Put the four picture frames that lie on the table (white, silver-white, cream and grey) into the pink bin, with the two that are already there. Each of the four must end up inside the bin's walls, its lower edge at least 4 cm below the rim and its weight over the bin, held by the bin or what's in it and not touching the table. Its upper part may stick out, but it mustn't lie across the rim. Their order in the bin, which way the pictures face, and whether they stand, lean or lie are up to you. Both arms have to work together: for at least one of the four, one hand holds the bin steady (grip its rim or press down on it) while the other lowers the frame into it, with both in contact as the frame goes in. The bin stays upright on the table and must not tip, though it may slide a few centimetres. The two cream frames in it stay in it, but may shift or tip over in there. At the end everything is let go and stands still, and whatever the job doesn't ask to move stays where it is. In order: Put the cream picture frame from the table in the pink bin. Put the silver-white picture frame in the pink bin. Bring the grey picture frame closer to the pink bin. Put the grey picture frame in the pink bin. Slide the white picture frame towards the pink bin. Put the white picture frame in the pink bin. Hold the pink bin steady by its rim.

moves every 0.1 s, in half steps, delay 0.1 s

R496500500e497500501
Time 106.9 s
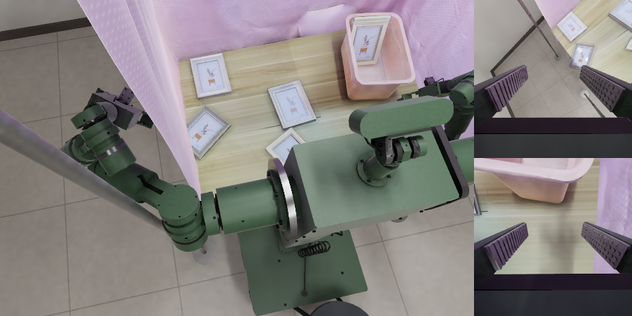C571 R663778398493595529598502519087e678765352 L432708357491586550588530463085e401695314

R482504505498502504500e492500503
R466508509495506507500e484498506
R449510513492510508500e476496509
R432512516492512509500e468494512
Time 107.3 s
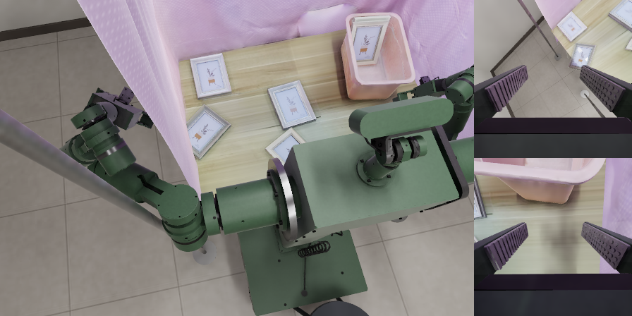C571 R657779399491596527599505516087e676765353 L432708357491586550588530463085e401695314

R417514514489512510500e461494514
R405514513486514511500e456490516
R392516512484518512500e452488516
R382518505484518512500e448486514
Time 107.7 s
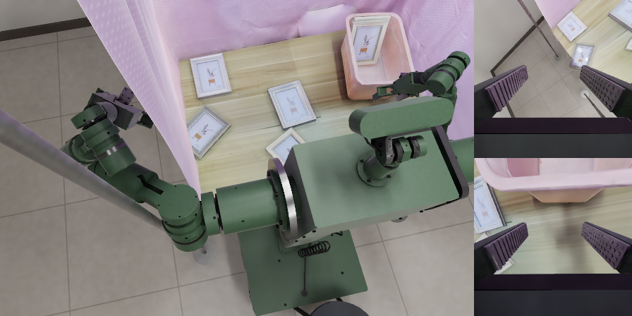C571 R638782403485597519599515503087e668763355 L432708357491586550588530463085e401695314

R376516498483520510500e444484513
R372516494481522509500e440480513
R368516488480522506500e438478512
R368516477479524504500e439476510
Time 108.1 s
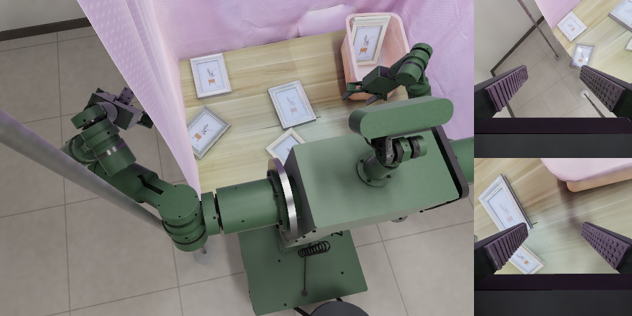C571 R611786402480598508596521485087e656760358 L432708357491586550588530463085e401695314

R370516472481526503500e439474506
R375516465482528501500e439472504
R382514460481528498500e440470502
R389514458485528495500e440468502
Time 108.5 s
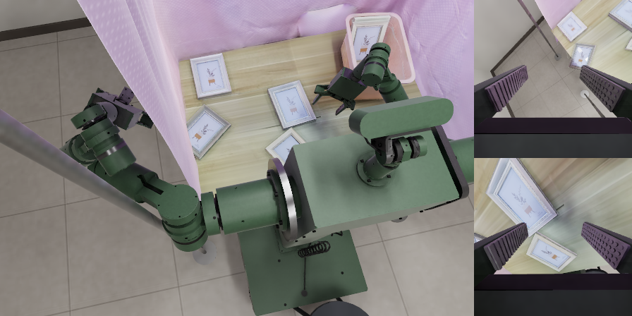C571 R584790395479598498590519462087e643754359 L432708357491586550588530463085e401695314

R398514458485528494500e445468500
R410514456487526494500e449468497
R421512457490526493500e453470493
R433512460491526492500e458470492
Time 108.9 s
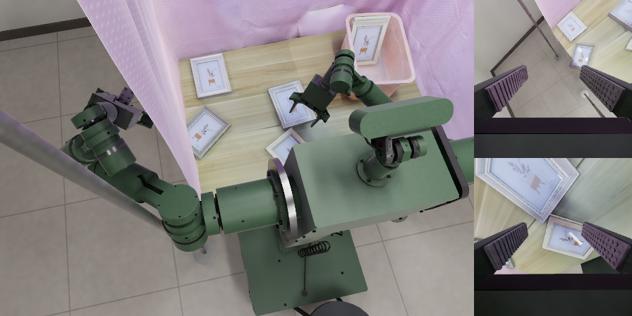C571 R563793386482598492580510441087e632747359 L432708357491586550588530463085e401695314

R441512465492524492500e461472494
R450512469494522493500e468476493
R461510474496520494500e473480492
R472508479498516495500e479484493
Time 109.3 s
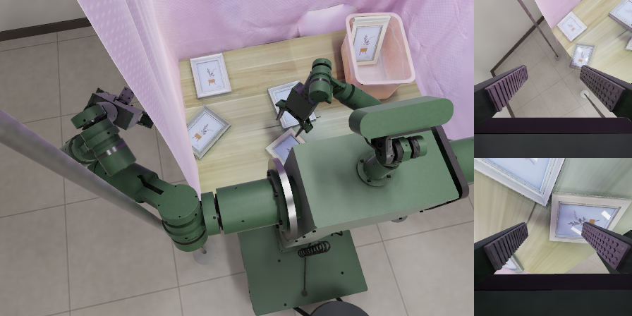C571 R551796379485598489569502427087e624742357 L432708357491586550588530463085e401695314

R480504485497510497500e485488495
R488502493e492492499
R496500498e498498499
hold
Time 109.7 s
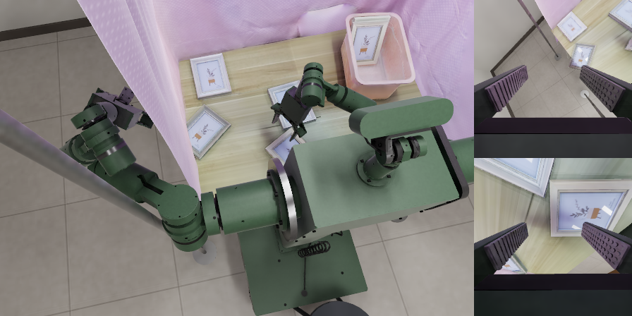C571 R547797376487598488564500423087e621740356 L432708357491586550588530463085e401695314

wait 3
R494538499e504510491
R488608493e510528476
R494622489e514532473
R503562493e508516486
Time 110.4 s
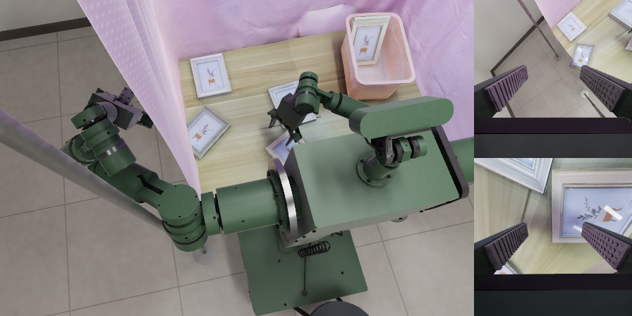C571 R545810375486598489564500423087e622743354 L432708357491586550588530463085e401695314

R503512497
hold
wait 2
R500500500500500500460
R500500500500500500460
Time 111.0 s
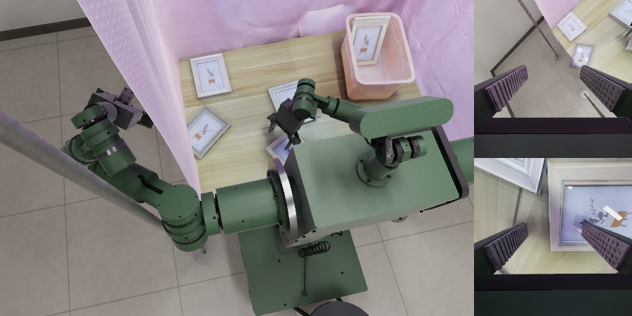C571 R545815375487598488564500423083e623744352 L432708357491586550588530463085e401695314

R500500500500500500460
R500500500500500500460
R502500501500500500460
R499500502500500500473
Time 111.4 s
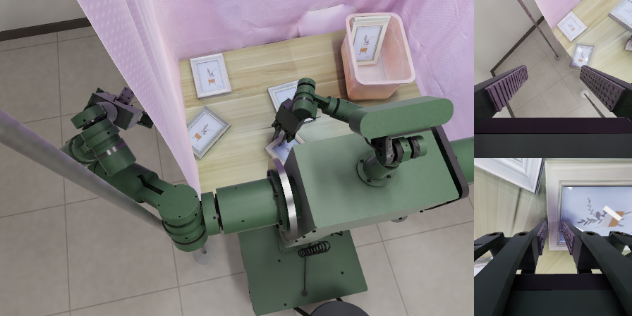C571 R545815374487598488564500423025e623744352 L432708357491586550588530463085e401695314

R501498498500500500478
R502498501500500500478
R502498501500500500478
hold
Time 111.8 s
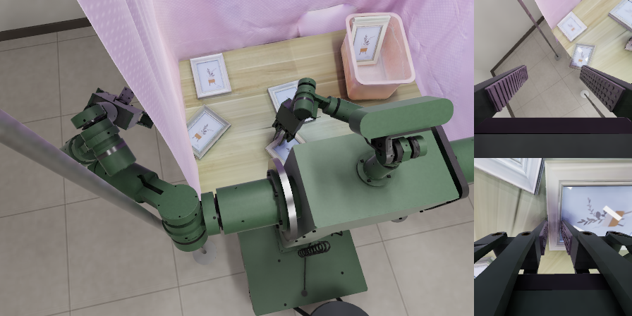C571 R546814374487598488564500423023e623744353 L432708357491586550588530463085e401695314

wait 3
R503478512503502499490e499494508
R519424541508508497490e497476531
R537362571514512493490e499454558
R553322584521516492490e497434573
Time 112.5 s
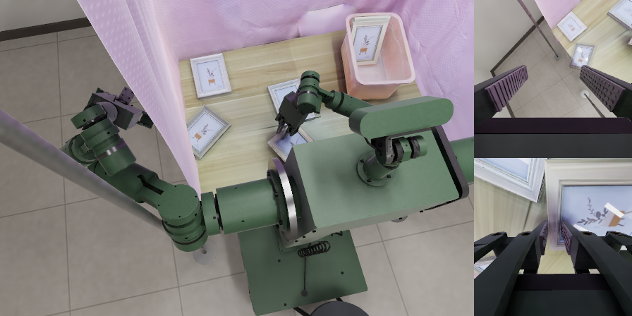C571 R549803380489599493561501421023e623741357 L432708357491586550588530463085e401695314

R564312578525516493490e498428569
R563338560522512494490e500434555
R541396535517508496490e498454534
R514460513507504499490e501482513
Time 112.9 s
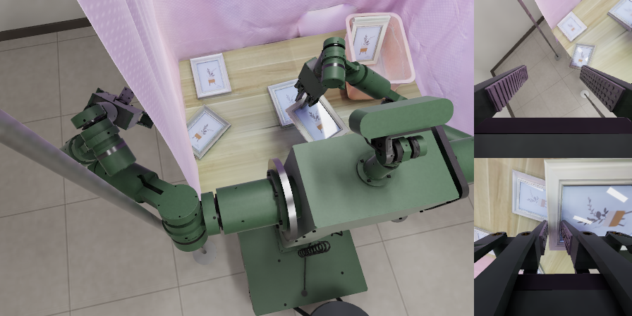C571 R562768394494599509553510416023e623728369 L432708357491586550588530463085e401695314

R501492503
hold
hold
hold
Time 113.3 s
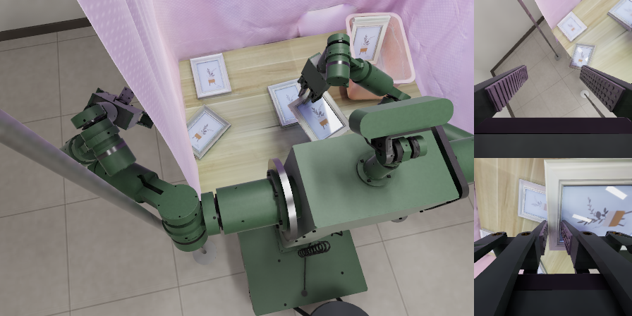C571 R563765395495599511553512416023e624726372 L432708357491586550588530463085e401695314

R512498523501502503490e511504509
R544488580504510511490e541510531
R592472649510518517490e580516552
R646454699516526522490e610516563
R698436717522534525490e632514562
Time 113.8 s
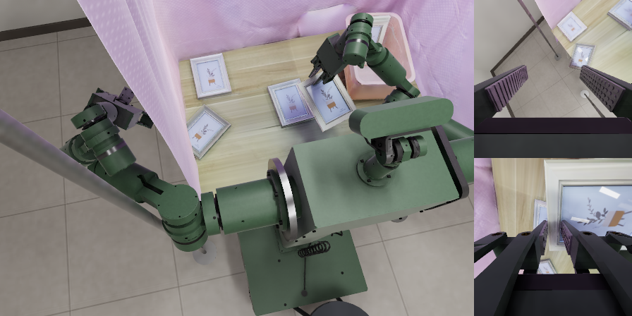C571 R577761418487598517543521412023e635728378 L432708357491586550588530463085e401695314

R738424704528538521490e639510552
R750420668530536515490e631504535
R717430617526530509490e606500522
R640454563517520505490e566498509
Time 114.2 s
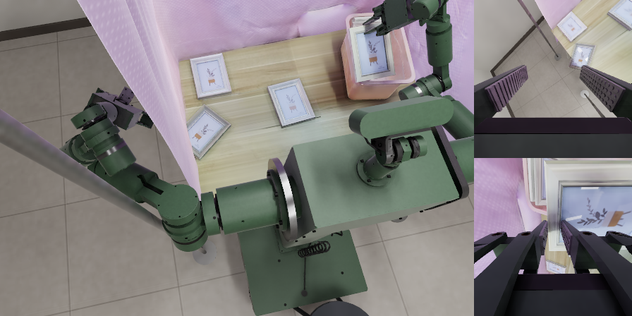C571 R625745457481589540516543411023e661731388 L432708357491586550588530463085e401695314

R554482521505508502490e525500502
R510496502
hold
hold
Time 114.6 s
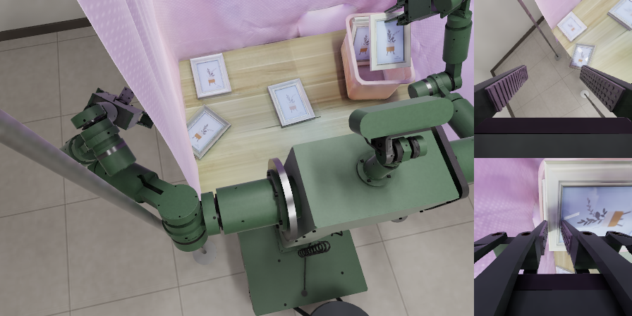C571 R638741462482587546510548413023e668731389 L432708357491586550588530463085e401695314

hold
R499520508e503514493
R495578522498502504490e511546474
R499648528495506507490e521580448
R509694524492508503490e527596429
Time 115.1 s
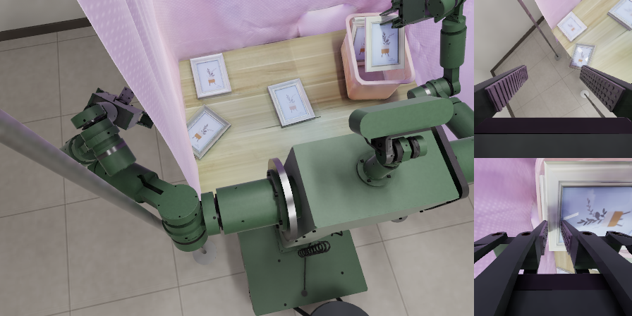C571 R637752466480587546507548413023e669737385 L432708357491586550588530463085e401695314

R518706508493506501490e528590421
R523682493494504499490e527574424
R519618486494504499490e517544451
R510548493e506516481
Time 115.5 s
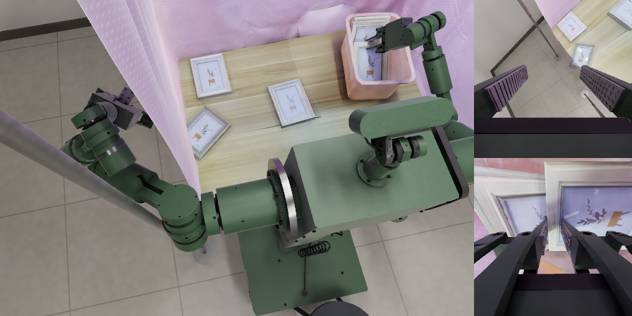C571 R640790468481588543503544410023e674753371 L432708357491586550588530463085e401695314

R503508499
hold
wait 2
R500500500500500500525
R500500500500500500525
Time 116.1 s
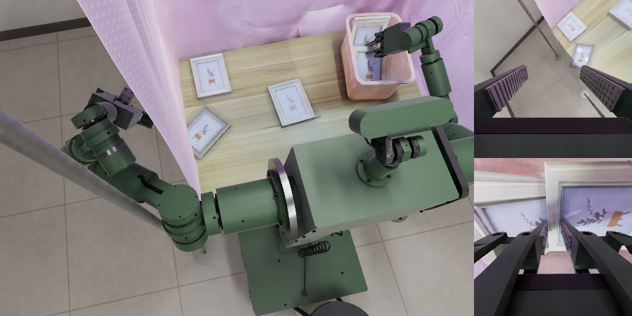C571 R640794467481589542502543410023e675755369 L432708357491586550588530463085e401695314

R500500500500500500524
R500500500500500500509
hold
hold
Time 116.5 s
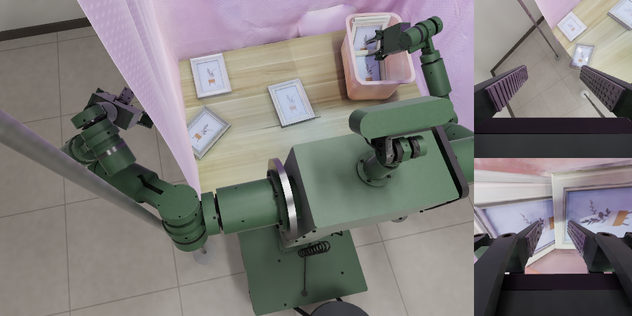C571 R640794467481589542502543410046e675754369 L432708357491586550588530463085e401695314

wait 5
R490478502e498492510
R468422503498498504500e487466540
R446362503499498508500e477434568
R443332497499498508500e473414578
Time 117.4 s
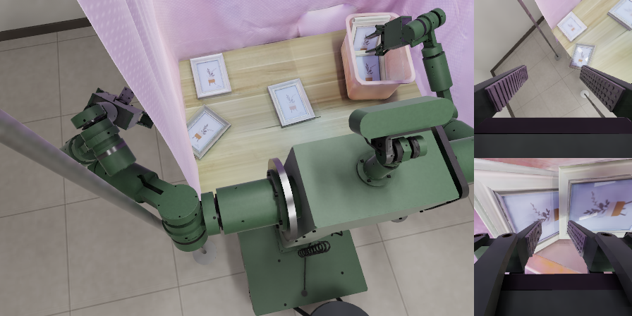C571 R636782467479589541502542409046e673750374 L432708357491586550588530463085e401695314

R457344488e475414568
R474394489e483438543
R489456495e495474517
R498490499
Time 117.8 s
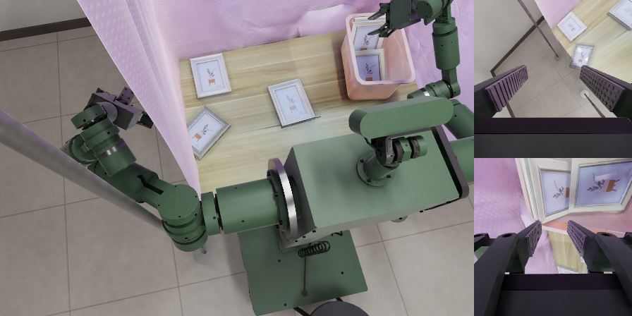C571 R628756465477589540502542409046e669736386 L432708357491586550588530463085e401695314

hold
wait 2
R477518488495498498500e487500499
R415562450483490495500e454506491
R346608398470484489500e416514477
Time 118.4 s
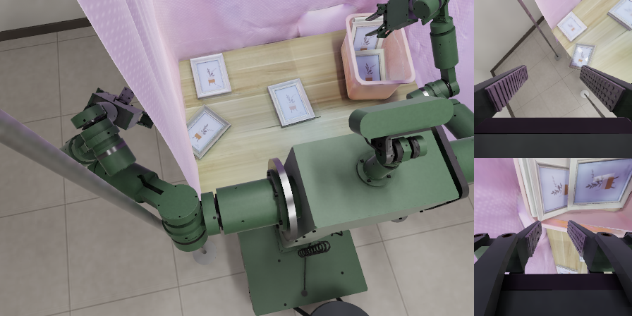C571 R624759462477590537504539408046e665736385 L432708357491586550588530463085e401695314

R306636343462482481500e386516461
R302636304465480476500e372514444
R322618287470480474500e371510431
R357590298475482476500e385500428
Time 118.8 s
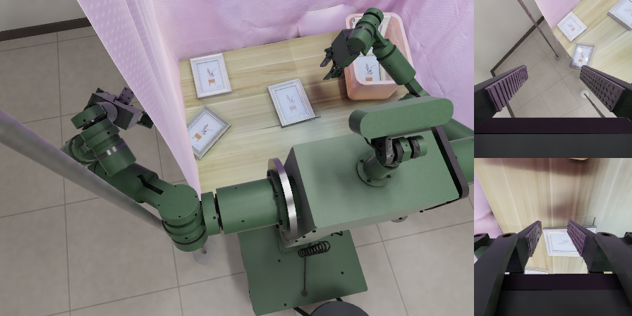C571 R585786427489599510520512403046e644738377 L432708357491586550588530463085e401695314

R399558336485486480500e412496437
R444530399494492489500e449496458
R477510462e481500483
R497502492
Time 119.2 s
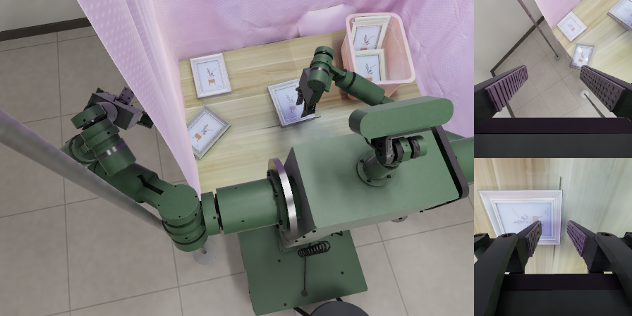C571 R567797399500600500528500404046e628738366 L432708357491586550588530463085e401695314

hold
hold
hold
R497536501e503510493
R496606498500502500500e512532477
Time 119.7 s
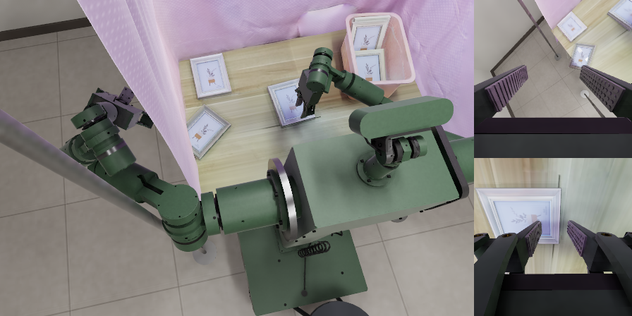C571 R566799399500600500528501404046e628739365 L432708357491586550588530463085e401695314

R503620493e515538471
R508562492e506518485
R503512497
R500500500
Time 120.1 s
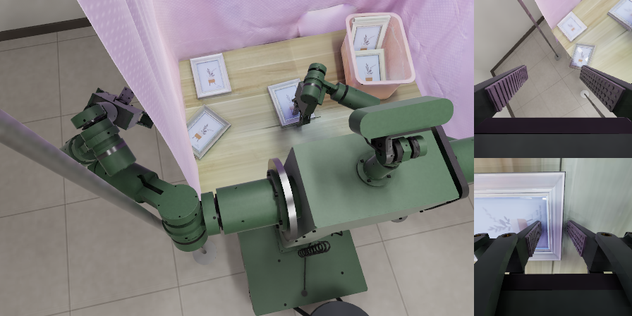C571 R566815398500600500528500404046e630744361 L432708357491586550588530463085e401695314

hold
hold
R500500500500500500460
R500500500500500500460
R501500498498500499464
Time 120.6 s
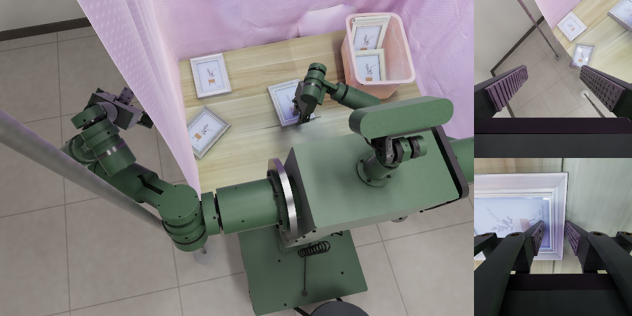C571 R566815398500600501528501404031e630744361 L432708357491586550588530463085e401695314

R501500498498500499476
R500498500500500500476
R500500500500500500475
hold
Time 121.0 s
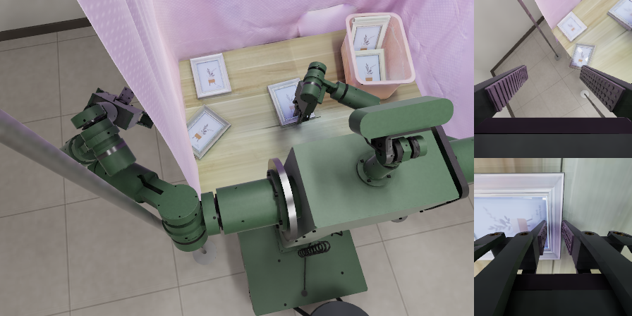C571 R566815398500600500528500404026e629743362 L432708357491586550588530463085e401695314

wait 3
R507474518505504498490e499492508
R526410560517510492490e496472529
R550342596531516489490e494448548
R563306602538522488490e495438552
R562316582534524491490e493436547
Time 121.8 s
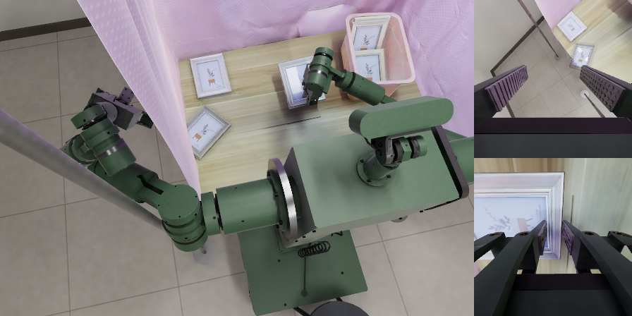C571 R575791412508599515519513403026e629737368 L432708357491586550588530463085e401695314

R540374548523516497490e495456531
R514450517509506500490e499482513
R502490505
hold
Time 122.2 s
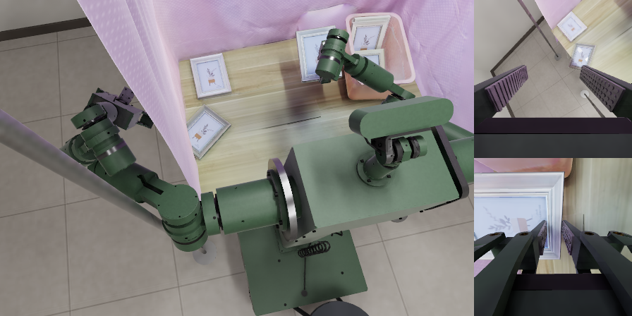C571 R582770420513595527510526404026e628729374 L432708357491586550588530463085e401695314

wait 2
Re500502500
R503498503501506503490e502502501
R505496509502512505490e505502502
R505496513504518506490e507502505
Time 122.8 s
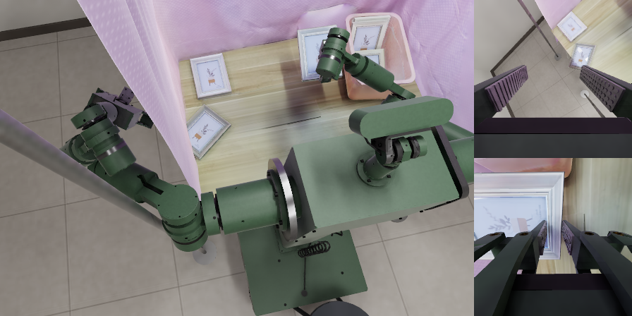C571 R582770421512595527507527404026e628729374 L432708357491586550588530463085e401695314

R508496517505524509490e507502505
R513494521506528511490e510504507
R514492523505532513490e512504507
R517490527507536514490e512502507
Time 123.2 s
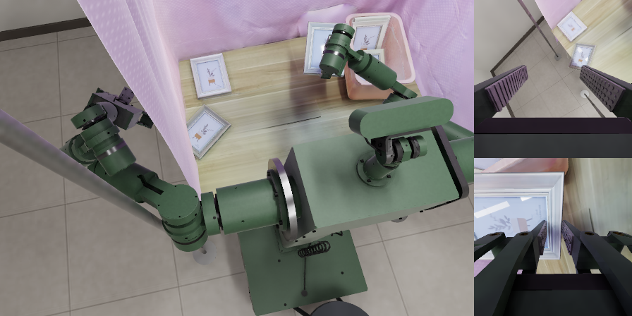C571 R584768425511595529486530406026e630729375 L432708357491586550588530463085e401695314

R518488530508540517490e514502508
R521488533507544518490e516502509
R524488535507548518490e516502509
R526486535508550521490e516502509
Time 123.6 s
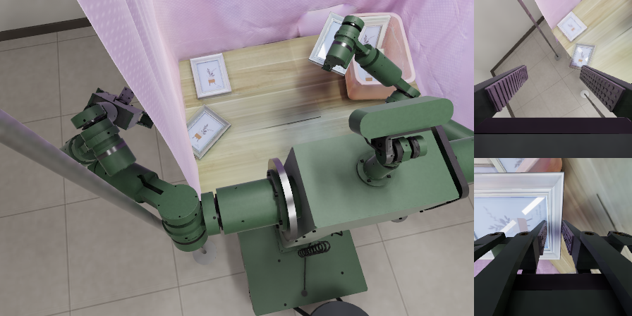C571 R589766432508595531453531417026e633729377 L432708357491586550588530463085e401695314

R529484539507552523490e519502511
R533484540507556523490e519500512
R534482541509558524490e519502511
R534482541508558526490e519502511
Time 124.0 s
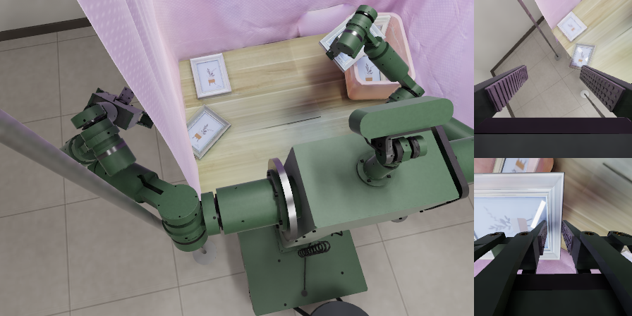C571 R595763440505594534419524446026e637730379 L432708357491586550588530463085e401695314

R539482541508558526490e519502511
R541480542508560526490e521502511
R543480541508560527490e521502511
R546480540508558527490e522504510
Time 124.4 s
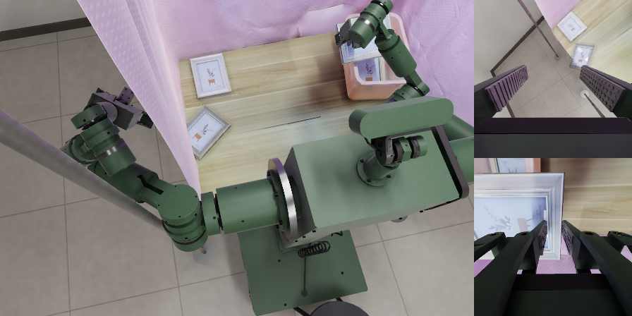C571 R603759449503592538401508490026e641730382 L432708357491586550588530463085e401695314

R546480540508558527490e520502509
R547478538510558528490e520502509
R548478534510558528490e521502507
R549480532508556527490e520500509
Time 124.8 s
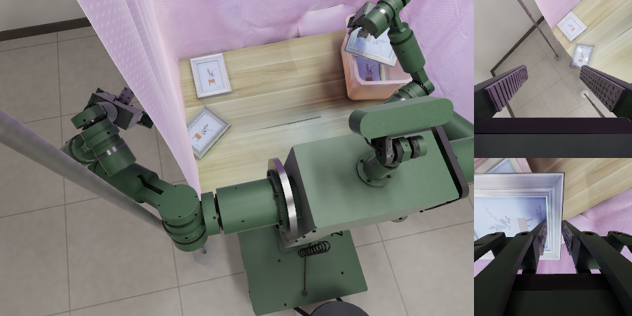C571 R613754457502590543407485534025e645731383 L432708357491586550588530463085e401695314

R547482532506552527490e518500508
R546482529506550527490e518500508
R545482526507548525490e517500505
R545482526507544523490e517500505
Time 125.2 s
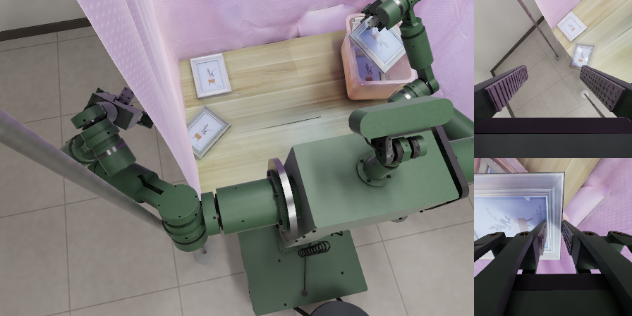C571 R623750464502588547432466566025e650731385 L432708357491586550588530463085e401695314

R542484523506542522490e515500505
R538486519506538522490e514500504
R534486517505532518490e512502503
R531488514504528515490e512500503
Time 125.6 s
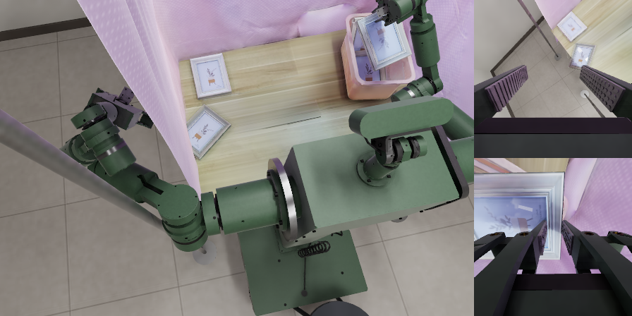C571 R632747468502586550462454580026e653731386 L432708357491586550588530463085e401695314

R526490511504524515490e510500502
R520494509504520511490e506500501
R515496505501514507490e504500502
R510498502500506504490e502498501
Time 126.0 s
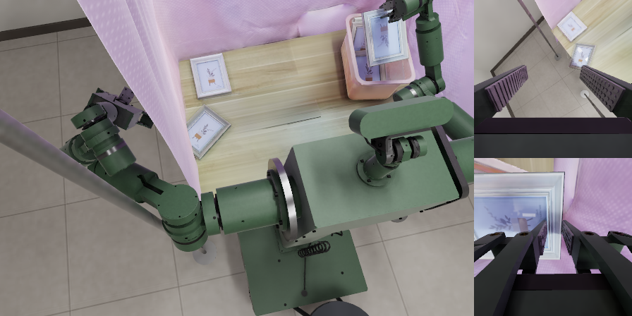C571 R637745471503585552480449584026e654731386 L432708357491586550588530463085e401695314

R504498502e502500501
hold
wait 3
R501526503497502501490e501512494
R505594504492506508490e506546472
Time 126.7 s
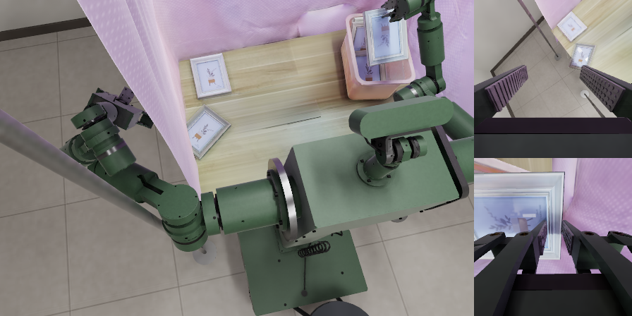C571 R638745471502585552482449584026e655733385 L432708357491586550588530463085e401695314

R512668497485512513490e510580448
R523704482482514512490e513592431
R526692470483514510490e513580431
R522632470489510506490e509552449
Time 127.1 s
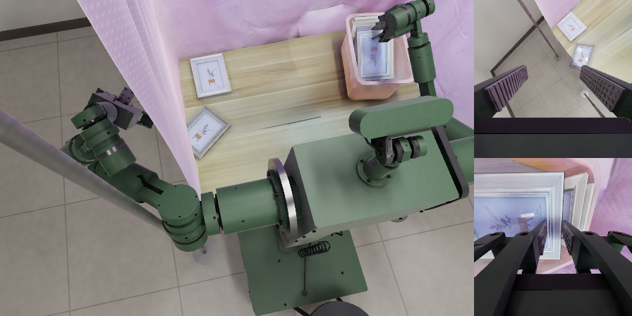C571 R641779470499590544494456589026e657746376 L432708357491586550588530463085e401695314

R509554484495504502490e504520480
R502510496
hold
hold
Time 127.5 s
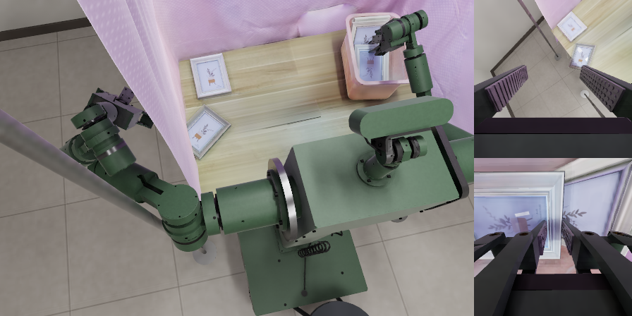C571 R643791467499591541498459591026e658752370 L432708357491586550588530463085e401695314

hold
R500500500500500500531 L500500500500500500460
R500500500500500500531 L500500500500500500460
R500500500500500500529 L500500500500500500460
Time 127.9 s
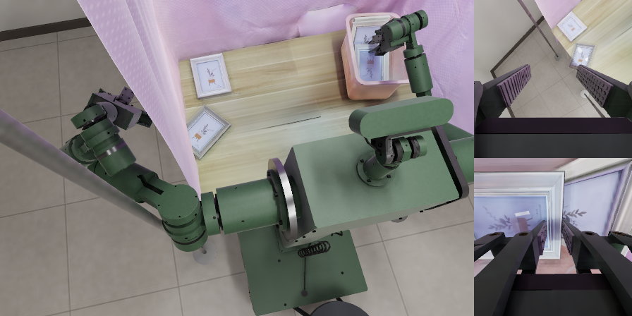C571 R643791467499591541498459591035e658752371 L432708357491586550588530463067e401695314

R500500500500500500512 L500500500500500500460
L500500500500500500462
L500500500500500500475
L500500500500500500494
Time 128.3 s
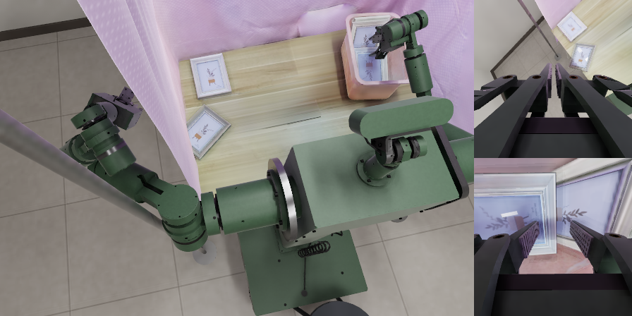C571 R643791467499591541498459591054e658752371 L432708357491586550588530463003e401695314

hold
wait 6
R498474504e496488514
R497412512e490456544
R496348514e482420571
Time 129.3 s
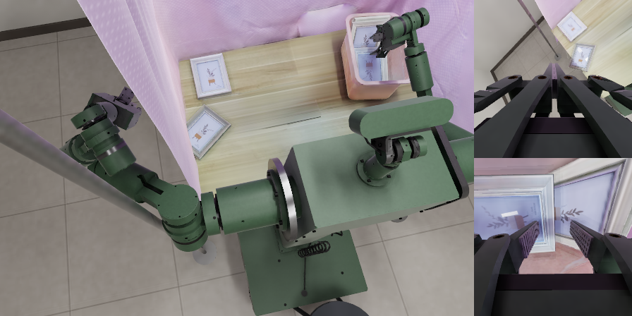C571 R643786467499592540498460592054e657749373 L432708357491586550588530463000e401695314

R498314505e480400576
R499326497e480400566
R501382494e487430540
R499452497e495472515
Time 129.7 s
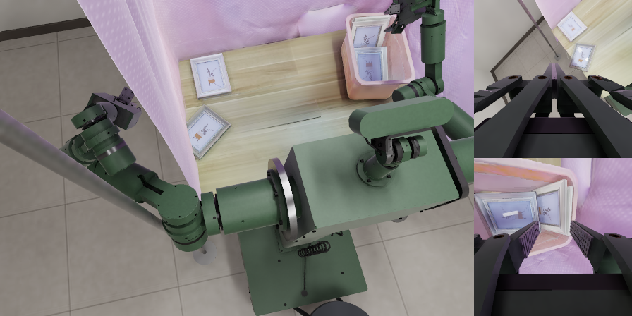C571 R643752467499592540498460591054e654732386 L432708357491586550588530463000e401695314

R500490500
R500500500
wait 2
L501500503e500502500
L505502513499498493500e502504501
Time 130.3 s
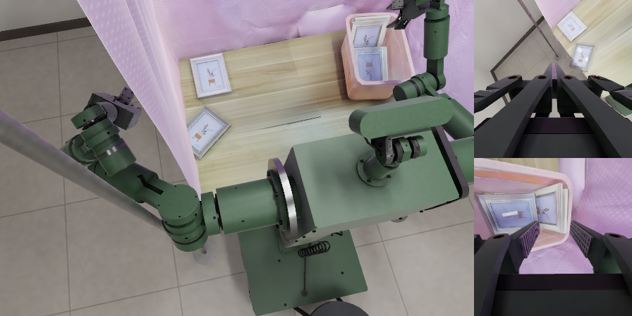C571 R643749467499591541498459591054e653729388 L432708357491586550588530463000e401695314

L511504529497496486500e501510503
L514506543497494481500e503512503
L512510558496490479500e503516503
L507516573497486477500e505520504
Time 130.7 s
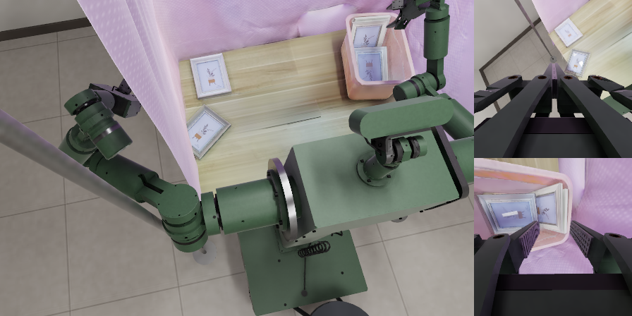C571 R643749467499591541498459591054e653729388 L435709365499587549592520467000e401698314

L497524586498482475500e505526504
L481536599495478476500e505530504
L461552610495474481500e507530505
L440572613497472486500e507536503
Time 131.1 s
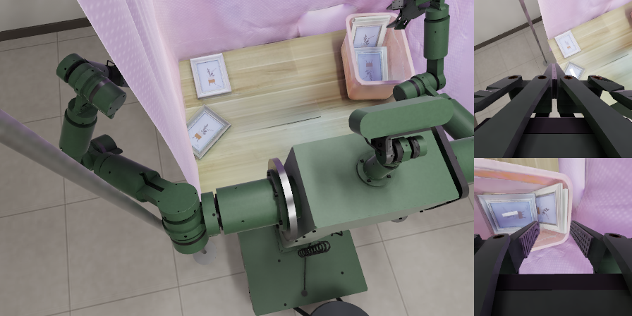C571 R643749467499591541498459591054e653729388 L432715385508587548598502481000e402703315

L415594609494470493500e508538501
L391616601492468503500e508536501
L371638586493468512500e509540500
L355654561489470519500e510544498
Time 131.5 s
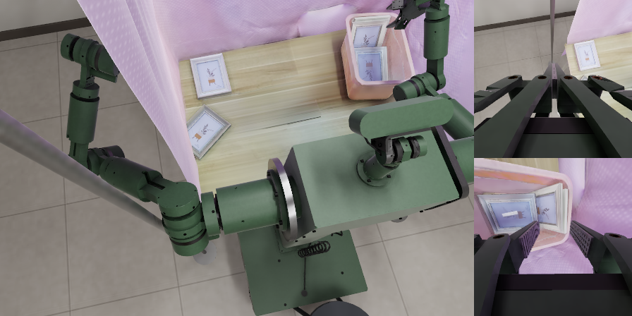C571 R643749467499591541498459591054e653729388 L412736408498588547600500504000e404711316

L343662534485476529500e511542496
L337664509483482538500e511542494
L338660486479490543500e512542492
L344648467476498544500e512540492
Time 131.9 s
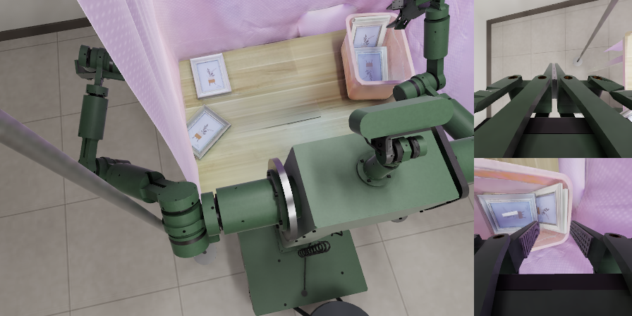C571 R643749467499591541498459591054e653729388 L377769415469588535595525519000e406720315

L357632453474504545500e513540490
L372618444469512545500e513538490
L389602445468518543500e512534488
L408588447470520539500e510532487
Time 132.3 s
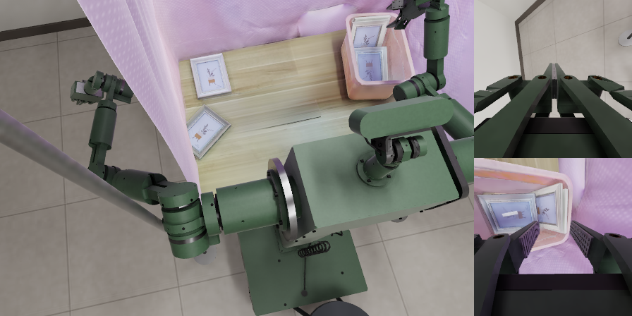C571 R643749467499591541498459591054e653729388 L347796406442578521581558506000e409728313

L426576450470522535500e510530487
L441566455470524528500e509526489
L457554464474522524500e507522488
L469544471479518519500e506516492
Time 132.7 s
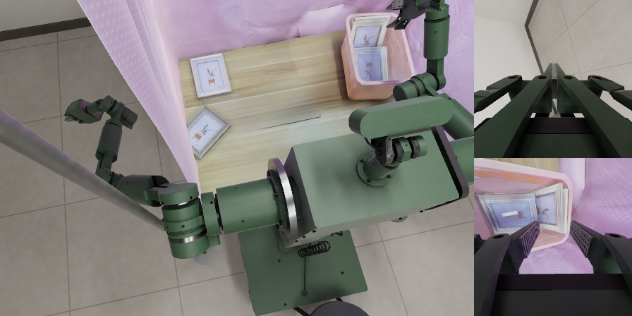C571 R643749467499591541498459591054e653729388 L331811396427566517563575479000e411733310

L480532480484514512500e505512493
L490518489490508507500e502508495
L497506497e501502498
hold
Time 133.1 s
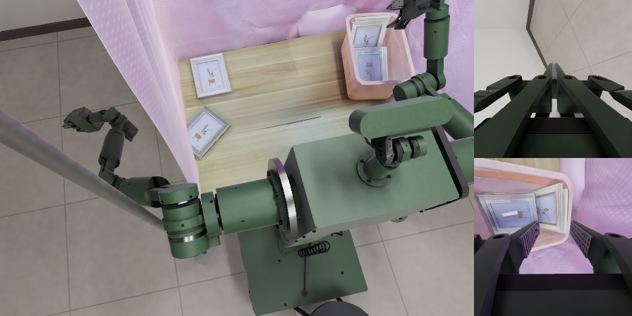C571 R643749467499591541498459591054e653729388 L327816392423562517555577467000e412736309

hold
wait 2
L507518499499502497500e503506499
L526564490497506492500e516522498
L552628475491508485500e534544497
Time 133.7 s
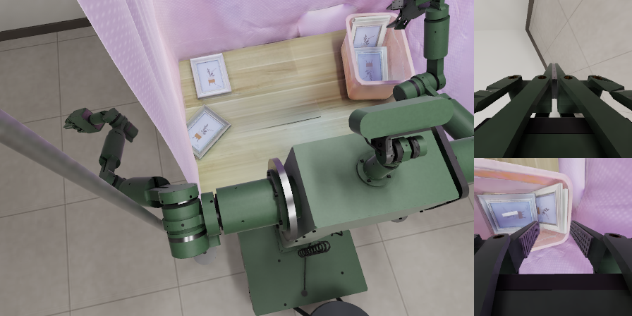C571 R643749467499591541498459591054e653729388 L329820392425563518555576465000e413738309

L586688453487510479500e553562499
L625732424483514473500e568574490
L664764384479516467500e583582480
L604658421487508479500e554550486
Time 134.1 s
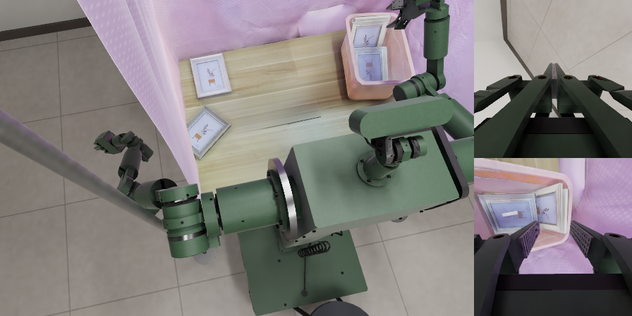C571 R643749467499591541498459591054e653729388 L351862380439577517563561453000e424750307

L631660396485508474500e561548481
L720732326479514458500e594568465
L655652369483508473500e564544473
L674630351484508471500e567538471
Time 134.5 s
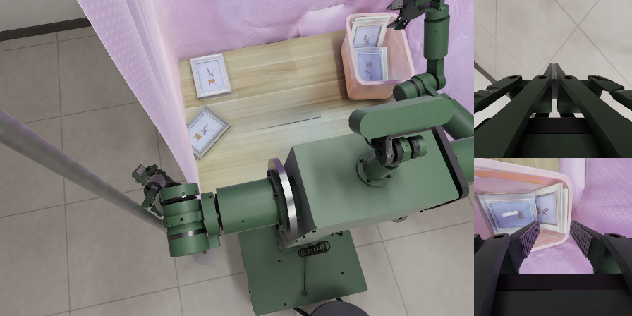C571 R643749467499591541498459591054e653729388 L384902354459590511571540441000e441762302

L775670271479510454500e601550453
L688604333483504469500e567530471
L691570337483504469500e561522470
L777576270481504454500e589524462
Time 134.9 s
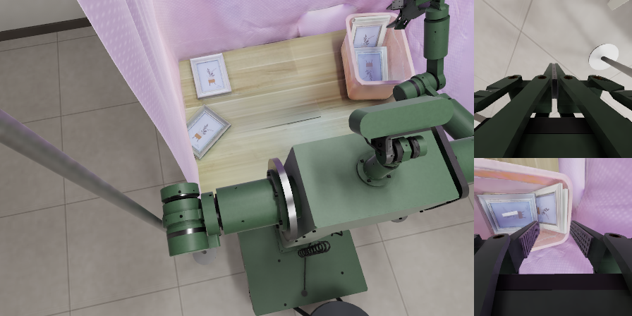C571 R643749467499591541498459591054e653729388 L427927318483599501574514434000e456770295

L687542342484500471500e555514474
L659514360485502474500e549510478
L712504330485500465500e564508469
L692490340485498469500e559506469
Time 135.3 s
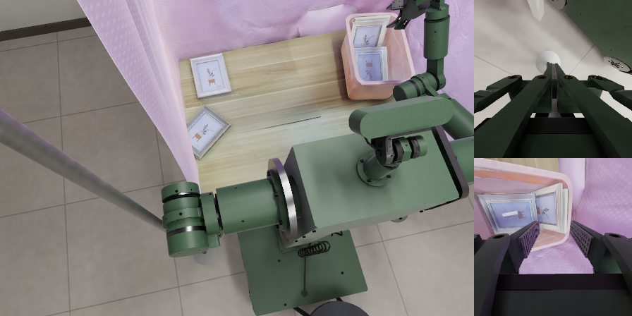C571 R643749467499591541498459591054e653729388 L472935281508599490573487433000e469773290

L613486407491500481500e533502484
L539494465496500494500e511500494
L505500493
hold
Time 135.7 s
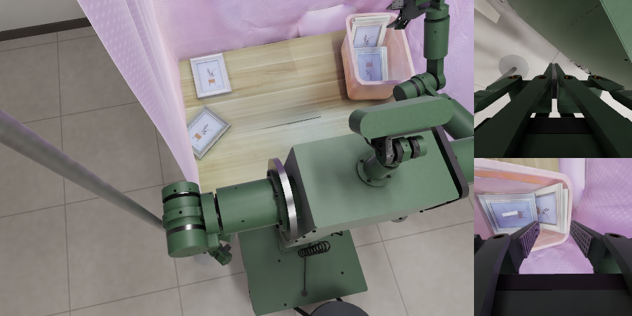C571 R643749467499591541498459591054e653729388 L492934264519597485571475434000e477773286

hold
hold
L501500498500502500500e499500497
L496502494500506500500e498502490
L490504487499512502500e494502478
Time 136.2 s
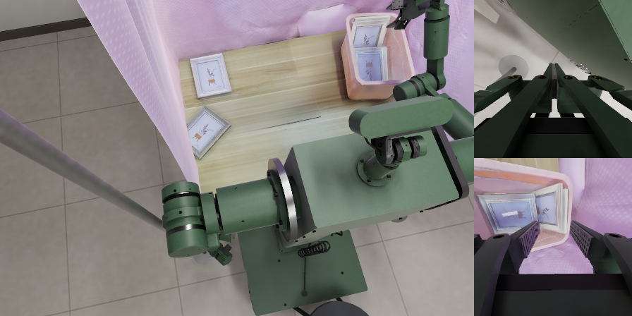C571 R643749467499591541498459591054e653729388 L492934264519597485570475433000e476773285

L487506479501518503500e494502465
L484508476503522503500e491502455
L482506470502528505500e488502447
L482502470502532505500e488500442
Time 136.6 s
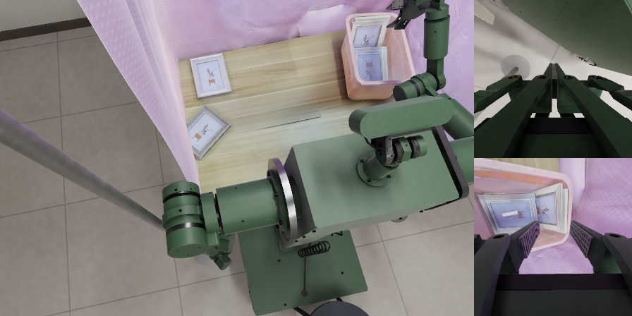C571 R643749467499591541498459591054e653729388 L490935260514598483561478424000e475774276

L483496473504534506500e487496435
L488490477505536509500e484492426
L493482482509538508500e483488425
L499472493512536507500e481482420
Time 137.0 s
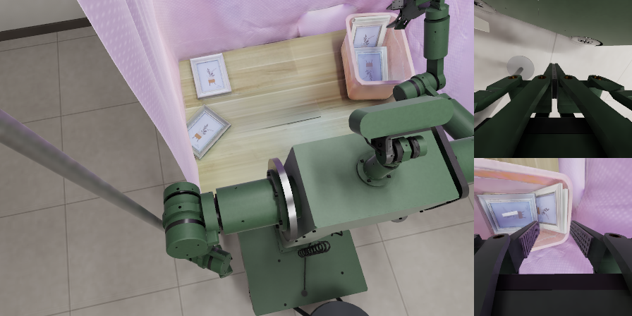C571 R643749467499591541498459591054e653729388 L487933255505599484539484410000e472772263

L503462497513534510500e481476420
L513450506516534509500e482472422
L521438511518530508500e480468421
L527428518521526507500e480464426
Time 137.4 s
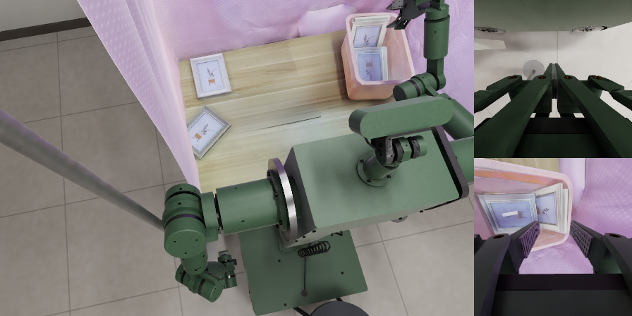C571 R643749467499591541498459591054e653729388 L489924257496600496516496401000e468767246

L531420524521522507500e482462431
L532414527522518505500e483462438
L530410531520514504500e481462444
L525410528518510504500e484462452
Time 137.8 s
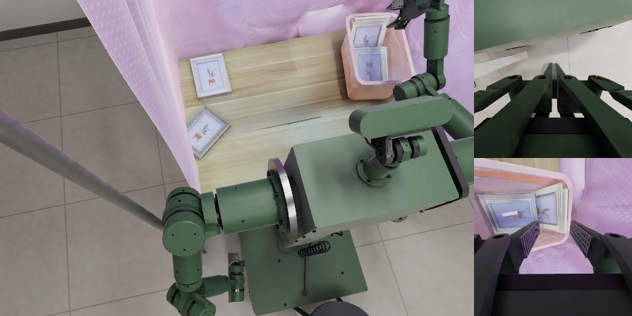C571 R643749467499591541498459591054e653729388 L497907263492599513500513401000e464760232

L520416529518506504500e486464457
L514424523516504503500e488470467
L510436522512502503500e490474474
L504452517510500502500e493482482
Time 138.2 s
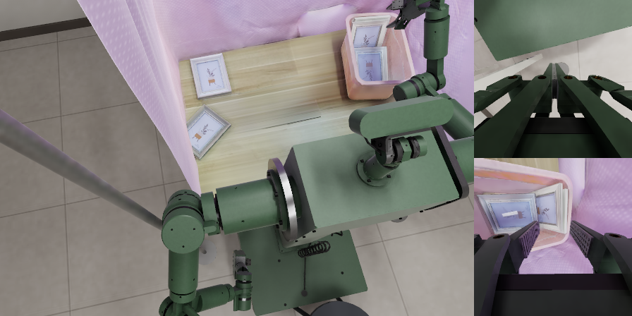C571 R643749467499591541498459591054e653729388 L502889268491597525496524403000e461753224

L499472513506500501500e494488489
L493490506e498496495
L494498504
L493500506
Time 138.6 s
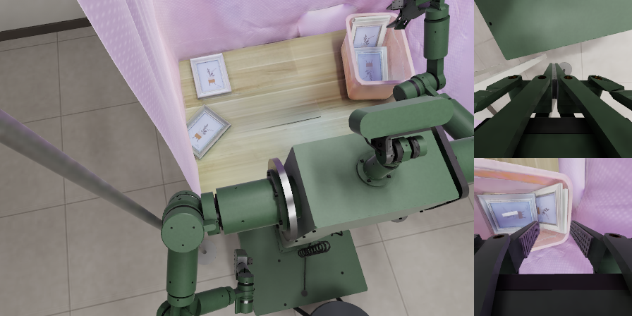C571 R643749467499591541498459591054e653729388 L503884269491596528496527404000e460751221

L493500506
L493500506
L493500506
L496498505
L497500503
hold
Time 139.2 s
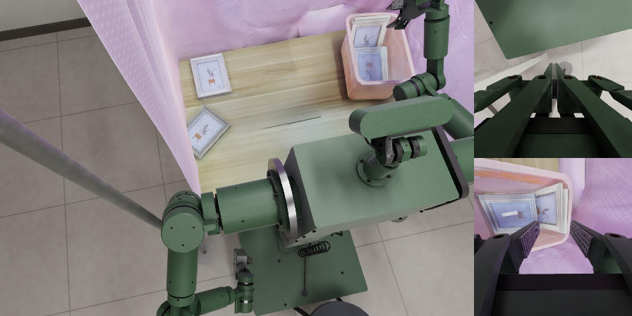C571 R643749467499591541498459591054e653729388 L502884270491596528496528404000e460750221

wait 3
L506496501e499498497
L520482504501498492500e494490493
L542466509502496481500e483480484
L556448511502494475500e476472481
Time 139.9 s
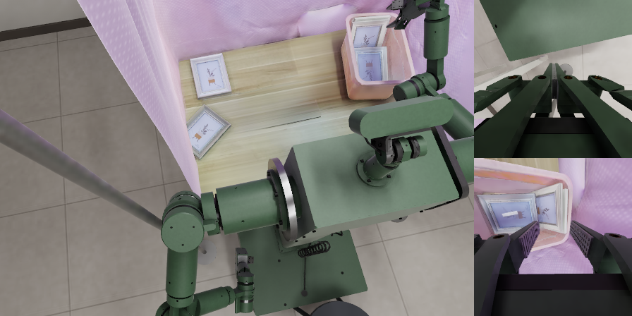C571 R643749467499591541498459591054e653729388 L506882271495596529498529404000e459749220

L571428518505494467500e468466477
L581406524506492461500e463458475
L584386532505492459500e460454476
L584368539507492455500e459452478
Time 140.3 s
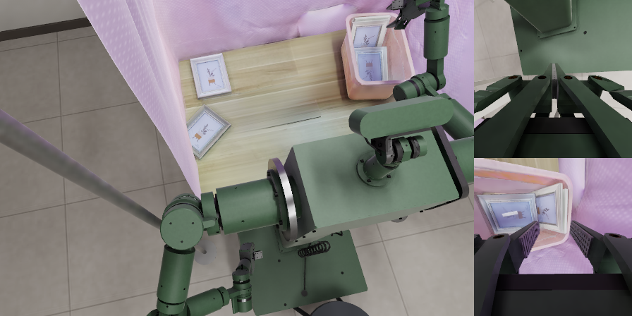C571 R643749467499591541498459591054e653729388 L522864277518593533512531406000e452741215

L578354547507490453500e458450482
L567346556507488455500e461452485
L555342559506488457500e461454489
L540346559507490459500e464458493
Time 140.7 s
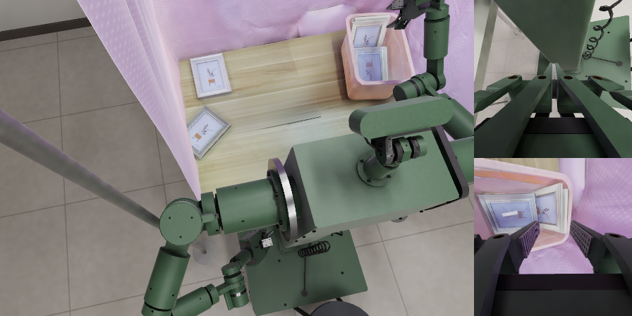C571 R643749467499591541498459591054e653729388 L538832289545579541530529409000e443731212

L527362558507490464500e467462496
L516384548506490472500e475470498
L507412538503492479500e480478500
L502450520501496487500e489488500
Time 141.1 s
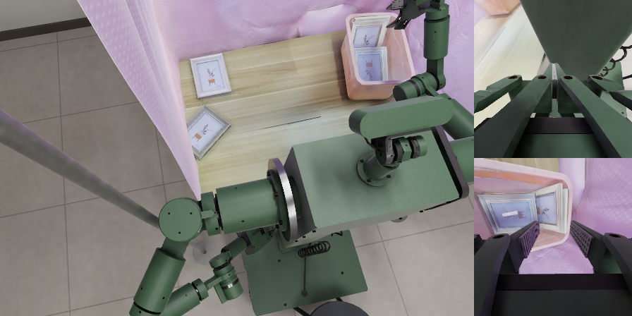C571 R643749467499591541498459591054e653729388 L543804300560564548543525413000e437724211

L501482507e496494500
hold
hold
hold
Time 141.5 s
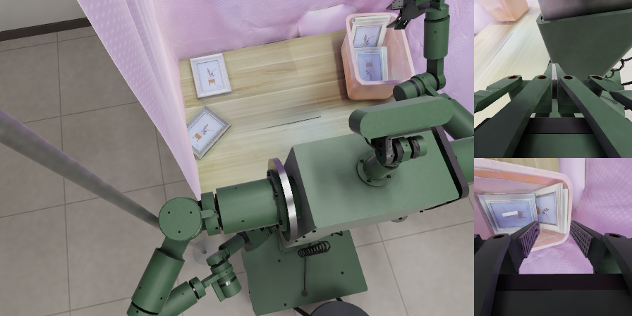C571 R643749467499591541498459591054e653729388 L543800302562562549545523414000e437724211

hold
L491506516501496503500e507504499
L464520556504486511500e528520495
L429532607507474518500e555542494
L400534644507464523500e579564499
L379526661505456524500e600582511
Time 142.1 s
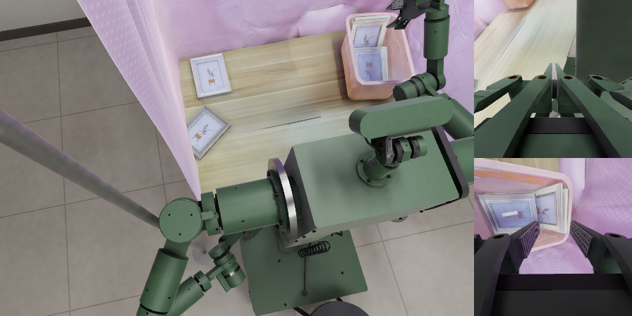C571 R643749467499591541498459591054e653729388 L532805318547566559554531422000e445730211

L372512662502450520500e616592529
L378498650501450513500e623596549
L395484631498454505500e623590569
L418476613496460498500e619580582
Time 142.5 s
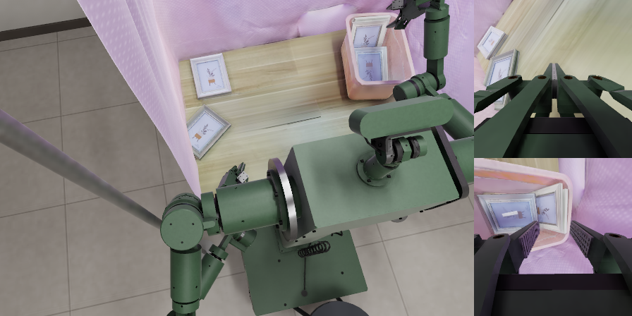C571 R643749467499591541498459591054e653729388 L506808350515571569573539444000e469748218

L448468593497468492500e608564588
L471468572496476489500e588548584
L488470553498484490500e564532569
L495480531501492494500e537514540
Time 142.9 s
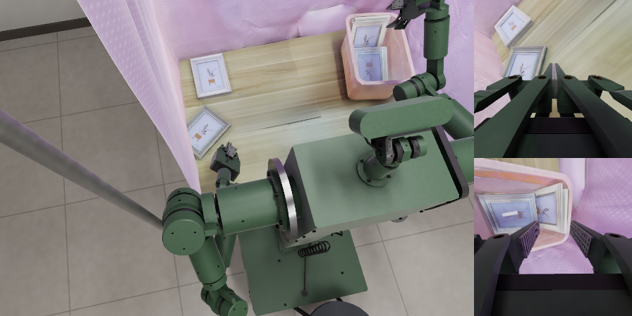C571 R643749467499591541498459591054e653729388 L495803367503573568585534460000e489761234

L499492513e514504513
hold
hold
hold
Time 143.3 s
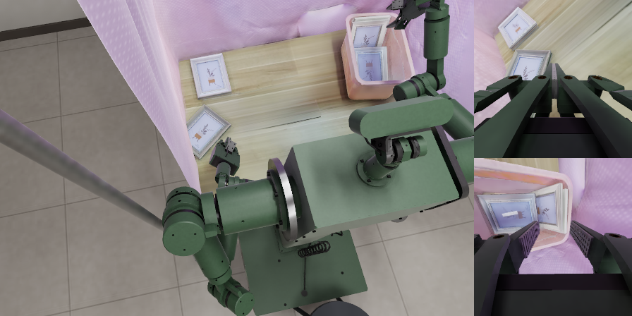C571 R643749467499591541498459591054e653729388 L495801370503573569587532462000e493762239

hold
L495502502e501502507
L480508506495500507500e505510524
L461514514490498513500e511520549
L447516521486498516500e517526571
L438516521481498518500e521528588
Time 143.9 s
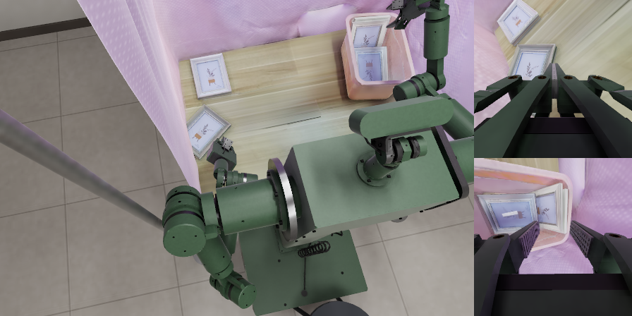C571 R643749467499591541498459591054e653729388 L489804371498577564585536461000e495765246

L437512520478496516500e521524603
L444506517477498512500e523518613
L458500512475500507500e524508615
L473492506473502501500e524500620
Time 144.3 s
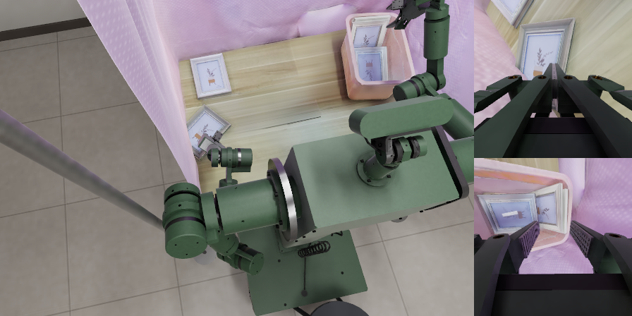C571 R643749467499591541498459591054e653729388 L477807373488586549581537454000e499769267

L490482502475506498500e523490617
L506476501476508494500e522482605
L516474498480508491500e520478594
L520474498484508491500e517476575
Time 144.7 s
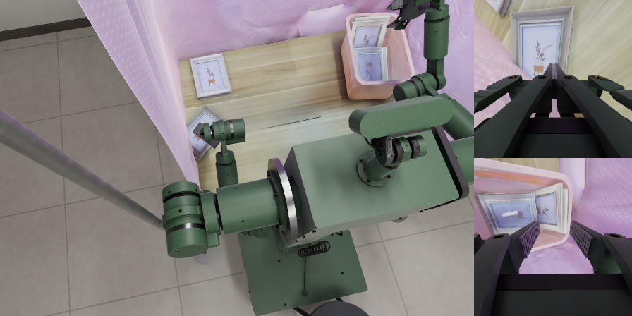C571 R643749467499591541498459591054e653729388 L476804372493595531579525444000e504767290

L520478498489508491500e513480556
L513484499494504493500e507488534
L504492500e501496512
hold
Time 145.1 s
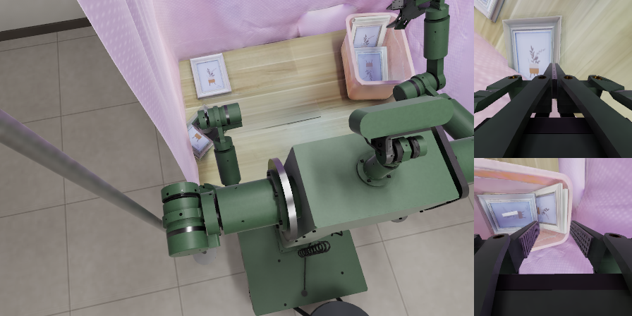C571 R643749467499591541498459591055e653729388 L479800371499597524578516439000e506764300

hold
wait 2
L500500500500500500540
L500500500500500500540
L500500500500500500540
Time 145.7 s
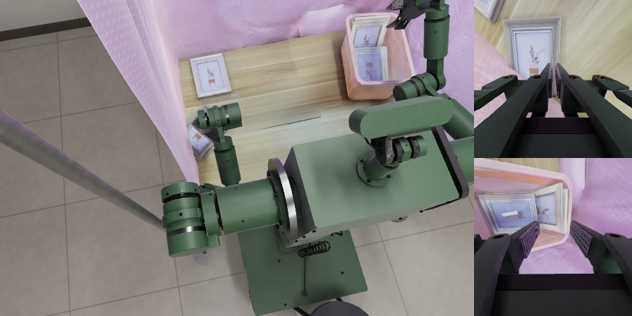C571 R643749467499591541498459591055e653729388 L479800371499597524578516439015e506764300

L500500500500500500535
L500500500500500500522
L500500500500500500513
hold
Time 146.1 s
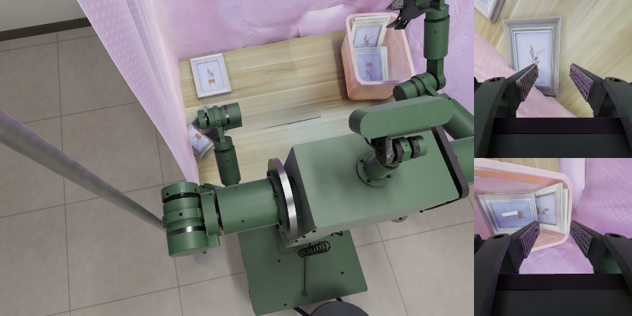C571 R643749467499591541498459591055e653729388 L479800371499597524578516439058e506764300

hold
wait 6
L498530505496502500500e497502497
L494588513489506500500e495504487
L495602507488506497500e496504483
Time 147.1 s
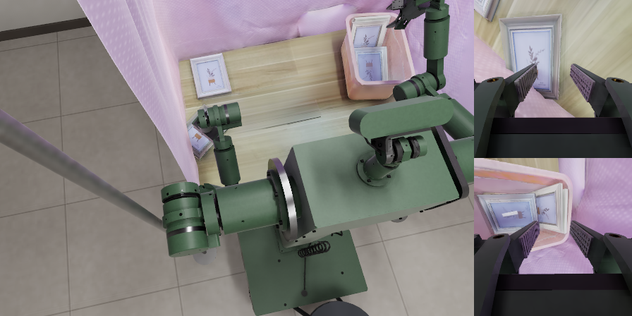C571 R643749467499591541498459591055e653729388 L479806373499597522577515438058e506764300

L497552497493502497500e499502493
L500510496
hold
hold
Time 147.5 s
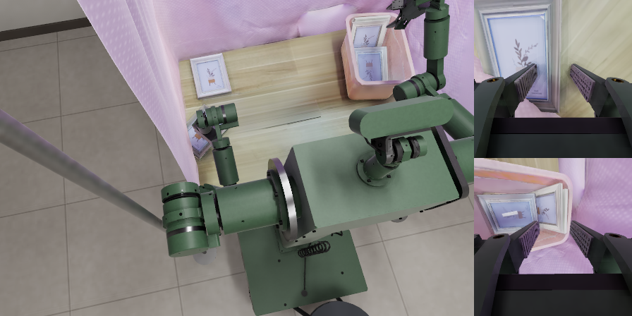C571 R643749467499591541498459591055e653729388 L478815373501598518576511436058e506764298

hold
L500500500499500502460
L500500500499500502460
L500500500500500500460
L501502498500500500469
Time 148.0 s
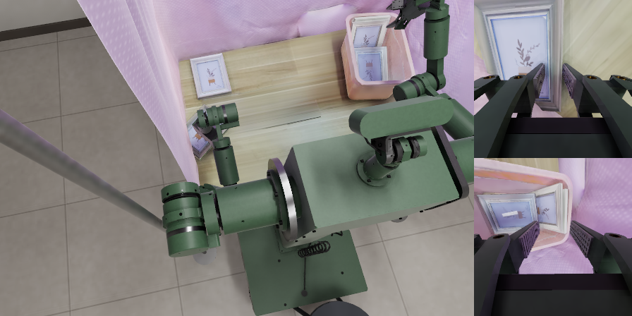C571 R643749467499591541498459591055e653729388 L478815373500598518576512436028e506764298

L500502500500500500475
L500500500500500500475
L500500500500500500475
hold
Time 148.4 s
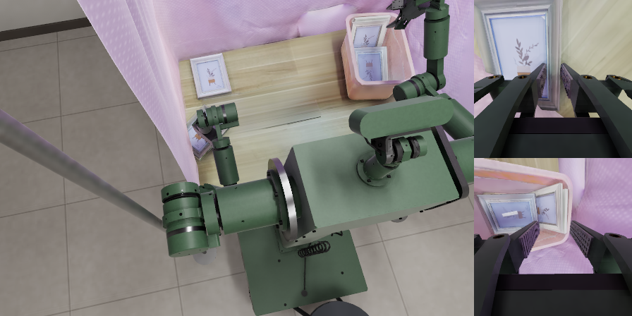C571 R643749467499591541498459591055e653729388 L478814372501598518576511436026e506764298

hold
hold
L536492512500516500490e502498505
L614472528501548498490e507494514
L664456530503570499490e511492520
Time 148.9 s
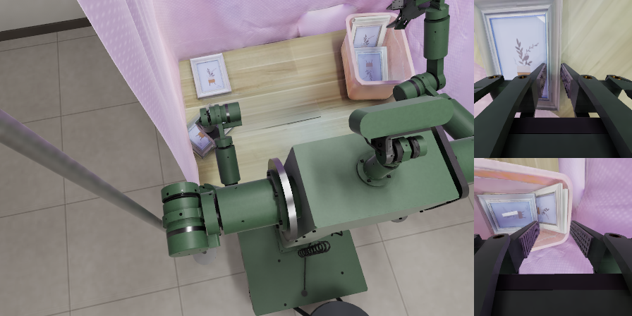C571 R643749467499591541498459591055e653729388 L485813374503598517569511428026e506764299

L630462517502556501490e510492517
L555482504500524500490e505496509
L510496502
hold
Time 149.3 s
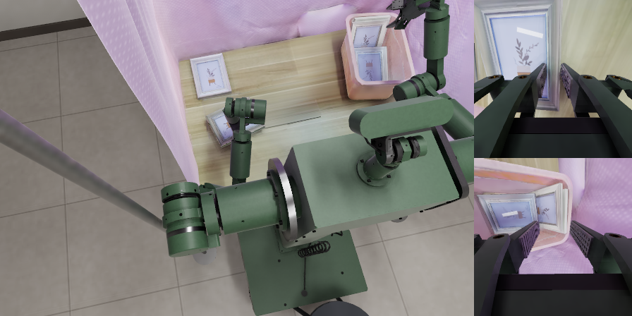C571 R643749467499591541498459591055e653729388 L506807377509598516544511411026e508763302

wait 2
L537510496500516500490e504502491
L621532483499552502490e516502474
L680548458499578502490e523502462
L647538453500562500490e518502469
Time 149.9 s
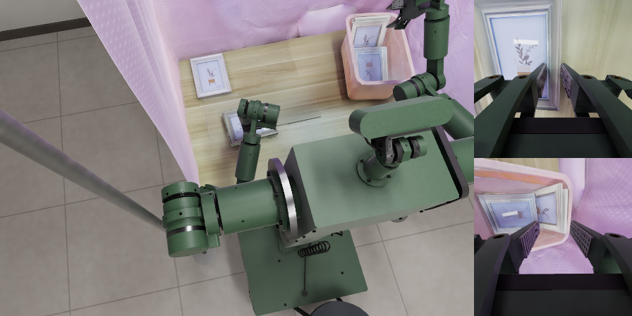C571 R643749467499591541498459591055e653729388 L523812375512598514519511402026e509763299

L562518473498526499490e508500486
L511504494
hold
hold
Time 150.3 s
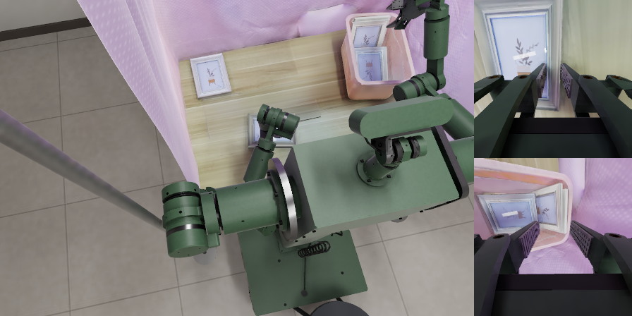C571 R643749467499591541498459591055e653729388 L536815371515598511500511401026e512763296

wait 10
L501502498500500500536
L501502498500500500536
L502502496500500500534
L501500498500500500515
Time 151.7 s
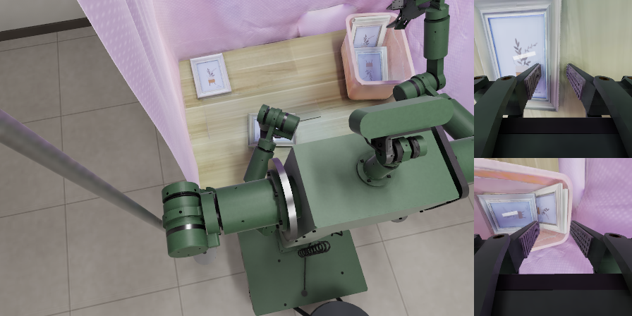C571 R643749467499591541498459591055e653729388 L536815371515598511500511401052e512763296

hold
hold
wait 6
L495494507503494499500e499500502
L482476521504478495500e499500502
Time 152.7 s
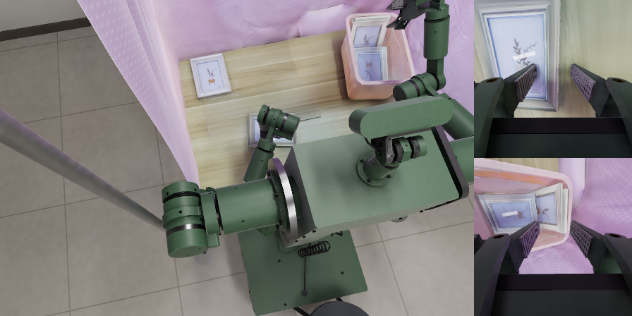C571 R643749467499591541498459591055e653729388 L536815371515598511501511401059e512763296

L463454539509458489500e498500505
L446434553514442482500e496500505
L430422555516430479500e496500505
L416414553518422473500e496500505
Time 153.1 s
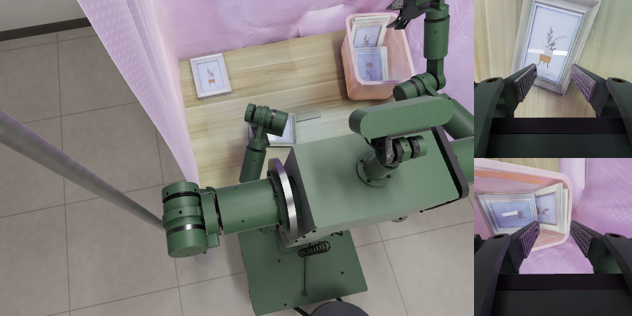C571 R643749467499591541498459591055e653729388 L527804379518595525537517409059e511763296

L406410544518420469500e496500505
L403414532517424466500e496500509
L407422523515430465500e495500507
L416436512514440469500e497500507
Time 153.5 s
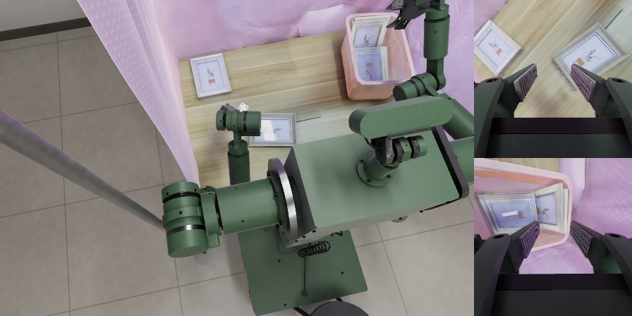C571 R643749467499591541498459591055e653729388 L507785388518586548585511448059e510763297

L435452504510456476500e498500504
L461474500506474485500e498500504
L487490501502490495500e500500500
hold
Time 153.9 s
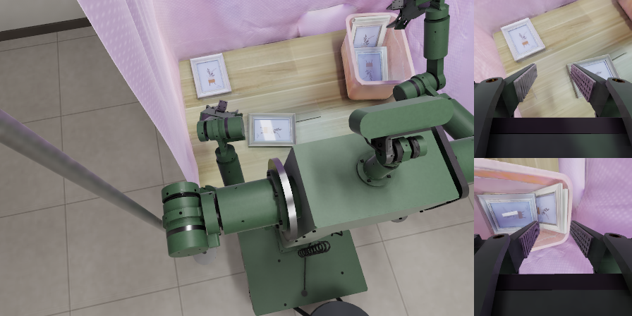C571 R643749467499591541498459591055e653729388 L496777389516580558597499474059e510763298

hold
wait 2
R473512492497490497500e493502497
R402548470490460489500e471508485
R322592429478424481500e445514472
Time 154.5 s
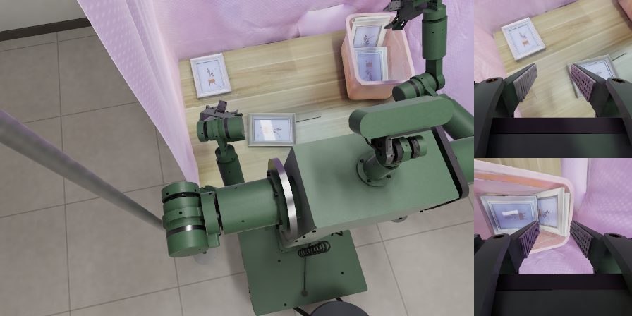C571 R637751466498592539489461592055e651729387 L496777389516580558597499474059e510763298

R267624374468398477500e424516458
R250640317463386480500e413518445
R360584380479434489500e448512464
R378578359477434492500e449510458
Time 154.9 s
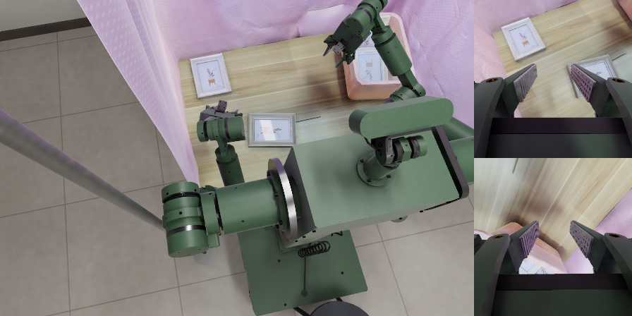C571 R593775439492599514427485567055e636732378 L496777389516580558597499475059e510763298

R340604282465404489500e428508440
R360596262465408491500e427504433
R408566307473430497500e444502443
R451536383483460499500e468502464
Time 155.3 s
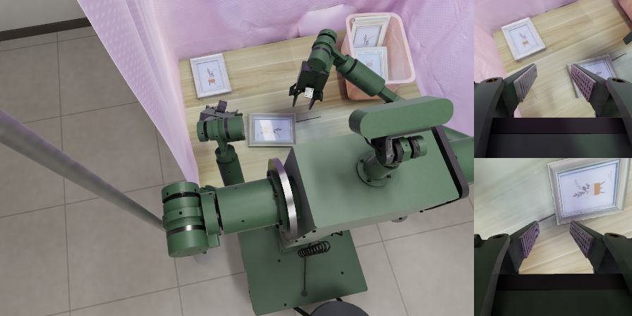C571 R565794397497599488401499514055e624733368 L496777389516580558597499475059e510763298

R482512455494486499500e486498487
R497502492
hold
hold
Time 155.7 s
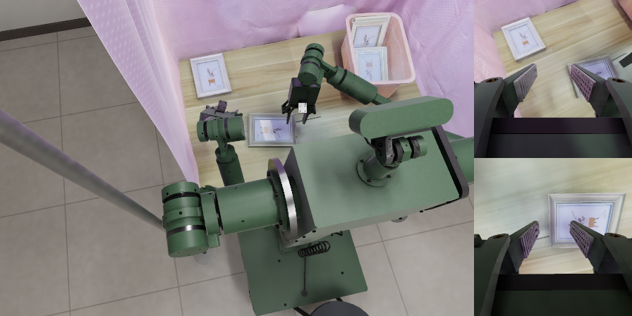C571 R561797387499599483400500502055e621734363 L496777389516580558597499475059e510763298

hold
R498536495e502512490
R499606482e510540472
R505618474498498499500e513544466
R507560484e505522483
R504512495
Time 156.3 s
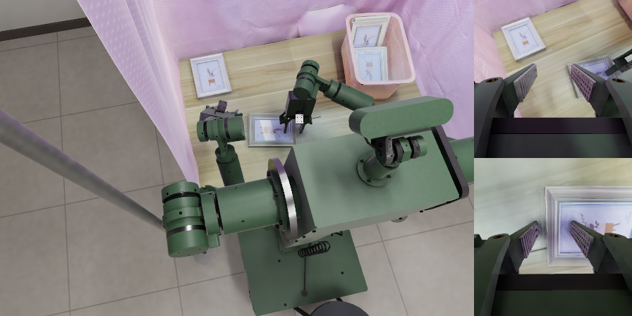C571 R560814384499598482400500501055e623740359 L496777389516580558597499475059e510763298

hold
hold
hold
R500500500500500500460
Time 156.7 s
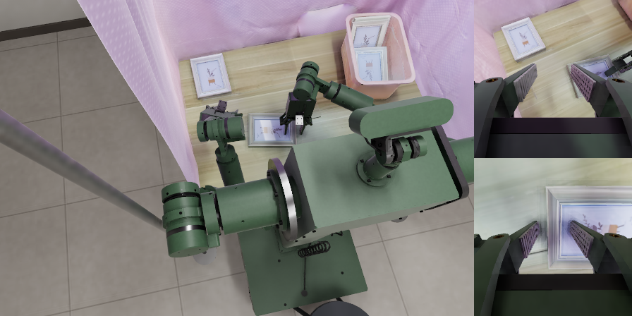C571 R561815383500598482400500501055e623740359 L496777389516580558597499475059e510763298

R500500500500500500460
R500500500500500500460
R502500501501500498471
R500496500501500498476
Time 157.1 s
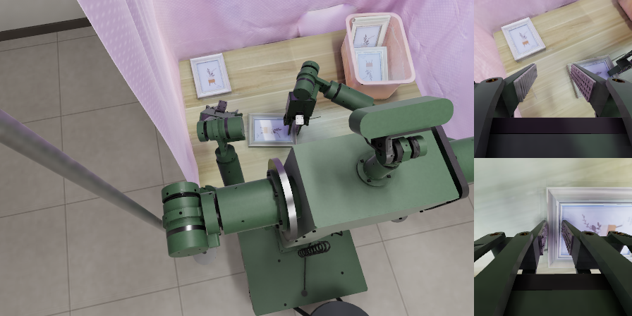C571 R561814383500598482400500501025e623740359 L496777389516580558597499475059e510763298

R500498500501500498476
R500498500500500500476
hold
hold
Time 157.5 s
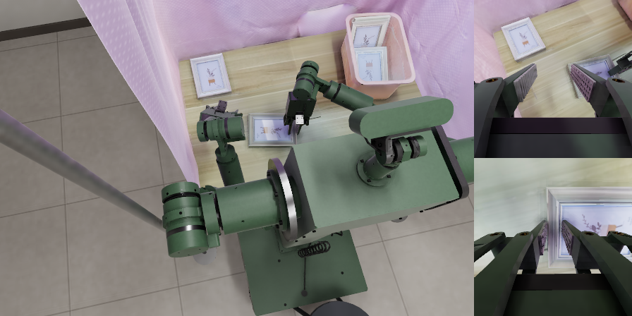C571 R561814383500598483400500500025e623740359 L496777389516580558597499475059e510763298

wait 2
R502498501e503502499
R501494507502496501490e504502502
R502490516503492503490e505502504
R505484524505488504490e507502505
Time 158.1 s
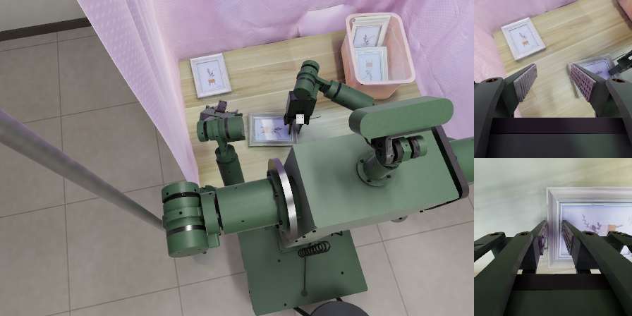C571 R561813384500599483400500498025e623740359 L496777389516580558597499475059e510763298

R507480529507486505490e506500507
R508474536508482506490e507500510
R511470544508480506490e506498511
R513464549511478505490e508496512
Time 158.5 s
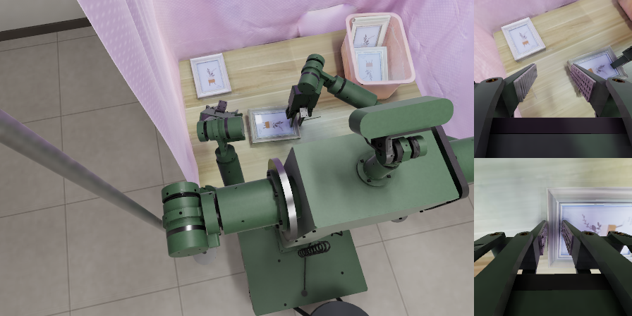C571 R563808391498599488401496486025e624740361 L496777389516580558597499475059e510763298

R516460553513474506490e510498513
R520456559513472506490e511498514
R525452563515472506490e511496516
R528446565515472505490e512498516
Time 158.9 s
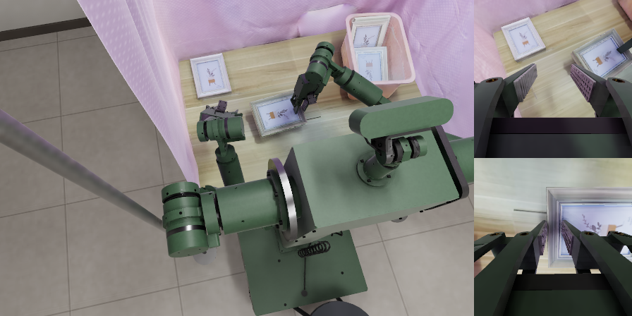C571 R567799403495600497406494466025e626739364 L496777389516580558597499475059e510763298

R532444566516470503490e512494518
R538440569518470504490e514496517
R542436569518470504490e514496517
R547434567519470502490e514494519
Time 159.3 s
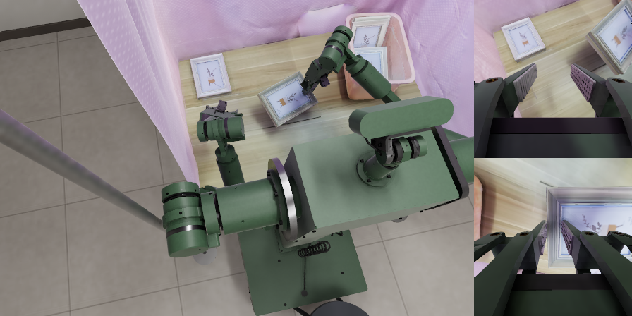C571 R574787418492599508417498444025e629738368 L496777389516580558597499475059e510763298

R554432565520470498490e514494519
R560430563520472498490e514492519
R561430560519474497490e514492519
R566432555519474495490e514490519
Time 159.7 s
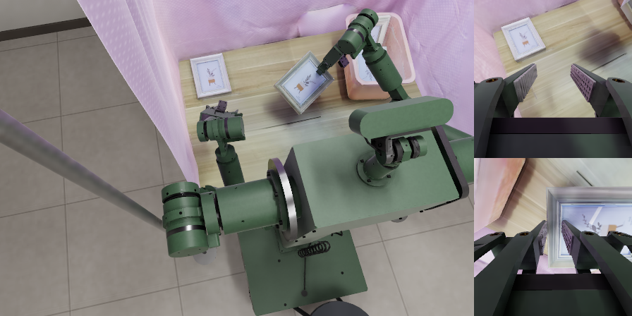C571 R586772431490597521432509427025e632737371 L496777389516580558597499475059e510763298

R572432551519474495490e515492520
R576434546518476493490e515490520
R576436540517478492490e514488519
R577438534517480492490e514490517
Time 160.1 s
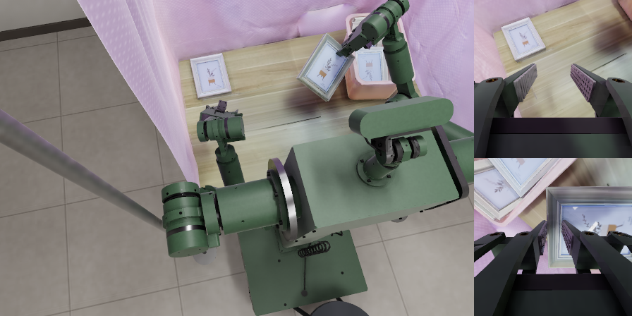C571 R602758442490594532448523417025e635735375 L496777389516580558597499475059e510763298

R579442530517482492490e514490517
R579446524514482493490e513490515
R578452517512484492490e513490515
R573456512512486492490e513492515
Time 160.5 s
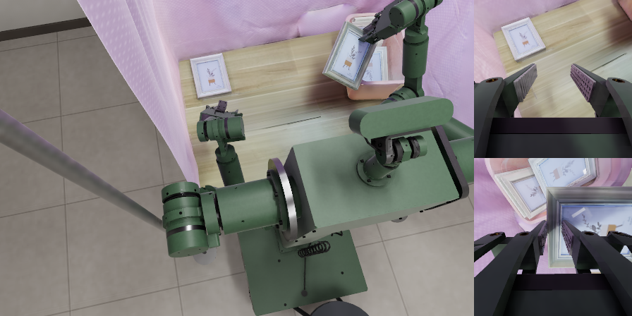C571 R619746447490591541463535414025e638733379 L496777389516580558597499475059e510763298

R571460507512486492490e512492512
R566466503510488493490e510492511
R561470500508490492490e510492511
R557474499508490492490e510492511
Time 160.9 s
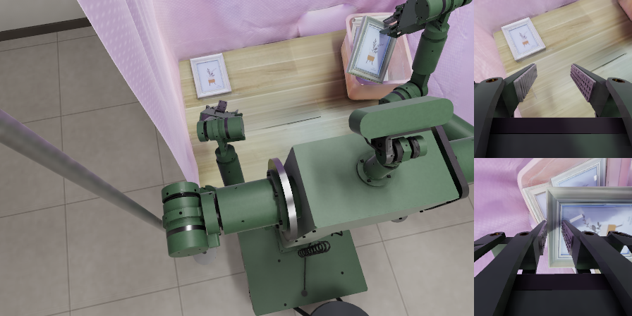C571 R633738449491588547475544414025e640731381 L496777389516580558597499475059e510763298

R552478496507492494490e509494508
R546482494506492496490e508494508
R540486493505494498490e506496507
R531490494503496497490e507496505
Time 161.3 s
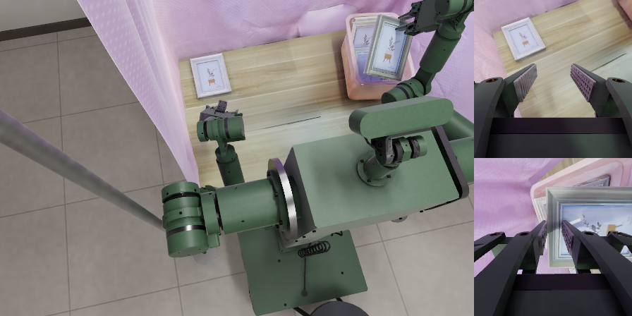C571 R644734448491586551482549415025e642730383 L496777389516580558597499475059e510763298

R524492495503496497490e505496504
R519494497e503496503
R510496498e501496503
R505498498e502498501
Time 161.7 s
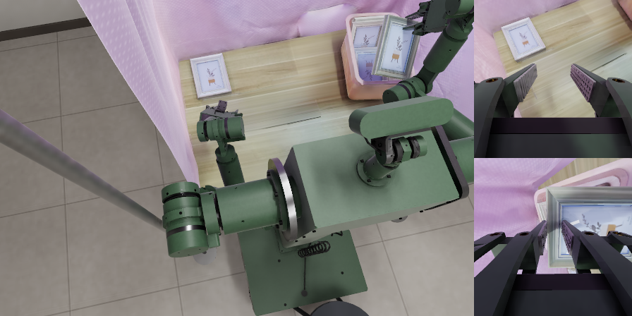C571 R648732447491585552485551415025e643729384 L496777389516580558597499475059e510763298

hold
hold
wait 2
R500506511500498496490e507506499
R498520540502498486490e525518498
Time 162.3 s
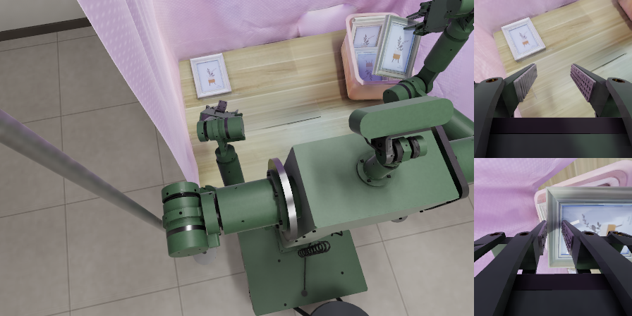C571 R649732447492585552486551415025e644730384 L496777389516580558597499475059e510763298

R492548568501496477490e544536495
R484590581498494471490e561546490
R481638574490494472490e571552483
R485678555484494476490e572550479
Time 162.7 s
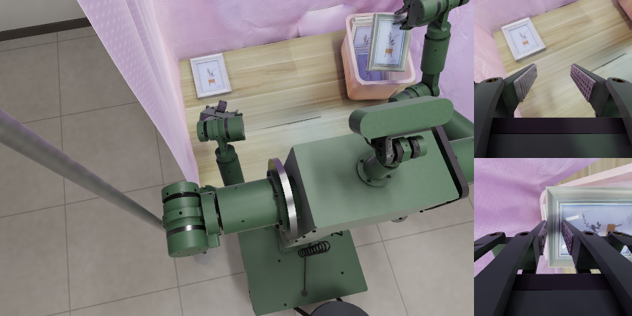C571 R645746462504585552498553415026e653736383 L496777389516580558597499475059e510763298

R497692527480496480490e567544477
R511672505482498486490e553534478
R515612496489500491490e533522484
R510544493495502496490e511508494
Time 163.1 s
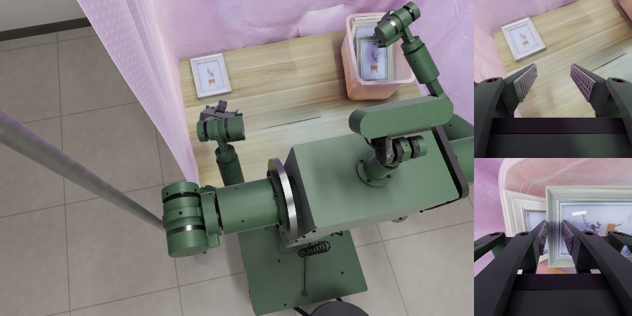C571 R644781468513590543507542410026e665744379 L496777389516580558597499475059e510763298

R503508499
hold
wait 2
R500500500499500502535
R500500500500500500535
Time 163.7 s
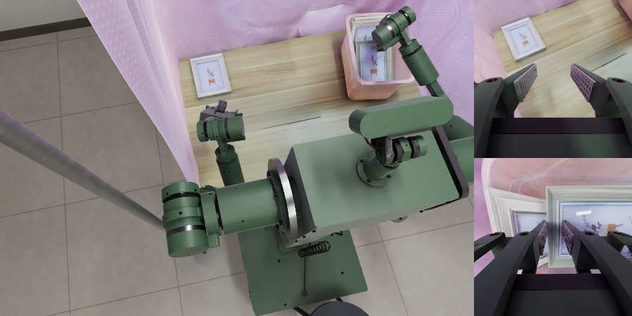C571 R645785467514590541507541409026e667745378 L496777389516580558597499475059e510763298

R500500500500500500533
R500500500500500500515
hold
hold
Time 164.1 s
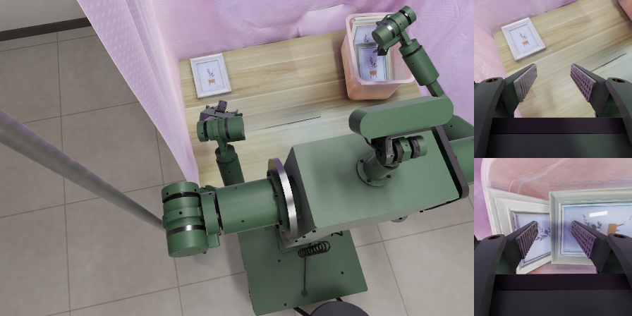C571 R645785468515590541506541409059e666745378 L496777389516580558597499475059e510763298

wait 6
R499478502e494490508
R500422509e479462528
R501364513e464432548
R498338505e460416552
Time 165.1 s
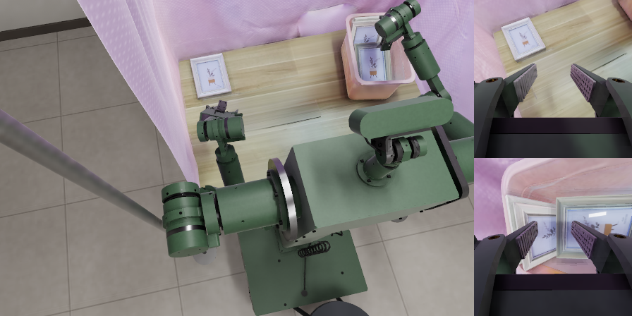C571 R646774468515590541507540409059e664740382 L496777389516580558597499475059e510763298

R493352495e464418543
R494402493e475444526
R496460498e490478509
R499492502
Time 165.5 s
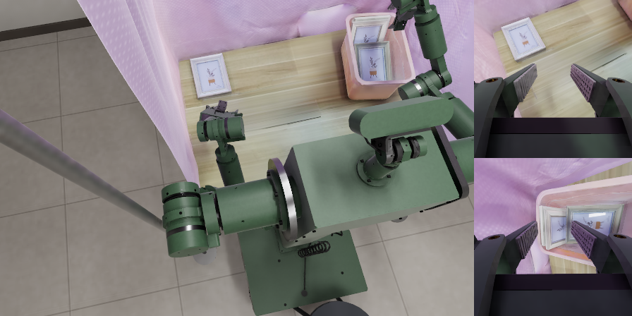C571 R645749467515590541507541409059e658727389 L496777389516580558597499475059e510763298

hold
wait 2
L498502505e498500499
L492506518502492501500e499502497
L484512537504484502500e500502491
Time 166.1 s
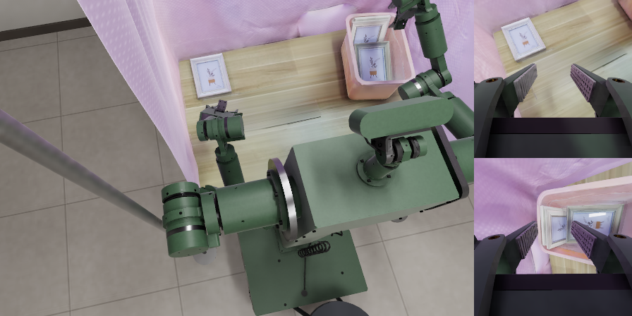C571 R645748468515590541507541409059e657726390 L495777390515580559597499476059e510763298

L481520548503480503500e499504488
L478526560505476502500e499504487
L477532567510476502500e499504482
L481540568510476502500e498504480
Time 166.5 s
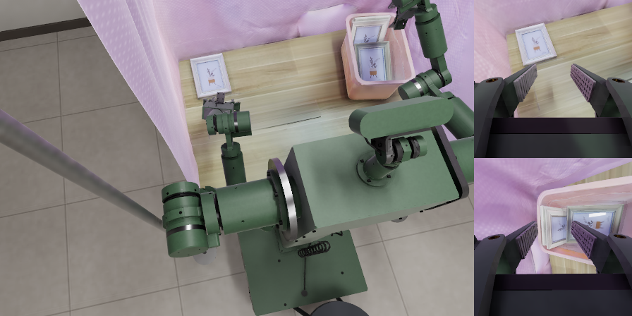C571 R645748468515590541507541409059e657726390 L491781402504577564600502492059e510764296

L486544568510478502500e499504482
L493546567513480501500e499504482
L501550562513484499500e499504478
L511552550513488499500e498504480
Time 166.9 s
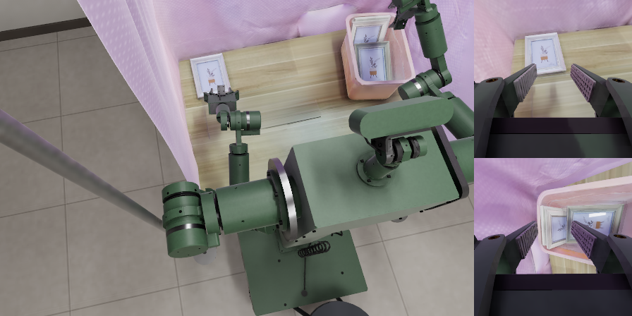C571 R645748468515590541507541409059e657726390 L489789418492570571600502508059e509765291

L517550542512492497500e500504480
L521550533511496496500e500502485
L522542525509496495500e499502487
L520532513506498496500e500502491
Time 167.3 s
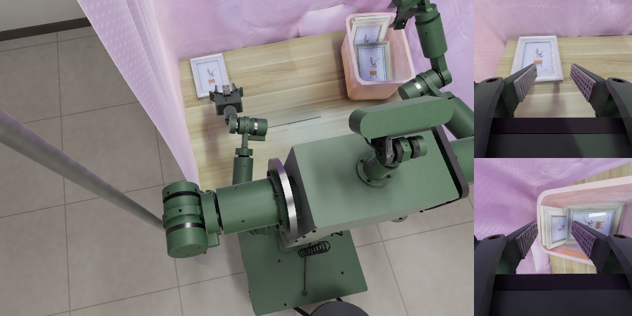C571 R645748468515590541507541409059e657726390 L492799427490563577599498514059e509765288

L512520507e501500494
L504510502e500500500
hold
hold
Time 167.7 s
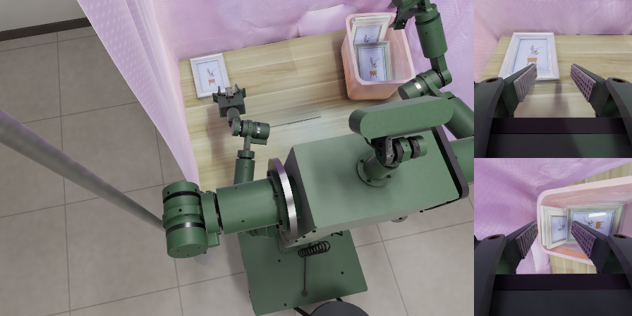C571 R645748468515590541507541409059e657726390 L494803428490561578599497515059e509765287

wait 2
L499506508e497500507
L495520531500498500500e493500525
L493536551500496500500e488498543
L491544560e486496553
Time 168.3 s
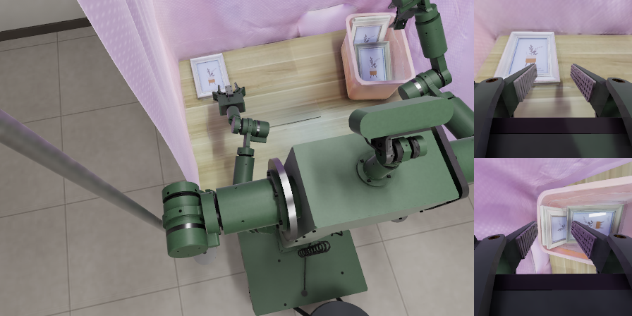C571 R645748468515590541507541409059e657726390 L494806433490561578599497516059e508765290

L492540553500496500500e485494548
L494526534e490494533
L496510514e496498514
hold
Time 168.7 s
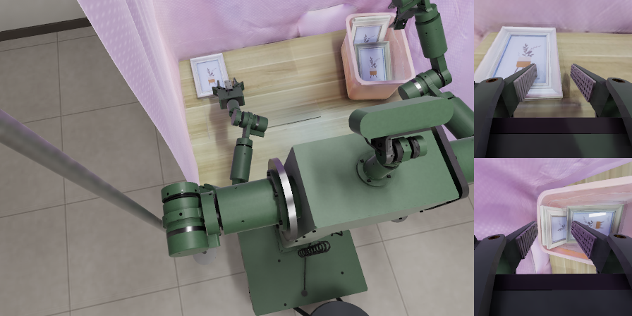C571 R645748468515590541507541409059e657726390 L493813442488561578598497518059e506764298

hold
hold
hold
L500500500500500500460
L500500500500500500460
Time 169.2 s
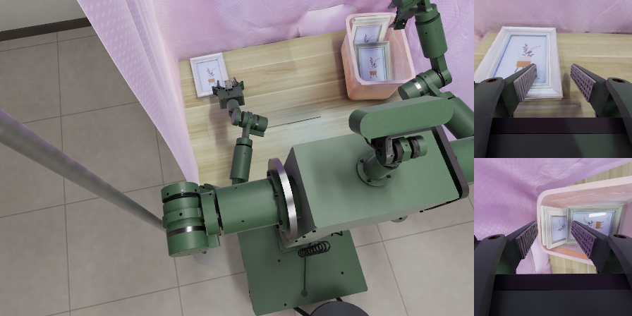C571 R645748468515590541507541409059e657726390 L492813442488561578598497518055e506764298

L500502500500500500460
L501502498498500499468
L501502498498500499475
L501502498501500498475
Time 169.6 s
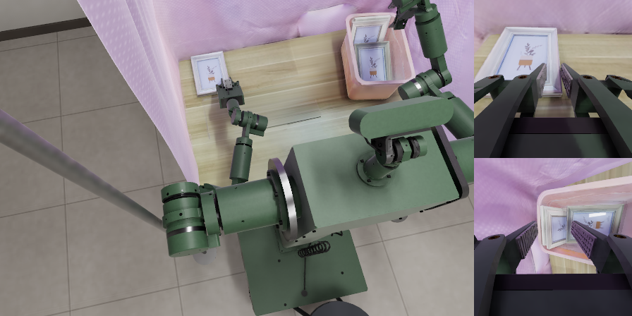C571 R645748468515590541507541409059e657726390 L492812442488561578598497517026e506764299

L501502498501498498475
L501504498
hold
hold
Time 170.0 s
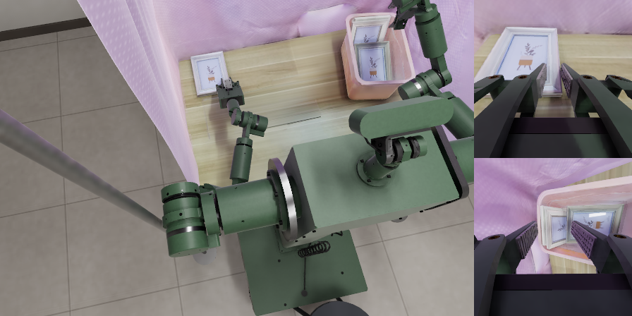C571 R645748468515590541507541409059e657726390 L492812442488561578598497518026e506764298

hold
L558500497500512500490e503502493
L664490484501534503490e510504478
L684488473501538503490e513502475
L592494484501518503490e508500486
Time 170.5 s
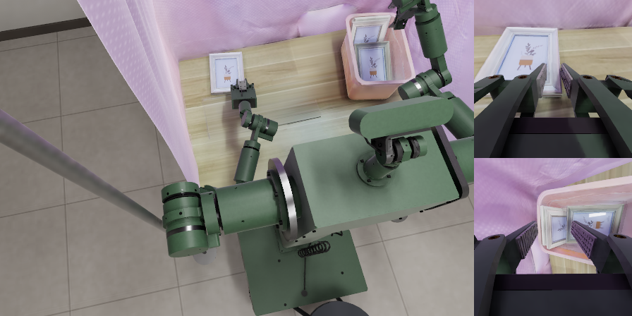C571 R645748468515590541507541409059e657726390 L513812440499561579600498503025e507765296

L517498496
L500498500
hold
hold
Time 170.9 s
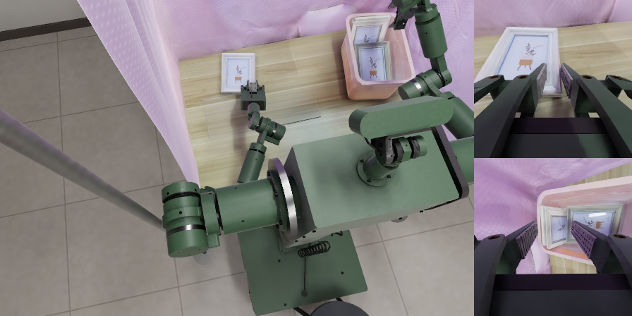C571 R645748468515590541507541409059e657726390 L520811439502561579600499498025e508765294

L547502488500508500490e501502494
L646504455500526500490e510502478
L715502423500536500490e517500466
L675498428498528499490e516498472
L574498465500512500490e507498488
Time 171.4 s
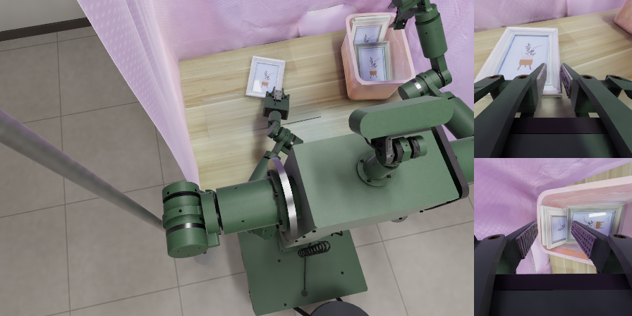C571 R645748468515590541507541409059e657726390 L551811428516561578598499480025e510765290

L513500495
hold
hold
hold
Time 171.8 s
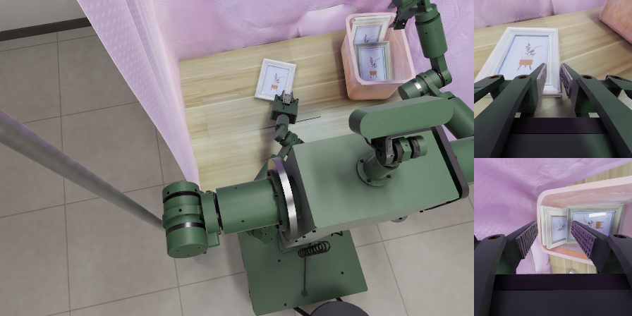C571 R645748468515590541507541409059e657726390 L557812426519561577597499477025e510765289

hold
L518500493498502499490e499500502
L562504473497504497490e500500504
L606506452497506497490e503498508
L618508440498508499490e504498511
L600506441e503498508
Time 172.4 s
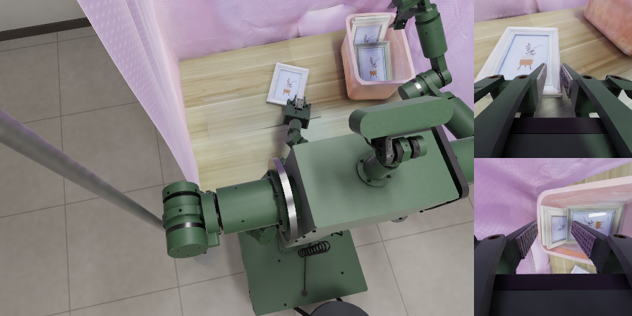C571 R645748468515590541507541409059e657726390 L572812419522561576597497474025e511765290

L564504458e502498505
L525502483e501500503
L503502497
hold
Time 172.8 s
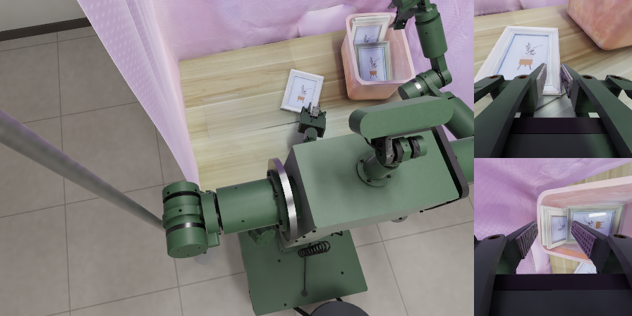C571 R645748468515590541507541409059e657726390 L584812412524561575596497473025e511764292

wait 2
L500502500500502500536
L500502500500502500536
L500502500500500500534
L500500500500500500515
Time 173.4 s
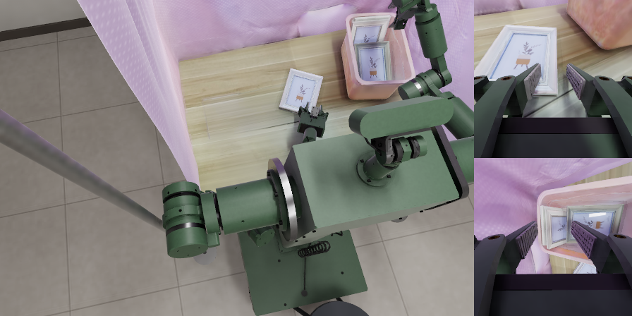C571 R645748468515590541507541409059e657726390 L584813412524561575596496472052e511764292

hold
hold
hold
hold
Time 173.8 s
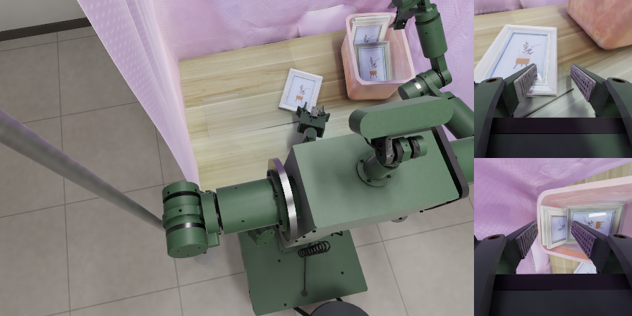C571 R645748468515590541507541409059e657726390 L583813412524562575596496472059e511764292

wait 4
L497496503e500500500
L488484512501496494500e499502497
L474468526501494487500e496502494
L457452538501492483500e494504493
L440438548504488480500e495504491
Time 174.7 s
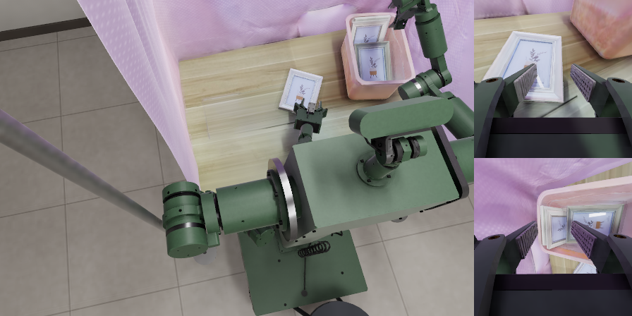C571 R645748468515590541507541409059e657726390 L579808416526559576596491475059e510765291

L424422554508486477500e494504489
L403410558509484474500e492506488
L381398557514482473500e491506485
L361388553519480476500e491506485
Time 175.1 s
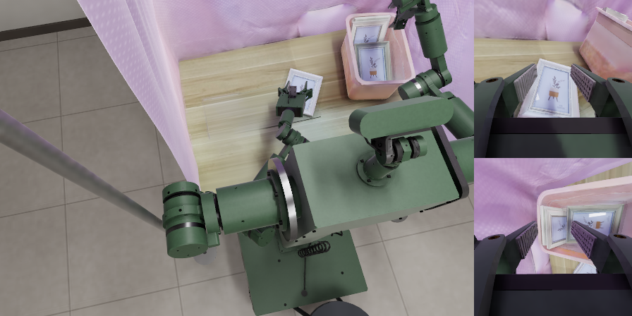C571 R645748468515590541507541409059e657726390 L561789428527549583595474484059e509766289

L346382544523480477500e491506485
L336380531524480480500e491504485
L331378518525478483500e493504486
L333380503527478488500e493504486
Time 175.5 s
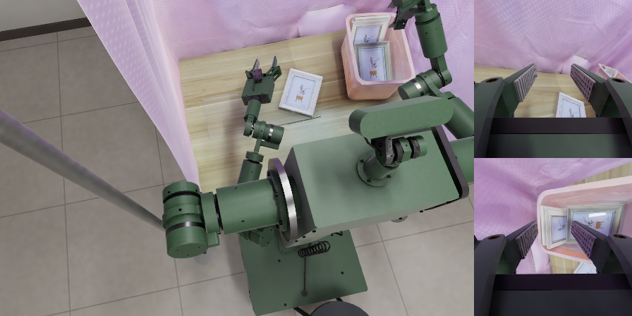C571 R645748468515590541507541409059e657726390 L527763436520530593592461493059e507767285

L344390488526478492500e493504486
L358402480523480493500e495502487
L384420476519484495500e498502490
L416440477514488497500e497502492
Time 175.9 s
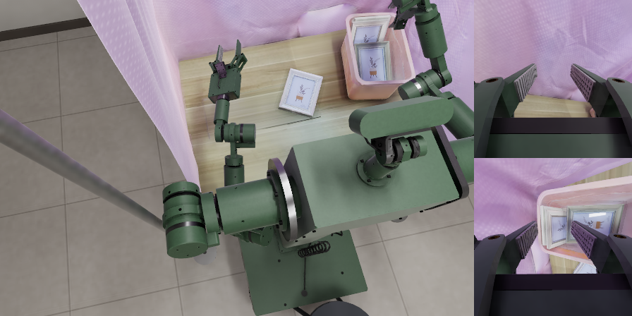C571 R645748468515590541507541409059e657726390 L495740434507511599590456499059e506767283

L452466485509494500500e498502495
L483488495e499500497
hold
hold
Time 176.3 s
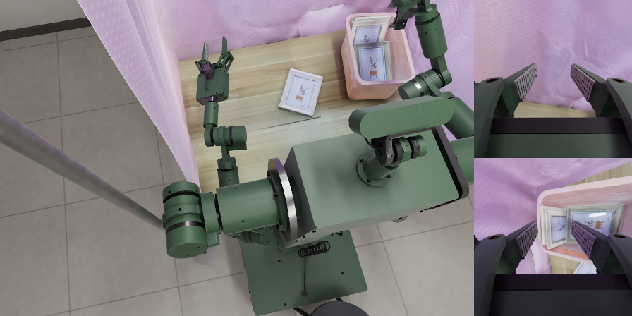C571 R645748468515590541507541409059e657726390 L486734431503505600590456500059e505768282

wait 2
R461514498498500510500e485502495
R390538498494502528500e457506488
R374542493493504532500e452506485
R436522492494502515500e475502491
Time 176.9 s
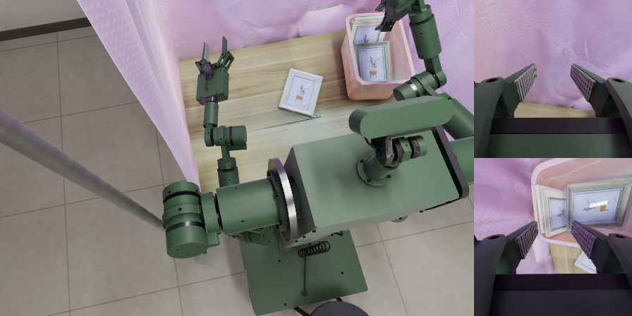C571 R631753468503592539500539408059e653727388 L486734431503505600590456500059e505768282

R488504497
hold
hold
hold
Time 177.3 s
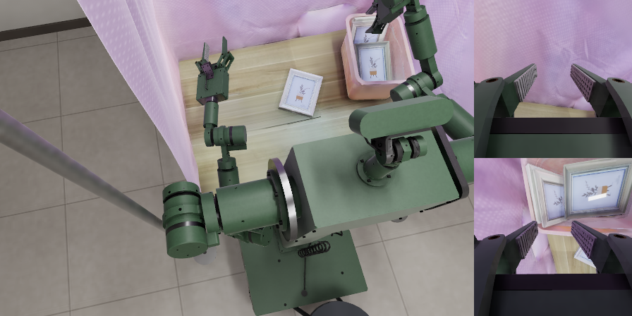C571 R626755467500593537498537407059e649727387 L486734431503505600590456500059e505768282

R475526498497502507500e492510492
R413588490485512524500e468522477
R345654465469522541500e441532459
R306688430458526545500e431536448
R314674406457524538500e437530449
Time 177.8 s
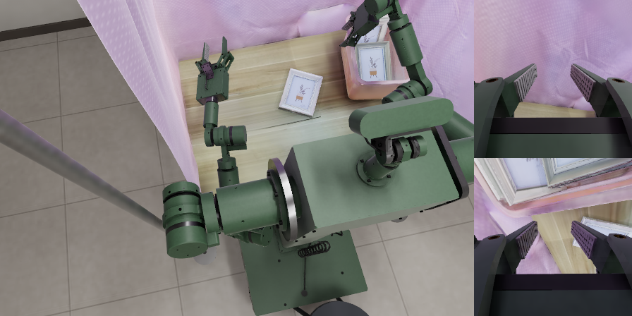C571 R602778462483596524480521404059e642731382 L486734431503505600590456500059e505768282

R374614419470516524500e458520462
R451544461487506510500e483510484
R492508492
hold
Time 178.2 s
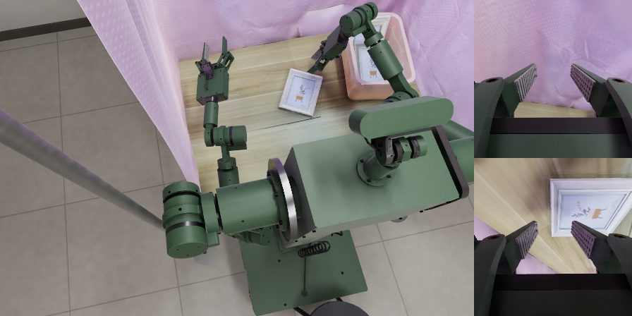C571 R581797450470595509469500405059e634735375 L486734431503505600590456500059e505768282

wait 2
R492522503e498500499
R480568506e497502497
R473600501e496504494
R482584496e498504495
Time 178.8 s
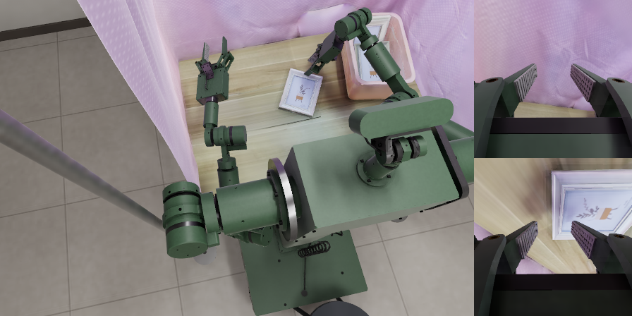C571 R578807452470595510469500405059e634735375 L486734431503505600590456500059e505768282

R493538495e499502497
R499508497
hold
hold
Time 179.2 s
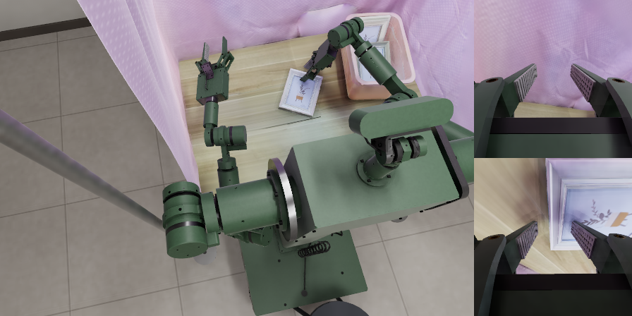C571 R577814451470595509469500405059e634736375 L486734431503505600590456500059e505768282

hold
R500500500500500500460 L500500500500500500478
R500500500500500500460 L500500500500500500478
R500500500500500500460 L500500500500500500484
R502498501501500498470
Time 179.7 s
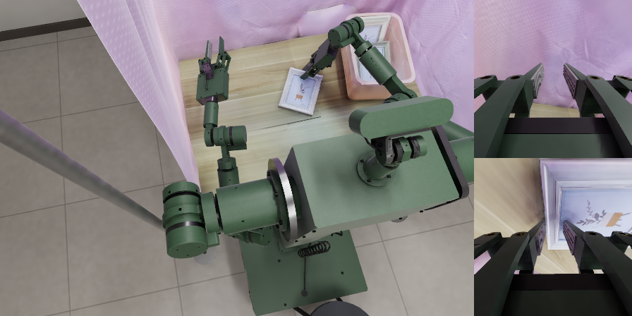C571 R576814451470595509469500405028e634736374 L486734431503505600590456500034e505768282

R502496496501500498475
R500500500500500500475
R500500500500500500475
hold
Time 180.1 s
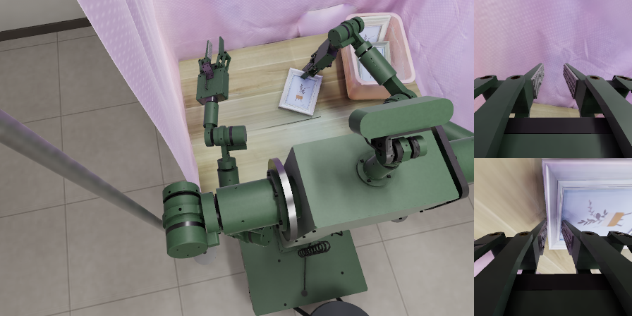C571 R576813451470595510470500405026e634736374 L486734431503505600590456500035e505768282

hold
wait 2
R496472505499502502490e498496504
R490402513500508509490e497482512
R485328515503512514490e498472519
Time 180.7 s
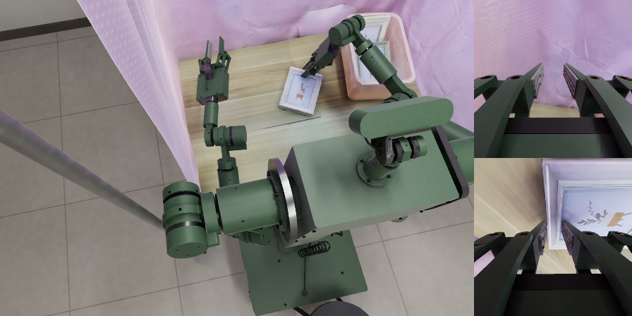C571 R576808451469595510468500405026e633735375 L486734431503505600590456500035e505768282

R489298504502512516490e496462524
R498314495503508514490e497462523
R501378492504504511490e498476514
R502452496e500492504
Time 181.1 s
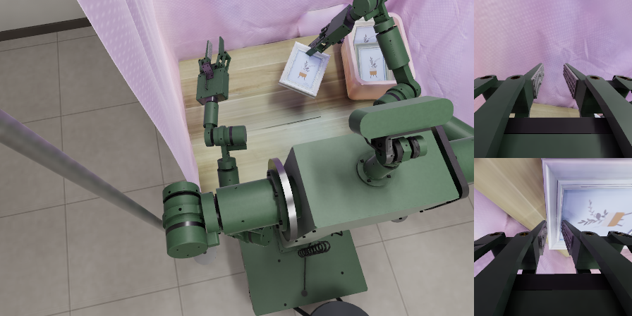C571 R575771451461591513462497407026e633729379 L486734431503505600590456500035e505768282

R500492500
hold
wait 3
R511496505501500498490e505498504
R538484517505494498490e517500512
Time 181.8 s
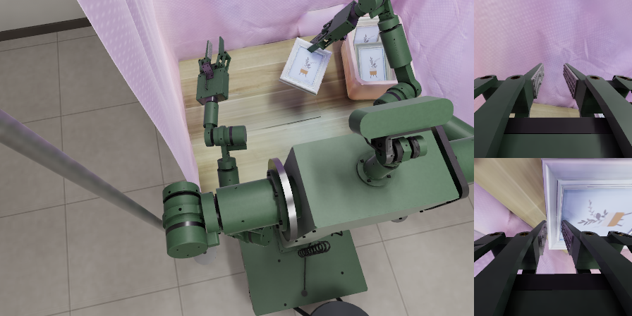C571 R575767451460590514462497408025e634728380 L486734431503505600590456500035e505768282

R573470532514488497490e533504519
R606458542519486495490e549506523
R630452542522482494490e560506526
R646446540526480492490e569504528
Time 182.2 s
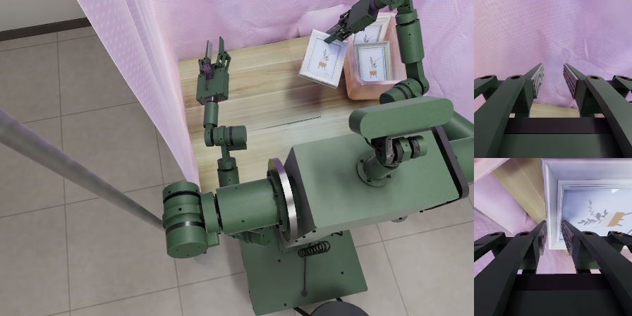C571 R593760457461590520471509405025e641729383 L486734431503505600590456500035e505768282

R654444532527478488490e574502526
R652444521528478486490e574502521
R640448509525480487490e569502517
R619458502521484487490e558500512
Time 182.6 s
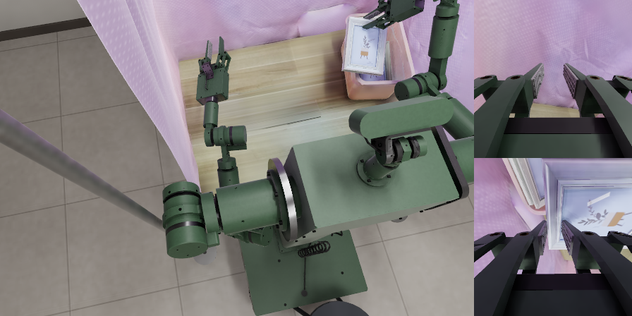C571 R625748463464588531490530405025e656729388 L486734431503505600590456500035e505768282

R592470499516488488490e544500508
R554482497510494491490e529500504
R520492500e512498503
R504498500
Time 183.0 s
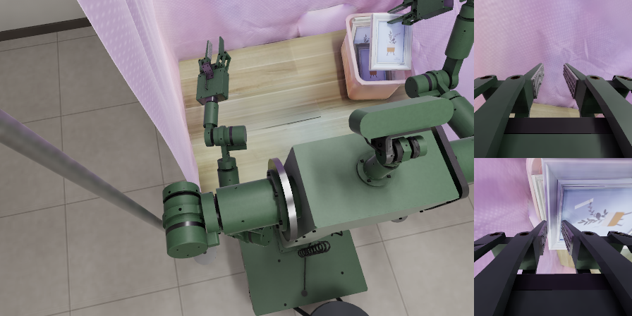C571 R641743462468587538499540408025e664729390 L486734431503505600590456500035e505768282

hold
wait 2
L507502503499502502500e500500500
L527504508500506511500e499500502
L555508513501510522500e498502504
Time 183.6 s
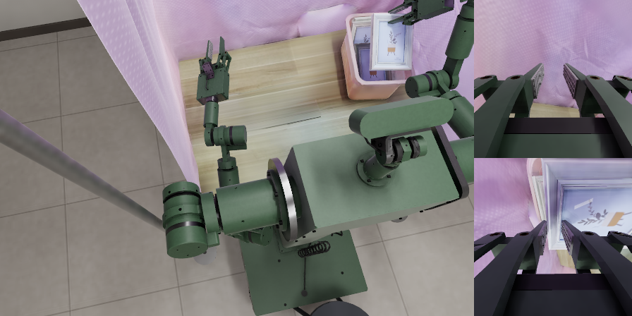C571 R641743462468587538499540408025e664730390 L488735432504506600591458499035e505768283

L582512518501514533500e497502507
L607518520499520541500e495502511
L627520518503524549500e494502515
L644522515506528555500e494502513
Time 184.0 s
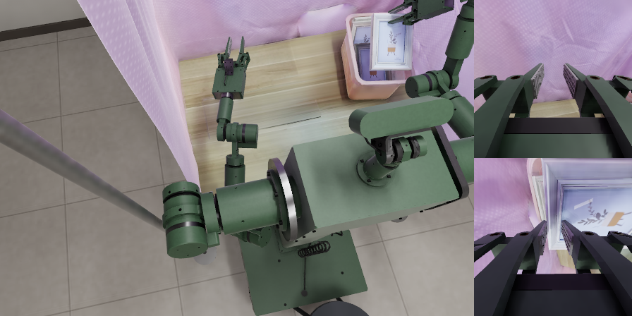C571 R641743462468587538499540408025e664730390 L507738436515508599598484487035e504768284

L659528506509532560500e495502515
L668532495512532567500e494502515
L673536484518534569500e494502515
L673542473522538571500e494500515
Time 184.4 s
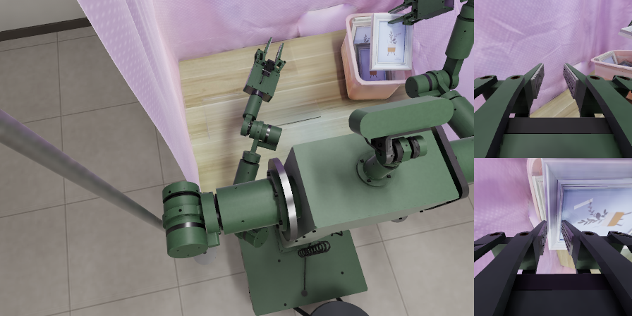C571 R641743462468587538499540408025e664730390 L542744436533511594588532465035e503768287

L668546460523538571500e495500517
L661550450527536568500e495500515
L651552444529536567500e494500515
L636556437531536564500e495500515
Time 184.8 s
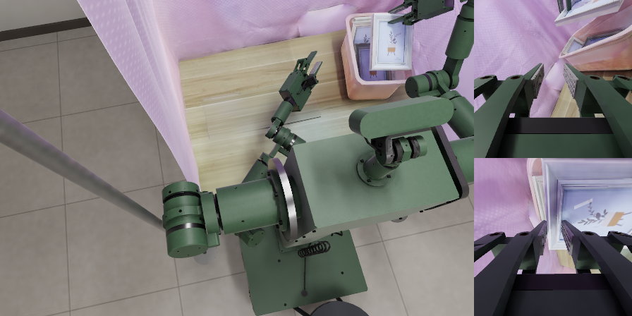C571 R641743462468587538499540408025e664730390 L578755427551517584546577456035e502768290

L619554438530534557500e495500511
L601554439529530550500e497500512
L581548444525526542500e496500509
L562542453522522536500e497500507
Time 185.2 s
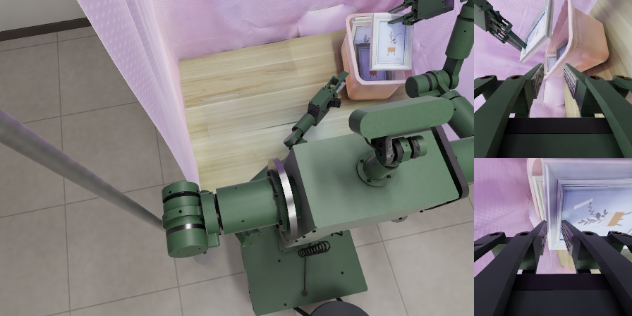C571 R641743462468587538499540408025e664730390 L603766413562523575500596470035e501768293

L543530466516516524500e499500506
L523516482510510513500e500500504
L510506493504504506500e501500503
hold
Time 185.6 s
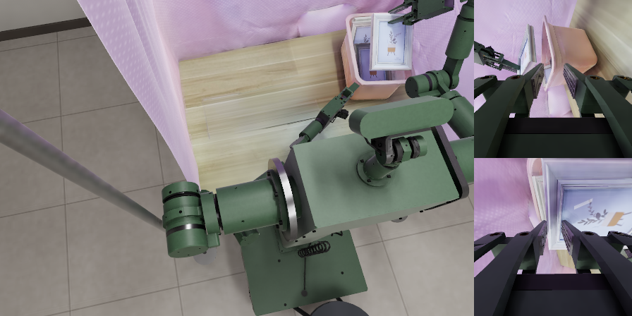C571 R641743462468587538499540408025e664730390 L611772407566526571483597481035e501768294

hold
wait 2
L505502509e507496505
L518508528e520488520
L533514545500498500500e531478533
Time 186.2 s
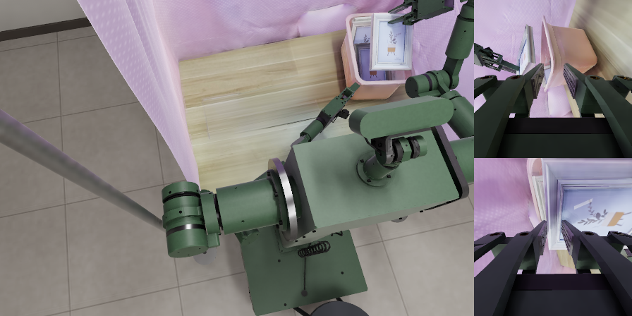C571 R641743462468587538499540408025e664730390 L612772409566526571482597481035e502767295

L540514548e537472540
L540512537e534474537
L529508524e523480523
L513502510e509492510
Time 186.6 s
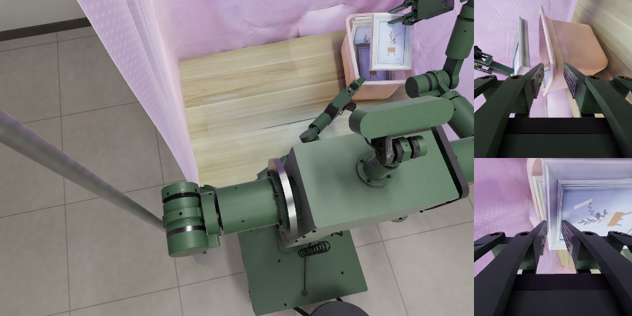C571 R641743462468587538499540408025e664730390 L620775417565526571483597481035e509763302

hold
hold
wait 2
L500500500500502500495
L500500500500502500495
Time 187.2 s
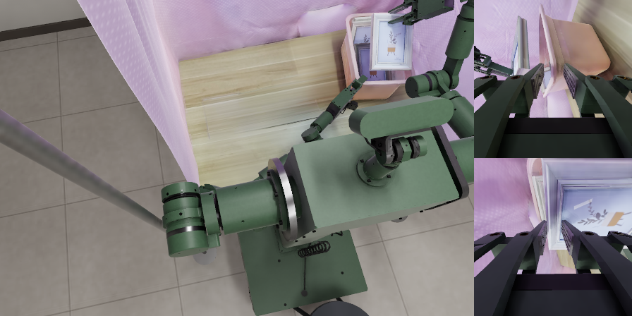C571 R641743462468587538499540408025e664730390 L621775418565526571483597481035e510762303

L498500499500500500495
L500500500500500500490
L500500500500500500490
L500500500500500500490
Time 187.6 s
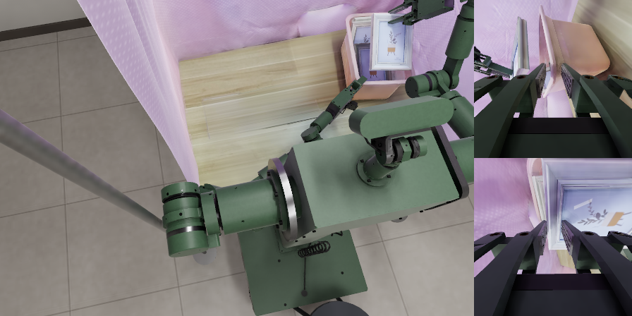C571 R641743462468587538499540408025e664730390 L621775418566526571482597481023e509762304

L500500500500500500490
L500500500500500500495
L500500500500500500492
L500500500500500500495
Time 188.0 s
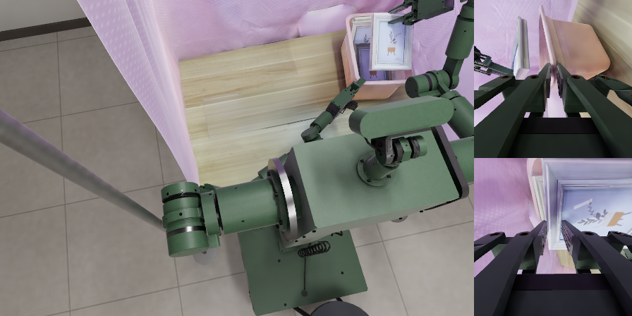C571 R641743462468587538499540408025e664730390 L621775418566526571482597481009e509762304

L500500500500500500495
L500500500500500500495
L500500500500500500495
L500500500500500500495
L500500500500500500505
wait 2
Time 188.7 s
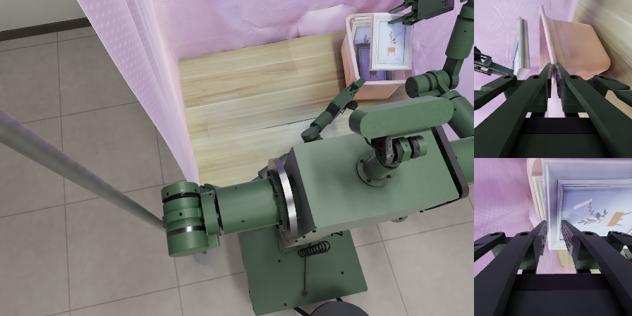C571 R641743462468587538499540408025e664730390 L621775418566526571482597481007e509762304

hold
R493542510499498502490e491524485
R487638525501494503490e472580449
R494716519501492498490e460614413
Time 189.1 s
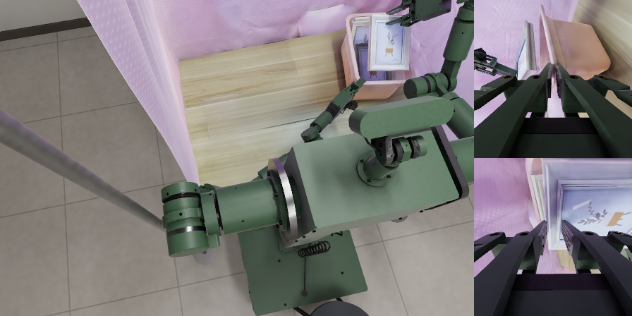C571 R641750465467586539500541409025e663734387 L621775418566526571482597481007e509762304

R505690498498496495490e467590420
R505588489e485540461
R501518494
hold
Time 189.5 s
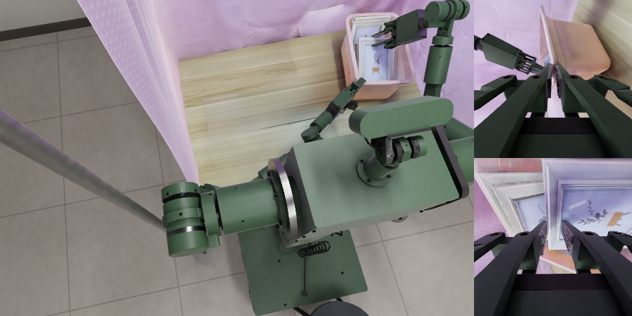C571 R641779466468587537503540409025e658748375 L621775418566526571482597481007e509762304

hold
hold
R498500499500498500527 L500500500500500500531
R498500499500498500527 L500500500500500500531
R500500500500500500525 L500500500500500500525
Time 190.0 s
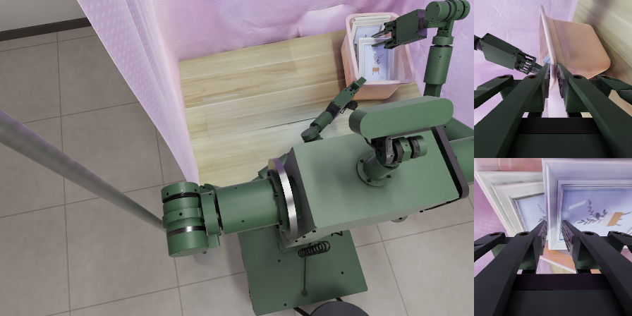C571 R641779465468587537504541409034e658748375 L621775418566526571482597481021e509762304

R500500500500500500509 L500500500500500500507
hold
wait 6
R498462505e498480519
R496376509e499432558
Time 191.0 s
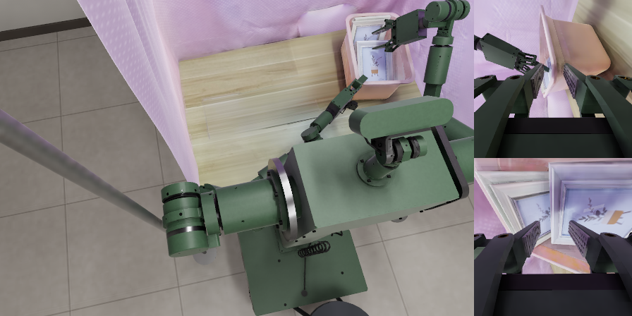C571 R641777466468587537504540409050e658746377 L621775418566526571482597481035e509762304

R500314504e500394581
R505344498e500408561
R504430500e500458524
R501484503
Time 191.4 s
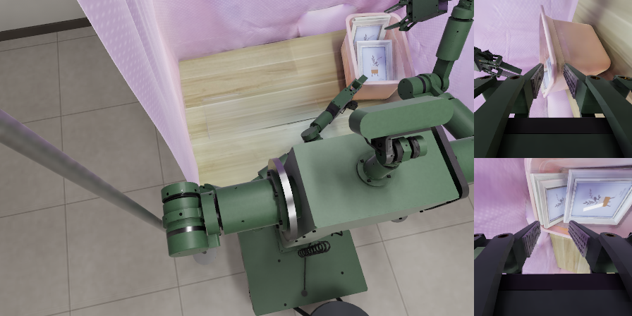C571 R641749465468587537504540409050e657731388 L621775418566526571482597481035e509762304

hold
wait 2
L493498495e493504497
L477492483e481516483
L462488466e471524466
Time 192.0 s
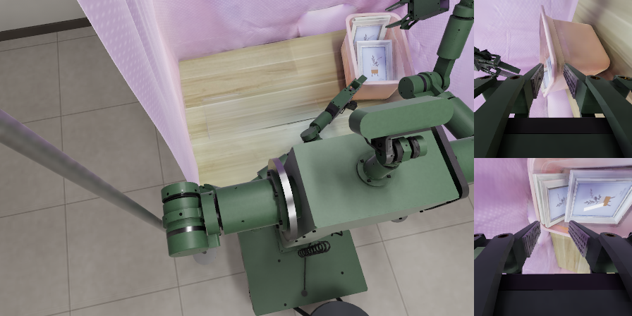C571 R641748466468587537504540409050e658730389 L619775417566526571482597481035e508763303

L457486453e466528457
L463488451e468524458
L478492464e480516471
L491498485e491506490
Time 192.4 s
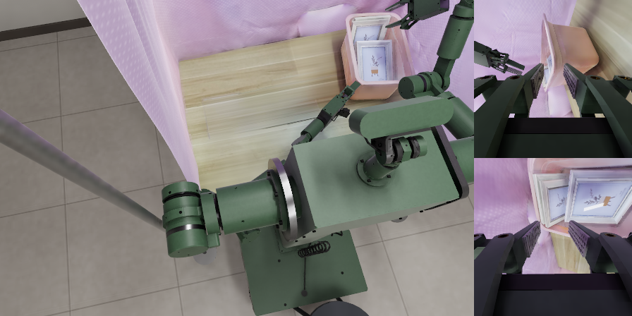C571 R641748466468587537504540409050e658730389 L611772408565526571482597481035e502768295

hold
hold
hold
hold
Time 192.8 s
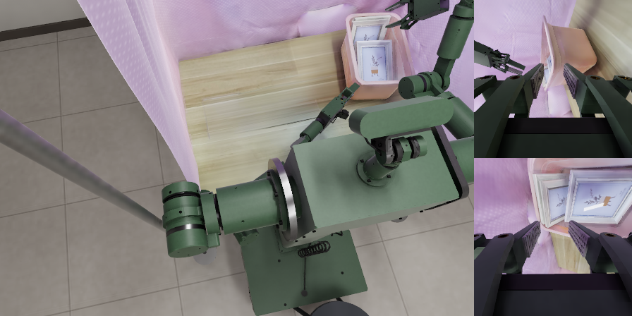C571 R641748466468587537504540409050e658730389 L611772407566526571483597481035e501768294

hold
hold
hold
hold
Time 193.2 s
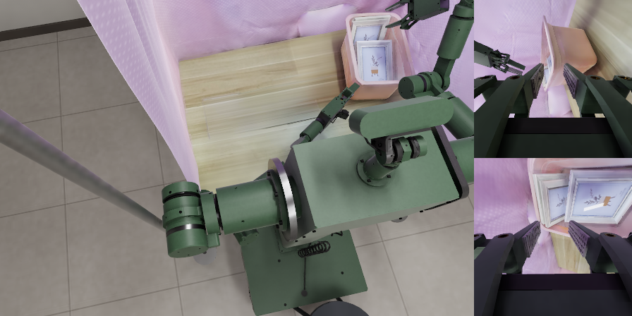C571 R641748466468587537504540409050e658730389 L611772407566526571482597481035e501768294

hold
hold
hold
hold
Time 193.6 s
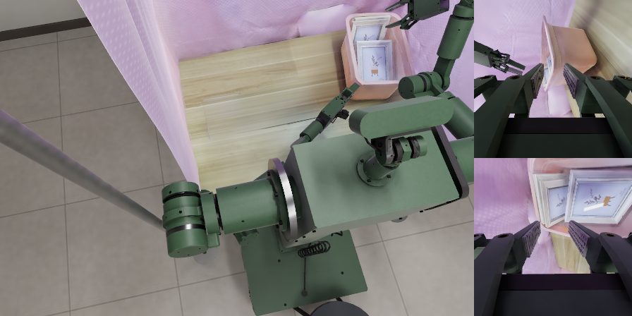C571 R641748466468587537504540409050e658730389 L611772407566526571482597481035e501768294

hold
hold
hold
hold
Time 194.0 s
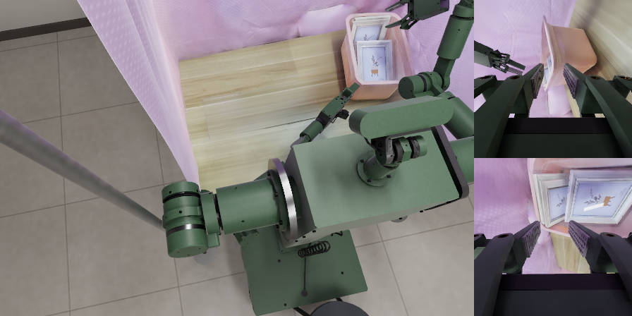C571 R641748466468587537504540409050e658730389 L611772407566526571482597481035e501768294

done
